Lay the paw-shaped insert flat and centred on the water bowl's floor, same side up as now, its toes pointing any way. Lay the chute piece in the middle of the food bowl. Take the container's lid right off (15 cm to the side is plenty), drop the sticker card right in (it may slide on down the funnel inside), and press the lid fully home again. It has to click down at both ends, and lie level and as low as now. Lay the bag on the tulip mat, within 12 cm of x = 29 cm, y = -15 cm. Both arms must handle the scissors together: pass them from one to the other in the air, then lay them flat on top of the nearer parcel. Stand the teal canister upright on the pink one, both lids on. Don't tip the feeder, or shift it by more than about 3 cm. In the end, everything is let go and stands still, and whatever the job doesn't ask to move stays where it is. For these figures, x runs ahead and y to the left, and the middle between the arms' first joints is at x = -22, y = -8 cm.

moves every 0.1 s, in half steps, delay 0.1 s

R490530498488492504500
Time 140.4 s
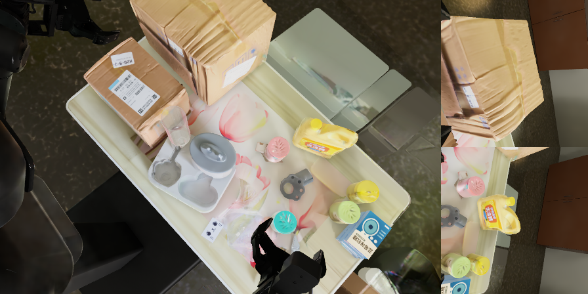C577 R539670245545557569584500445108e446664175 L438668371576555535540502409107e359667289

R479558495477486506500
R481554496479486505500
R478556497478486507500
R476566496475484507500
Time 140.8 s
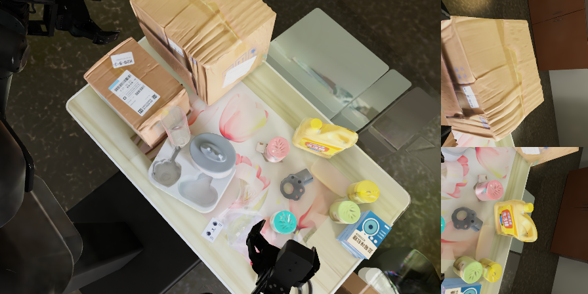C577 R536679245538566564588496452108e449662170 L438668371576555535540502409107e359667289

R479554495479486505500
R479554495478486507500e536478466
R476564496474484506500
R481554496479486505500
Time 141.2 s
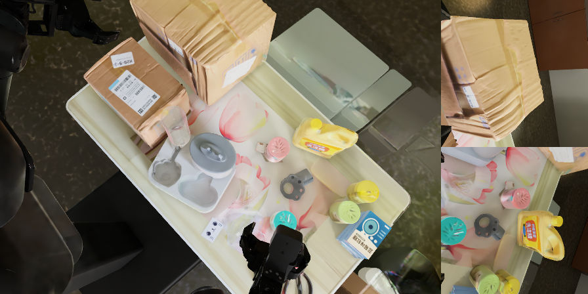C577 R531692244528579554593492464108e457658163 L438668371576555535540502409107e359667289

R478554497479486505500
R477564494475484507500
R481552496479486505500
R481550496479486505500
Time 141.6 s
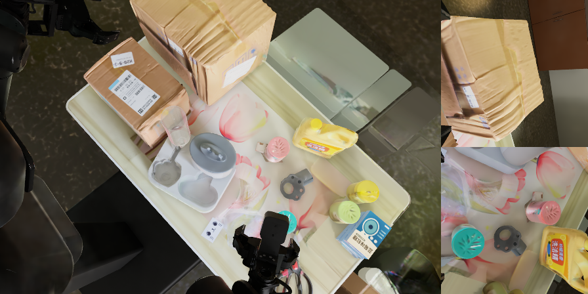C577 R527703243519588544596492474108e465655160 L438668371576555535540502409107e359667289

R478562497474484506500
R482552497479486505500
R482550497479484505500
R480562494474482506500
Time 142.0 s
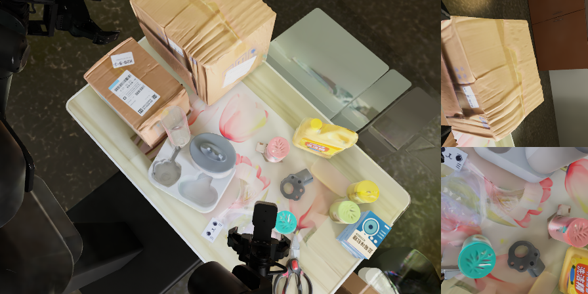C577 R523714242512594531599493486108e474653161 L438668371576555535540502409107e359667289

R483550496479486505500
R485548497481488504500e531504526
R485552497479486505500e530506531
R482552497481486506500
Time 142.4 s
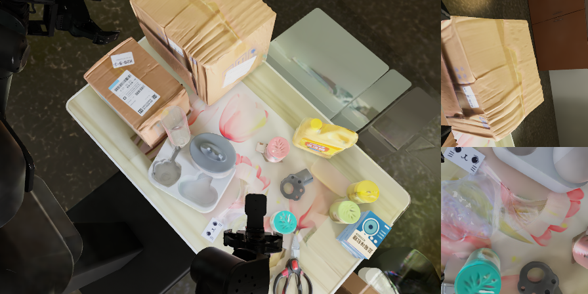C577 R520724241506598519600495495108e481653165 L438668371576555535540502409107e359667289

R494528498489492502500
R496522499489494502500
R497526498489494502500
R496526499489492502500
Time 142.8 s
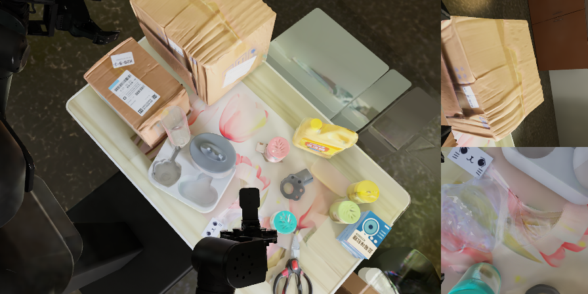C577 R517731240502599510600497502108e485653169 L438668371576555535540502409107e359667289

R496520499492494502500
R497516501494496501500e498508513
R497514498494496501500e493510510
R494514498496496502500
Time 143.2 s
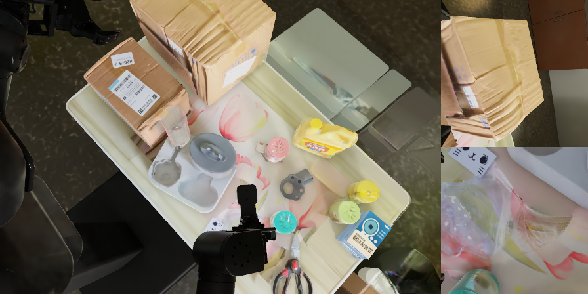C577 R517735240501600504600499506108e487654172 L438668371576555535540502409107e359667289

R496512499496498502500
R497510501494498501500
R497510501
R497506501
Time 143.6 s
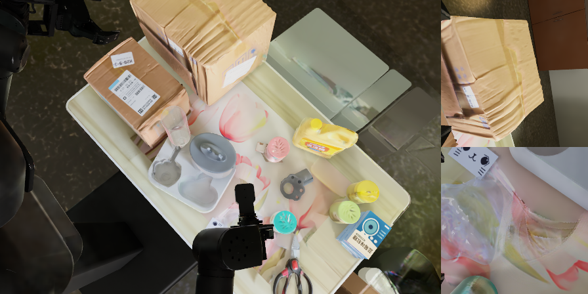C577 R516737240500600501600500507108e487655174 L438668371576555535540502409107e359667289

hold
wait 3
R500524500
R502540501499498502500
R499532497
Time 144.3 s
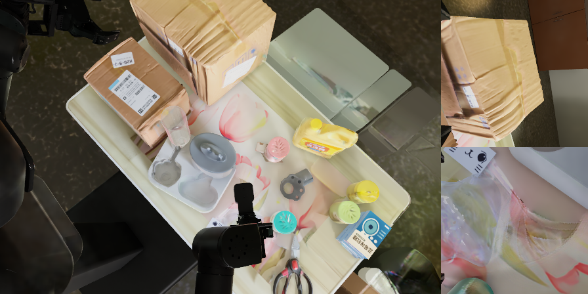C577 R516740240500600501600500508108e486656175 L438668371576555535540502409107e359667289

R503524499
R503524502
R503524499
R501518498
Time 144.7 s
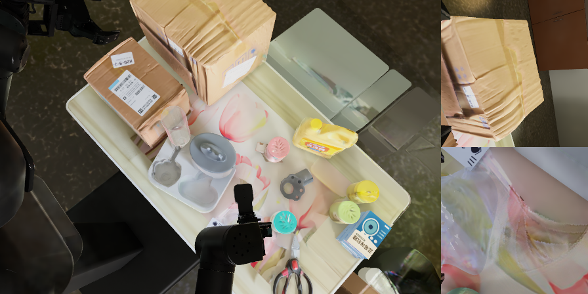C577 R516746240500600500600500509108e484658177 L438668371576555535540502409107e359667289

R500514500e484510506
R500512500e484510506
R498512499
R501512498
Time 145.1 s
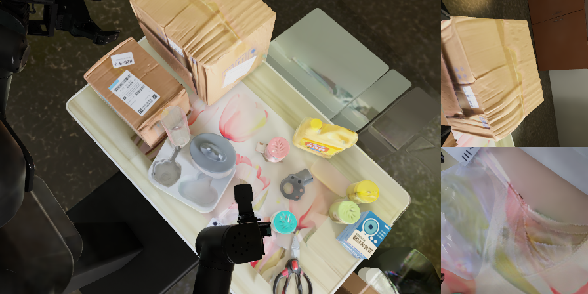C577 R516749240499600500600501509108e482659178 L438668371576555535540502409107e359667289

R501512498
R501510498
R500506500
hold
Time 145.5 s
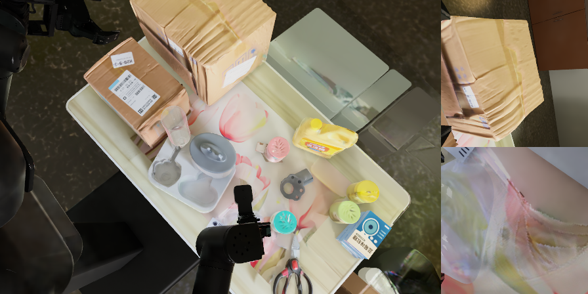C577 R516751240500600500600500509108e482660179 L438668371576555535540502409107e359667289

hold
hold
hold
R502500501501500498476
R500500500501500498476
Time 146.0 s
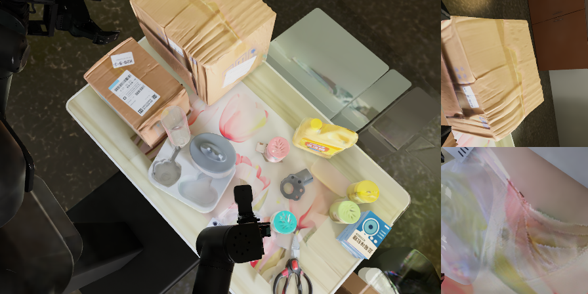C577 R517751240500600500600500509103e482660179 L438668371576555535540502409107e359667289

R498500499500500500481
R498502499499500502488
R498502499500500500488
R498500499500500500488
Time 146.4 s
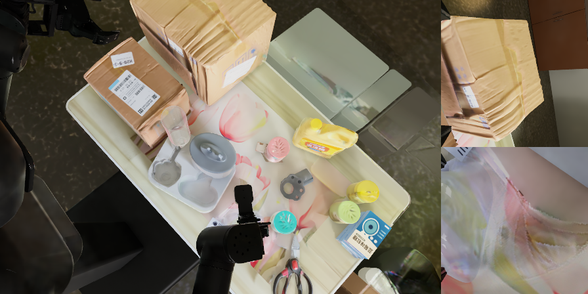C577 R517751240500600501600500508096e482660179 L438668371576555535540502409107e359667289

hold
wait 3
R500470500
R500440500
R509408508504498498490
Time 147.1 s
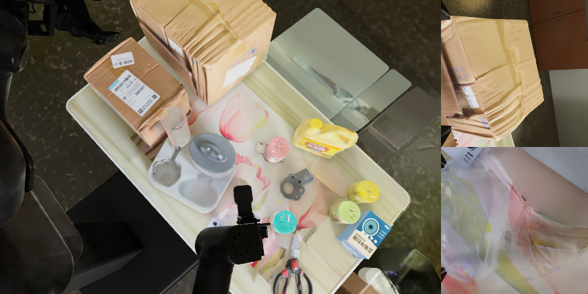C577 R516746239499600500600501508096e484658177 L438668371576555535540502409107e359667289

R509390511507496497490
R515382525508494498490
R518384534508494498490
R531400560508494496490e552480531
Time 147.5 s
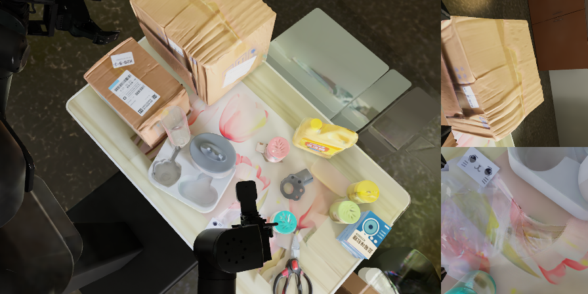C577 R517723242497600504599502510096e492652175 L438668371576555535540502409107e359667289

R536416581508494496490e552488555
R532446583508496498490
R534464577507498497490
R529474571506498499490
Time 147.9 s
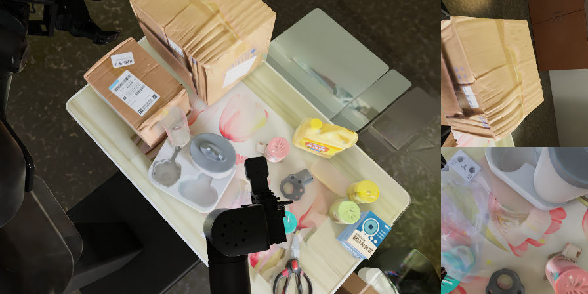C577 R522712257498600508599501513096e501649183 L438668371576555535540502409107e359667289

R522480549
R522486549
R523492562503496499490
R526488574506496499490e503508563
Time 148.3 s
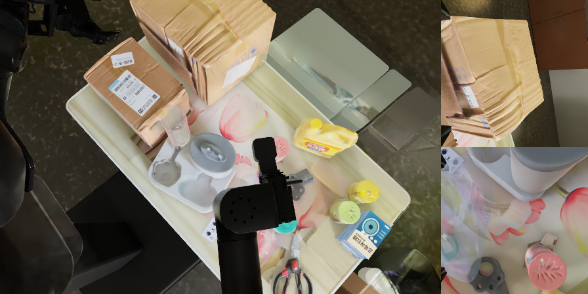C577 R526709268497599510599501515096e504649193 L438668371576555535540502409107e359667289

R521490551e498508542
R518496551504500501490
R524498563504498501490
R526496574506498499490
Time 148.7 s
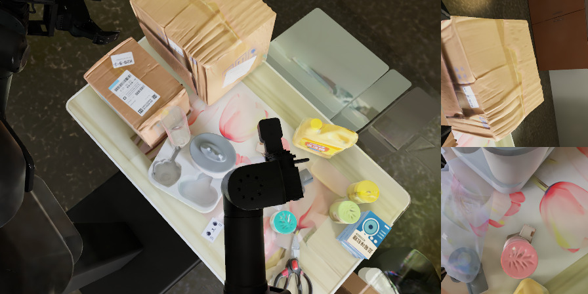C577 R530709280496599512599502516096e504650203 L438668371576555535540502409107e359667289

R520494553
R511500551503498499490
R510506566504498501490
R508506576507498500490
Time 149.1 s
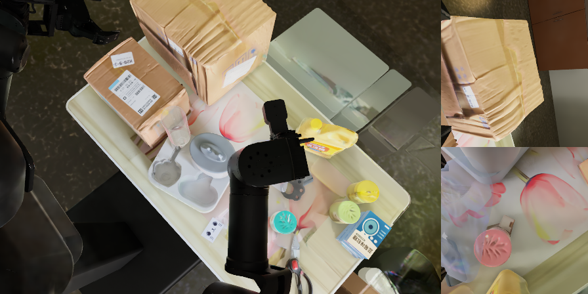C577 R532709290496599514598501517096e503650212 L438668371576555535540502409107e359667289

R508502552
R494508547503498499490
R486518559503498499490
R477520569504496501490
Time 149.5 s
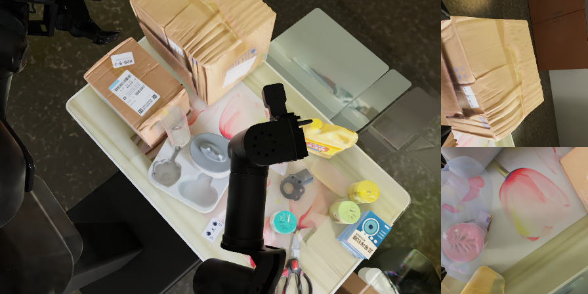C577 R532713303496599517598501519096e500650223 L438668371576555535540502409107e359667289

R485512546
R478516536504500501490
R465528539504500501490
R449536545505496503490
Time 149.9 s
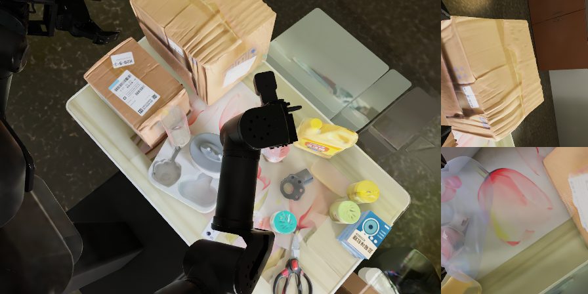C577 R526717312496598519598500520096e495651231 L438668371576555535540502409107e359667289

R465522529
R470530523
R466544525503500499490
R453554526505498503490e478506514
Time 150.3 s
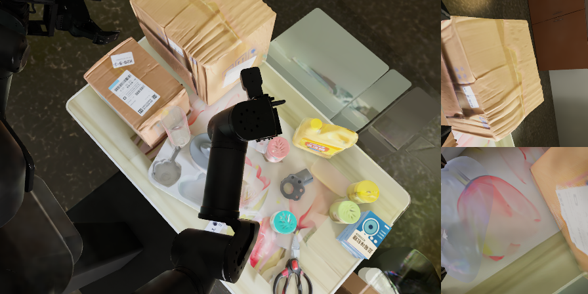C577 R519724318495598521598500522096e490653236 L438668371576555535540502409107e359667289

R470536516e497498505
R487538508501498498490
R495546511504498498490
R485552507
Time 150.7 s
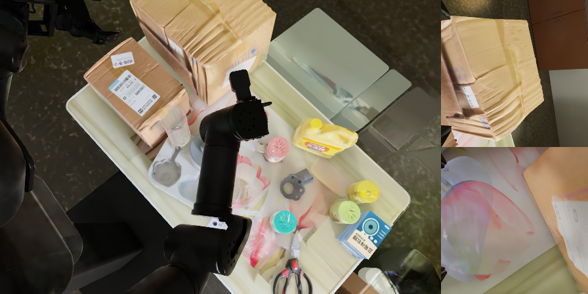C577 R514733321494597524597500523096e487653238 L438668371576555535540502409107e359667289

R491542503502500501490
R497524505
R501518503
R502516504
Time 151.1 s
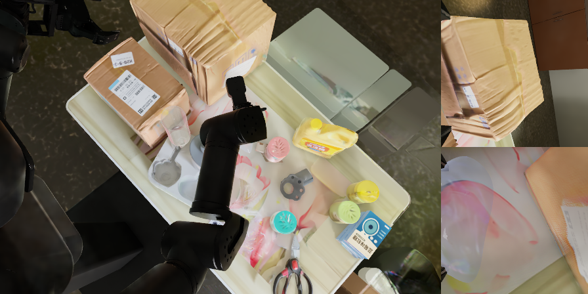C577 R513740321493597524597501523096e487653239 L438668371576555535540502409107e359667289

R503518502
R503512502
R503510502
R501508506
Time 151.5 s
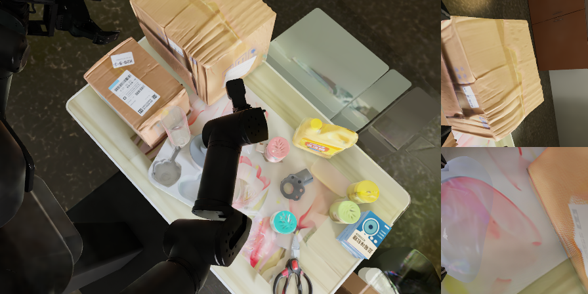C577 R513744321493597524597501523096e488651241 L438668371576555535540502409107e359667289

R502508504
R505508503
R503508502
R503502502
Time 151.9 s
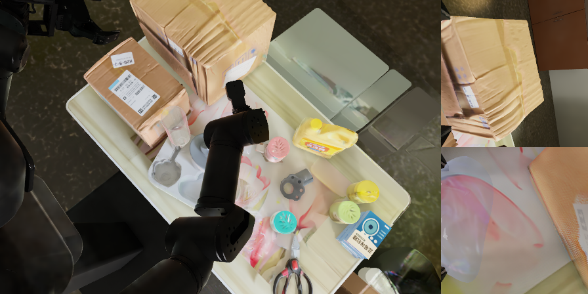C577 R513746321493597524597501523096e488650242 L438668371576555535540502409107e359667289

R502498504
R502498504
R502496504
R502498504
R501498503
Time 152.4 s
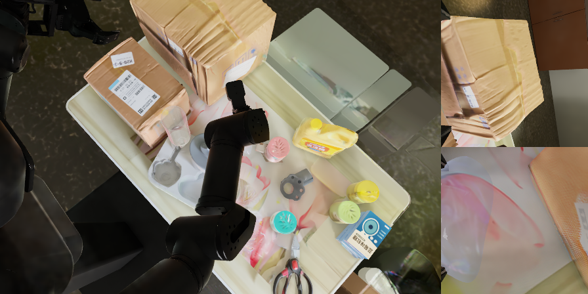C577 R513746321493597524597501523096e489650242 L438668371576555535540502409107e359667289

hold
hold
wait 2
R500500500500498500514
R500500500500498500511
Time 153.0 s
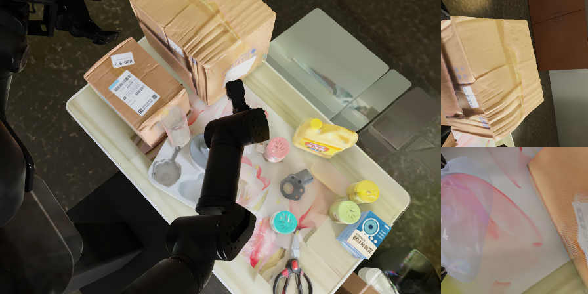C577 R513746321493597524597501524097e489650242 L438668371576555535540502409107e359667289

R503500499500500500509
hold
hold
hold
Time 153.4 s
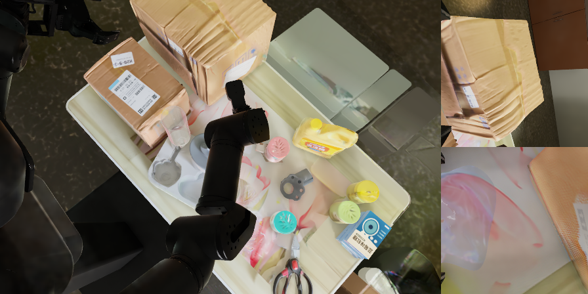C577 R513746321493597524597501524106e490649241 L438668371576555535540502409107e359667289

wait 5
R513460502500500500480
R529420503500500500480
R562412499501496491485
R580428487499494487500
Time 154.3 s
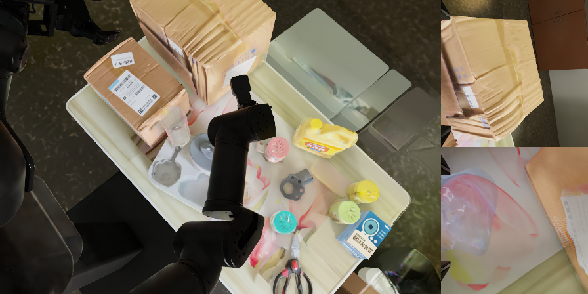C577 R519734321494597524597500524087e495648237 L438668371576555535540502409107e359667289

R568454462496494488500
R550470449497494486500
R538482441496494488500
R530490436497494491500e536494435
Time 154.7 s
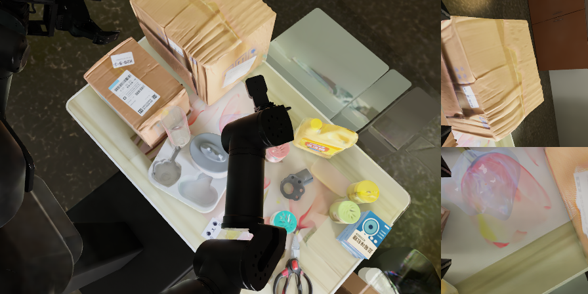C577 R531726312502598522596492528087e503646228 L438668371576555535540502409107e359667289

R526494431497494491500e531494431
R527496429495494489500
R512500458497496493500
R512504458499496494500
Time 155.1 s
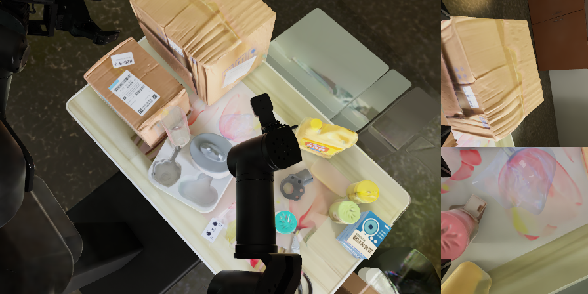C577 R537725300507598520594486531087e508645216 L438668371576555535540502409107e359667289

R520504446498496492500
R532508430495496489500
R514506459497496493500
R519510462497496493500
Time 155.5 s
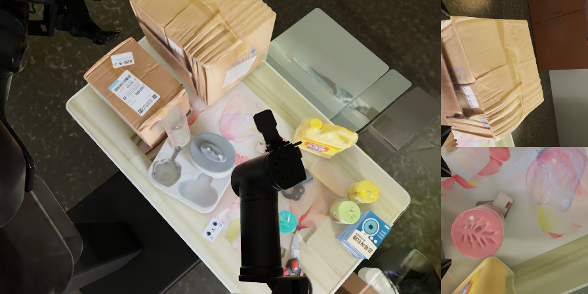C577 R542726289513597519592481534087e510644207 L438668371576555535540502409107e359667289

R530514453498494492500
R540518442497496491500
R523514463497498493500
R517516475498498496500
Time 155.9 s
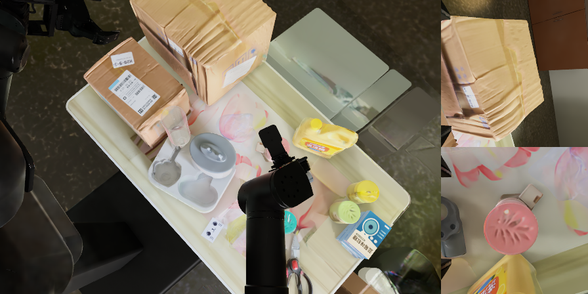C577 R548728281518597519590476537087e511643201 L438668371576555535540502409107e359667289

R518520478498496496500
R521520473496498495500
R515516479
R511514484499498497500
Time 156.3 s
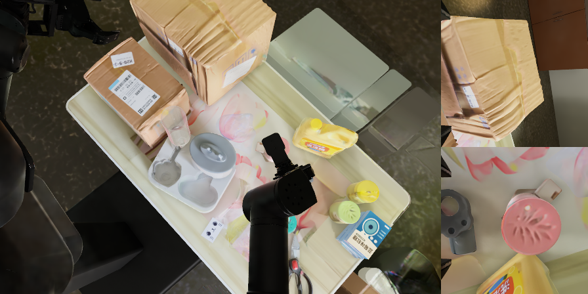C577 R552731278520596518589475539087e511643199 L438668371576555535540502409107e359667289

R509512487
R508510488
R508508491499500497500
R508506491
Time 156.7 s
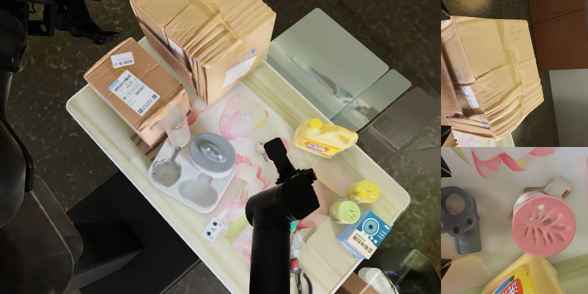C577 R554732276521596518588473539087e511643197 L438668371576555535540502409107e359667289

R506508492
R507508490499498497500
R503506492
R501504496
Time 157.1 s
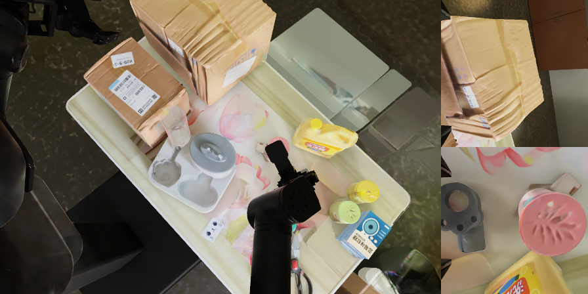C577 R555733274522596518587472540087e511643197 L438668371576555535540502409107e359667289

hold
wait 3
R498520499499500504500
R498534499497500508500
R499536497497500508500
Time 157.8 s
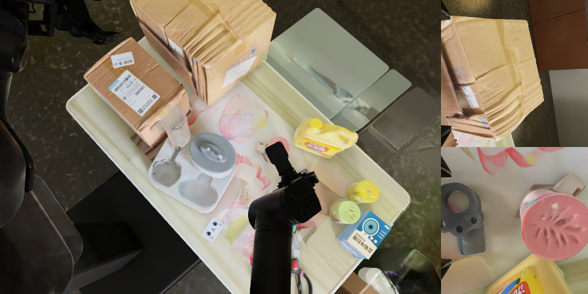C577 R555737274520596517588475540087e510644198 L438668371576555535540502409107e359667289

R500526500500500507500
R501522498
R502518501
R499514502
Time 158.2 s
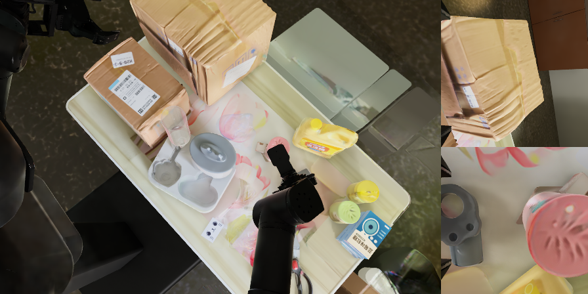C577 R555742274517597517588477541087e509645201 L438668371576555535540502409107e359667289

R497512501
R497512501
R497512501
R497512501
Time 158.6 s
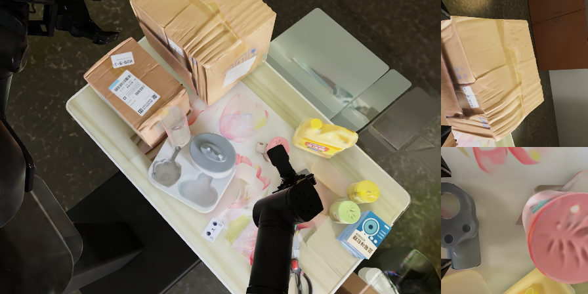C577 R555744274517597517589477540087e509646202 L438668371576555535540502409107e359667289

R497510501
R497506501
R497502501
hold
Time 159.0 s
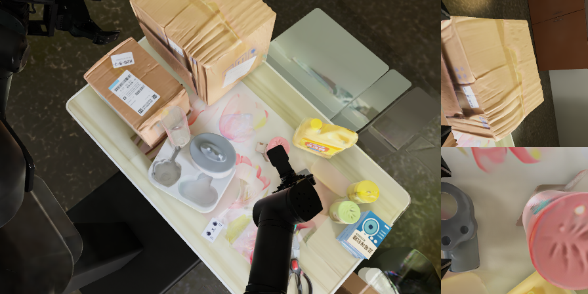C577 R556745274517597517589477540087e508646203 L438668371576555535540502409107e359667289

hold
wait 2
R497502501500500500477
R499500502500500500477
R500500500500500500483
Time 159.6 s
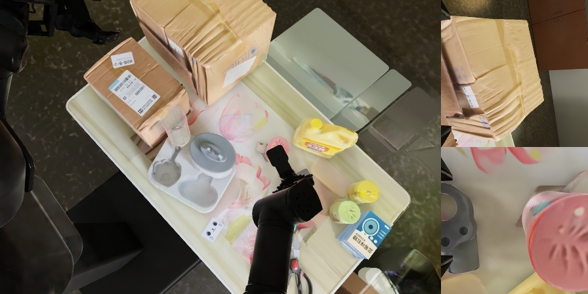C577 R555745274517597517589477540071e508646203 L438668371576555535540502409107e359667289

R500500500500500500493
R500500500500500500493
R500500500500500500493
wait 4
R500472500500500500460
R500442500
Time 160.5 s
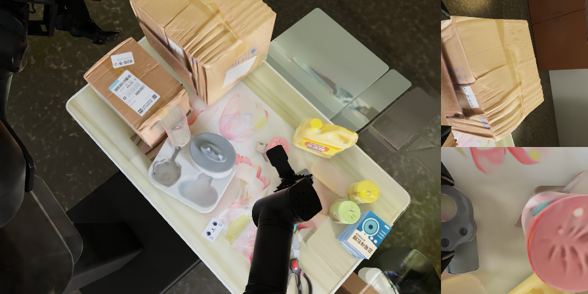C577 R554744274516597517589478540071e509645201 L438668371576555535540502409107e359667289

R480432508499486497490
R459436513497470498490
R440448512496462499490
R442454511497462498490
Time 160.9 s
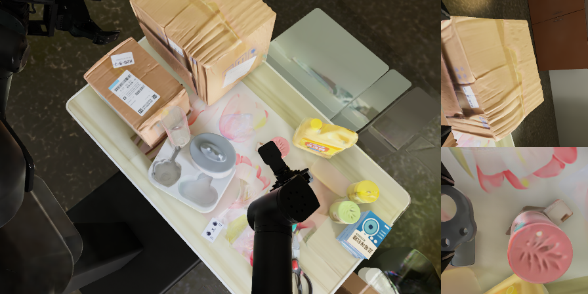C577 R548732275514597517582479552071e512641196 L438668371576555535540502409107e359667289

R438460508497464498490
R439464504494464498490
R463478501497476498490
R463480494498476499490
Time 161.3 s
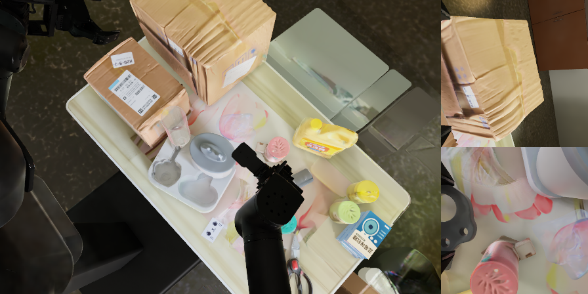C577 R535725277511598517566480573071e515636191 L438668371576555535540502409107e359667289

R450476485496470499490
R462482491497478498490
R463486484498478499490e497492476
R449484472496468499490
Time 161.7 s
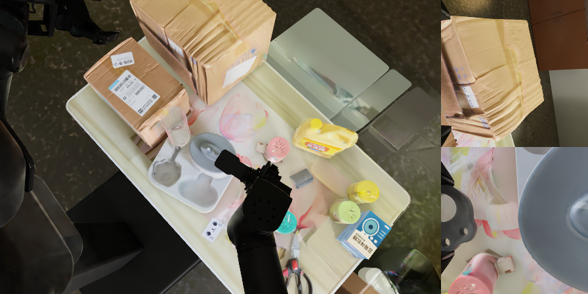C577 R527721274508598517551481584071e516633187 L438668371576555535540502409107e359667289

R463490477497478501490
R465492473498478499490
R456490462497470498490
R464494470496478499490
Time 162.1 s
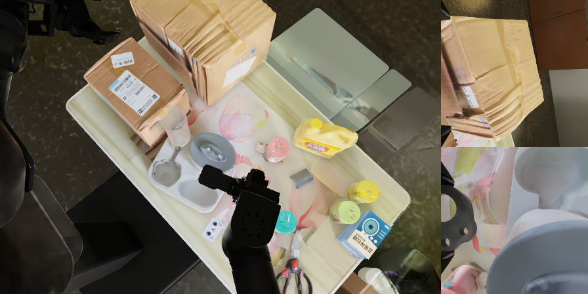C577 R517719268505599516533483593071e516630181 L438668371576555535540502409107e359667289

R466496472496478499490
R453496465497468498490
R466500472496478499490
R462502478496478499490
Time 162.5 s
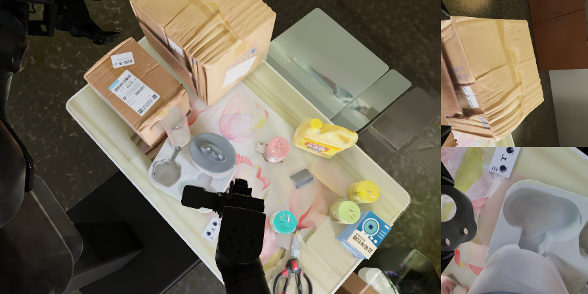C577 R510719262503599514519486597071e515628177 L438668371576555535540502409107e359667289

R448500481497468498490
R458502483497478501490
R459504496497480501490
R444506503497470498490
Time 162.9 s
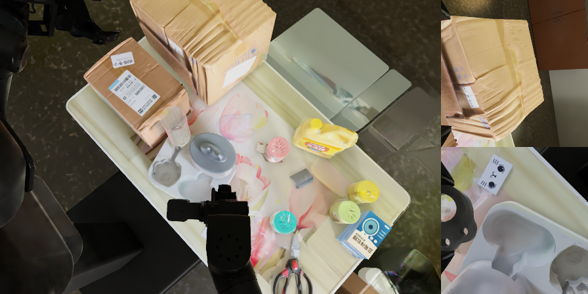C577 R502719259501599512502488599071e515627176 L438668371576555535540502409107e359667289

R452506506497478501490e495520511
R456508514497478501490e495526521
R448512525497470498490
R459508518498478499490
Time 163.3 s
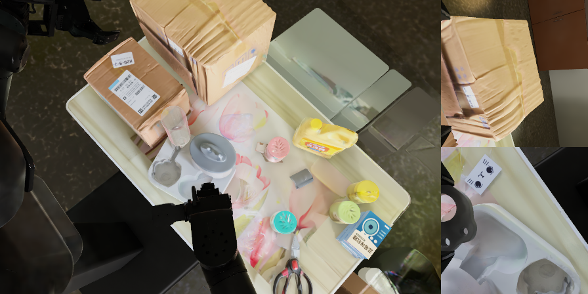C577 R489721262500600509480491598071e515632181 L438668371576555535540502409107e359667289

R462508523497478501490
R452512530494468498490
R465508527498476499490
R468508529498478499490
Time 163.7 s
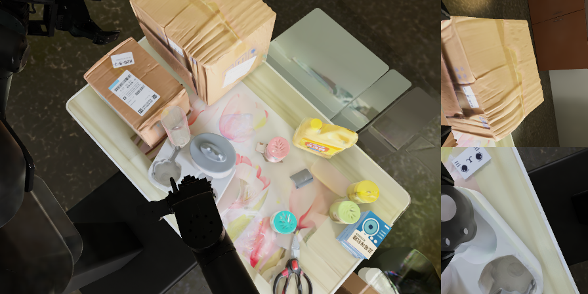C577 R481723266498600507463493593071e514636190 L438668371576555535540502409107e359667289

R458512536497470498490
R466508532498478499490
R469512530497478498490
R459516538495470497490
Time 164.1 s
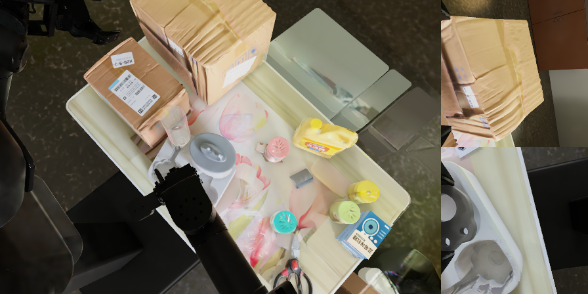C577 R474725272498600503448496585071e514639199 L438668371576555535540502409107e359667289

R467510530498478499490
R476510527498480499490
R473514528497476498490
R468512532498478499490e480516550
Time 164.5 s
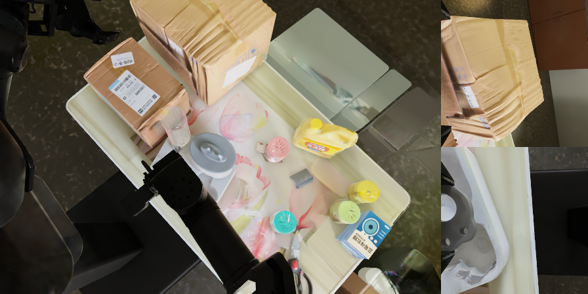C577 R466727278498600501433498575071e512642209 L438668371576555535540502409107e359667289

R483508517498488499490e486512527
R488510514498490499490
R490512515498488499490
R490512515498488499490
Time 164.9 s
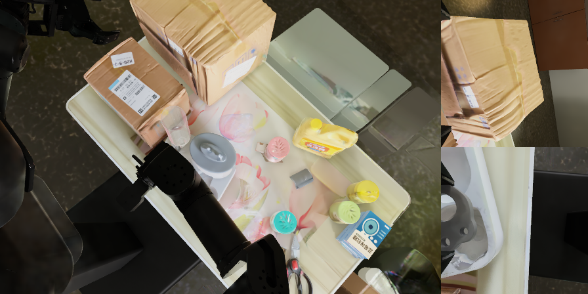C577 R463729281499600500427499569071e510644216 L438668371576555535540502409107e359667289

R492510512498490499490
R492510509500492500490
R494508508500494500490
R495506507498494499490
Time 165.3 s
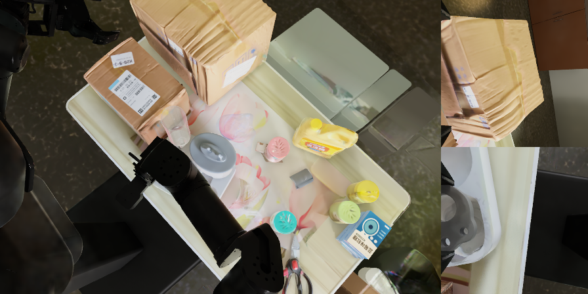C577 R460732283499600499423500563071e508644221 L438668371576555535540502409107e359667289

R495506507
R495506507500494500490
R497506505
R499502504
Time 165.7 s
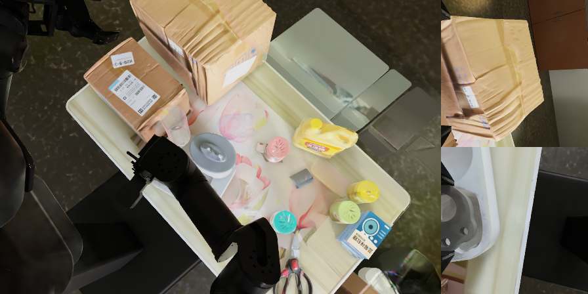C577 R459732284498600498421500561071e507644222 L438668371576555535540502409107e359667289

R503502502
hold
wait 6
R498506499
R497510498
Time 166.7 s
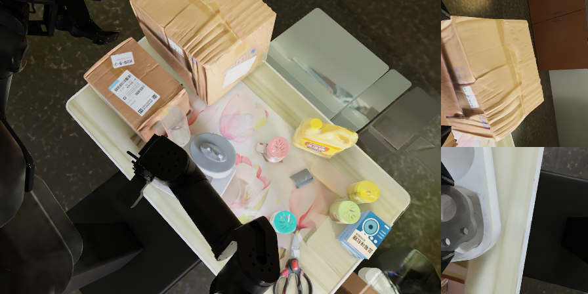C577 R459733285499600499420500560071e507644223 L438668371576555535540502409107e359667289

R496512495497500501490
R497512498
R498512499
R497512498
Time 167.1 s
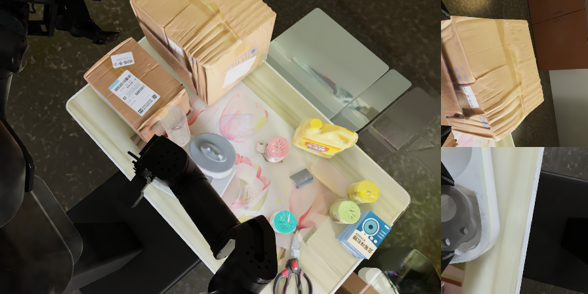C577 R459735284499600498420500560071e506645224 L438668371576555535540502409107e359667289

R498510496
R497506498
hold
hold
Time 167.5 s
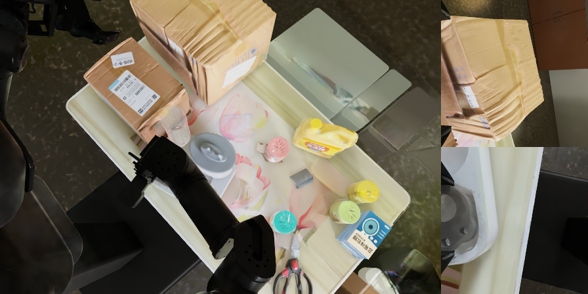C577 R459737284499600498420500560071e506645224 L438668371576555535540502409107e359667289

hold
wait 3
R500500500500500500514
R500500500500500500509
R500500500500500500507
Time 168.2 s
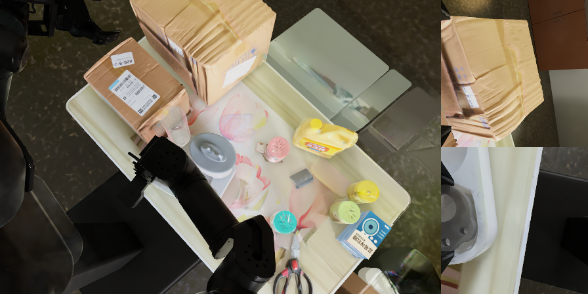C577 R459737284499600498420500560078e506645224 L438668371576555535540502409107e359667289

hold
hold
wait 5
R516478484500510500494
R531456470502522501494
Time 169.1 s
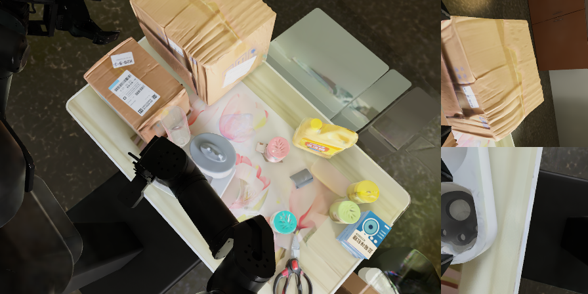C577 R459736283499600497421501561078e506645222 L438668371576555535540502409107e359667289

R545464460503530499500
R549482454503534499500
R534494465500522500500
R534494465502522501500
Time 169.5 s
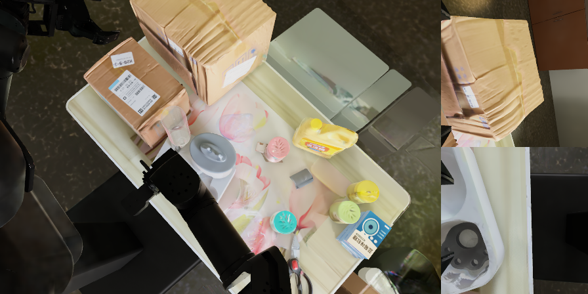C577 R468731275499600499436500576074e511643208 L438668371576555535540502409107e359667289

R543492459503530499500
R538496463501524498500
R536494469502524501500
R549492464502530501500
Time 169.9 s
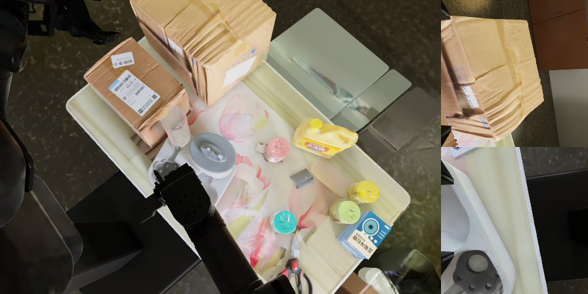C577 R476730268499600501450498587074e513640197 L438668371576555535540502409107e359667289

R542496468500522500500
R539494471501524498500e496490453
R551492469503532499500e496486443
R541496472503524499500
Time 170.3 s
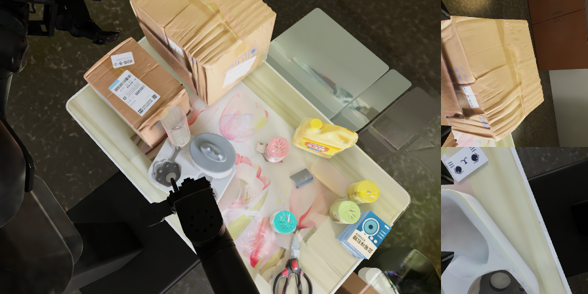C577 R484729262499600502466498594074e513638188 L438668371576555535540502409107e359667289

R544494479500522500500
R557492481502530501500
R551494487501524498500
R552496492501524498500
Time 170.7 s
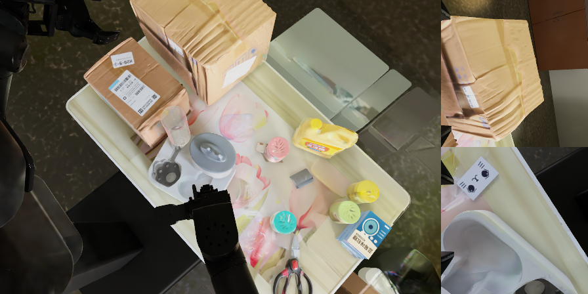C577 R495728257500600503485497599074e513634181 L438668371576555535540502409107e359667289

R563494500503530499500
R554494499501524498500
R548494511501524498500
R557494523501530498500
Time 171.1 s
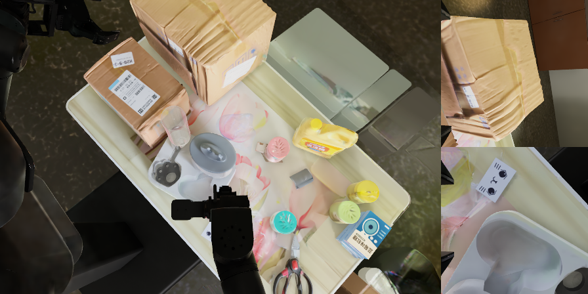C577 R505727258501600504503496600074e513633179 L438668371576555535540502409107e359667289

R548494521501522498500
R546494525503522499500
R557494530503530499500
R548494526501524498500
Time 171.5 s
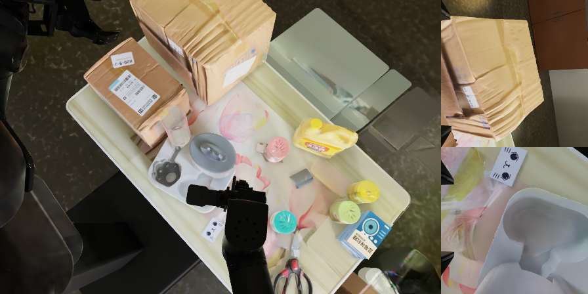C577 R516727263502600505522495597074e513634182 L438668371576555535540502409107e359667289

R547496527501524498500e495518518
R556498532503530499500e495522525
R543498525503524499500
R544500524503524499500
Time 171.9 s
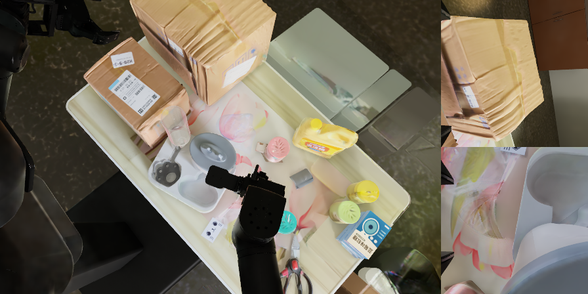C577 R525726268504600505538494592074e513637187 L438668371576555535540502409107e359667289

R557502527503530499500
R548500521501524498500
R548502521503524499500
R559506524503530499500
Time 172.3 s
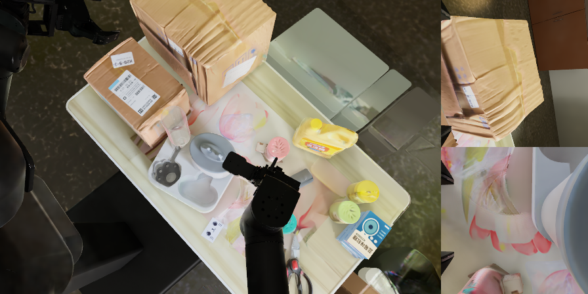C577 R534728272505600506554493584074e513639192 L438668371576555535540502409107e359667289

R551502518501524498500
R548504519503522499500
R561508521503530499500
R550504515501524498500
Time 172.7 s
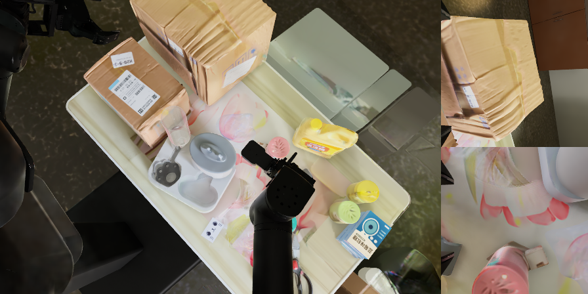C577 R545730276507600505569491571074e512641199 L438668371576555535540502409107e359667289

R543504515503522499500
R547510513502524501500
R550508513502524501500
R529502511501514498500
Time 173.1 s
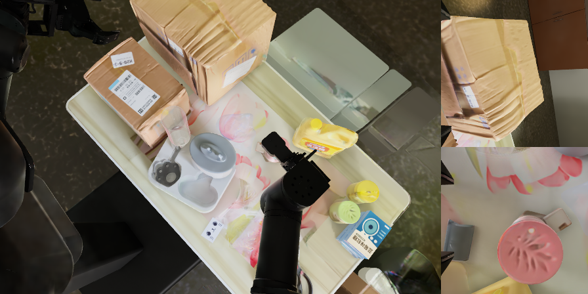C577 R554732278507600505580491560074e512642206 L438668371576555535540502409107e359667289

R523504509501512498500
R523508509502512501500
R523506506502512501500
R520504506501510498500
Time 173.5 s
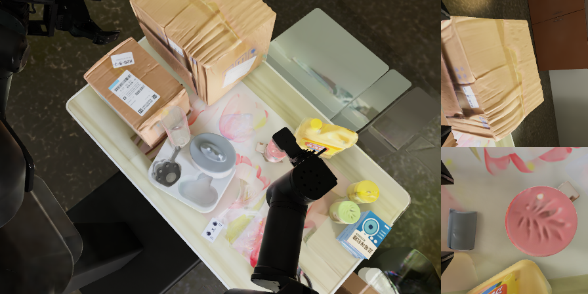C577 R558733279508600505584490553074e511643212 L438668371576555535540502409107e359667289

R515504506501508498500
R512502504502508501500
R512502504502508501500
R511502505500506500500
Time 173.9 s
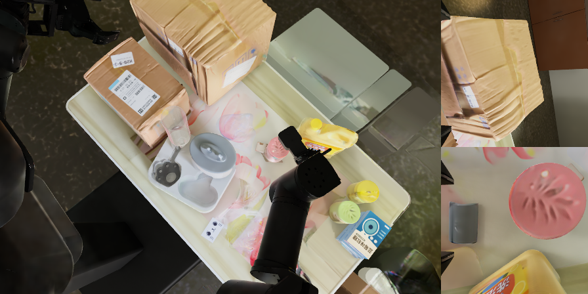C577 R561734280509599505587490549074e510643215 L438668371576555535540502409107e359667289

R510502507500506500500
R511500505
R506498502
R503498502
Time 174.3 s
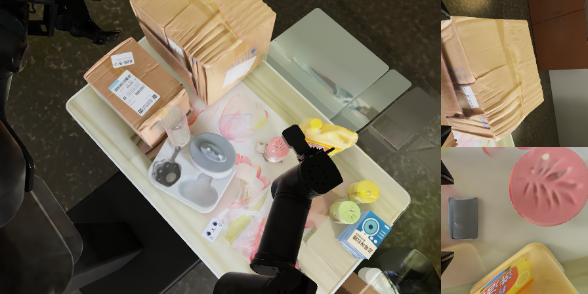C577 R562735280509599504588490547074e510643217 L438668371576555535540502409107e359667289

hold
hold
R501496503
R501496503
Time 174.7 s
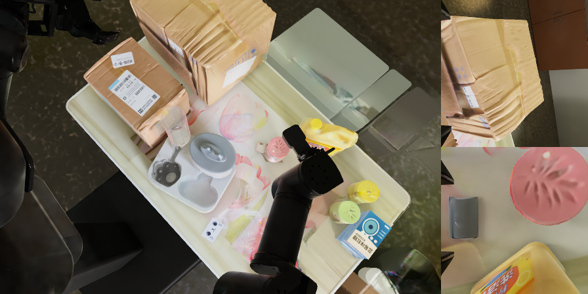C577 R562735280509599504588490547074e510643218 L438668371576555535540502409107e359667289

hold
hold
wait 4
R502518501500498500500
R502532501500496500500
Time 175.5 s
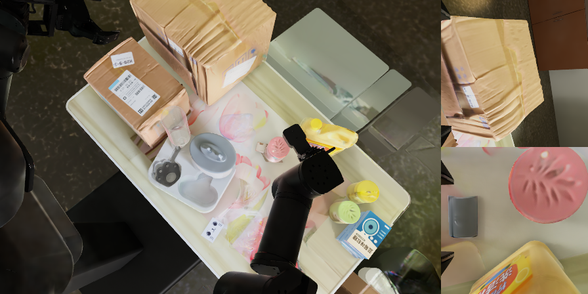C577 R563736281509599505588489547074e510643219 L438668371576555535540502409107e359667289

R500536500500496500500
R499528502500496500500
R499522502
R499518502
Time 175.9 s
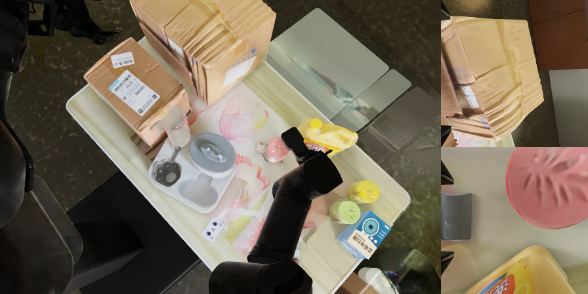C577 R563742281509599506587489549074e508643223 L438668371576555535540502409107e359667289

R498516499
R498514499
R500514500
R499512502
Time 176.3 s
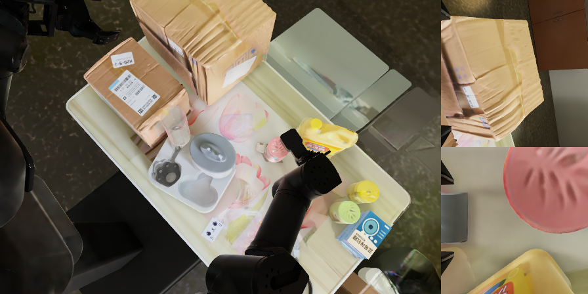C577 R563744281509599506587490549074e507644226 L438668371576555535540502409107e359667289

R497512501
R497510501
R499506502
hold
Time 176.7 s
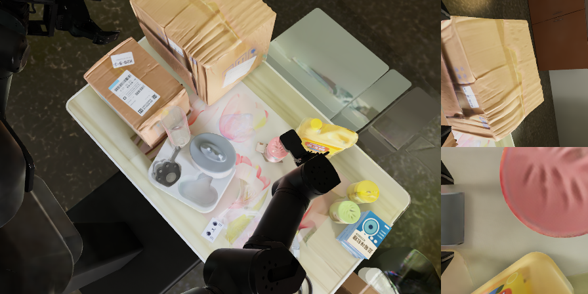C577 R563746281509599505587490549074e506643228 L438668371576555535540502409107e359667289

hold
hold
hold
R497500501500500500475
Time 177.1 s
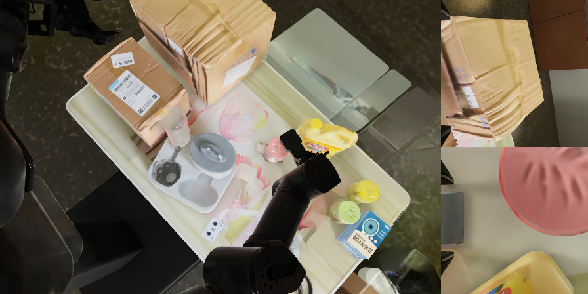C577 R563746281509599505587490549074e506643228 L438668371576555535540502409107e359667289

R498500499500500500475
R499502497500500500482
R499502497500500500491
R499502497500500500491
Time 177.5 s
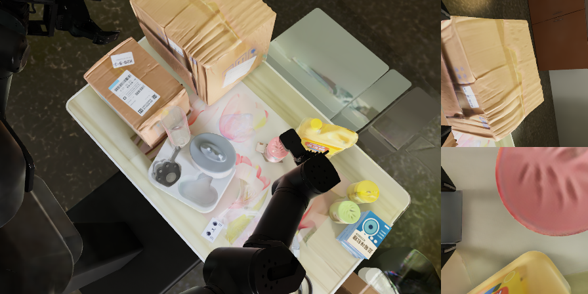C577 R563746282509599506586489549058e507643226 L438668371576555535540502409107e359667289

R499502497500500500491
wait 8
R499472497
R499442497
R484440499500482500490
R462456498500466500490
R449472489498460499490
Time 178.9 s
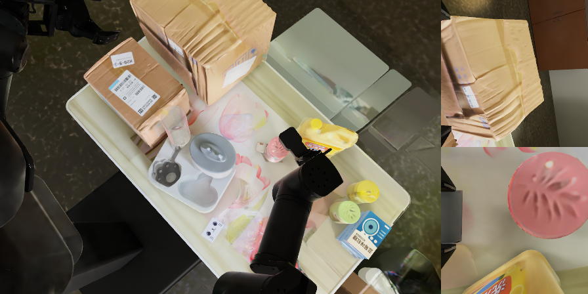C577 R559736280508600506581490558058e510643214 L438668371576555535540502409107e359667289

R446474487498460499490
R444476486497460501490
R444476486497460501490
R444478486498460499490
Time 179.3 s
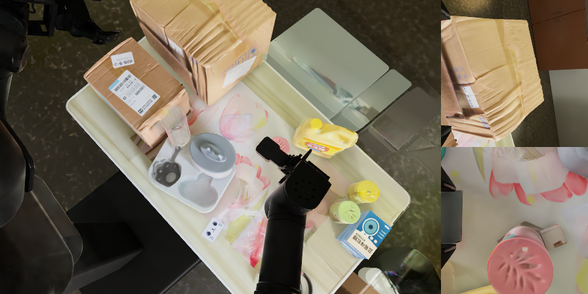C577 R548731277506600506561491579058e513640202 L438668371576555535540502409107e359667289

R445480484498462499490
R445482481497462501490
R444482478497460501490
R446484477498460499490
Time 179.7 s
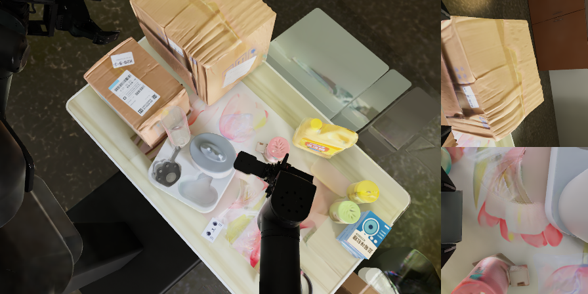C577 R537728273504600506536493593058e515637193 L438668371576555535540502409107e359667289

R447484478498462499490
R448488476496462499490
R449488475497460498490
R449492472498460499490e496492471
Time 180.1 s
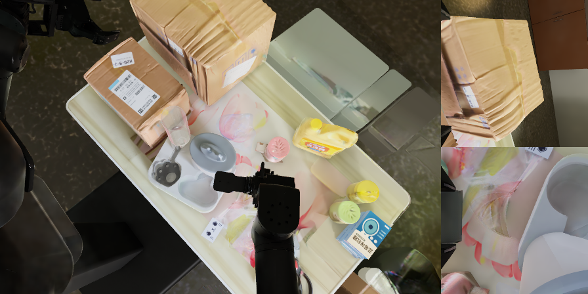C577 R527726268503600505512494599058e515634188 L438668371576555535540502409107e359667289

R450494470497462501490e496494471
R447496471497462501490
R448496474498462499490
R444500478500462500490
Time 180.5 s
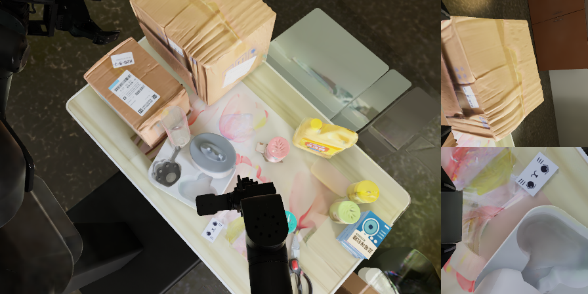C577 R515725262502600504481497598058e515633183 L438668371576555535540502409107e359667289

R444500486499462502490
R443502494497460501490
R442502503498460499490
R440502512498460499490
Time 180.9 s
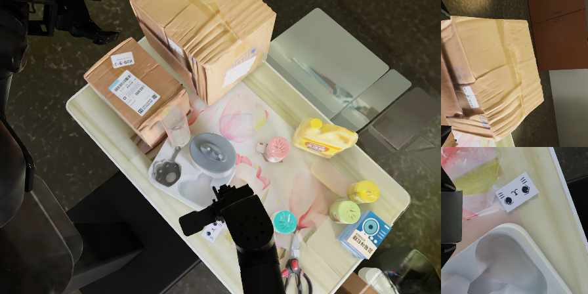C577 R503726259500600503454498589058e515633184 L438668371576555535540502409107e359667289

R441502518498462499490
R443504526500462500490
R445504530500460500490
R451506532498460499490
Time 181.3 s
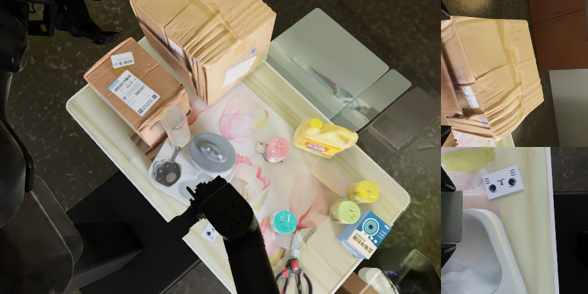C577 R491727263499600501431498572058e515636191 L438668371576555535540502409107e359667289

R453508533498460499490
R457516531498464499490
R461524529498466499490e486526556
R479536517498480499490e482524536
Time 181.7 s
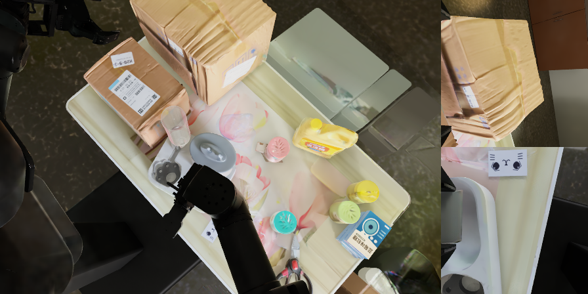C577 R482731269500600499414500551058e514640202 L438668371576555535540502409107e359667289

R494540508
R502538501
R500520500
R499516502
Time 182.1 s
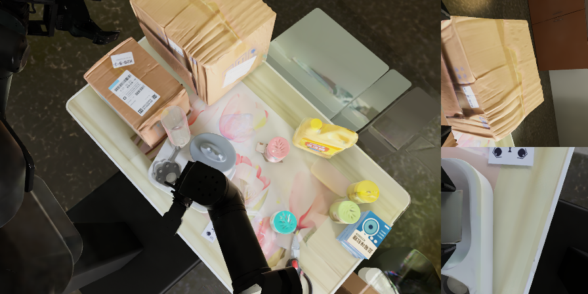C577 R481738269499600499413500549058e511643206 L438668371576555535540502409107e359667289

R501518503
R500518500
R502514501
R501512503
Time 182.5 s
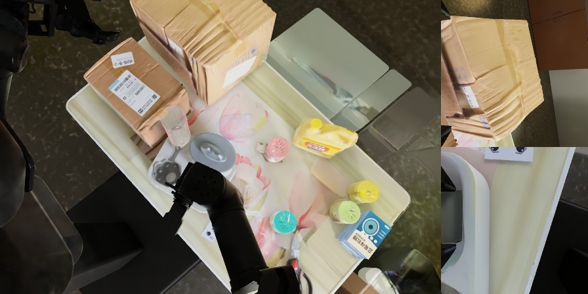C577 R481741269499600499413500549058e511644207 L438668371576555535540502409107e359667289

R501512503
R501512503
R501510503
R499508502
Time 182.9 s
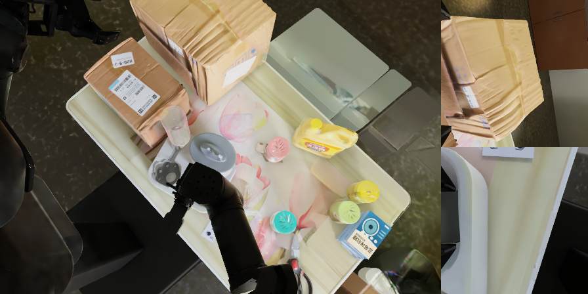C577 R481743270499600499413500549058e510644207 L438668371576555535540502409107e359667289

R499504502
hold
hold
hold
R501500503501500498514
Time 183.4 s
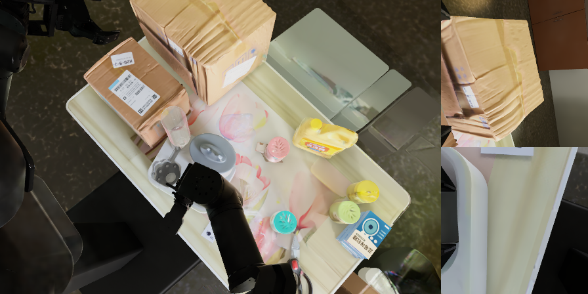C577 R481744269499600499413500549058e510645207 L438668371576555535540502409107e359667289

R502500501501500498507
hold
hold
hold
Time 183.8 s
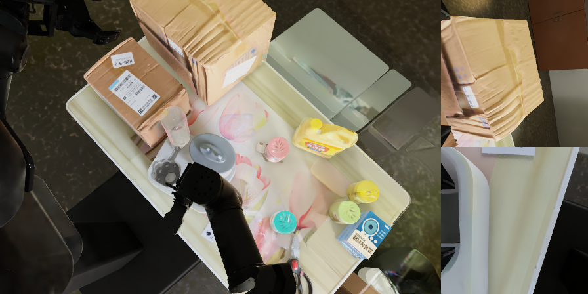C577 R481744270500600500413500549065e510645207 L438668371576555535540502409107e359667289

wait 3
R502454501
R502410501
R503432509
R503478507
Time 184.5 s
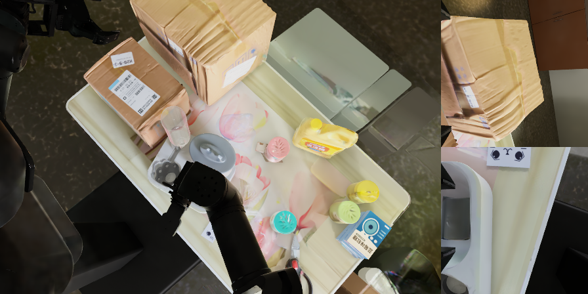C577 R481734269500600499413501549065e512642205 L438668371576555535540502409107e359667289

hold
hold
R522494489500516500522
R544490475500532500522
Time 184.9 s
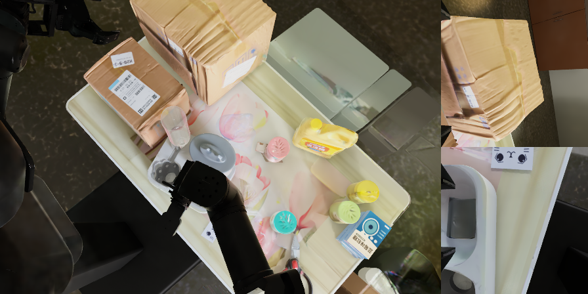C577 R482732269500600500415500553071e513641202 L438668371576555535540502409107e359667289

R556488466500538500516
R551488465502538501505
R552486468500538500500
R552486468499538502500
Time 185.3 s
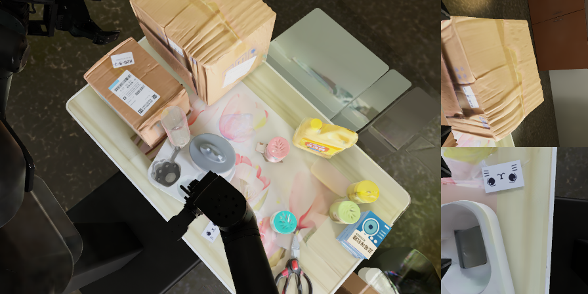C577 R492730263500600500430500572087e514638192 L438668371576555535540502409107e359667289

R554484472500536500500
R557484474500536500500
R556482478502538501500
R560482481501538498500
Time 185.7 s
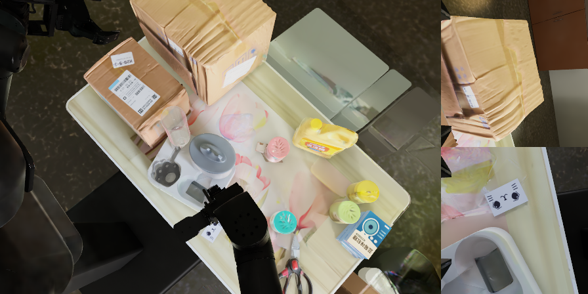C577 R505727256499600499455500589087e514633182 L438668371576555535540502409107e359667289

R560482483500538500500
R558482487500538500500
R564482488501538498500
R562482487500536500500
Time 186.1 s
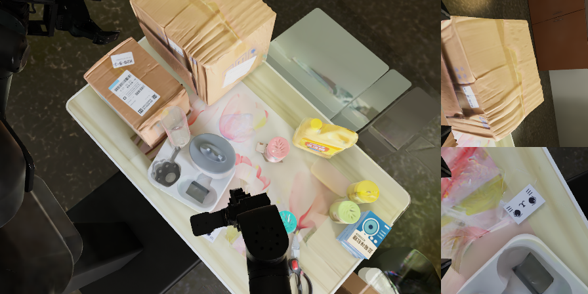C577 R516723253499600500481500598087e514630177 L438668371576555535540502409107e359667289

R564482488500538500500
R564482488501538498500e495498487
R564484488500538500500e495500489
R561488489500538500500
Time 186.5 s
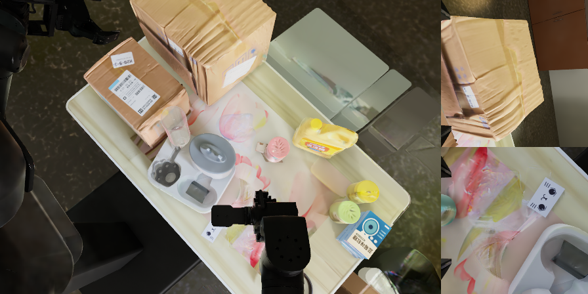C577 R529720251499600500508500600087e514628174 L438668371576555535540502409107e359667289

R541492494501522498500
R532496493500518500500
R536498493500522500500
R541496494500522500500
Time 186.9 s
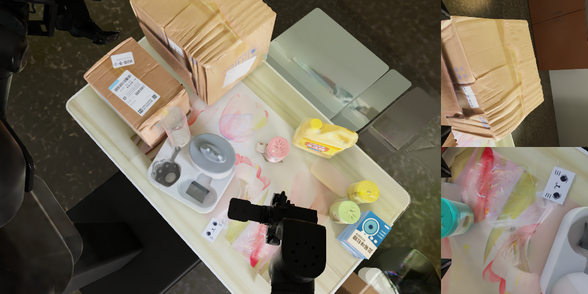C577 R537719249500600500525500597087e514628174 L438668371576555535540502409107e359667289

R524496497500514500500
R518502498500512500500
R516508499500512500500
R516510499500512500500
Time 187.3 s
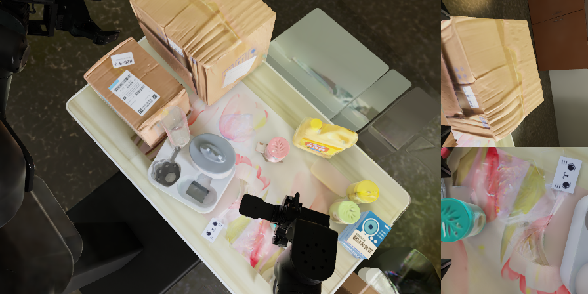C577 R541719248499600500533501594087e514628174 L438668371576555535540502409107e359667289

R512508501502510501500
R512506501503508499500
R510506500500508500500
R508506498500508500500
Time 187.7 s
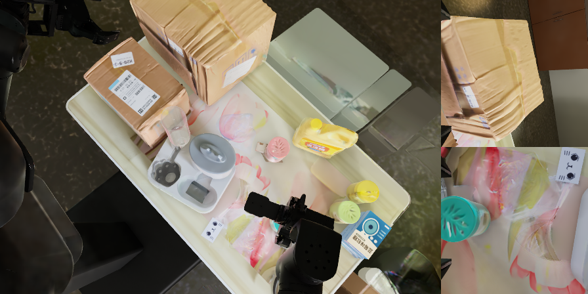C577 R544721247499600500540500592087e514629175 L438668371576555535540502409107e359667289

R510506500500508500500
R507504500
R503502502
hold
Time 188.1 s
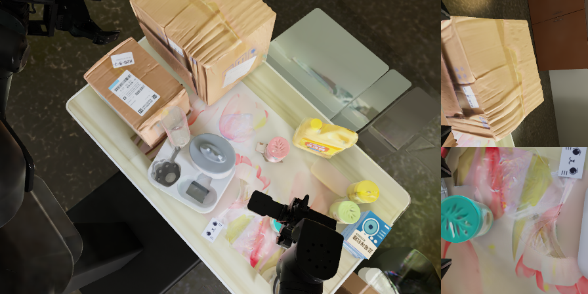C577 R545722247500600500543501590087e514629175 L438668371576555535540502409107e359667289

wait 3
R502522501
R500542500
R495538497
R495530497
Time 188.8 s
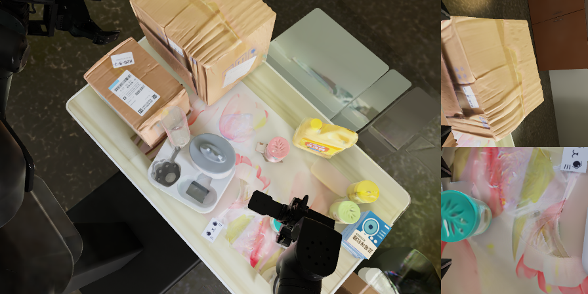C577 R545727247499600500544500590087e513632177 L438668371576555535540502409107e359667289

R498528499
R497528498
R497518498
R498514499
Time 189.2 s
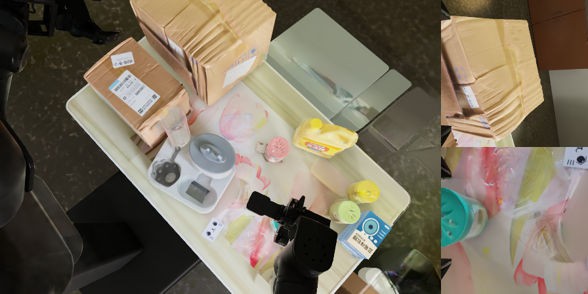C577 R545731247499600500544500590087e513634179 L438668371576555535540502409107e359667289

R498514499
R498516499
R498514499
R498514499
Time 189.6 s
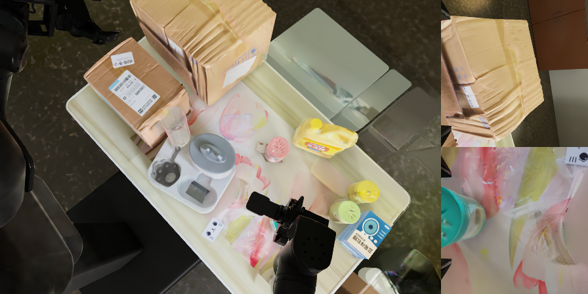C577 R545734247499600500544500590087e513635180 L438668371576555535540502409107e359667289

R498514499
R498512499
R498508499
R498504499
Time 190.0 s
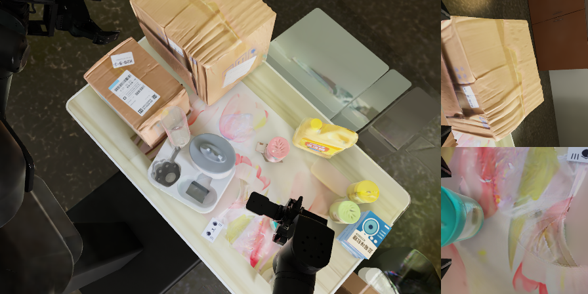C577 R545736247499600500544500590087e512635181 L438668371576555535540502409107e359667289

hold
hold
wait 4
R500500500500500500460
R500500500500500500460
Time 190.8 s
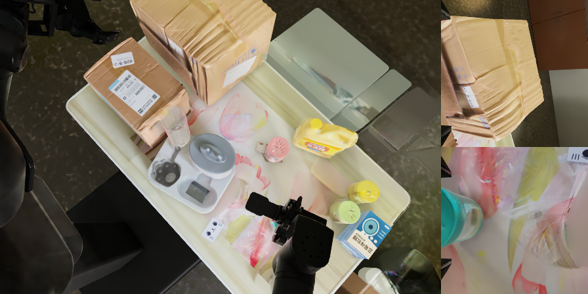C577 R545736247499600500544500590082e512636181 L438668371576555535540502409107e359667289

R500500500500500500460
R500500500500500500460
R500500500500500500460
R500500500500500500460
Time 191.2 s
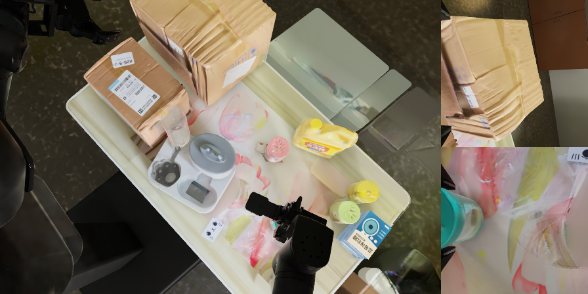C577 R545736247499600500544500590063e512635180 L438668371576555535540502409107e359667289

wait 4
R500470500
R500442500
R503428541
R500428580
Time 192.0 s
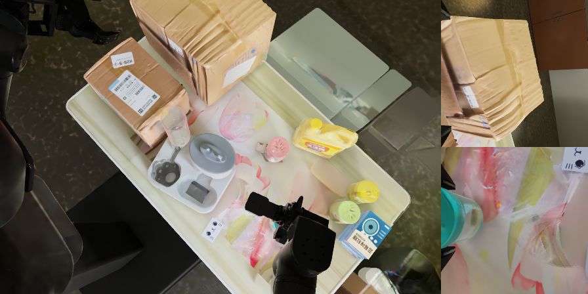C577 R544730247499600498544502590063e513634180 L438668371576555535540502409107e359667289

R497440593
R500454580
R503462570
R503474548
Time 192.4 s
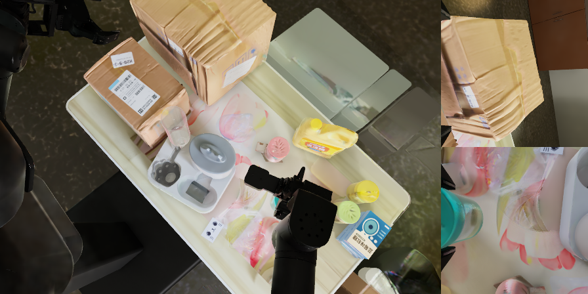C577 R543719265499600499543501590063e515634188 L438668371576555535540502409107e359667289

R502474546
R503470556
R500462573
R502474546
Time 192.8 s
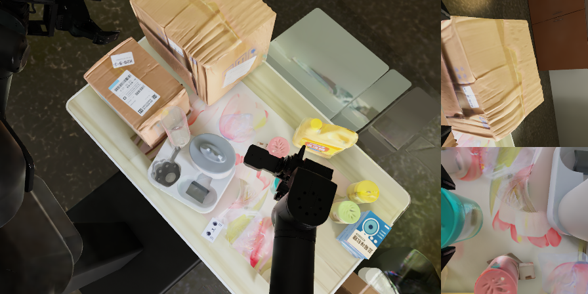C577 R542713276499600499543501590063e516635196 L438668371576555535540502409107e359667289

R504478547
R504478557
R502470574
R504478547
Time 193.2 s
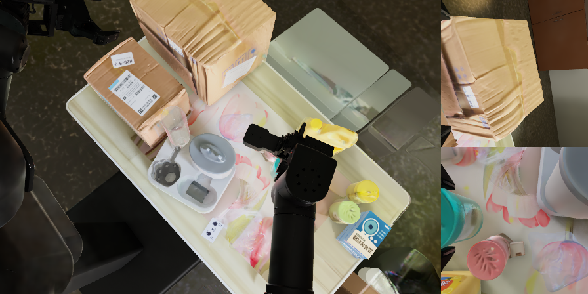C577 R542709286499600500543501590063e517635206 L438668371576555535540502409107e359667289

R506490548
R504498554
R501496559
R502494546
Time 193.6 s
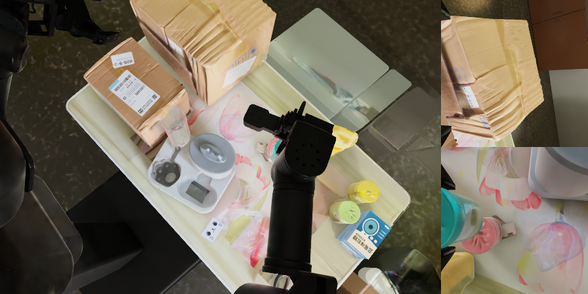C577 R542709295499600500543501590063e516635215 L438668371576555535540502409107e359667289

R503496531
R502506518
R504516508
R503518502
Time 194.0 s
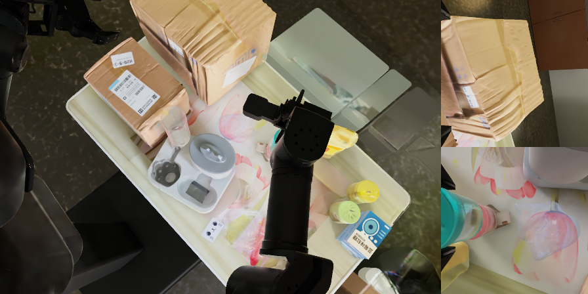C577 R543710301499600500543500590063e515635221 L438668371576555535540502409107e359667289

R501514503
R501512503
R501510503
R501510503
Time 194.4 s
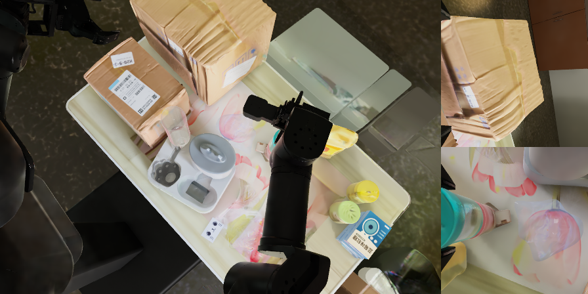C577 R543713301499600500544500590063e514636223 L438668371576555535540502409107e359667289

R501510503
R501508503
R502504501
hold
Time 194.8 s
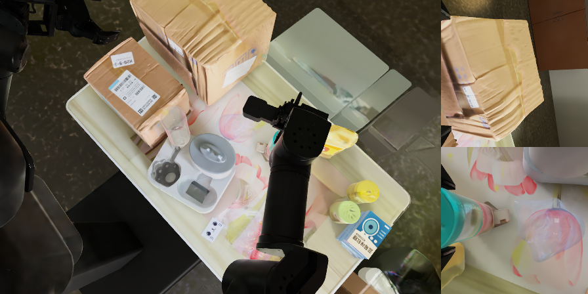C577 R543714301499600500543501590063e513636224 L438668371576555535540502409107e359667289

hold
hold
R500500500500500500521
R500500500500500500521
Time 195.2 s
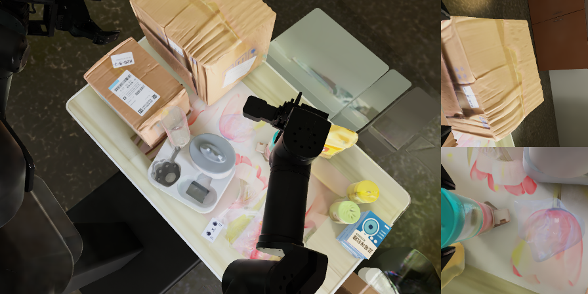C577 R543715301499600500543501590064e513636224 L438668371576555535540502409107e359667289

R500500500500500500518
R500500500500500500506
hold
hold
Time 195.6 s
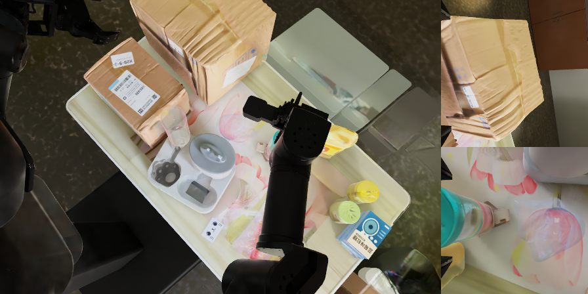C577 R543715301499600500543500590083e513636224 L438668371576555535540502409107e358667289

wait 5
L497502501e494498501
L493506503502504504500e480494508
L482512505506508509500e460486516
L475516507508512513500e438476523
L468520507510514517500e422464531
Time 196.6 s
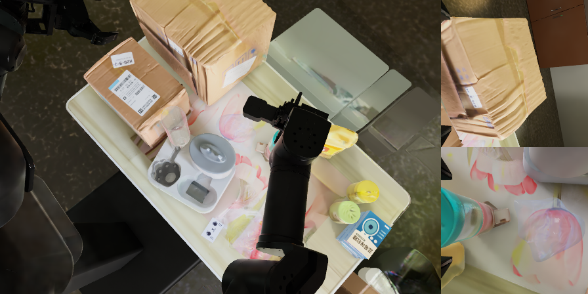C577 R543715301499600500543500590083e513636224 L437670372576557532535506406107e351663293

L468518507512516518500e415452538
L469518503509520518500e409440547
L471514499507522517500e409426554
L478508497507524515500e415414560
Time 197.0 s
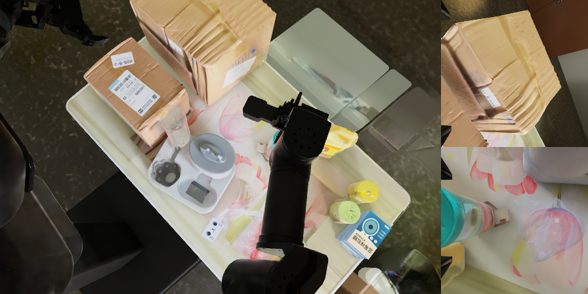C577 R543715301499600500543500590083e513636224 L432672372574563525520516403107e335652302

L488504489505526513500e424406567
L498500482502526511500e440400573
L508496474497526508500e455398576
L519494469494524505500e472398578
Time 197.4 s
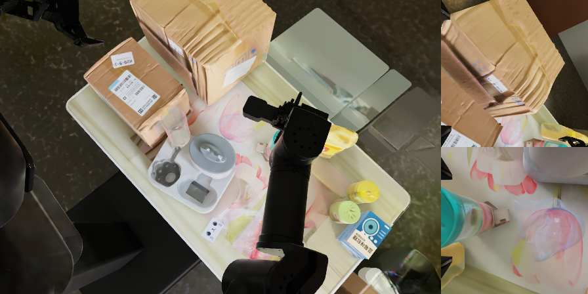C577 R543715301499600500543500590083e513636224 L433671367574566511500517401107e323633316

L527492465493520503500e487404579
L535490461490518500500e502414574
L538492456487516501500e514426571
L540492457486514500500e523438565
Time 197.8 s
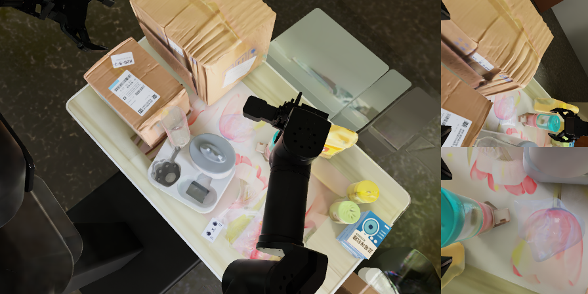C577 R543715301499600500543500590083e513636224 L440668360575566498488511401107e321618330

L537494460486512500500e526450554
L532498468488508499500e525462544
L524498475491504499500e520474531
L513500485e512484518
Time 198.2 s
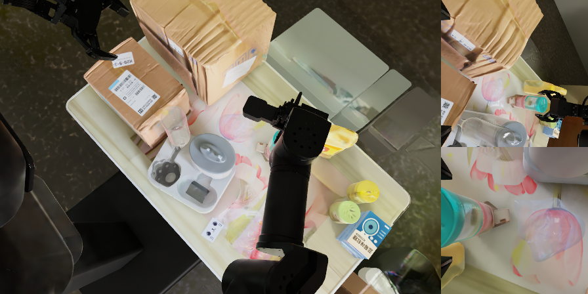C577 R543715301499600500543500590083e513636224 L448666351576564486481500402107e326608341

L505502493e504494508
hold
hold
hold
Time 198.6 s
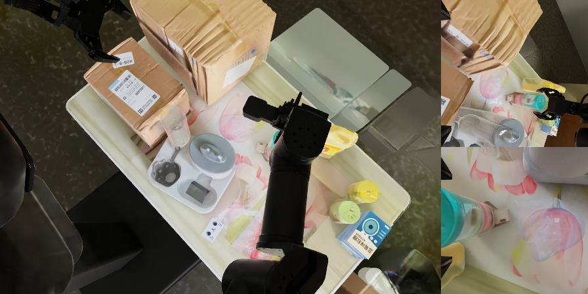C577 R543715301499600500543500590083e514636224 L448667351576564485481500402107e328606343

hold
R500470500500500500524 L516504477501504506500
R500440500500500500524 L531506456503508509500
R505422503503502499517 L539504444506510509500
R505446503503502499505 L525502464504506505500
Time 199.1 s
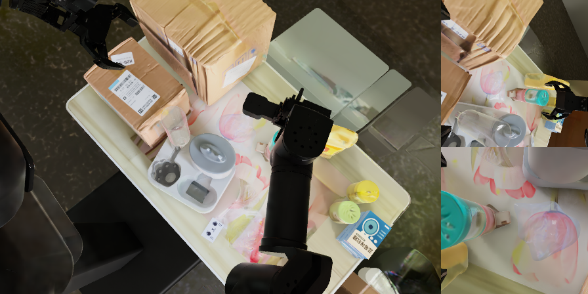C577 R542707301499600499543501590104e515635222 L452668345572567485479501402107e332604348

R492470494506502509500 L529504462503508507500
R477478484511502520500 L539508454503508509500
R476480478512504521500 L542508446505510511500
R473486476512504521500 L541510448505508511500
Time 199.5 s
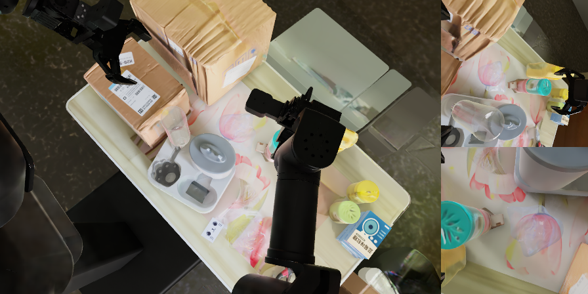C577 R539700300491599505545500590107e517634216 L459669336567572483474501404107e345599357

R467492474514502522500 L545510446506510512500
R468494476514502522500 L542510446505510511500
R468498476511504522500 L543508449505510511500
R467498474513504524500 L544512448505508511500
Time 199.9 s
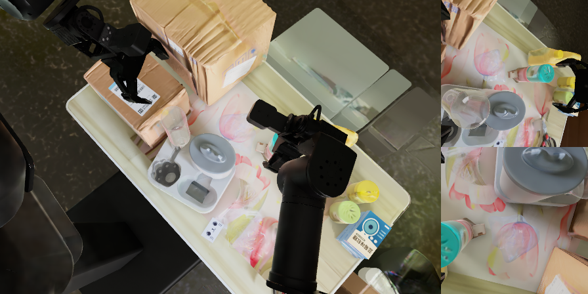C577 R532698295473595515547499589107e516636206 L469671324559578481467502406107e368591366

R468500476514504522500 L545510449505508511500
R469504474512504521500 L543514449505508511500
R467508474513504524500 L545516449506510509500
R469508474511504522500 L544516448505510511500
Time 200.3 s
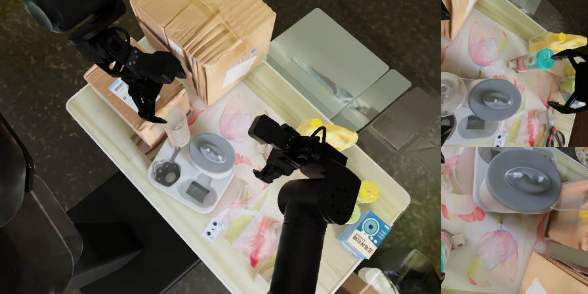C577 R524699290458587525549498587107e514638198 L478674313552583481461503408107e390586366

R469512474512504521500 L543524452505508511500
R468514476514504522500 L545532456505508511500
R469516474511504522500 L541534458505508511500
R474520475511504522500 L542536461505508511500
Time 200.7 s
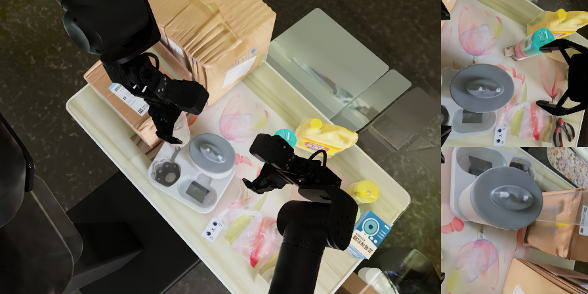C577 R518700286447578533550498586107e512641192 L485679304545587481456502410107e408586363

R473522476513504524500 L542540461505508511500
R473524476511504522500 L541540462505506511500
R475528483511504522500 L541542462505506511500
R476530488511504522500 L541544462503508509500
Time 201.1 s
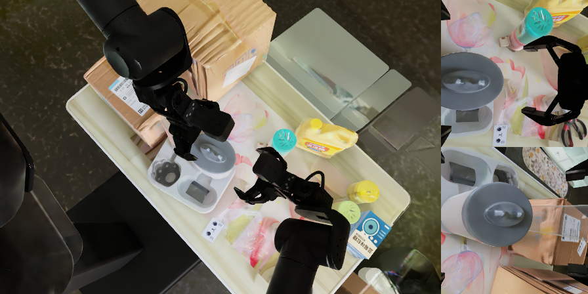C577 R511705282435563542552498585107e507645188 L494688295536592482451502413107e426589353

R480530491510504521500 L537540465503508509500
R487518494505504513500 L525526481503504507500
R494516501505504511500 L519522486501502506500
R497516508508502510500 L518524488503502507500e521532480
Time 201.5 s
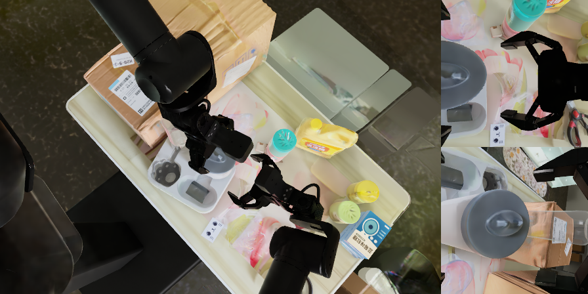C577 R508709281429553546554499584107e504649191 L500695290530594482447501415107e436593346

R497518508506502512500 L515524486504504505500e518538481
R500512507506502509500 L514518483
R503510507503502507500 L512514486499502504500
R501506506502502504500 L508512491
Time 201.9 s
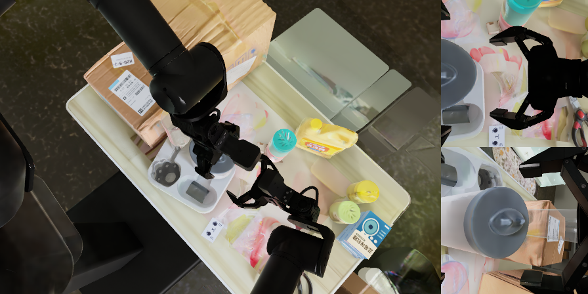C577 R507713282426547549555500584107e502651196 L502699287526595483445500416107e439598342

R501504506502502504500 L508510496e505524493
R502504504504502505500 L505510496e499528497
R502504504 L507508493499500502500
R502504504502500504500 L508506496
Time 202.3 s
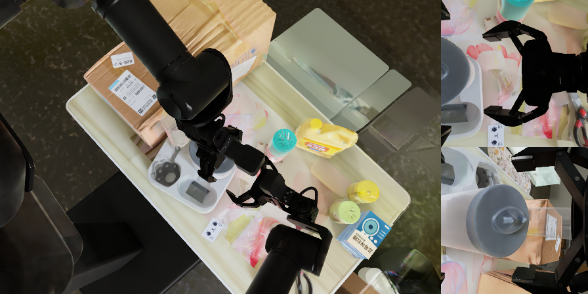C577 R507714283425544550555500583107e502652199 L504701286526595483445500417107e440601340

R502504504 L506506495501502503500
R502502504 L502504497e501518496
Le497518501
hold
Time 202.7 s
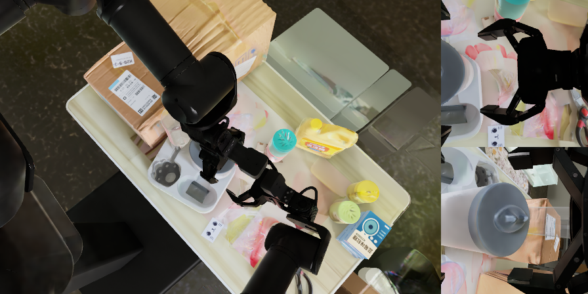C577 R507714283424542550555500583107e501653201 L504702285524596483443500418107e441603339

L502500504
L501500506
L501500506
hold
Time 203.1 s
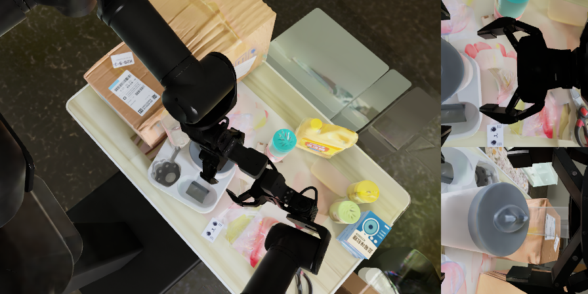C577 R507714283424542550555500583107e501653201 L504702285524596483444500417107e441604339

hold
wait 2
R490506508 L500520500
R479512517 L501540503
R467518519 L489546505
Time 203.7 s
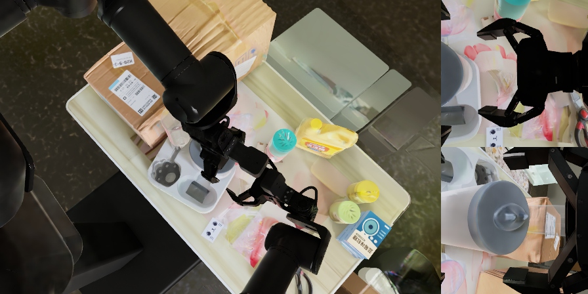C577 R506715285425542551556500583107e501653202 L505705286525595483444500417107e441605339

R466518518 L483540507
R479512510 L487524505e485534507
R482510509 L483510507e480528515
R480512511 L479502505
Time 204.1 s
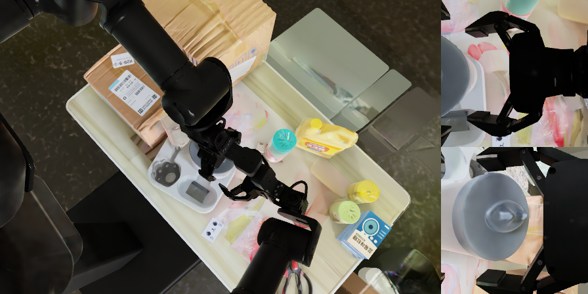C577 R502717288425542550556500583107e499655203 L502710288524596483444500417107e439610340

R478514511 L480500511
R485510504 L489500505
R488508504 L491500503
R488508504 L489500505e486512510
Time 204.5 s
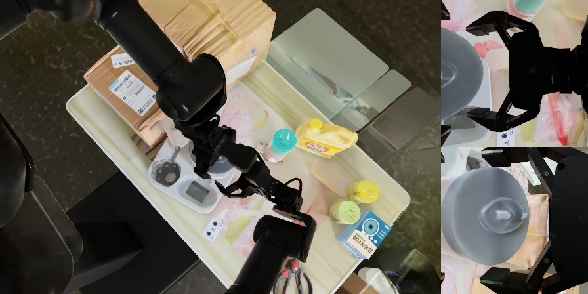C577 R499719289425542550556500583107e498655204 L499710289524596483444499417107e436612343

R487508505 L489502509e485514511
R487508505 L491500503
R487508505 L491500503
R488508504 L491500503
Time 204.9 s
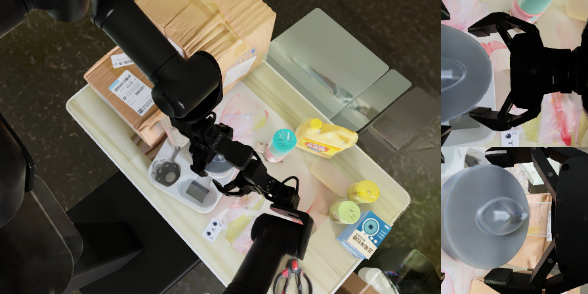C577 R497720291425542550555500583107e498656205 L497711291524596483444499417107e434613345

R489508502 L492500504
R493506500 L494500501
R496504499
R496504499
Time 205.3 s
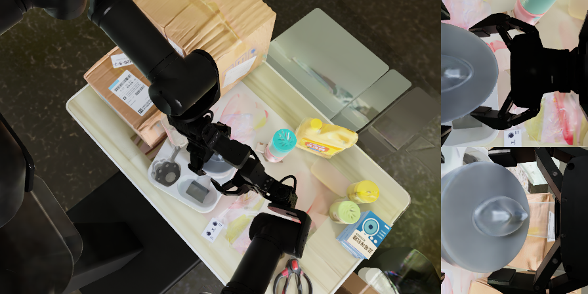C577 R496720291425542550555500583107e497656205 L496710291524596483444499417107e433613346

R496504499
hold
hold
hold
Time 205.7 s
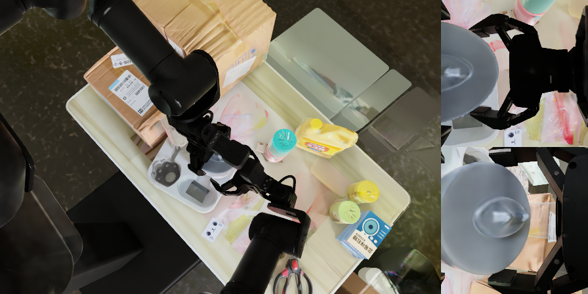C577 R496721291424542550555500583107e497656205 L496711291524596483444499417107e433613346

hold
R500500500502500501460 L500500500500498500460
R500500500502500501460 L502500501500498500460
R502498501500502500460 L500500500500500500460
R500498500500500500460 L500500500500500500460
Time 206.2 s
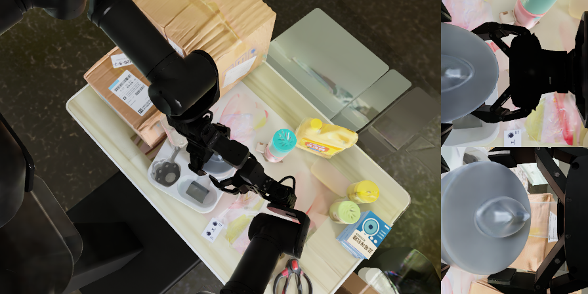C577 R496721291425542550556500583091e497656206 L496710291524596483444499417105e433613346

R500498500500500500460 L500500500500500500460
R500498500500500500460
hold
hold
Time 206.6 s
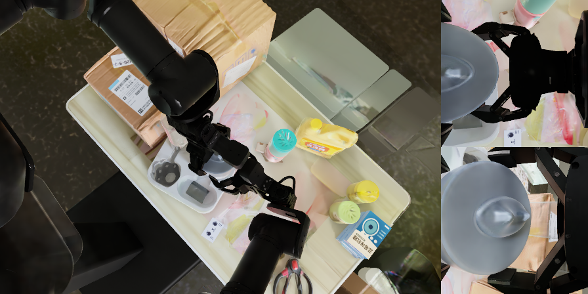C577 R496721291425542550556500583091e497656205 L496710291524596483444499417105e433613346

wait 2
R500500500 L502494501
R500502500 L502488501
L502484501
L503482499
R502506497 L504474498
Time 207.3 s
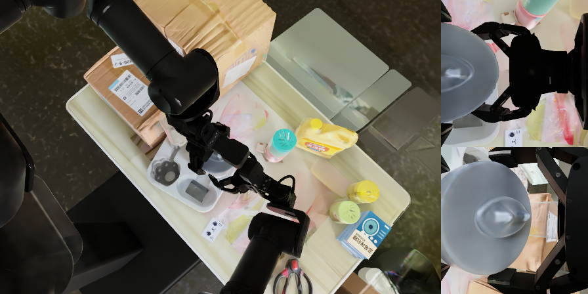C577 R496720292424541551555499583091e497656205 L496709292524596484444500417104e433612346

R503508495 L505470496
R503512492 L505470493
R504514491 L506474492e495500504
R502504497 L502486501e495506504
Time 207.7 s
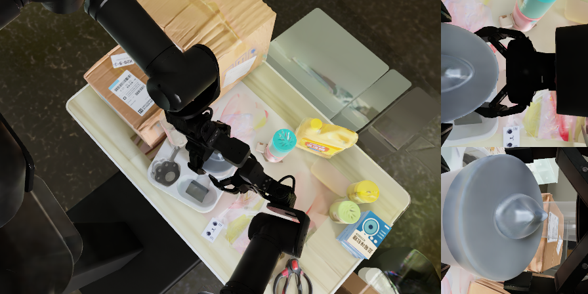C577 R496721291424542550555500583091e497656206 L496705291524596483444500417104e432610347

L499488497
L499486497
L499486497
L503488499
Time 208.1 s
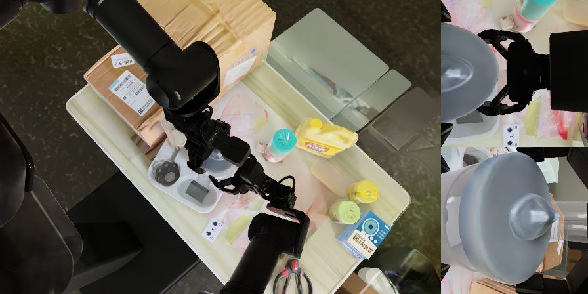C577 R496721291425542550556500583091e497656206 L496703291524596483444499417104e432610347

L503494499
L500496500
hold
hold
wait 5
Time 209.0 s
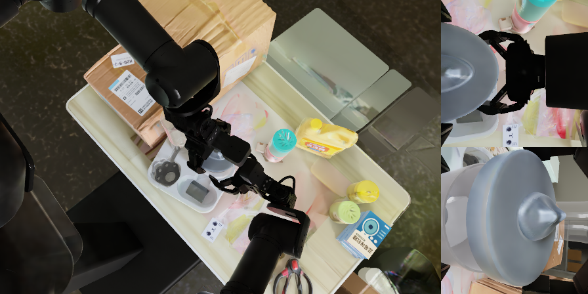C577 R496721291425542550556500583091e497656206 L496702291524596483444499417104e432610348

R500500500500500500516 L512498511
R500500500500500500516 L522496520
R500500500500500500514 L529498528
R499498502500500500506 L527500524
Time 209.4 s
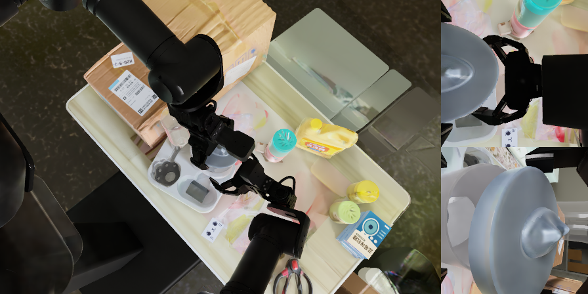C577 R496721291425542551556500583106e497656205 L500701295524595483444499417104e432609347

R520486485 L523502523
R543474469 L519502518
R558470462 L519502515
R537480482 L512500508
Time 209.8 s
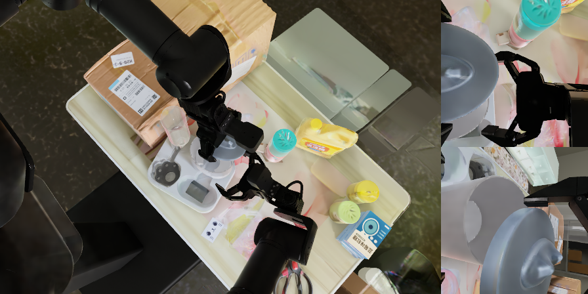C577 R503717286424542550555501583106e499654201 L504701299524596483444499417104e433608347

R515498471491500484500 L515500513
R500510454482500473500 L521502519e503506495
R490514437480498469500 L528502527e505506493
R483520437480496469500 L524504522
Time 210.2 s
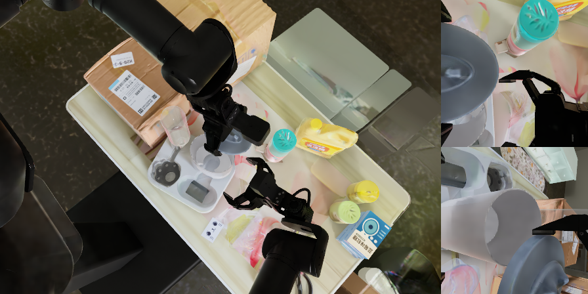C577 R505719278433559546557500582106e502650189 L508701303524596483444500417104e434607346

R482522439479496471500 L523504523
R481520440479498471500 L522502528
R478520441480498469500 L524500529
R477520442480498469500e489478446 L524502529
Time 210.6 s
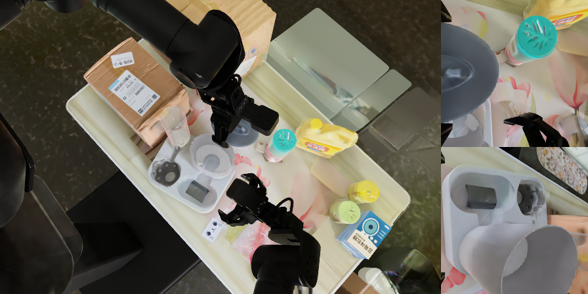C577 R504723267447577536556500583106e503644176 L512701308524596483444499417104e435607345

R477520442479498471500e486482454 L524502529
R476516444479498471500 L524502529
R474516446479498471500 L524502529
R468518448479498471500 L522502528
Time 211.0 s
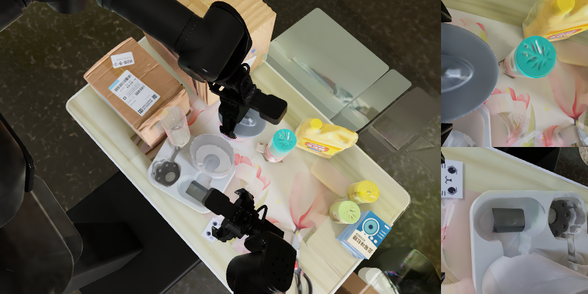C577 R500728254470593520556500583106e501640167 L517702315524595483444499417104e437606343

R476510468489498485500 L513502516e503512495
R473510476491498489500 L513500514e502512494
R484514470488500479500 L513504509
R471514472487498484500 L514504515
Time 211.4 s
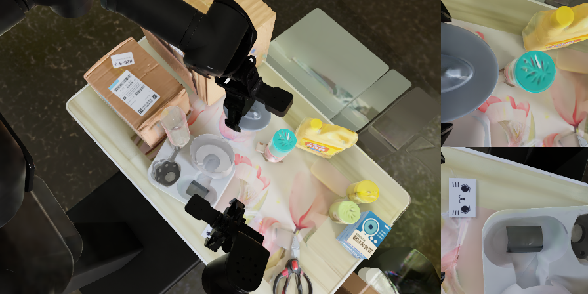C577 R498731246485598511556499583106e499639164 L520701319524596483444500417104e438607342

R477508484493498493500 L507504507
R486510493495500494500 L505504506
R493514493494500491500 L508502506
R486516495496500492500 L508502506
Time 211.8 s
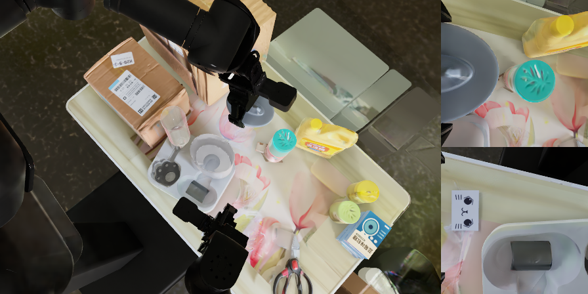C577 R495734244492599505555500583106e497641164 L521702321524596483444499417104e439607341

R491512496496500492500 L507502505
R492510494495500494500 L507502505
R493510495495500497500 L505500503e499512497
R495510497496500495500 L505500503e498514499
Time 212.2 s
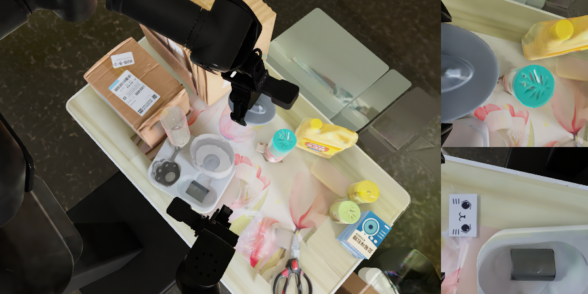C577 R494736242496600502556500583106e496644166 L523702322524596484444500417104e439608341

R495508497496500495500 L503504499
R492506497 L502504501
R497502501
L501504496
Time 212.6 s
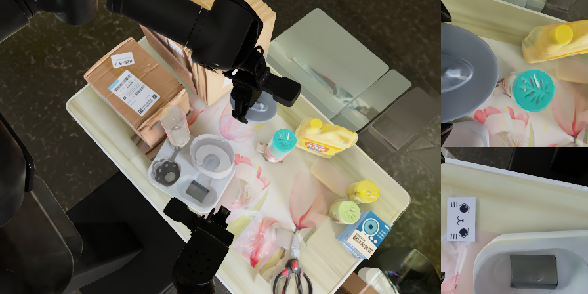C577 R493737241499600500556501583106e495645167 L523701323524596483445500417104e439609340

L501504496
L501504496
L499502497
hold
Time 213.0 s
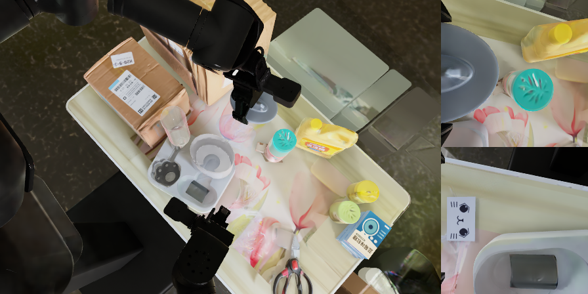C577 R493737242499600500556501583106e495645167 L523702323524596483444500417104e439609340

hold
R500506500499500497469
R500510500499500497469
R497512501500500500476
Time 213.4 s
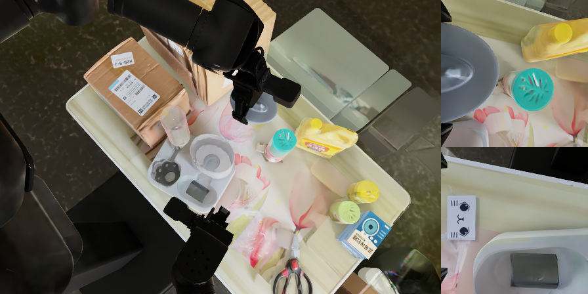C577 R493738242500600500556500583091e495646167 L523702323524596483444500417104e439609340

R500512500500500500493
R498512499
R497512498
R497512498
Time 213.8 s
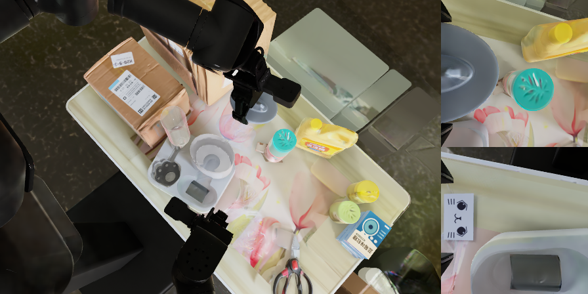C577 R494740242500600500556499583076e494647168 L523702323524596483444500417104e439609340

R497512498
R496508499
R496508499
R497512498
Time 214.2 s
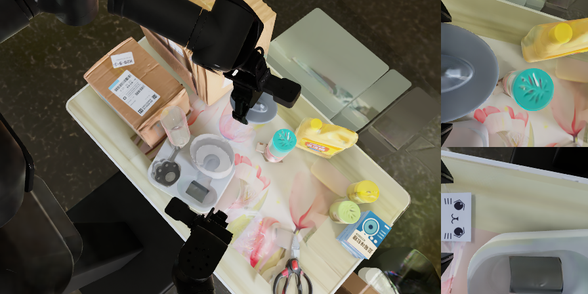C577 R493742242500600500556500583076e494647168 L523702323524596483444500417104e439609340

R497514498
R497512498
R496512499
R497512498
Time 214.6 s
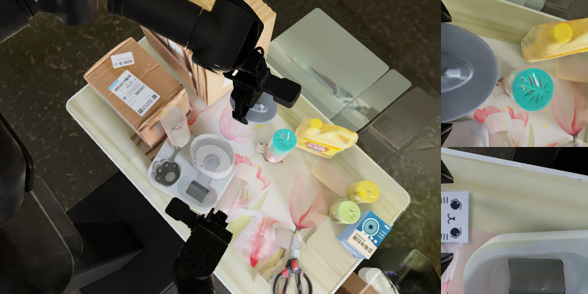C577 R494744242501600500556500583076e493648169 L523702323524596483444500417104e439609340

R496510499
R497512498
R496512499
R497512498
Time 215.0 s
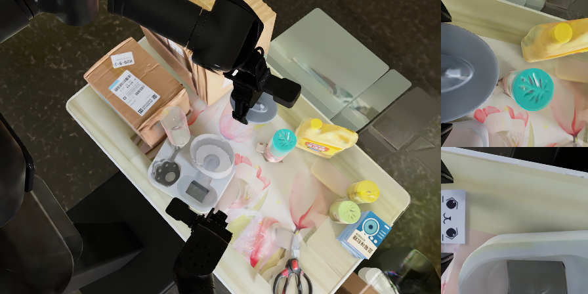C577 R493746242500600500556500583076e493649169 L523702323524596483444500417104e439609340

R496510499
R497508498
R497508498
R497508498
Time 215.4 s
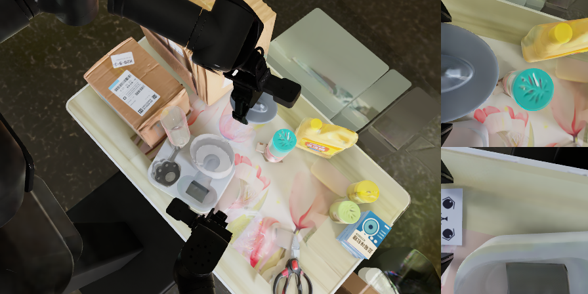C577 R493748242500600500556500583076e492649170 L523702323524596483444500417104e439609340

R496508499
R496508499
R497508498
R497506498
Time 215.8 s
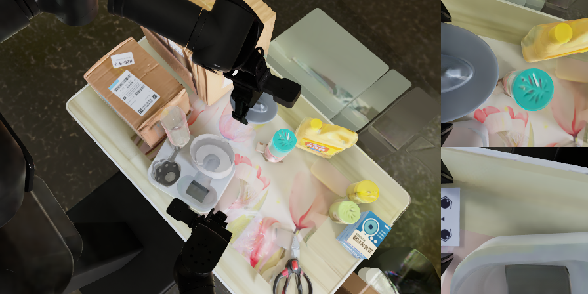C577 R493749242500600500556499583076e492650170 L523702323524596483444500417104e439609340

R500500500
hold
hold
hold
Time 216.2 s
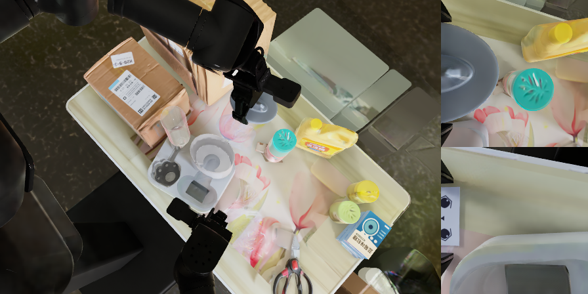C577 R493749242500600500556500583076e492650170 L523702323524596483444500417104e439609340

hold
R500498500500500500477
R500494500500500500477
R498498496500500500483
R497502493500500500492
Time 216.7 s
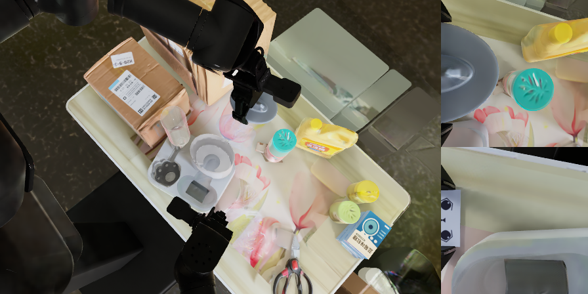C577 R494748243500600501555499583062e493649170 L523702323524596483444500417104e439609340

R497502493498500499492
R497502493498500499492
R496502495
R498502496
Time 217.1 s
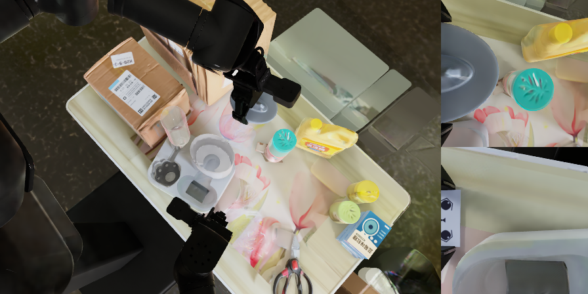C577 R494748243501600501555499583062e493649170 L523702323524596483444500417104e439609340

R498502496
R498502496
R498474496
R498446496
R501432506502484501490
R503432509503470499490
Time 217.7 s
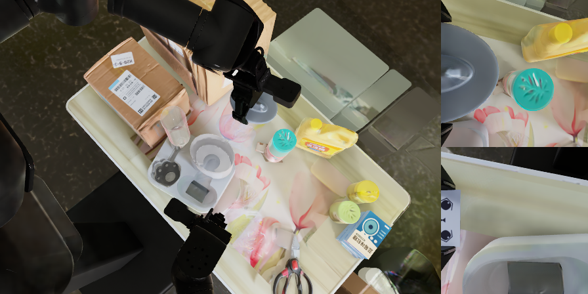C577 R492740241499600500552501585062e495646168 L523702323524596483444500417104e439609340

R509434508502464497490
R504434508501462498490
R506434509501462498490
R508434513503464499490
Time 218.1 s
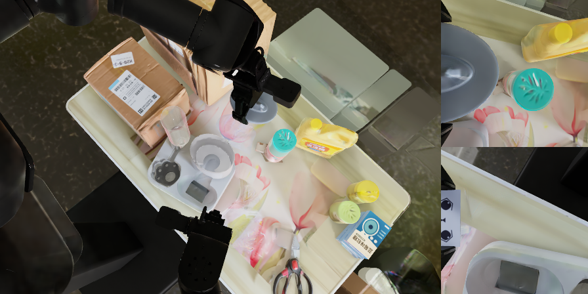C577 R492727242500600500527501596062e501638165 L523702323524596483444500417104e439609340

R507436517504464498490
R508434520502464497490
R506438531502462497490
R507444539504462498490
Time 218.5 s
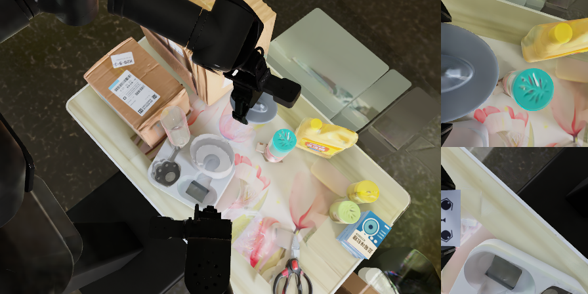C577 R492715245500600500500500600062e506632165 L523702323524596483444500417104e439609340

R507450549503464499490
R507454556503464499490
R508458559504464498490
R508458559502464497490
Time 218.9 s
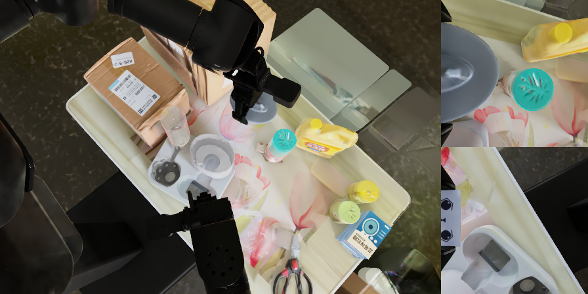C577 R492707254499600500473500596062e510633172 L523702323524596483444500417104e439609340

R507460561502462497490
R507460561504462498490
R508462559503464499490
R507464561503464499490
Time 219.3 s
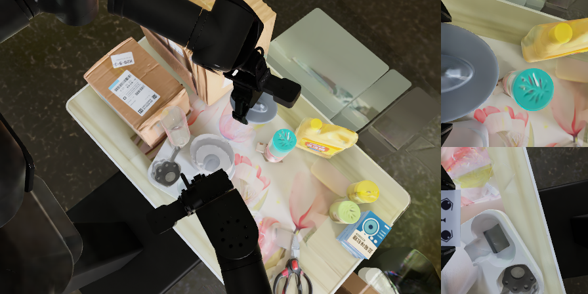C577 R492700263499600500450500587062e514634182 L523702323524596483444500417104e439609340

R507472563504464498490
R508478566502464497490
R508486566501462498490
R507492568501462498490e519476589
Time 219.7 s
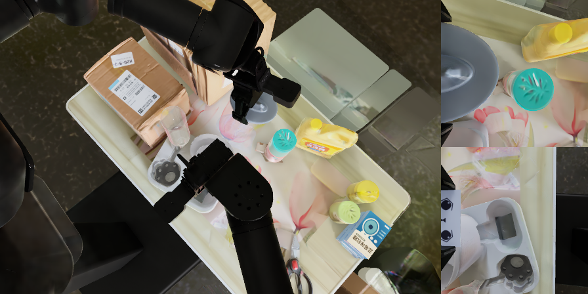C577 R493696277499600501426499567062e517634199 L523702323524596483444500417104e439609340

R508500566501464498490e516470589
R509502565501464498490
R507502539501480498490
R505512528501484498490
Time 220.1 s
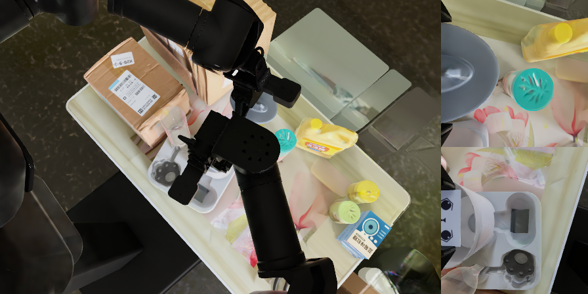C577 R494696288499600501413499550062e519631215 L523702323524596483444500417104e439609340

R505524525501482498490
R503522524501484498490
R503520514500492500490
R503518507
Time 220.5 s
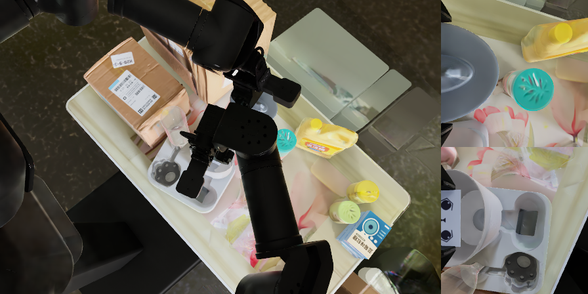C577 R494701292499600501409499541062e518631220 L523702323524596483444500417104e439609340

R502516501
R499514502
R499512502
R499510502
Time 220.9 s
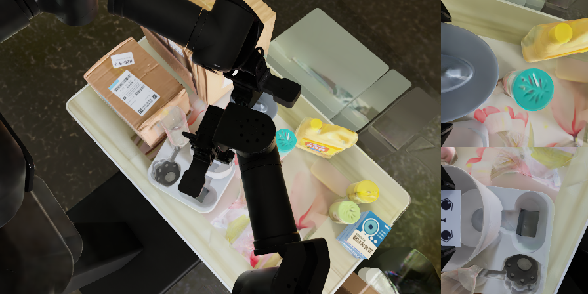C577 R494704292499600501409499540062e517632221 L523702323524596483444500417104e439609340

R500510500
R499510502
R499508502
hold
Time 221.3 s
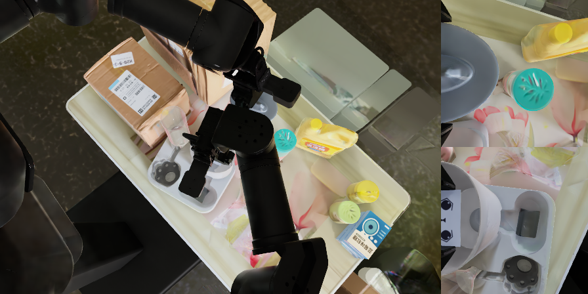C577 R494706292499600501409499540062e516633221 L523702323524596483444500417104e439609340

hold
hold
hold
R502500501501500498514
R502500501501500498511
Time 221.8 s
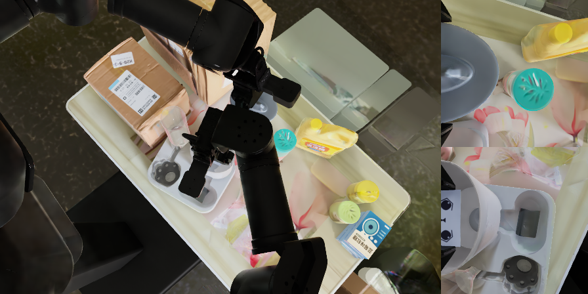C577 R494707292499600501408499540063e516633221 L523702323524596483444500417104e439609340

R499498502500500500508
hold
hold
hold
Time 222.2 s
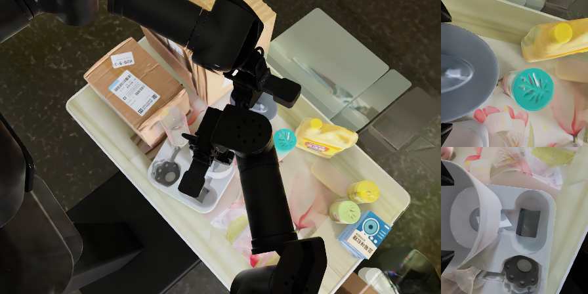C577 R494707292499600501408499540072e516633221 L523702323524596483444500417104e439609340

hold
hold
hold
hold
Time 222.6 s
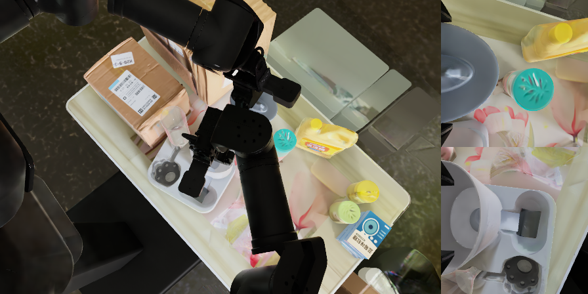C577 R494706292499600501408499540072e517632220 L523702323524596483444500417104e439609340

hold
R492466480
R486432461500502500500
R480456447501504498500
R475494438501506498500
R467514428499506502500
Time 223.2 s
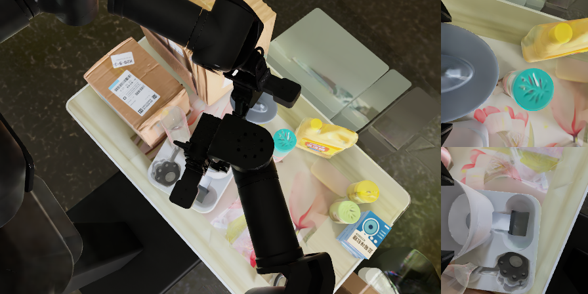C577 R490699282500600501410500543072e519631212 L523702323524596483444500417104e439609340

R479510454
R482532473500504500500
R480554479500506500500
R473568469499506502500
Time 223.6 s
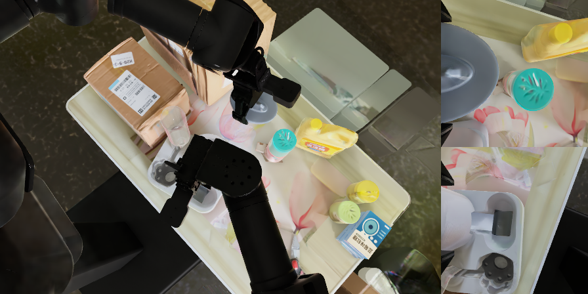C577 R487703276500600501411500546072e518634204 L523702323524596483444500417104e439609340

R482546477
R484546481497504501500
R486560488497506501500
R481570485497506501500
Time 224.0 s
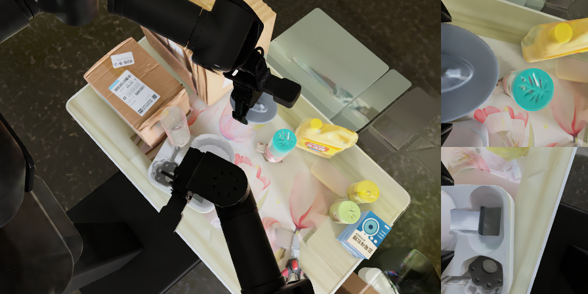C577 R484716272500600501413500550072e514639201 L523702323524596483444500417104e439609340

R486550488499506502500
R490542490
R495540494500504500500
R494538491
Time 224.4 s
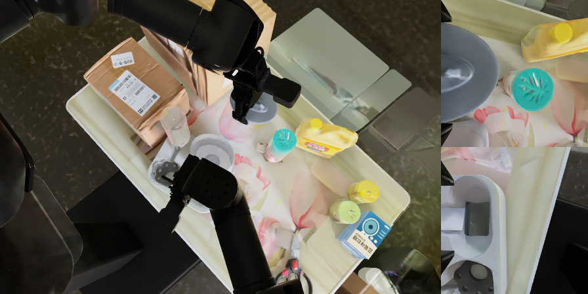C577 R482724271500600501415500553072e512642201 L523702323524596483444500417104e439609340

R495532494
R496526495497502501500
R495520497
R497516498
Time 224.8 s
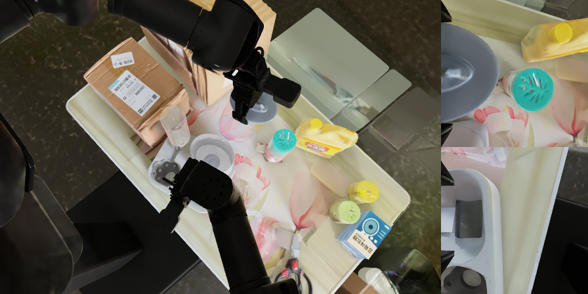C577 R481730270500600500416500554072e510644201 L523702323524596483444500417104e439609340

R498514496
R498514496500502500500
R497514498
R497512498
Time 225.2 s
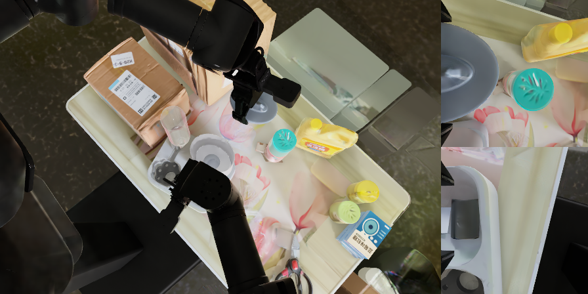C577 R481732270500600500416500555072e509645202 L523702323524596483444500417104e439609340

R497510498
R498506496
R497504498
hold
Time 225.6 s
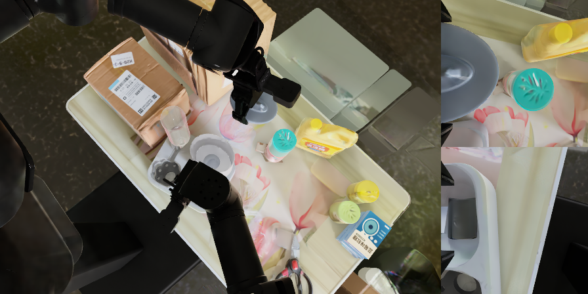C577 R481734270500600500417500555072e509646202 L523702323524596483444500417104e439609340

hold
R500520500500496500494
R500534500500490500494
R499534497500490500500
R500524500500492500500
R501520498
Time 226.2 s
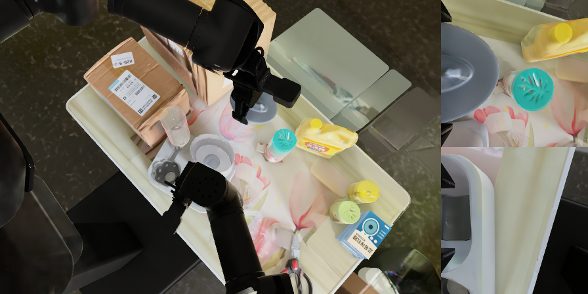C577 R481739270500600500414500551067e508647204 L523702323524596483444500417104e439609340

R502518501
R501514498
R498512499
R498512499
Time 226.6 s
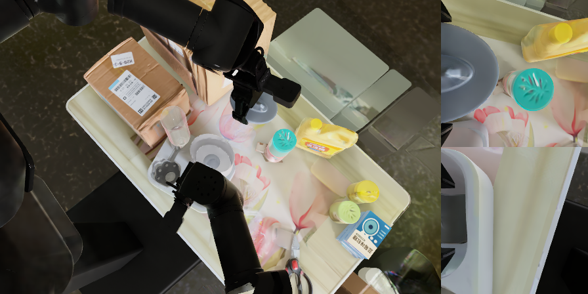C577 R481743271500600500413500550067e507647206 L523702323524596483444500417104e439609340

R498512499
R499512497
R498510496
R497506498
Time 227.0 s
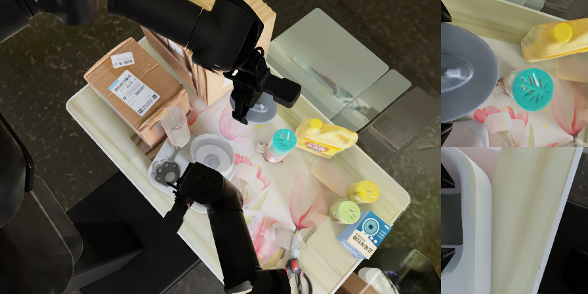C577 R482745270500600500413500550067e507648206 L523702323524596483444500417104e439609340

hold
hold
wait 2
R500500500500500500482
R500500500500500500482
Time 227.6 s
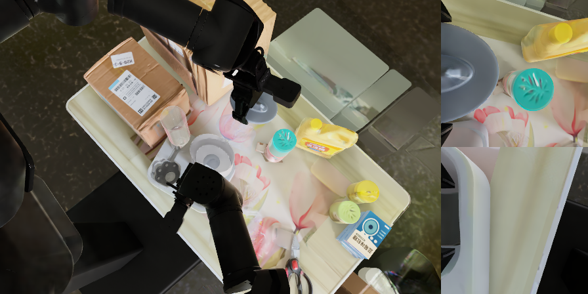C577 R481745270500600500413500549064e507648206 L523702323524596483444500417104e439609340

R500500500500500500487
R501500498500500500490
R501500498500500500490
R500500500500500500490
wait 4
R500470500
R500442500
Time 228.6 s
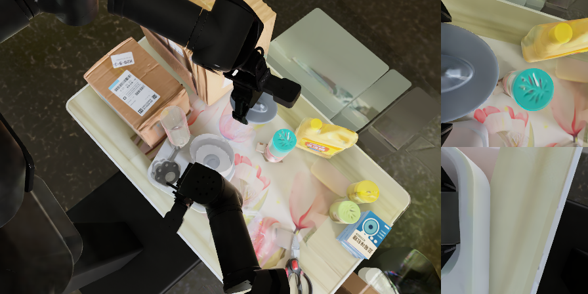C577 R481743270500600499413500549059e508647205 L523702323524596483444500417104e439609340

R523430492
R543432476
R560454466
R563472466
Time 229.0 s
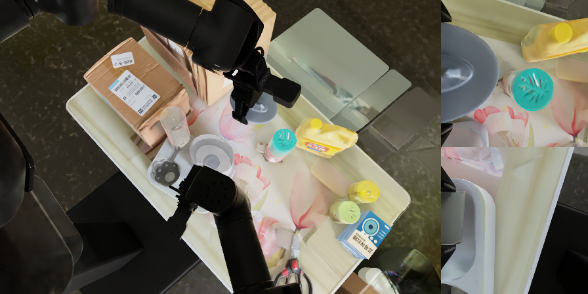C577 R487731265500600500413500549059e512642199 L523702323524596483444500417104e439609340

R564482464
R542486478
R544496479
R552504470
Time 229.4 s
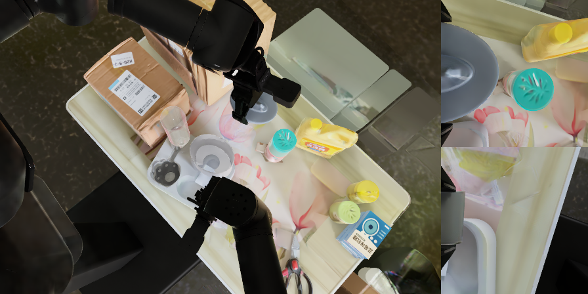C577 R496729259499600500413499549059e515636192 L523702323524596483444500417104e439609340

R571508461
R545504478
R535520485
R532534486
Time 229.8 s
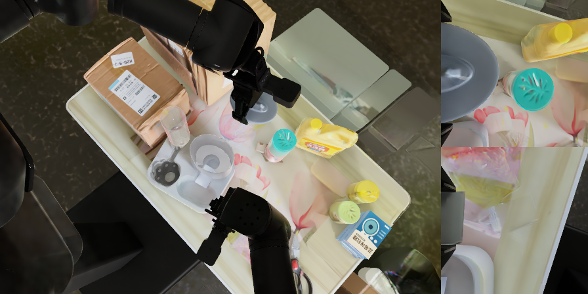C577 R506732254500600501413499549059e516634189 L523702323524596483444500417104e439609340

R534538480
R523532484
R515522489
R506520495
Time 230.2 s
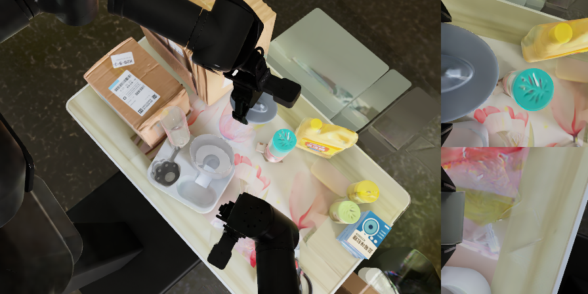C577 R511738251500600500413500550059e516634190 L523702323524596483444500417104e439609340

R501520498
R497518501
R499516502
R499514502
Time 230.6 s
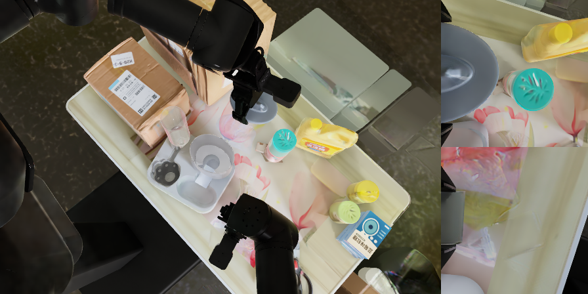C577 R512742250500600500413500549059e515636191 L523702323524596483444500417104e439609340

R500512500
R500510500
R500510500
R499510502
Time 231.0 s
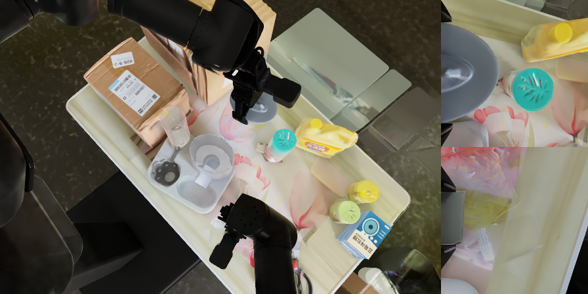C577 R512744250500600500413500549059e515636192 L523702323524596483444500417104e439609340

R499506502
hold
hold
hold
R502500501500500500514
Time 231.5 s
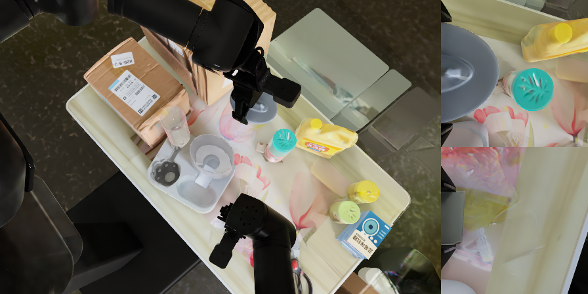C577 R512745250500600500413500549059e515637192 L523702323524596483444500417104e439609340

R502500501500500500513
R500498500500500500510
hold
hold
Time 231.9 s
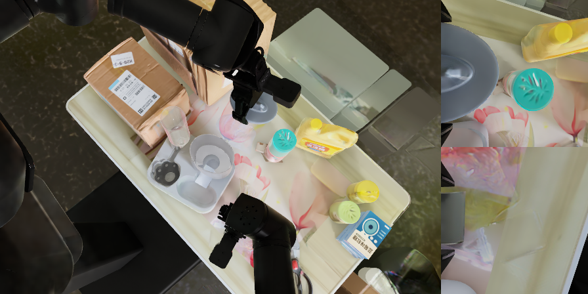C577 R512745250500600500413500549070e515637192 L523702323524596483444500417104e439609340

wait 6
R500474500500500500494
R500448500500500500494
R484434516504500498495
R465432529
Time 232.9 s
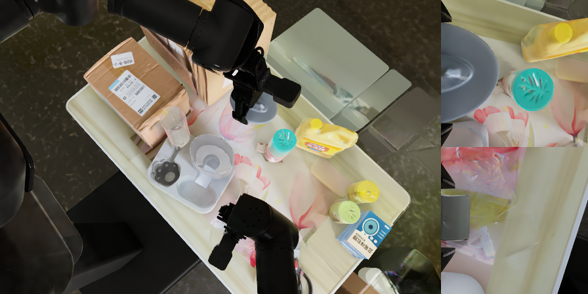C577 R511737251501600500413501550065e516635190 L523702323524596483444500417104e439609340

R447454538507500500500
R444474542507500500500
R443486533504500501500
R439492538504498501500
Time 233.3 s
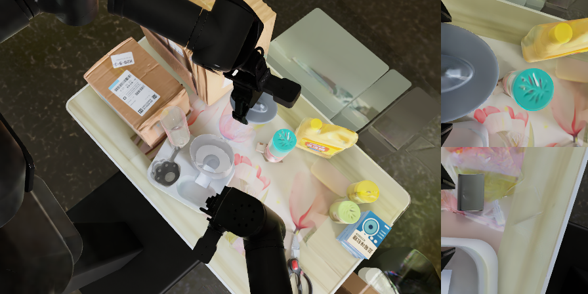C577 R500729258502600503413500550065e515635190 L523702323524596483444500417104e439609340

R437498539506498499500
R438502537
R440512534
R439518535
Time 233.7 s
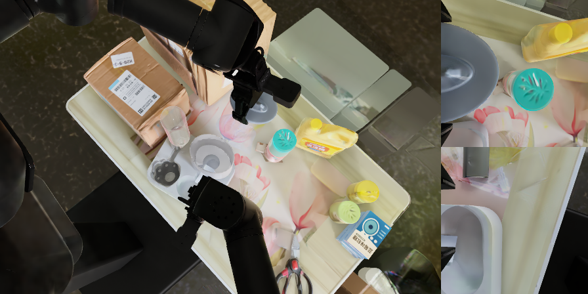C577 R489729266503600506413499549065e512640194 L523702323524596483444500417104e439609340

R442522531502500501500e472538527
R469532520e475532519
R489538512
R500534507
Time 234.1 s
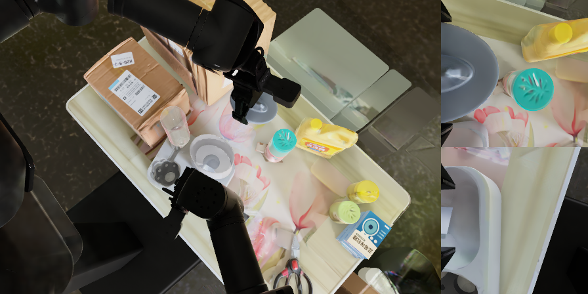C577 R482735271502600507413499549065e509646199 L523702323524596483444500417104e439609340

R498522503
R499518502
R498520503
R498520503
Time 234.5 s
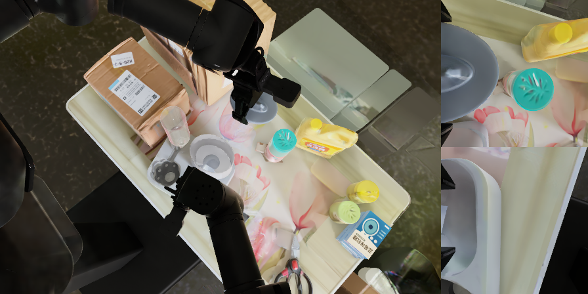C577 R483739271502600507413499549065e508647200 L523702323524596483444500417104e439609340

R499516502
R499512502
R499512502
R498514503
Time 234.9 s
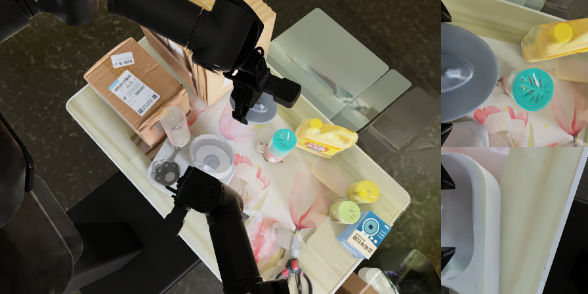C577 R483742272502600507413499549065e507648202 L523702323524596483444500417104e439609340

R498514503
R497510501
R498504499
hold
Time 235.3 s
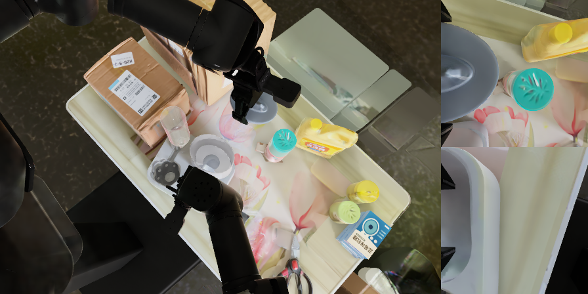C577 R483743272502600507413499549065e506648202 L523702323524596483444500417104e439609340

hold
hold
R499504502503504507480
R496506502507508515480
R503506499503506509486
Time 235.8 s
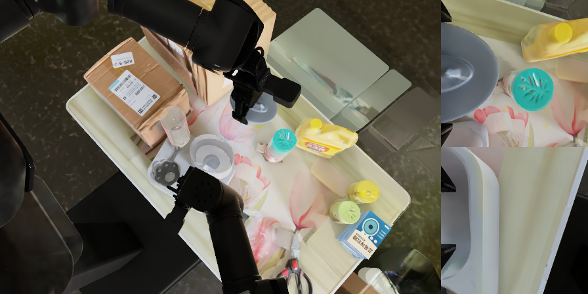C577 R482744273497600509414492551048e506648202 L523702323524596483444500417104e439609340

R506504499
R503502507
R505502511
R503500509
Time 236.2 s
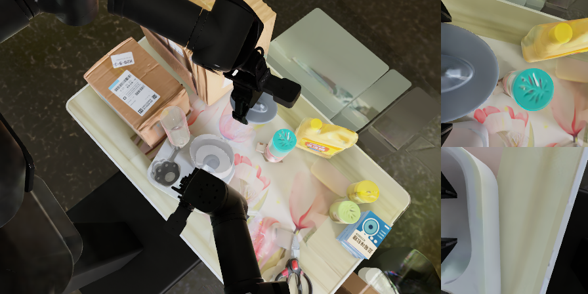C577 R483745273496600509415492552045e507648202 L523702323524596483444500417104e439609340

R501502506
R501504503
R501504503
R502506501
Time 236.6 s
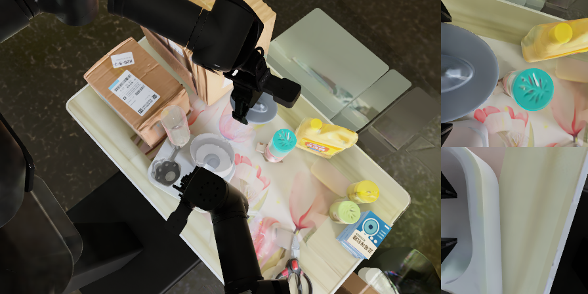C577 R483745274496599509415492552045e506648203 L523702323524596483444500417104e439609340

R500500500
R500500500
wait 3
R502500504504500498500
R504498508507498497500
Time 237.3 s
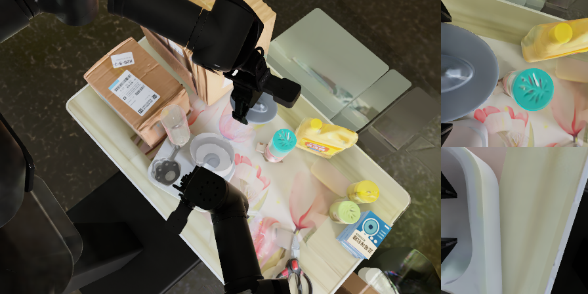C577 R483745274496599510415492552045e506648203 L523702323524596483444500417104e439609340

R502500504
hold
R500504500
R500504500
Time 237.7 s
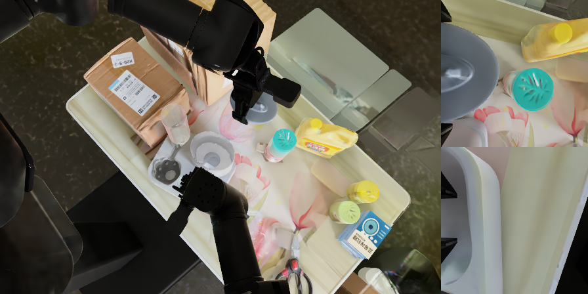C577 R483745275497599512414491551045e506648201 L523702323524596483444500417104e439609340

R500500500
hold
R500498500
hold
R497496501502508497494
R496494499506516492494
R494496498505514493500
R497498498502510494500
R503496502501506496500
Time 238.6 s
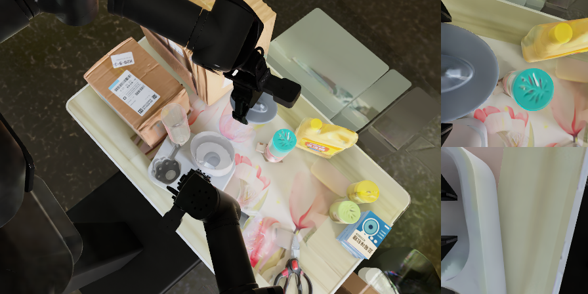C577 R483744275504599514419495559040e505649198 L523702323524596483444500417104e439609340

R503496499
R506494499
R507494497499500497500
R507490497499500494500
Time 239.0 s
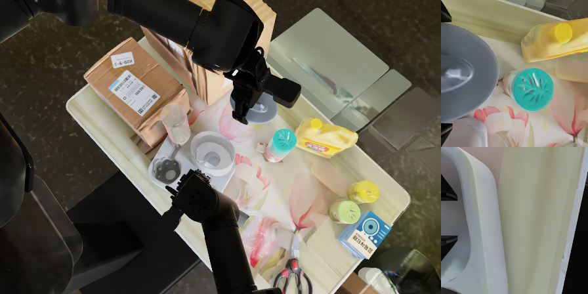C577 R483743274505599514420496559040e505649198 L523702323524596483444500417104e439609340

R507488497499500494500
R508488496498500496500
R510488492498500496500
R510490492
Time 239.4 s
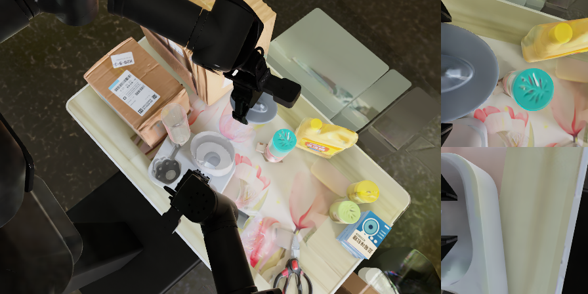C577 R485741273509599512420500559040e505649197 L523702323524596483444500417104e439609340

R509492494
R508494496
R506496499
hold
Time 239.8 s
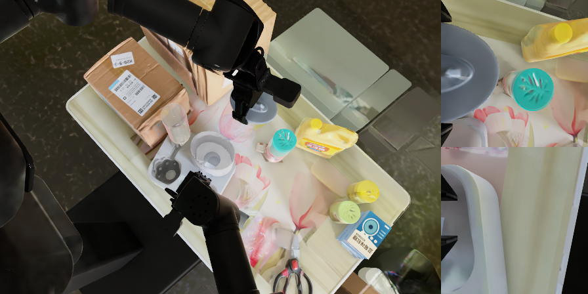C577 R486740272509599512420500559040e506648196 L523702323524596483444500417104e439609340

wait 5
R492498504499484502500
R483498507499466502500
R483500515498462499500
R484500516498462499500
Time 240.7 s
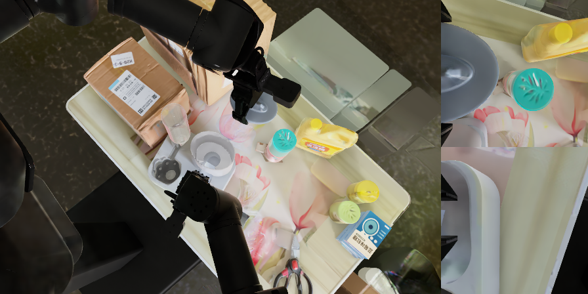C577 R483740273506599513410499543040e507647199 L523702323524596483444500417104e439609340

R492500512498478499500
R502504508498478499500
R498510506497468501500
R503506507498478499500
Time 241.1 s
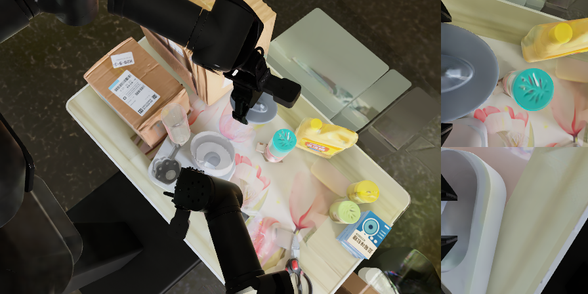C577 R482741275502599513403499524040e509646205 L523702323524596483444500417104e439609340

R504506505499494497500
R503510502
R501512503
R501510503
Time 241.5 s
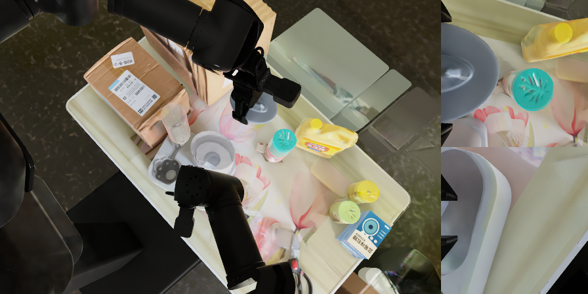C577 R482742276503599513402500521040e509645208 L523702323524596483444500417104e439609340

R499512502
R500512500
R498508499
R498504499
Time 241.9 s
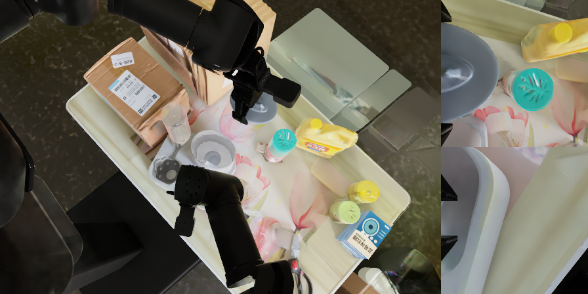C577 R483743276503599512402500521040e509646209 L523702323524596483444500417104e439609340

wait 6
R500502500
R499506502
R497506501
R497506501
R500504500
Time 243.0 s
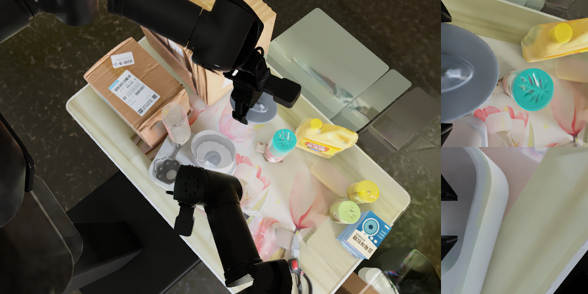C577 R482744277503599513402500521040e508646209 L523702323524596483444500417104e439609340

hold
R498502496
R497500493
R495500489497500501500
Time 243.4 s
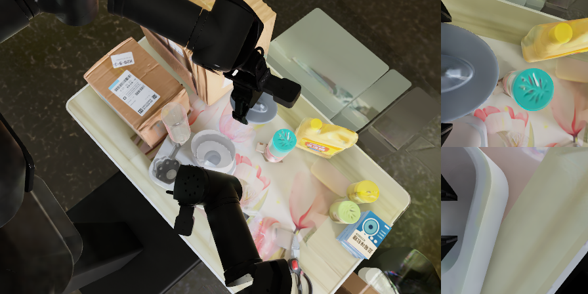C577 R482744277503599513402500521040e508646209 L523702323524596483444500417104e439609340

R494500488
R494500488
R495504489496500502500
R495508489
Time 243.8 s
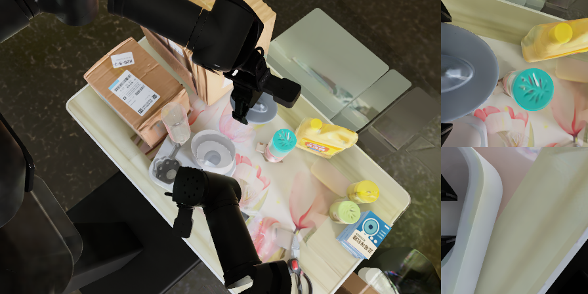C577 R481745274503599511402500521040e508647208 L523702323524596483444500417104e439609340

R496506492
R494502491
R492502487497500501500
R493504485
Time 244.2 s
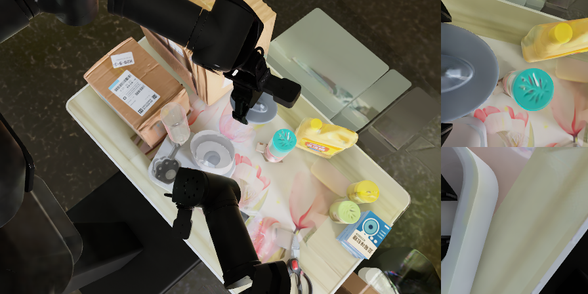C577 R481745273503599510402500521040e508647208 L523702323524596483444500417104e439609340

R492502487496500502500
R493502485
R495502487
R497500491
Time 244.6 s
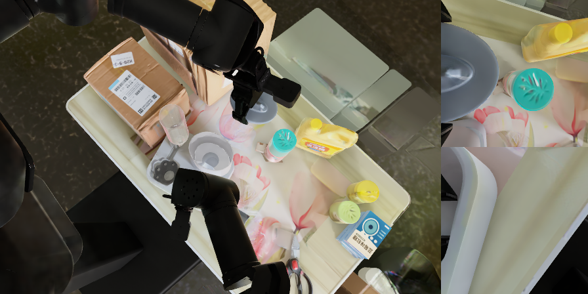C577 R480745272502600509402500521040e508647208 L523702323524596483444500417104e439609340

R497500493
R498502496
hold
R500500500
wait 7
R500496500504512498500
R502490501509524497500
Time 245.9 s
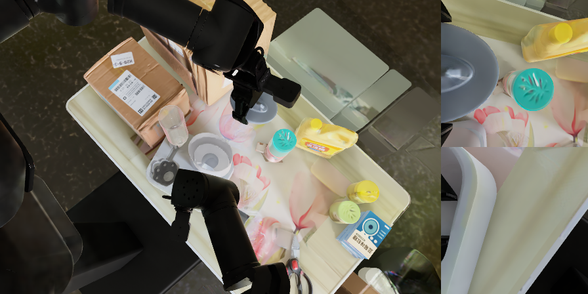C577 R480745272503600509403501524040e507647206 L523702323524596483444500417104e439609340

R502490504511530498500
R506494509512528496500
R503496507508516498500
R504498505504510498500
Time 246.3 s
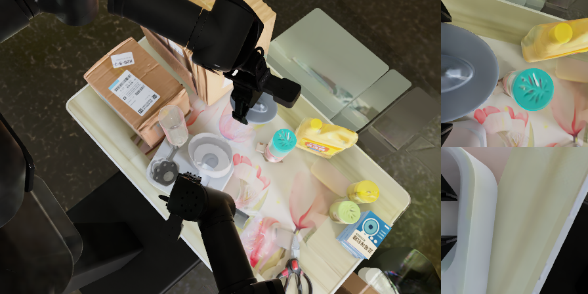C577 R480744272507599515409500541040e506649200 L523702323524596483444500417104e439609340

R509498511504510498500
R506498512503510499500
R504498508503506499500
R504498508
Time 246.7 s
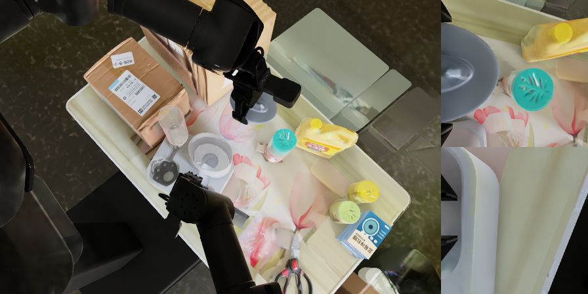C577 R481744274509598516411500546040e505649199 L523702323524596483444500417104e439609340

R506498509
R506498509
R504496508
R502496504
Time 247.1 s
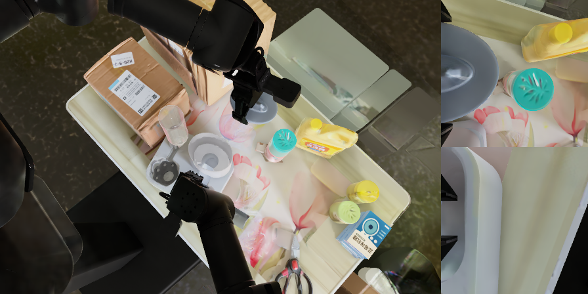C577 R482744274509598516411500546040e505649199 L523702323524596483444500417104e439609340

R502498504
R502498504
R502498504
R502498504
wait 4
R502500501
R503500502504500498500
R504500501
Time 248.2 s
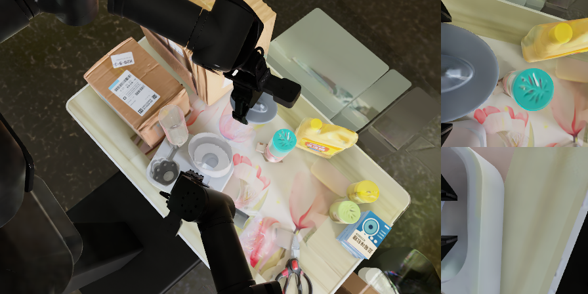C577 R483744276510598518411500546040e505649199 L523702323524596483444500417104e439609340

R503502495
R505500496500502500500
R506500495500504500500
R506496495500506500500
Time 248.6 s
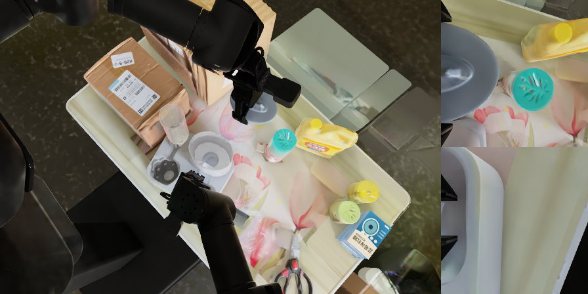C577 R483743275510598518412500547040e505649198 L523702323524596483444500417104e439609340

R505494496500506500500
R505492496500508500500
R503490495500508500500
R505490493500510500500
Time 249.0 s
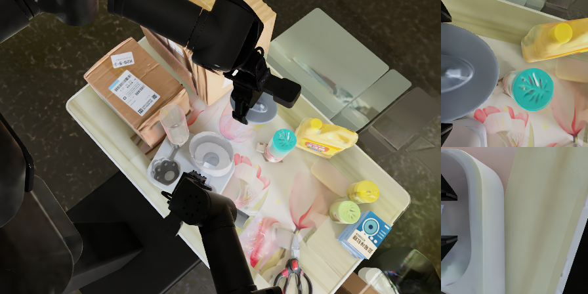C577 R484742274510598517414500552040e505649197 L523702323524596483444500417104e439609340

R507488493501510498500
R508490491501510498500
R507494490500510500500
R506496492500508500500
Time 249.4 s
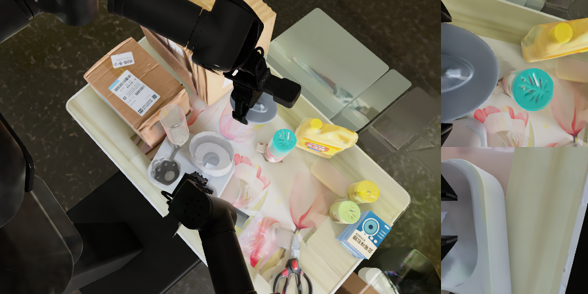C577 R486740273512598517418500558040e505648194 L523702323524596483444500417104e439609340

R505498493
R503500495
hold
hold
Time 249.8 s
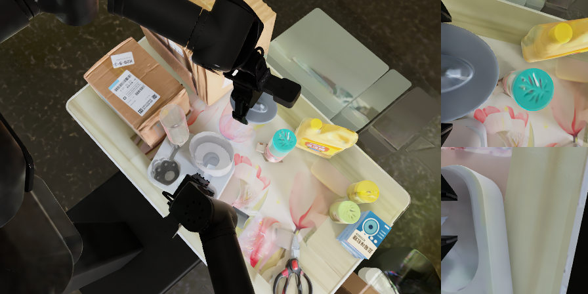C577 R486740272513598517419500559040e505648194 L523702323524596483444500417104e439609340

hold
R500500500494502491500
R501502503491500482500
R494502505489498480500
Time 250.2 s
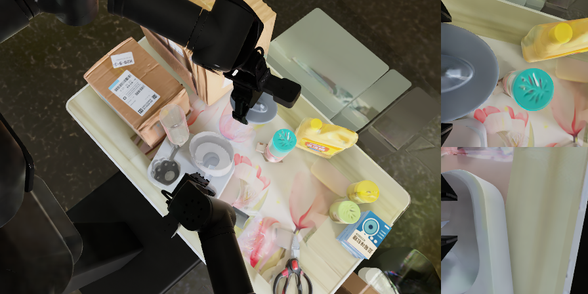C577 R487739273519597513420508559040e504649196 L523702323524596483444500417104e439609340

R496502502488498479500
R497500505489498478500
R497500505489498478500
R496502502490498479500
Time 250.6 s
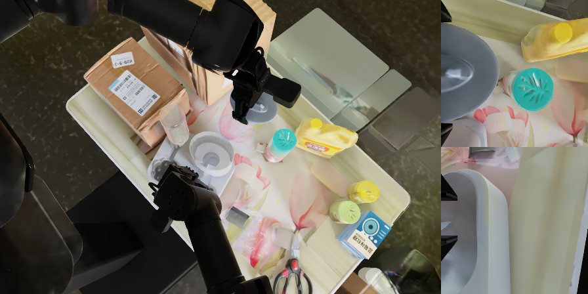C577 R487739273535594505422526557040e501653202 L523702323524596483444500417104e439609340

R496502502490498479500
R496502502488498479500
R497500505488498479500
R498500503489496478500
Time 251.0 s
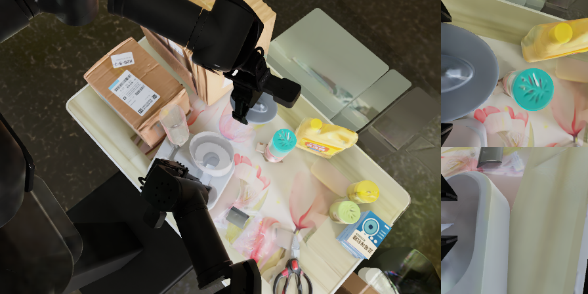C577 R487739274549587498427543554040e497656208 L523702323524596483444500417104e439609340

R498500503489496478500
R496502502492498487500
R496502502
R499502497
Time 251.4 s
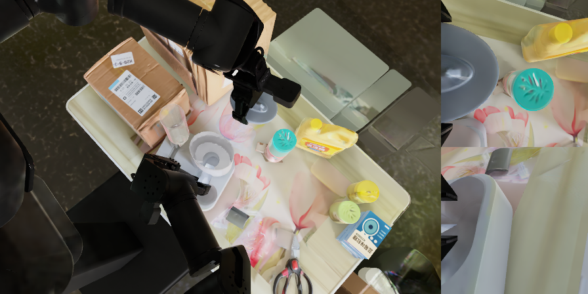C577 R487739274558582494431552551040e494658213 L523702323524596483444500417104e439609340

hold
hold
hold
hold
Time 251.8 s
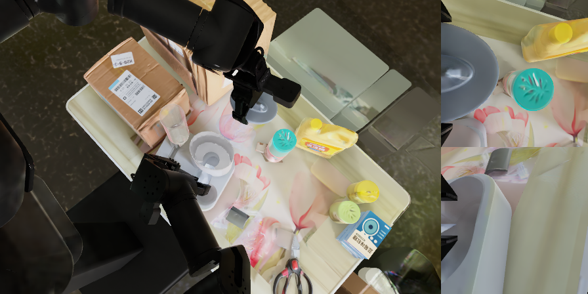C577 R487739274558581494431552550040e494658213 L523702323524596483444500417104e439609340

R498502503500500500480
R494506505500500500480
R491506506502500501486
R491506506
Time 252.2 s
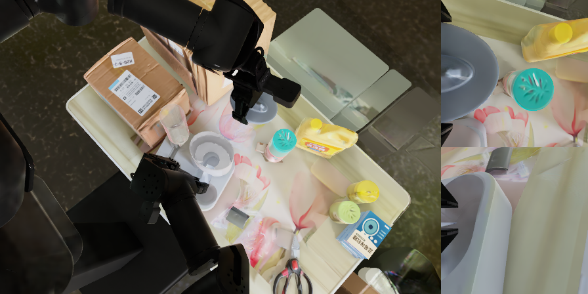C577 R486739275558581494431552550021e493658214 L523702323524596483444500417104e439609340

R492506504
R495504504
hold
hold
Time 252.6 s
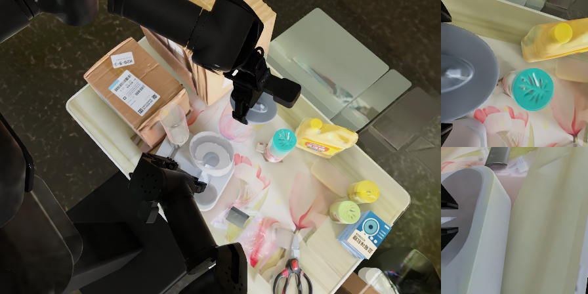C577 R485740275558582494431552551020e492659214 L523702323524596483444500417104e439609340

hold
R499500502500500500479
R499500502500500500479
R500500500500500500489
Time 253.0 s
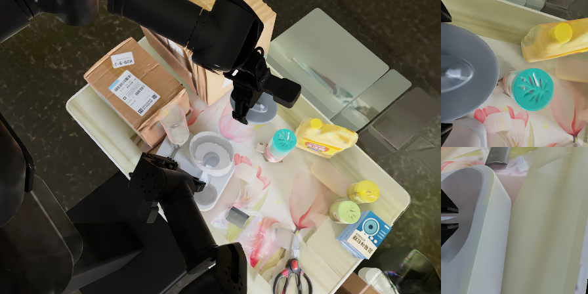C577 R485740275558581494431552551006e492659214 L523702323524596483444500417104e439609340

hold
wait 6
R498498499
R497496498497500501499
R496496492496500502499
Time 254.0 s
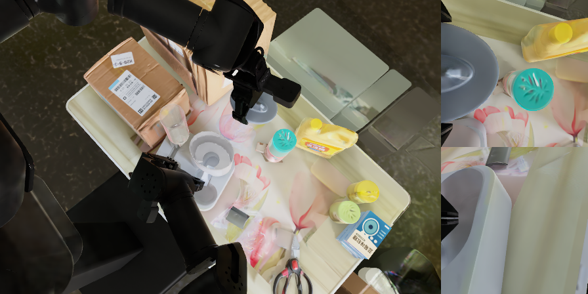C577 R485740275557582494431552550001e492659214 L523702323524596483444500417104e439609340

R494496491495500504499
R494496488494500501499
R495496489494500501499
R492498490
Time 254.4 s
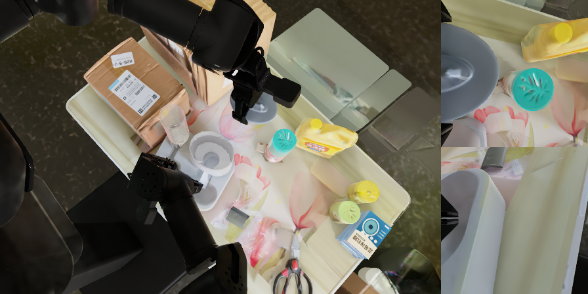C577 R483740273556583491430553548001e492658214 L523702323524596483444500417104e439609340

R496496492
R495496489e509494501
R495498489e510494502
R499496494498500499499
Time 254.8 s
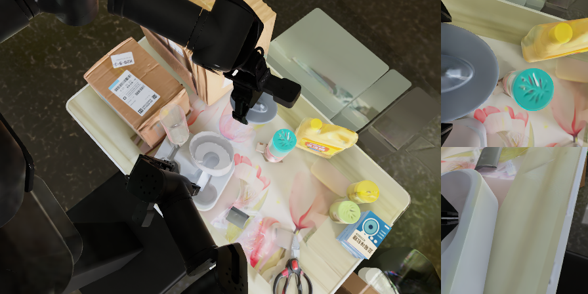C577 R482740271555583491430552548001e493658214 L523702323524596483444500417104e439609340

R502496497
R503498499
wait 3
R499476494
R494456488
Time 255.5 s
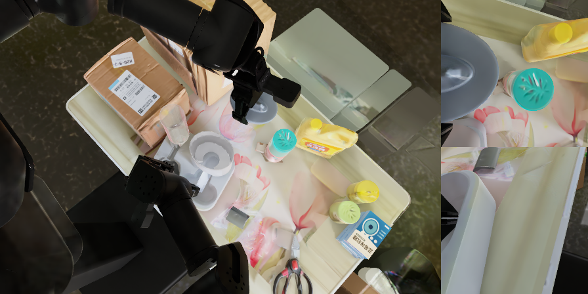C577 R482738270556582489430553548001e496656214 L523702323524596483444500417104e439609340

R486444478
R482438470
R492438477505508503499
R507440486509520501499
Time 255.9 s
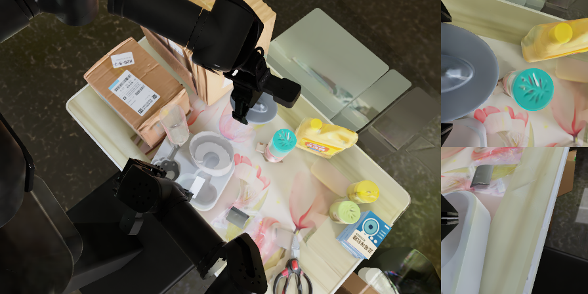C577 R478726265553584489431550552001e505648216 L523702323524596483444500417104e439609340

R504444491511530505499e546442518
R504444498513530506499
R506446502513532509499
R507446505513532509499
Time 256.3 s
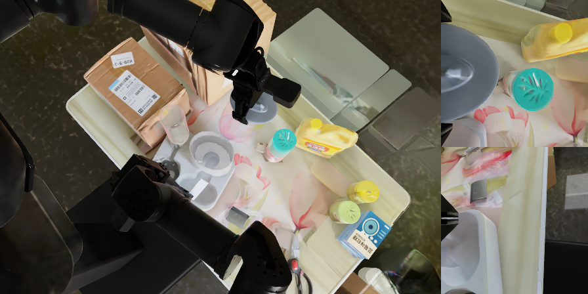C577 R478715264545588484443542571001e514638219 L523702323524596483444500417104e439609340

R508444510513532509499e527458499
R507444515513532509499e525460503
R509448518513532509499
R508450523513532509499
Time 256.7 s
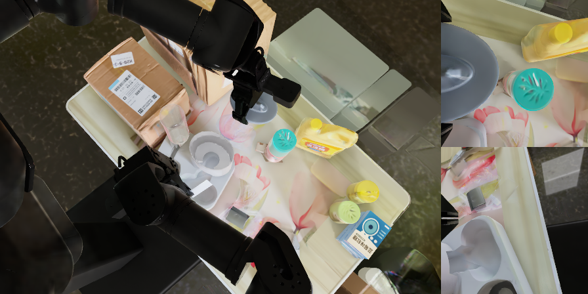C577 R479704266534592483459531586001e518631218 L523702323524596483444500417104e439609340

R508452530513534509499e513472506
R508454535513534509499e514468515
R510458541514532507499
R506462543513532509499
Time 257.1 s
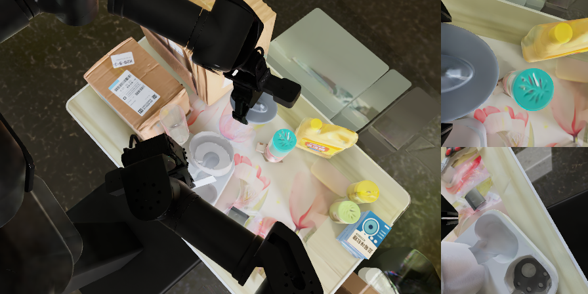C577 R481696271525595483478522595001e520627218 L523702323524596483444500417104e439609340

R507468546513534509499e505480518
R509472547513534509499e506476523
R512474552514532507499
R511478554513534509499
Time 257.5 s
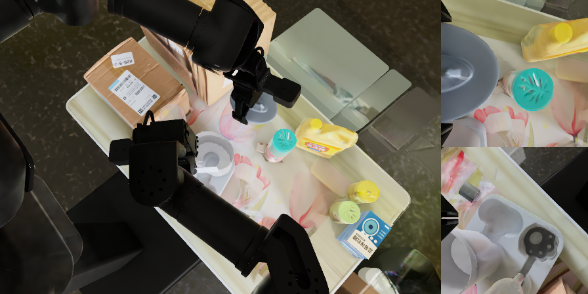C577 R483690281514598488504511599001e521624222 L523702323524596483444500417104e439609340

R508488555512534511499
R508494555513534509499e496492527
R507504553513534509499e495492528
R511508554512532508499
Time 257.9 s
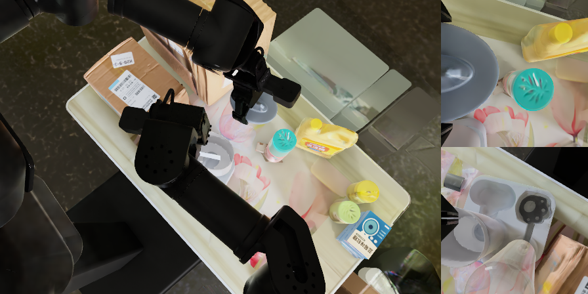C577 R484688292504600496528503596001e519626225 L523702323524596483444500417104e439609340

R507526536509526508499
R502536518505516506499
R497534508502510504499e492516502
R497526505e495506504
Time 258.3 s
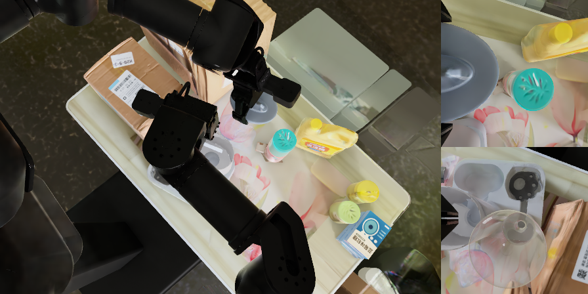C577 R485694298500600500541500591001e517629226 L523702323524596483444500417104e439609340

R497520501
R498520499
R498518499
R498516499
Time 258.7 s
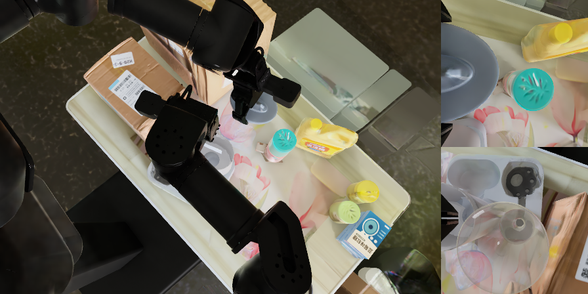C577 R486697298500600500542500591001e516630227 L523702323524596483444500417104e439609340

R498514499
R497514498
R497512498
R497510501
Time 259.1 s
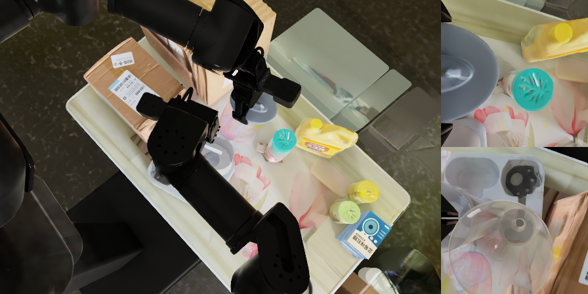C577 R486700298500600500542500591001e516631226 L523702323524596483444500417104e439609340

R499506502
hold
hold
hold
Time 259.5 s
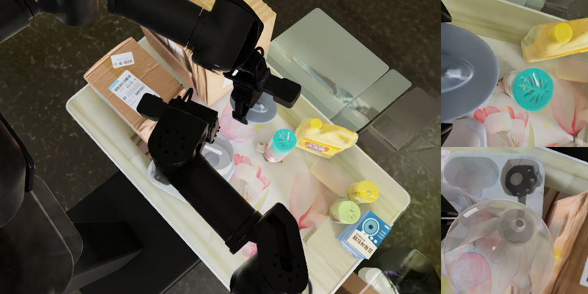C577 R485700298500600500542500591001e515632226 L523702323524596483444500417104e439609340

R498510499499504502499
R500518500496506502499
R502518501496508502499
R501512503497506501499
R499510502496506502499
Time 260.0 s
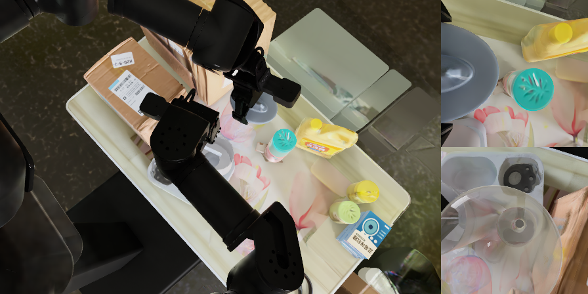C577 R486703298499600498545502589001e514634227 L523702323524596483444500417104e439609340

R499510502498506503499
R502512501499506502499
R502512501497506501499
R500506500
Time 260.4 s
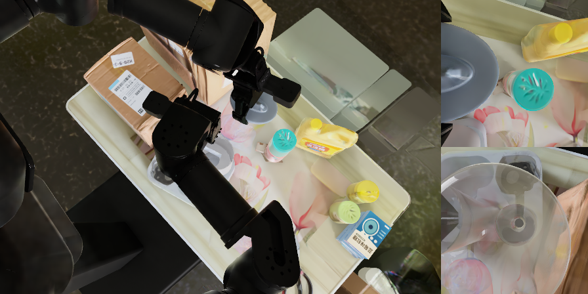C577 R486706299498600496549504587001e513635228 L523702323524596483444500417104e439609340

hold
hold
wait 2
R500500500500500500514
R500500500500500500511
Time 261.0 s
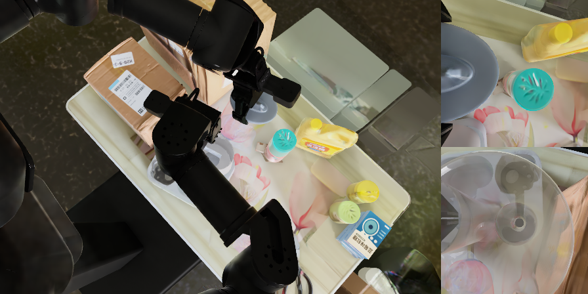C577 R486706299498600496549505587003e512635228 L523702323524596483444500417104e439609340

R500500500500500500508
hold
hold
hold
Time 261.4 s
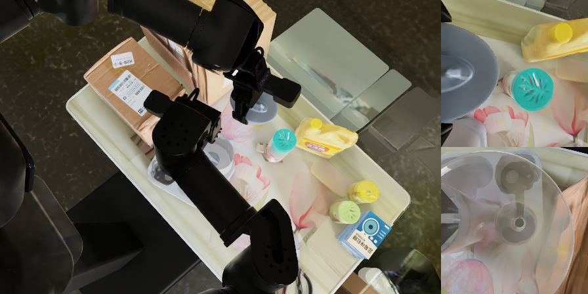C577 R486706299498600496549505587011e513634228 L523702323524596483444500417104e439609340

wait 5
R502472494500496500500
R504442491502490501500
R509442494503492499500
R517464475503482499500
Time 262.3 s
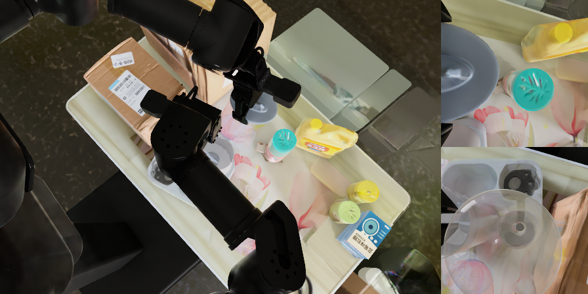C577 R486698297497600496546505589011e516631225 L523702323524596483444500417104e439609340

R523478453501468498500
R529484440501464498500
R529488440500464500500
R531494438500464500500 L485500483
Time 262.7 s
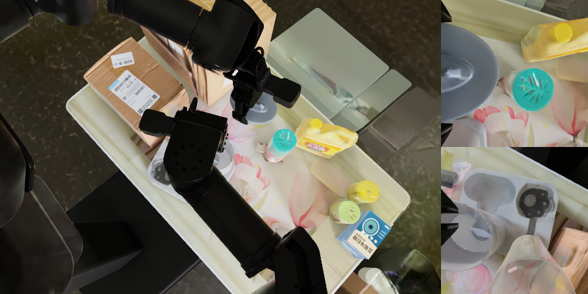C577 R490695286498600496522505598011e521625213 L523702323524596483444500417104e439609341

R531498438503464499500 L471500465
R529508440503464499500 L462500457e476520520
R531516441500466500500 L462500457e476524517
R529528447501466498500 L464500453497498501490
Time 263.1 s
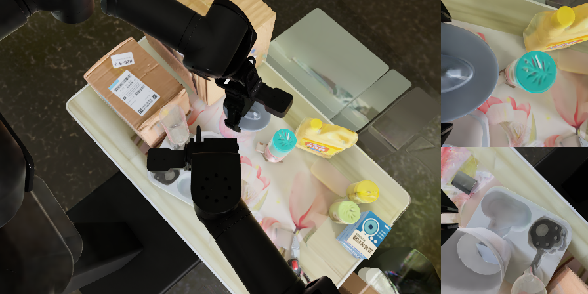C577 R495696274498600497494503600011e524619199 L517702316524596484444500417104e436611343

R530536453501466498500 L464500453
R528546456500464500500 L465500456
R529550462501466498500 L465500456
R528552463499466497500 L461500458
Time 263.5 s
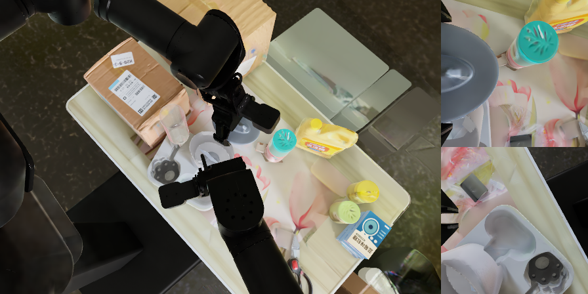C577 R500705266499600498468501595011e524617191 L510702306524596484445500416104e432615345

R527554465498464499500 L460500460
R528554466500464500500 L459502462498498499490
R528554466500466500500 L459502462
R526554467500466500500 L457506463
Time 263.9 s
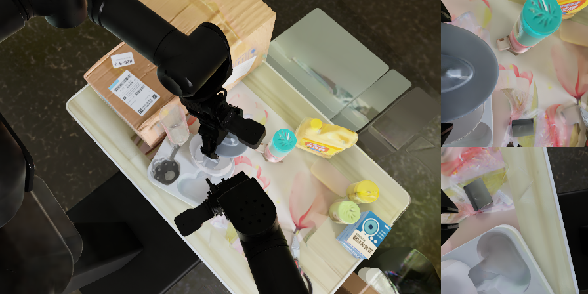C577 R505716259499600499444501583011e524616191 L502702299525595484446500416104e429619347

R524554468501464498500 L459506462
R516532480499480497500 L474504477
R514528483498482499500 L488510492
R513532485500476500500 L496514499
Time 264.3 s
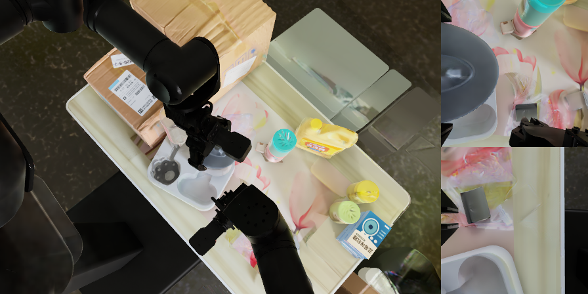C577 R508724255500600500429500570011e524617192 L497703294525595484446500416104e427623347

R516534480500478500500e497514505 L492518497
R510520490500488500500e496512499 L494512498
R507516493500492500500 L497508501
R506518495500488500500 L499508502
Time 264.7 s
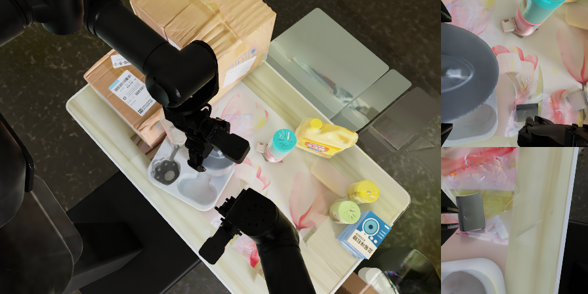C577 R510729253500600500421500562011e524619193 L496705293525595484446500416104e426624347

R506518492500490500500 L499510502
R503516492500492500500 L497508501
R503514492500492500500 L497506501
R505512493500492500500 L500506500
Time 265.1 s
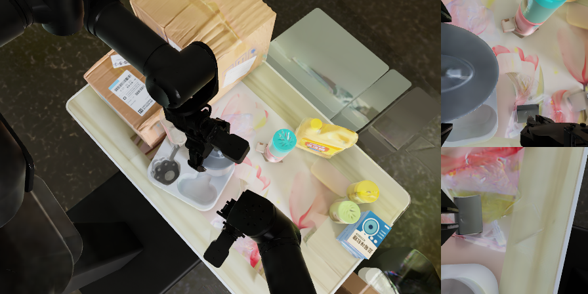C577 R511733252500600500417500556011e524620194 L496706293525595484446500416104e426624347

R505510493498494499500 L499506502
R503510495498494499500 L498506499
R502510494500492500500 L498506499
R502506494 L500504500
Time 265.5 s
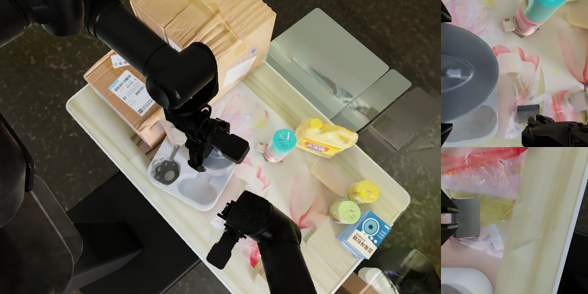C577 R512734251500600500415500552011e524620195 L496707293525595484446500416104e426624346

R502502497
hold
hold
hold
R500502500500500500540 L496506499
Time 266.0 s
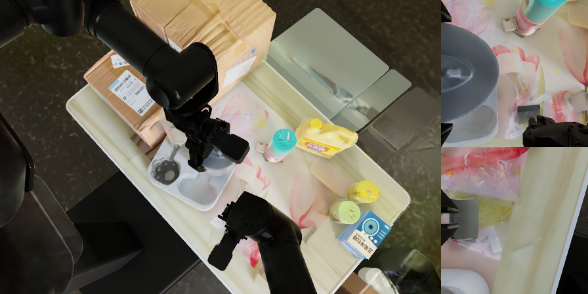C577 R512735250500600500414500552011e524620195 L496707293525595484446500416104e426625346

R500502500500500500540 L494512501
R500500500500500500540 L493514503
R500500500500500500533 L495512504
R500500500500500500521 L495512504
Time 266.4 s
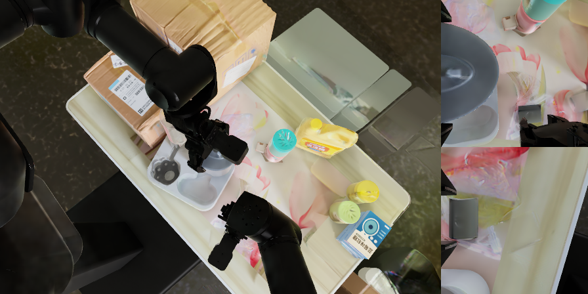C577 R512735250500600500414500552063e524620196 L496709293525595484446500416104e426625346

R500500500500500500510 L495514504
L492516504
L491518506
L488518506
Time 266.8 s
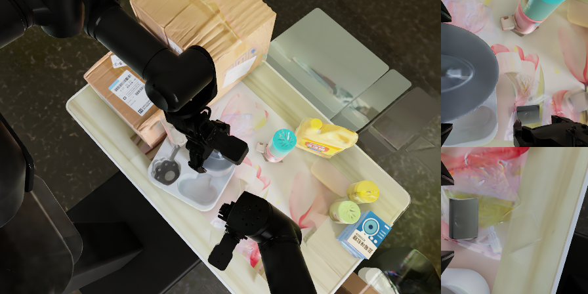C577 R512735250500600500414500552073e524620196 L496710293526595483446500416105e426626346

L489512505
L491510506
L491510506
L491510506
L491510506
L491508506
L491508506
L490512508
L487514508
L486516510
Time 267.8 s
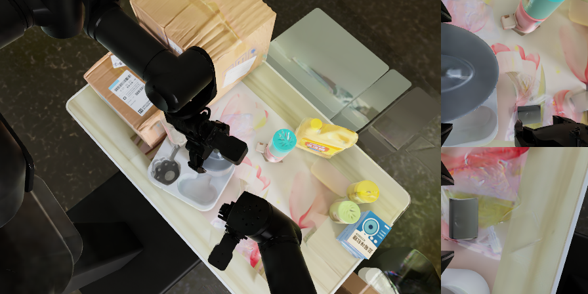C577 R512735250500600500414500552073e524620196 L496710293526595483446500416105e425626346

L483520510
L483520510
L483518510504498505490
L483518510504498505490
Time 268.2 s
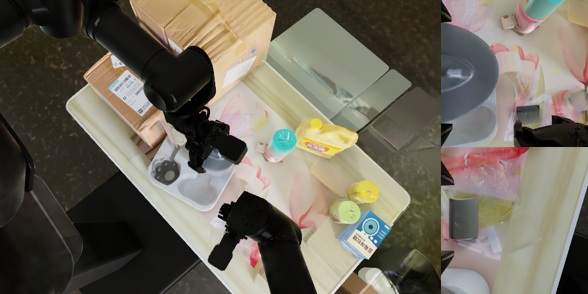C577 R512735250500600500414500552073e524620196 L496711293527595483446500416105e425626347

L484518509503500507490
L484518509
L484516509
L484516509
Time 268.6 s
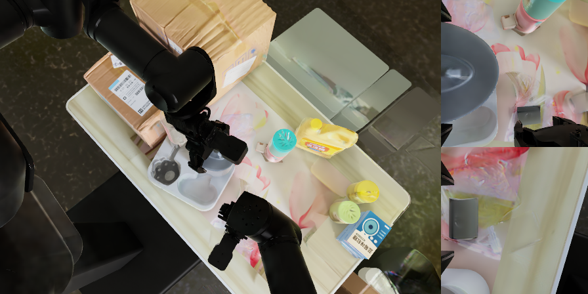C577 R512735250500600500414500552073e524620196 L496711293526595483446500416105e425626346

L484516509
L492508504502500504514
L500500500
hold
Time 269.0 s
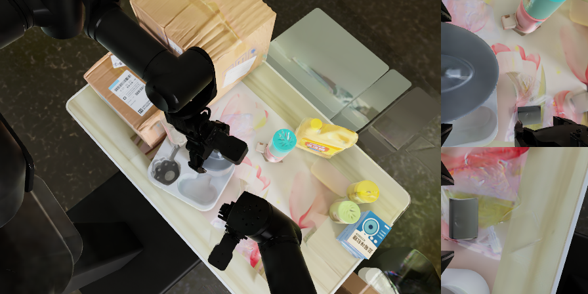C577 R512735250500600500414500552073e524620196 L495712293524596484446499416106e426626346

L503496499
L516496494
L530494484
L536490479
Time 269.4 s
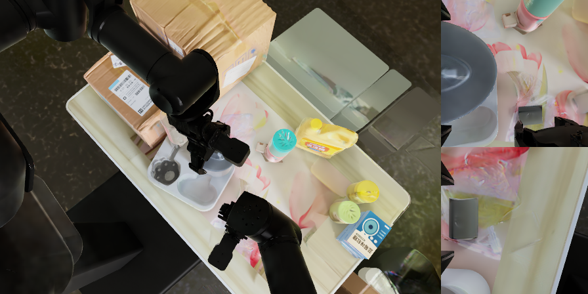C577 R512735250500600500414500552073e524620196 L498711291524596484446499416107e428626344

L537490482
L525460488
L516430494
L514446500
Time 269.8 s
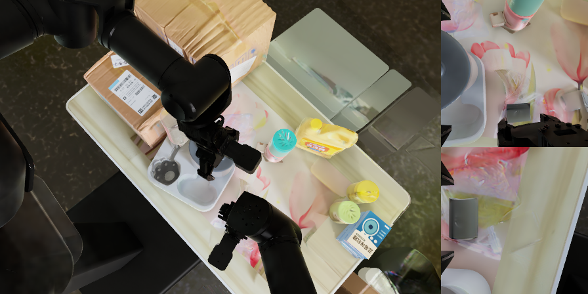C577 R512735250500600500414500552073e524620196 L502707288523596484446499416107e433625340

L509478501
hold
hold
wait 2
R498508499 L490472510500508500463
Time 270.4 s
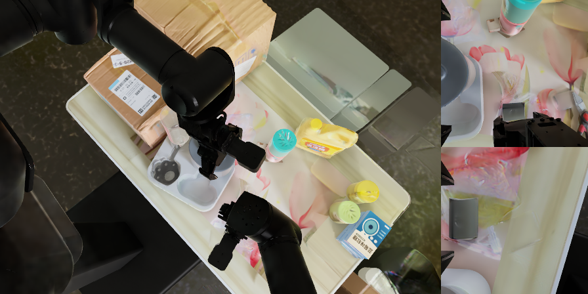C577 R512735250500600500414500552073e524620196 L503702288524596484446499416107e433621342

R498516499 L477446518498518499463
R496518499 L481438524501520496470
R496518499500502500500 L477440523501522496489
R496520499 L472440522499524497500e477432540
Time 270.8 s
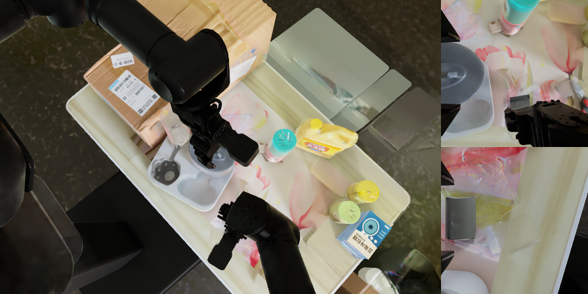C577 R512737251500600500414500552073e523622196 L499693291523595480436499423071e431615347

R497520498 L472444527499520497500e477432537
R497516498 L473444528502520497500
R498516499 L469442527501522498500
R498514499 L472444522499522497500
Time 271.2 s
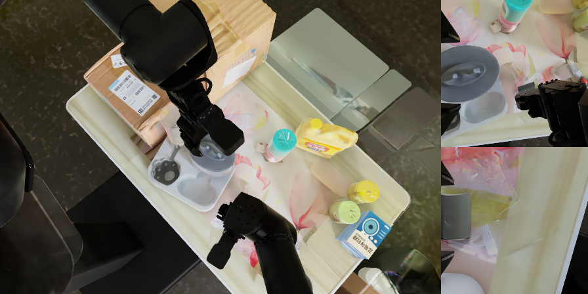C577 R511741250500600500415500552073e523624198 L492679295519595474423498436070e424602355

R498514499 L471444524499520497500
R500514500 L468444522499520497500
R500512500 L472448522499520497500
R500508500 L484470513501512498500
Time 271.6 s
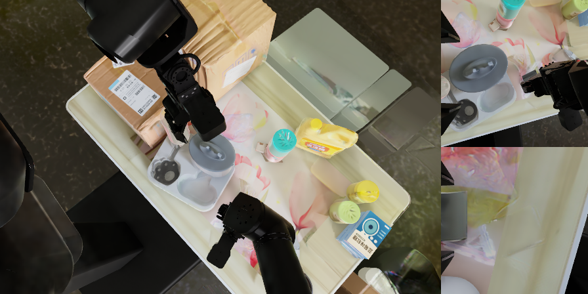C577 R511744251500600500415500552073e522625199 L486668299517594470414499448070e417593359

R498506499 L486476513501508498500
R498506499 L483474510500510500500
R498508499 L486474513500508500500
R500506500 L489480509500508500500
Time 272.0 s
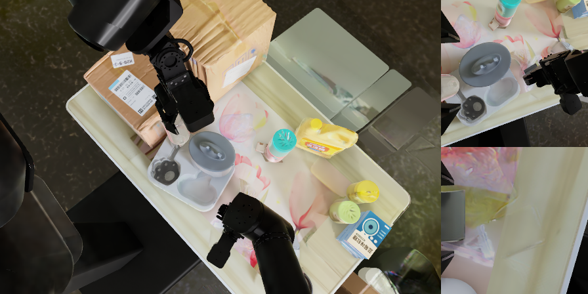C577 R511745250500600500415500552073e522625199 L483663301515594469411499454070e413588361

R500504500 L492484509501506498500
R500504500 L493488507501504498500
R500504500 L492490504498504499500
L495490504
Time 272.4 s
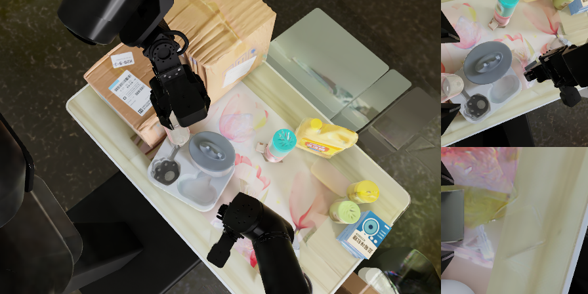C577 R511745250500600500415500552073e522626200 L481661302514594469410500457070e410586362

R500502500 L494490505500504500500
R498504499 L495490504
R498504499 L495492504
L496496502
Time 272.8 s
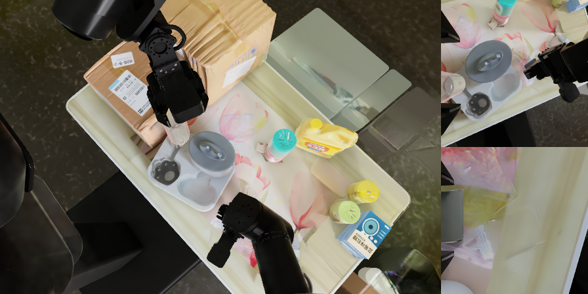C577 R511746250500600500415500552073e522626200 L480659303514594468409500459070e408585363

hold
hold
hold
R500500500500502500476
R500500500500502500476
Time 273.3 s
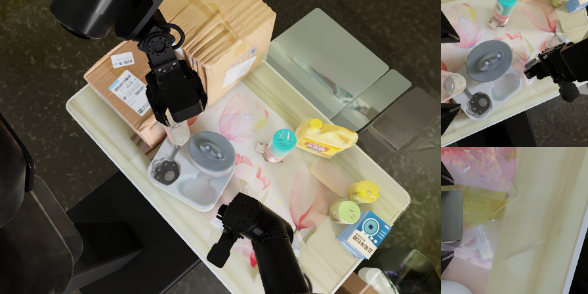C577 R511746250500600500415500552069e522626200 L480659303514594468409500459070e408584363

R500500500500500500483
R500500500500500500491
R500500500500500500491
R500500500500500500491
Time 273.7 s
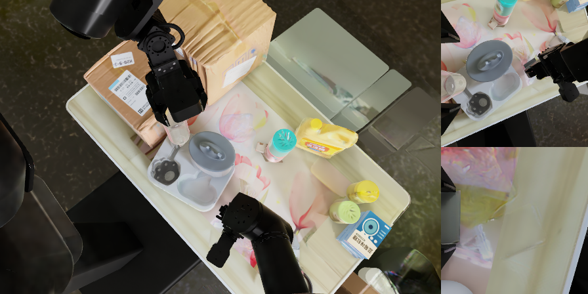C577 R511746250500600500415500553059e522625199 L480658303514594468409500459070e408584363

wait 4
R500472500
R500444500
R481424521
R459418538500498500490
R444440546502494501490
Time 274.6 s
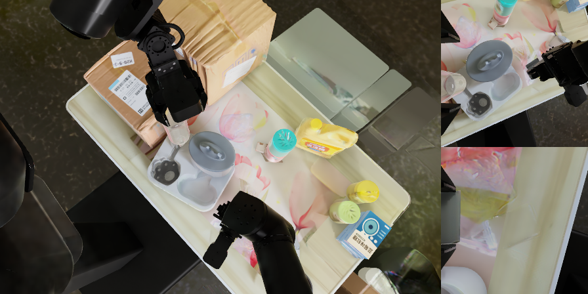C577 R507733252500600498415501553058e523622197 L480658303514594468409500459070e408584363

R445466547503494499490
R441478547
R439488545502496501490
R438496544501494503490
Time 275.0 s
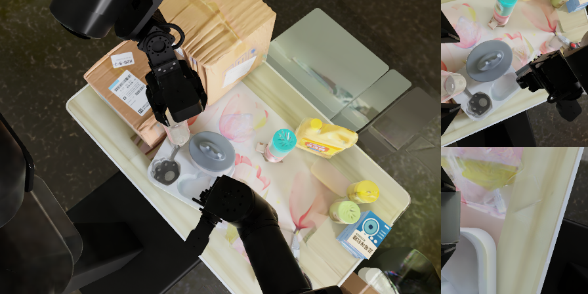C577 R496728262501600500413501550058e523623202 L480658303514594468409500459070e408584363

R434498542501494503490e485534536
R462498527e489524519
R461514524
R457526531
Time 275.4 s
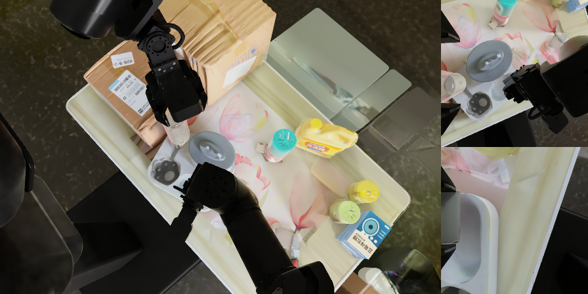C577 R487729268500600500412500548058e521628209 L480658303514594468409500459070e408584363

R456524525
R480532511
R496538502
R499538497
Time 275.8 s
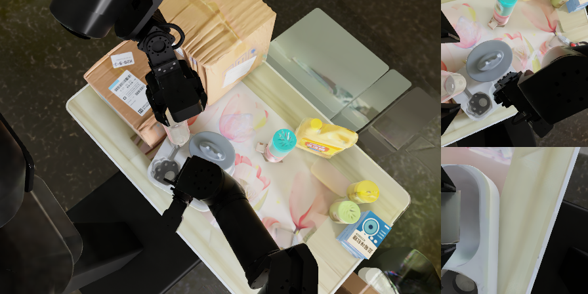C577 R482735272500600500412500548058e518632213 L480658303514594468409500459070e408584363

R498522499
R498516499
R500518500
R498520499
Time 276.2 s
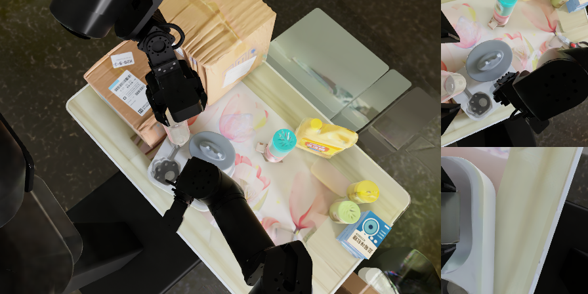C577 R482740271500600500412500548058e517634215 L480658303514594468409500459070e408584363

R500516500
R500512500
R500510500
R498512499
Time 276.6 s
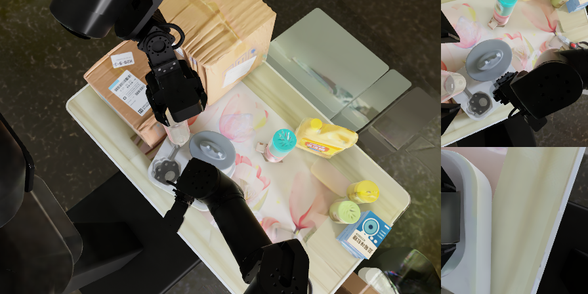C577 R482742271500600500412500548058e516635215 L480658303514594468409500459070e408584363

R498512499
R498508499
R499504502
hold
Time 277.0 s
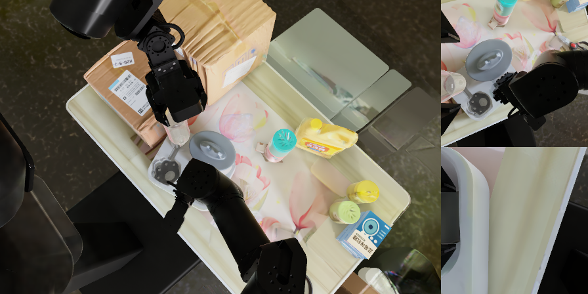C577 R482744271500600500412500548058e515636216 L480658303514594468409500459070e408584363

hold
hold
R500500500500498500514
R500500500500500500507
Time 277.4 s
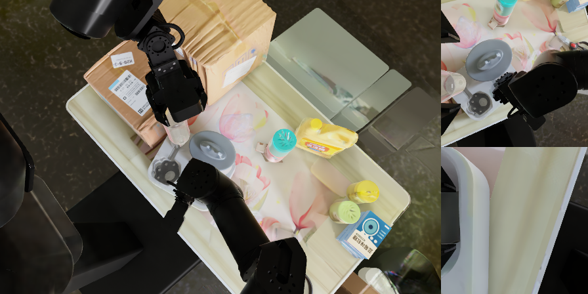C577 R481744271500600500412500548060e515636216 L480658303514594468409500459070e408584363

hold
hold
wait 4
R500454500
R500410500
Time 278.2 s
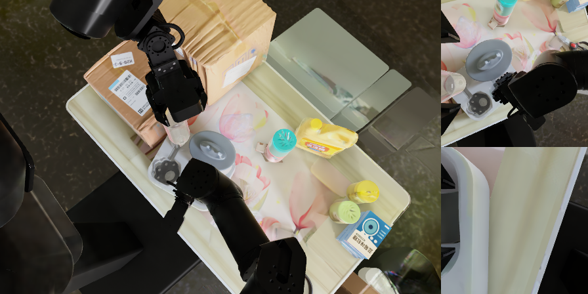C577 R481741270500600499412501548065e516635215 L480658303514594468409500459070e408584363

R502434508
R503478507
hold
hold
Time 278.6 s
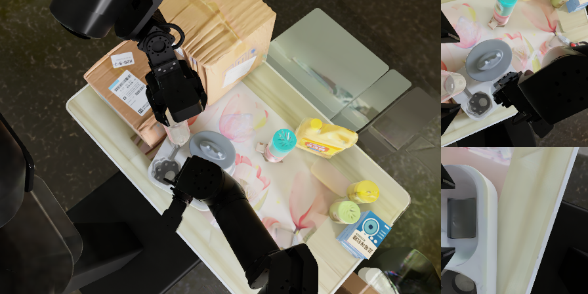C577 R482733271500600500412500548065e519631212 L480658303514594468409500459070e408584363

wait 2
R518490478500498500488
R538480459500496500488
R551476450501496498492
R532484471
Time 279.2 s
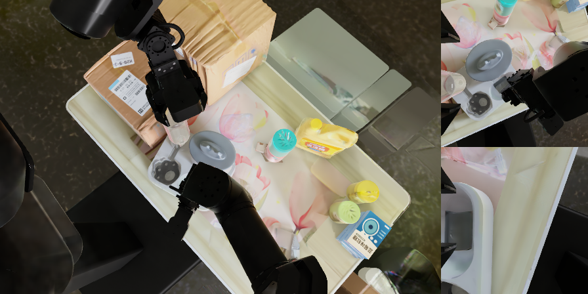C577 R486730266500600500411500546055e521628208 L480658303514594468409500459070e408584363

R530492467
R539496454500498500500
R552498443498498499500
R531498466
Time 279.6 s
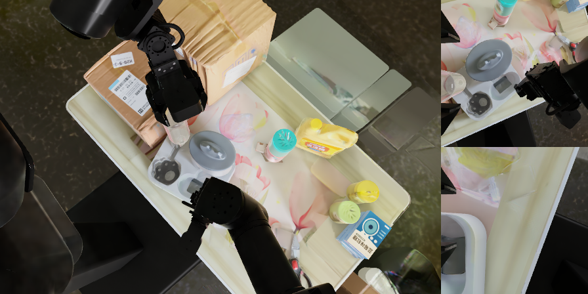C577 R495728256500600500411500545054e523623198 L480658303514594468409500459070e408584363

R531500466500498500500
R539502454
R553504442498498499500
R532502464
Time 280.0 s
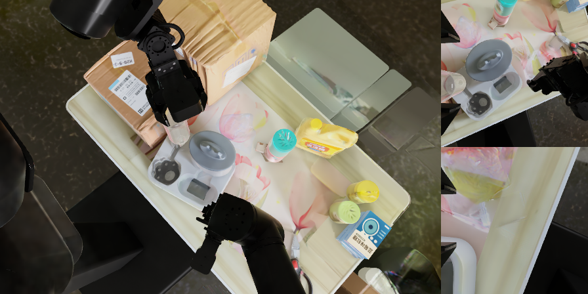C577 R503729248500600500410500543054e523620191 L480658303514594468409500459070e408584363

R532502464498498499500e496496468
R541502455e492492458
R550504445500498500500
R532502464
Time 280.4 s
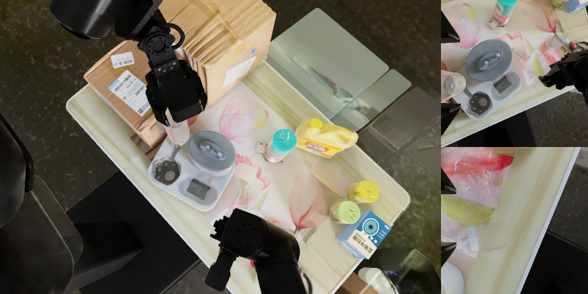C577 R510729239499600500409499541054e522617184 L480658303514594468409500459070e408584363

R535502463
R539502454500498500500
R553504442
R533502462498498499500
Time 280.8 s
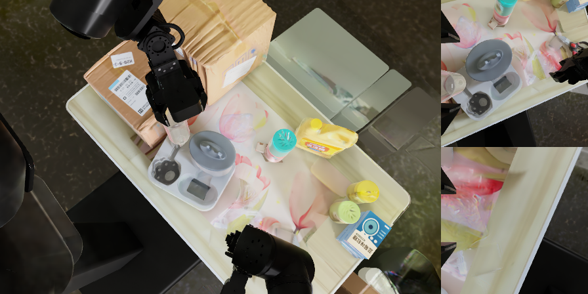C577 R517729232499600500408499540054e522615179 L480658303514594468409500459070e408584363

R533502462
R541502455500496500500
R551502440
R533502462
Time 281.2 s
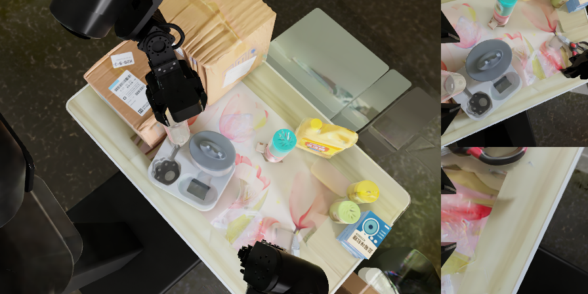C577 R526730222500600500407500538054e520612174 L480658303514594468409500459070e408584363

R533502462500498500500
R542504454
R549504444499500497500
R531504463
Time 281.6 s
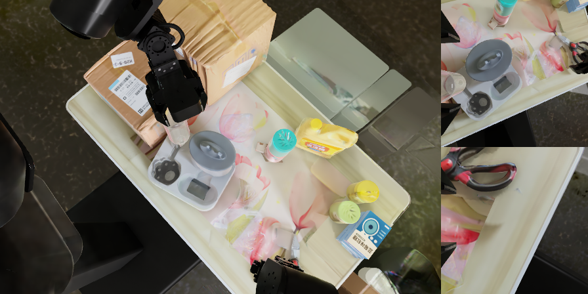C577 R533730213500600500407500536054e519610170 L480658303514594468409500459070e408584363

R525504471498498499500
R525506471
R525506471
R519506476
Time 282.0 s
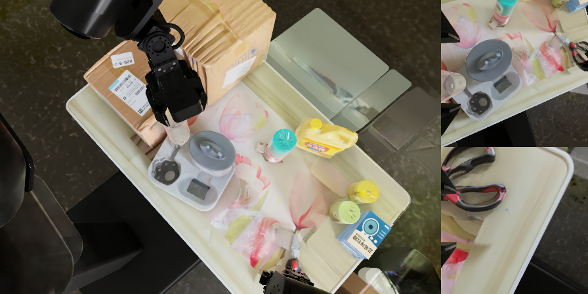C577 R538731208500600500406500535054e518609168 L480658303514594468409500459070e408584363

R517504483
R513504485
R511502488
R510502490500498500500
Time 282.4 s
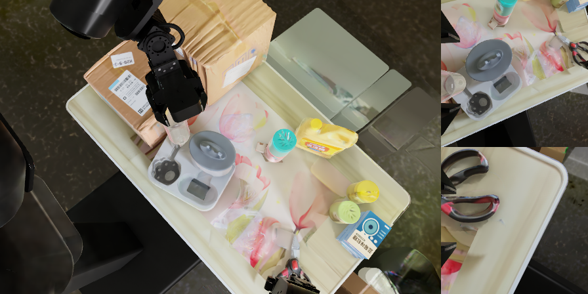C577 R541732205500600500406500535054e518609167 L480658303514594468409500459070e408584363

R510502490
R510504490
R508504491
R506502492
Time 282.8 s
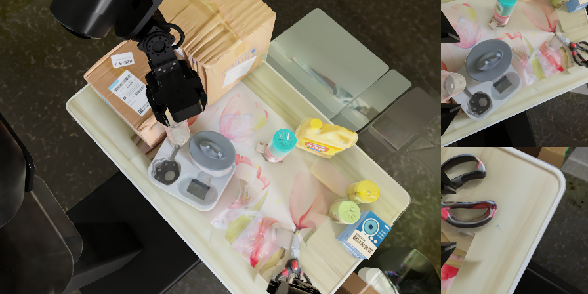C577 R542732203500600500406500535054e517609166 L480658303514594468409500459070e408584363

R501502496e495506494
hold
hold
hold
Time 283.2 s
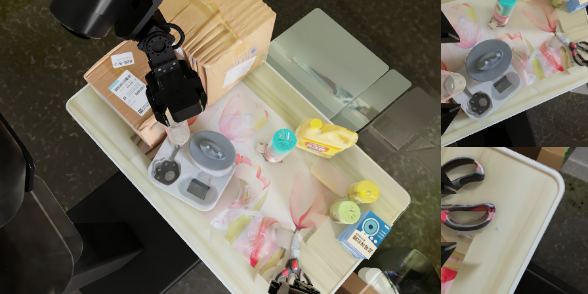C577 R543732203500600500406500535054e517610166 L480658303514594468409500459070e408584363

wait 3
R501522498
R502538497
R499532494
R496528495
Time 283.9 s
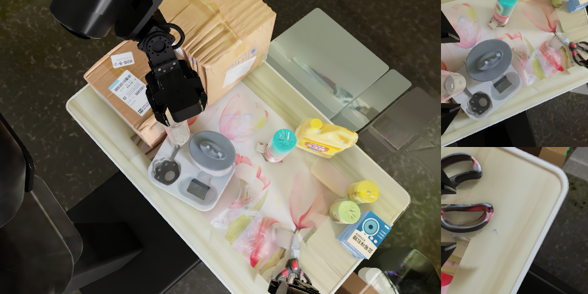C577 R543737203500600500406500535054e517612168 L480658303514594468409500459070e408584363

R499528497
R498528496
R498520496
R497516498
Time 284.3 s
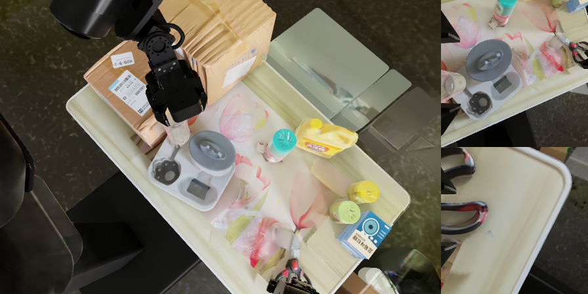C577 R543742202500600500406500535054e518614170 L480658303514594468409500459070e408584363

R498514499
R498514499
R498512499
R498512499
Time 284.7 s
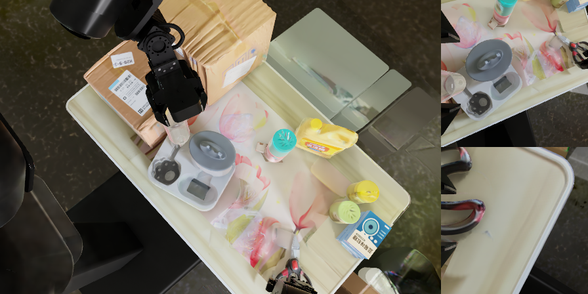C577 R543744202500600500406500535054e518616172 L480658303514594468409500459070e408584363

R500514500
R498510499
R499504497
hold
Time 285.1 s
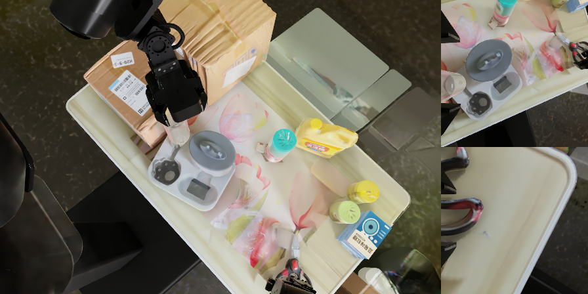C577 R543746202500600500406500535054e518617172 L480658303514594468409500459070e408584363

hold
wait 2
R500502500500498500460
R500502500500498500460
R499500502500500500460
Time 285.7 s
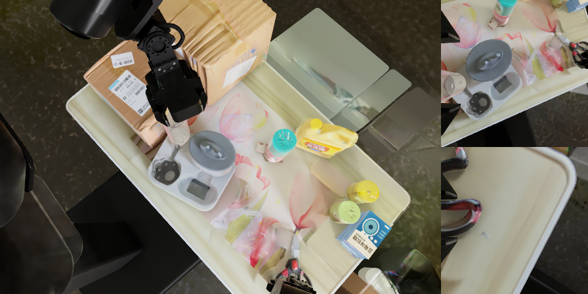C577 R543746202500600500406500534041e518617172 L480658303514594468409500459070e408584363

R499500502500500500460
R499500502500500500460
R500500500500500500460
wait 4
R496474488 L503502492500502500485
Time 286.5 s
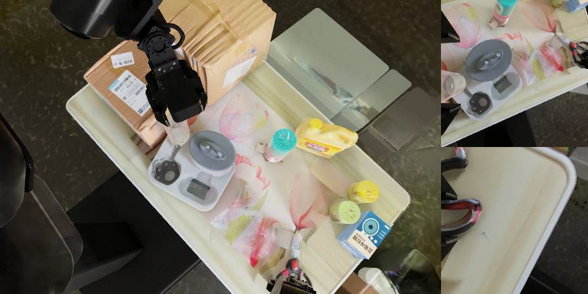C577 R543746202500600500406500534041e518616171 L480658303514594468409500459070e408584362

R495446475 L506502485500502500485
R504454481 L506502485500502500489
R489460512503498499490 L505502486
R472454537507494500490 L505502486
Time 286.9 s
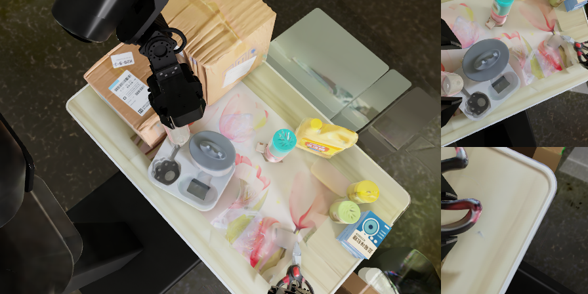C577 R541739199500600499406500534041e516612166 L481659301514594468408500460056e410584362

R469448544509492501490 L504502483
R469450544509492501490 L504502483
R467452548510492500490 L504502483
R464454548510490500490 L506502485
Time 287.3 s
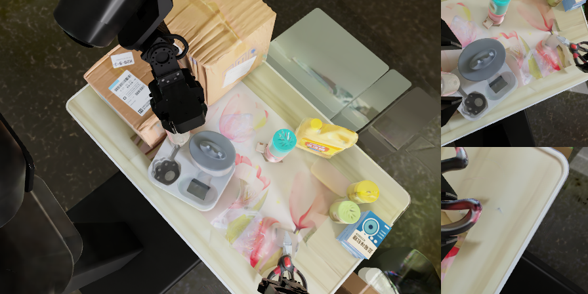C577 R534729207499600504404497528041e515608162 L482659299514594469408500460055e412585361

R479472530507494500490 L505502489
R481472531507494500490 L504502488
R471462538507492500490 L503504485
R463454550512490501490 L504504483
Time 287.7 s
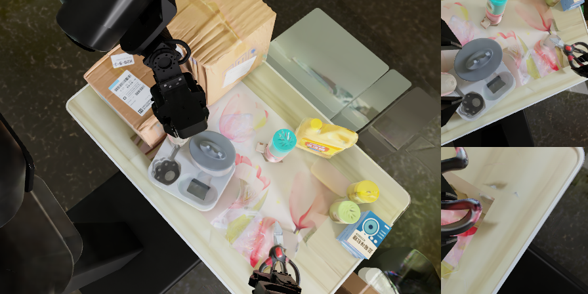C577 R528723214498600509403496523041e514605160 L483659297514594469408500460055e414585360

R481472531507494500490 L502502490
R481472528507494500490 L504502488
R470462540509492501490 L505502486
R463454550509490501490 L504502483
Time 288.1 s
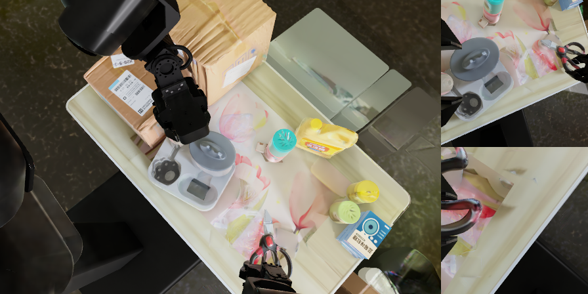C577 R520715222495599515402493516041e513604159 L483659294514594469408500460055e416586359

R483472532506494499490 L502502490
R480472532507494500490 L504502488
R470462540509492501490 L505502486
R463454550512488501490 L505502482
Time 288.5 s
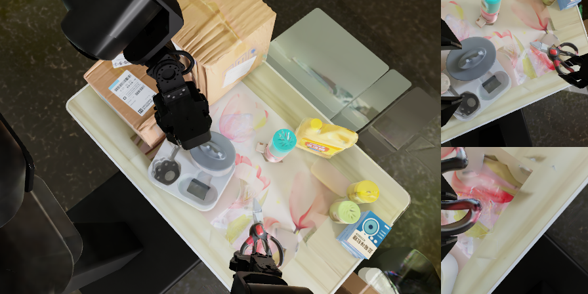C577 R515710228494598519401492511041e513603159 L484659293514594469408500460055e418586358

R482472529507492500490 L504502488
R481472528506494499490 L504502488
R471462538507492500490 L505502486
R462454551512488501490 L504502483
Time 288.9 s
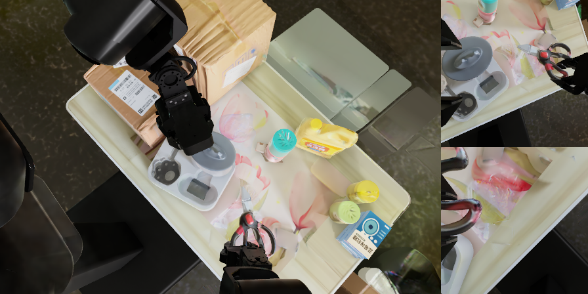C577 R509704235492597523401491505041e514602159 L485659290514594469408500460055e420586357

R482472534507494500490 L502502490
R480472532507494500490 L502502494
R473462539507492500490e506508509 L501502496
R463454550512488501490e510508514
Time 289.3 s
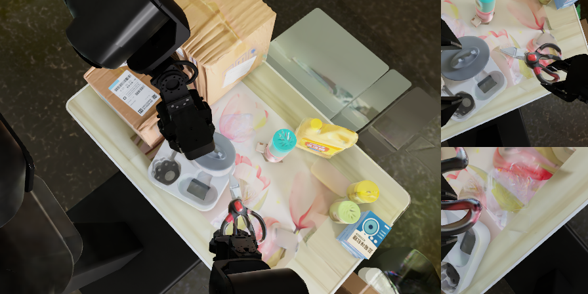C577 R502696243490595528401490498041e515602162 L485660289514594469408500460055e422586356

R477474530507492500490
R476474527507494500490
R470462540509492501490
R464458545509490501490
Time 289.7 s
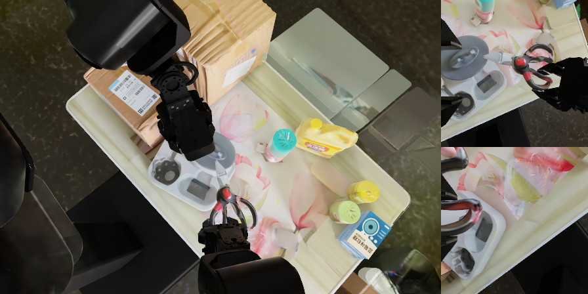C577 R496690250487594533401489492041e517603164 L485660289514594468408500460055e422587356

R480472532506494499490
R483476525506494499490
R483476525507494500490
R484476523507494500490
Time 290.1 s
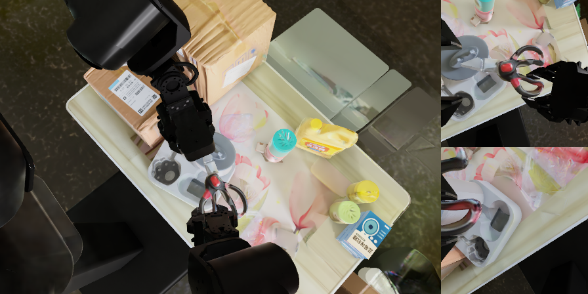C577 R491685256485592535402489487041e519603168 L485660289514594468408500460055e422587356

R486480520
R490484518503498499490
R493486514503496499490
R495488511
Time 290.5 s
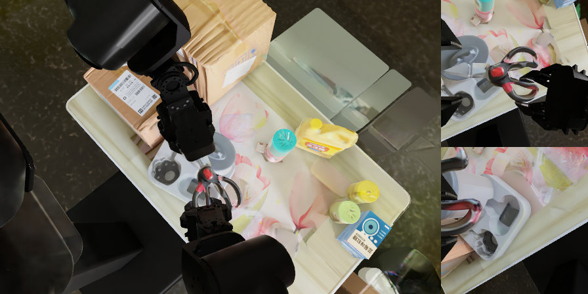C577 R488682259484592537402489484041e521603171 L485660289514594468408500460055e422587356

R496490509503498499490
R496490509
R496490509
R496490509503498499490
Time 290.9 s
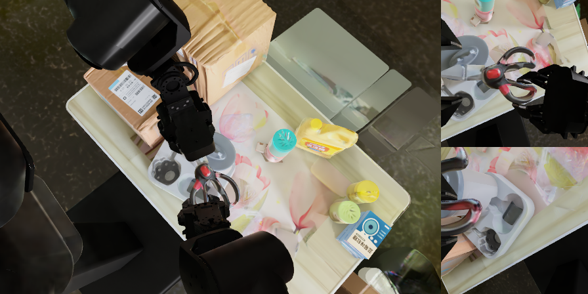C577 R487680260484591537402489483041e521603172 L485660289514594468408500460055e422587356

R497494508
R499496504
R502496504
R502496504
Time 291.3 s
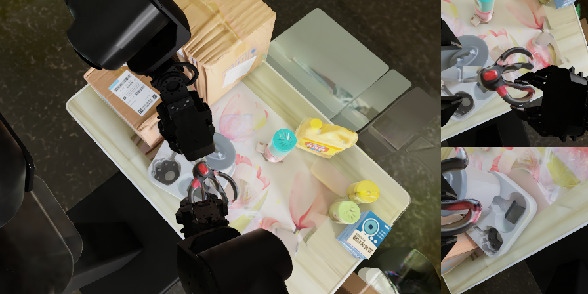C577 R487679261484591538402490482041e521603172 L485660289514594468408500460055e422587356

R502496504
R502498501
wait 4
L502518497
L502530494
L500534493
L502526494497500501500
L502522494
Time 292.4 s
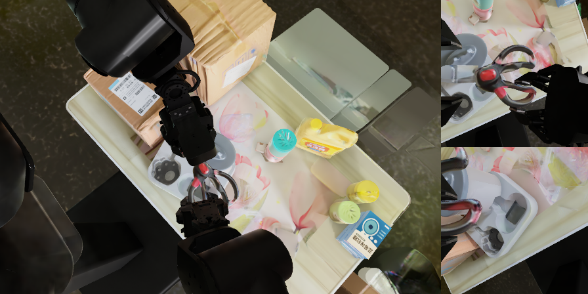C577 R487679261484591538402490482041e521602172 L486665287514594468408500460055e423590356

L501518496
L501516496
L501514496
L501512498
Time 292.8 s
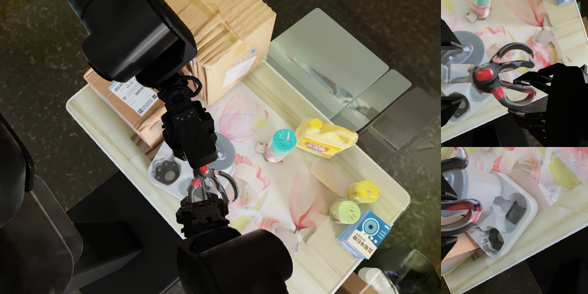C577 R487679261484591538402490482041e521602172 L486668286514594467408499460055e424592355

L501512498
L501512496
L501510496
L500504500
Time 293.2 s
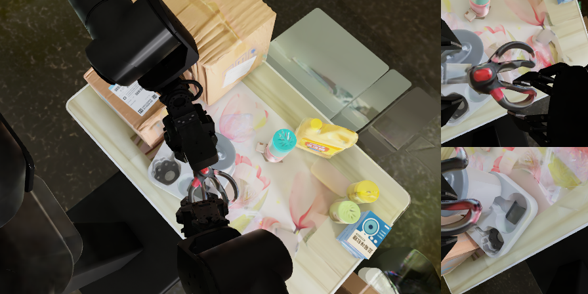C577 R487679261484591538402490482041e521602172 L487670286514593467408499460055e424593355

hold
hold
hold
L500500500500500500460
L500500500500500500460
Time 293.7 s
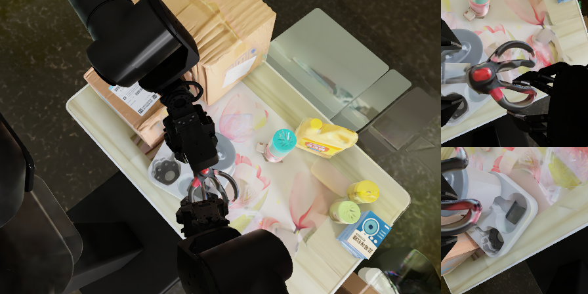C577 R487679261484591538402490482041e521602172 L487670286514593467408499460044e425593355

L500500500500500500460
L500500500500500500475
L500500500500500500476
L500500500500500500476
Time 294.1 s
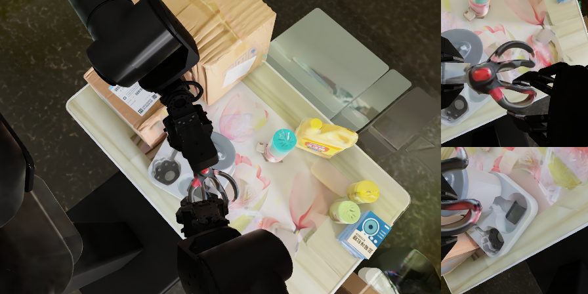C577 R487679261484591538402490482041e521602172 L487670286514593467408499460024e425593355

L500500500500500500476
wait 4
R500500500500500500515
R500500500500500500515
R500500500500500500513
R500500500500500500505
hold
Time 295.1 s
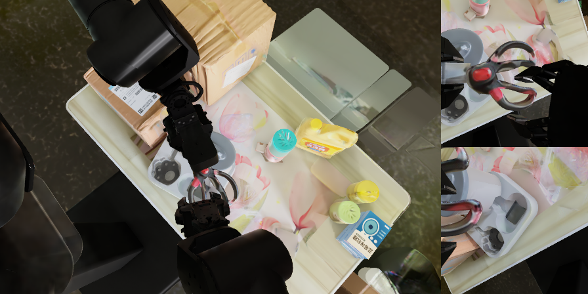C577 R487679261484591538402490482054e521602172 L487671286514594467408499460024e425593355

hold
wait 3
R506468487
R511436474
R521420470
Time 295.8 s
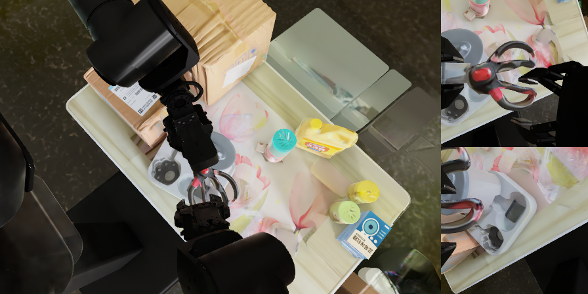C577 R487675259483591538402489482055e520601170 L487670286514594467408499460024e425593355

R521420470
R515452486
R508484498
hold
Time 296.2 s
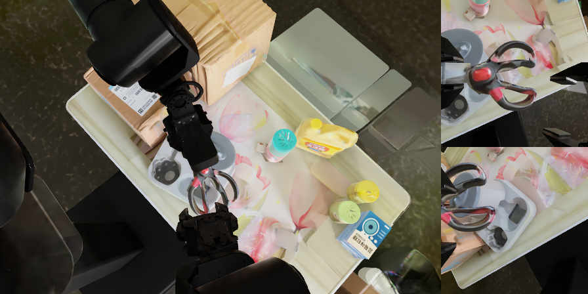C577 R490664254484591538402490482055e517595163 L487670286514594467408499460024e423593356

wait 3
L481494524497496498490
L465486547493492495490
L459482559493490495490
L470488536495494497490
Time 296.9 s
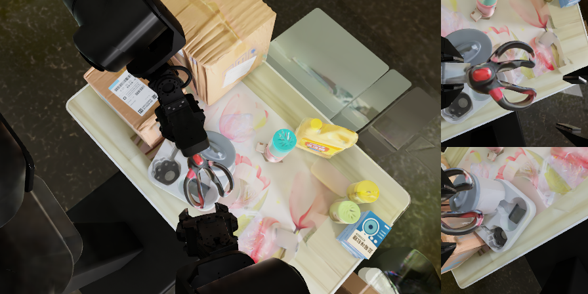C577 R490664254484591538402490482055e517595163 L481668293517592464410500456024e414593361

L469492537495494497490
L461492549493492495490
L457492562493490495490
L468494539495494497490
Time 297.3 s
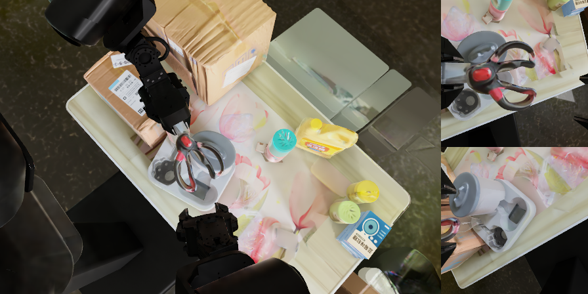C577 R490664254484591538402490482055e517595163 L475666303522590462413501451024e398593366

L468496539495494497490
L461494546493492495490
L455496559493488495490
L468498536494494498490
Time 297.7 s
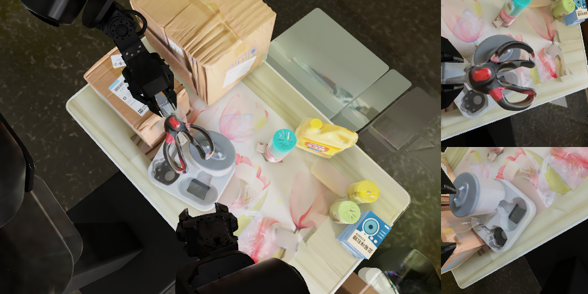C577 R490664254484591538402490482055e517595163 L469664311527587460415502447024e384594368

L467500538494494498490
L458498546493492495490
L450498558493488495490
L466500535494492498490
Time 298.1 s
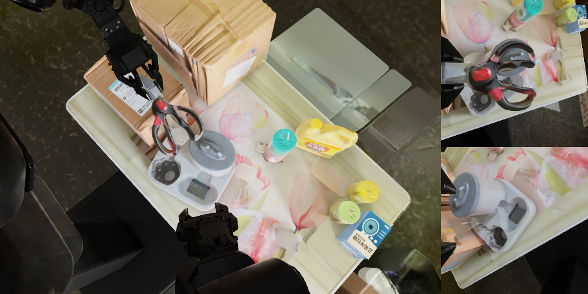C577 R490664254484591538402490482055e517595163 L460663321533584457419502442024e365595366

L468502536494492498490
L461502546493492495490
L451504556492488497490
L465506537494492498490
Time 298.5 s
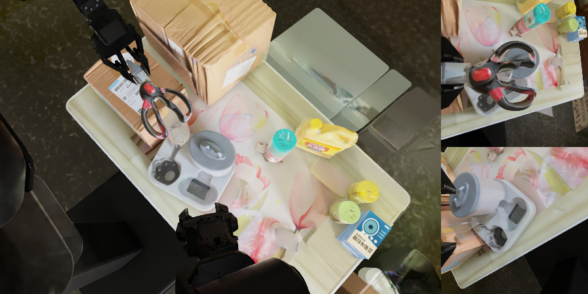C577 R490664254484591538402490482055e517595163 L452663330537581455422502438024e351597361

L467512538494492498490
L458518544492492497490
L450524555491488496490
L464520534494492498490
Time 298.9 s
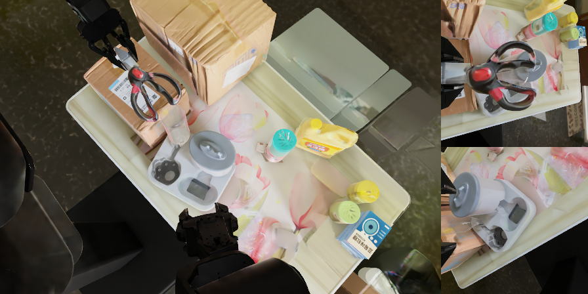C577 R490664254484591538402490482055e517595163 L445665339543578454425502434024e341598355

L467532530494492501490
L466542532494494498490
L456554542493490500490
L467538526494494501490
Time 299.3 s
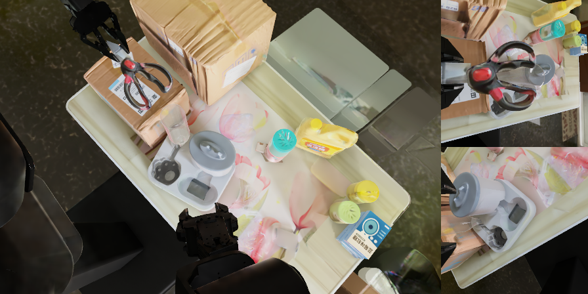C577 R490664254484591538402490482055e517595163 L439671346547575454429501430024e336599352

L475546519
L476558517
L469572520
L478550511
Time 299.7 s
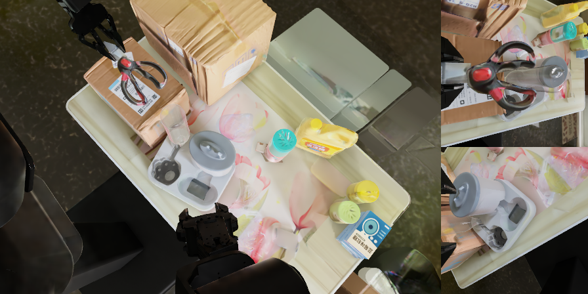C577 R490664254484591538402490482055e517595163 L435680351547575454429501429024e335600351

L483554507
L487558508
L481562506
L485550504
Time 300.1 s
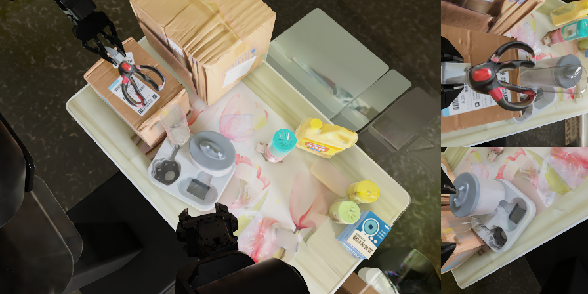C577 R490664254484591538402490482055e517595163 L432691353547575454430501429024e339601354

L487536501
L491530499
L495528497
L496526495
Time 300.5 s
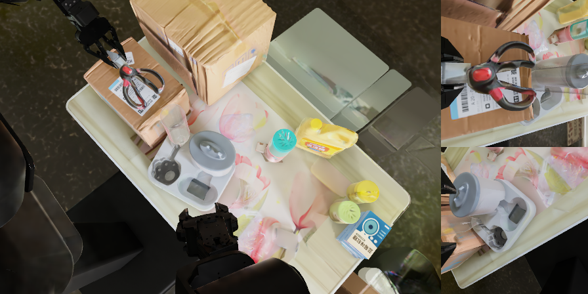C577 R490664254484591538402490482055e517595163 L431697354547575454430500429024e341603356

L495522497
L497518498
L498516496
L496514495
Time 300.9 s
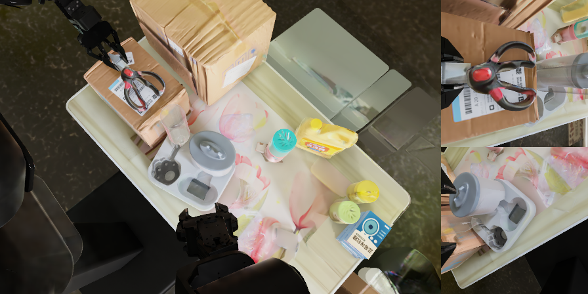C577 R490664254484591538402490482055e517595163 L431700354547575454430500429024e343603357

L496516495
L498516496
L498510496
L496504495
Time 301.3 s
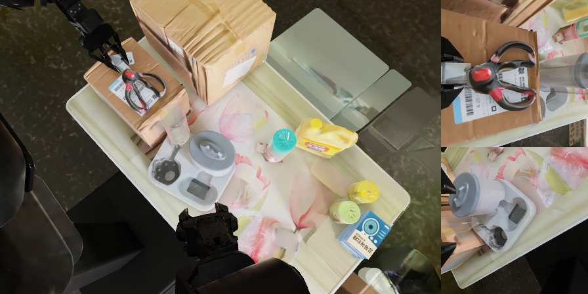C577 R490664254484591538402490482055e517595163 L431702354547575454430500429024e345604357

L496504495
L498504496
L497504498
hold
hold
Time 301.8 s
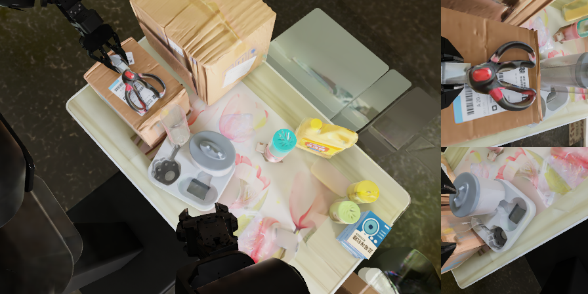C577 R490664254484591538402490482055e517595163 L431703354547575453430500429024e345604357

hold
L498500499500500500526
L500500500500500500526
L500500500500500500523
L500500500500500500507
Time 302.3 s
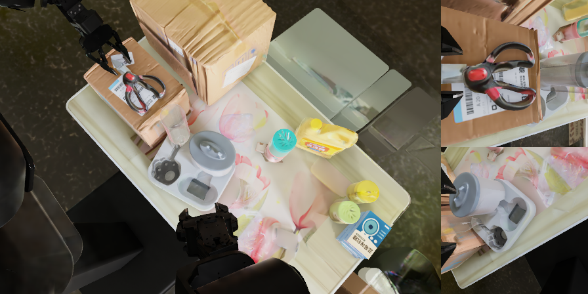C577 R490664254484591538402490482055e517595163 L431703354547575453429500429048e345604357

hold
hold
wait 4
L500466500
L500430500
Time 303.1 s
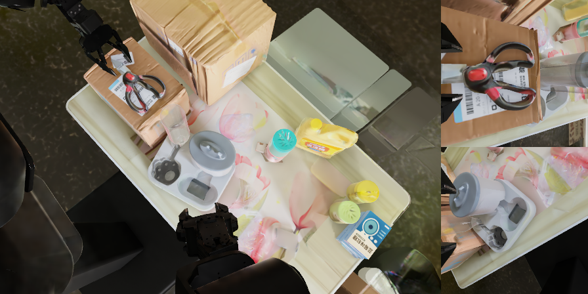C577 R490664254484591538402490482055e517595163 L430701353545575452429498429049e343603356

L507408505
L509406504
L507442505
L507478505
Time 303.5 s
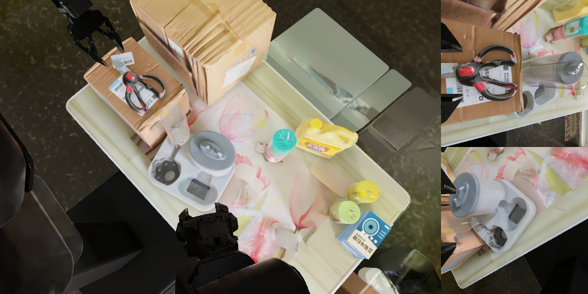C577 R490664254484591538402490482055e517595163 L431686353546575453429499429049e336601352

hold
hold
hold
hold
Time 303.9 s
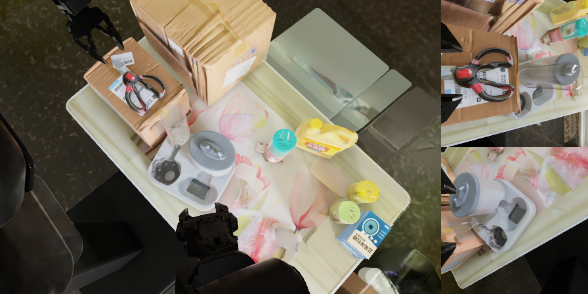C577 R490664254484591538402490482055e517595163 L431685353546575453429499429049e335600351

hold
hold
hold
hold
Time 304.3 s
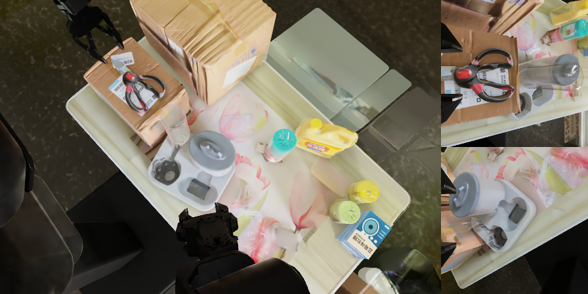C577 R490664254484591538402490482055e517595163 L431685354547575453429500429049e335600351

hold
hold
hold
hold
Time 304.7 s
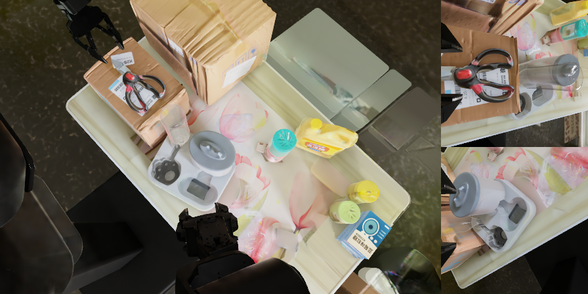C577 R490664254484591538402490482055e517595163 L431685354547575453429500429049e335600351

done
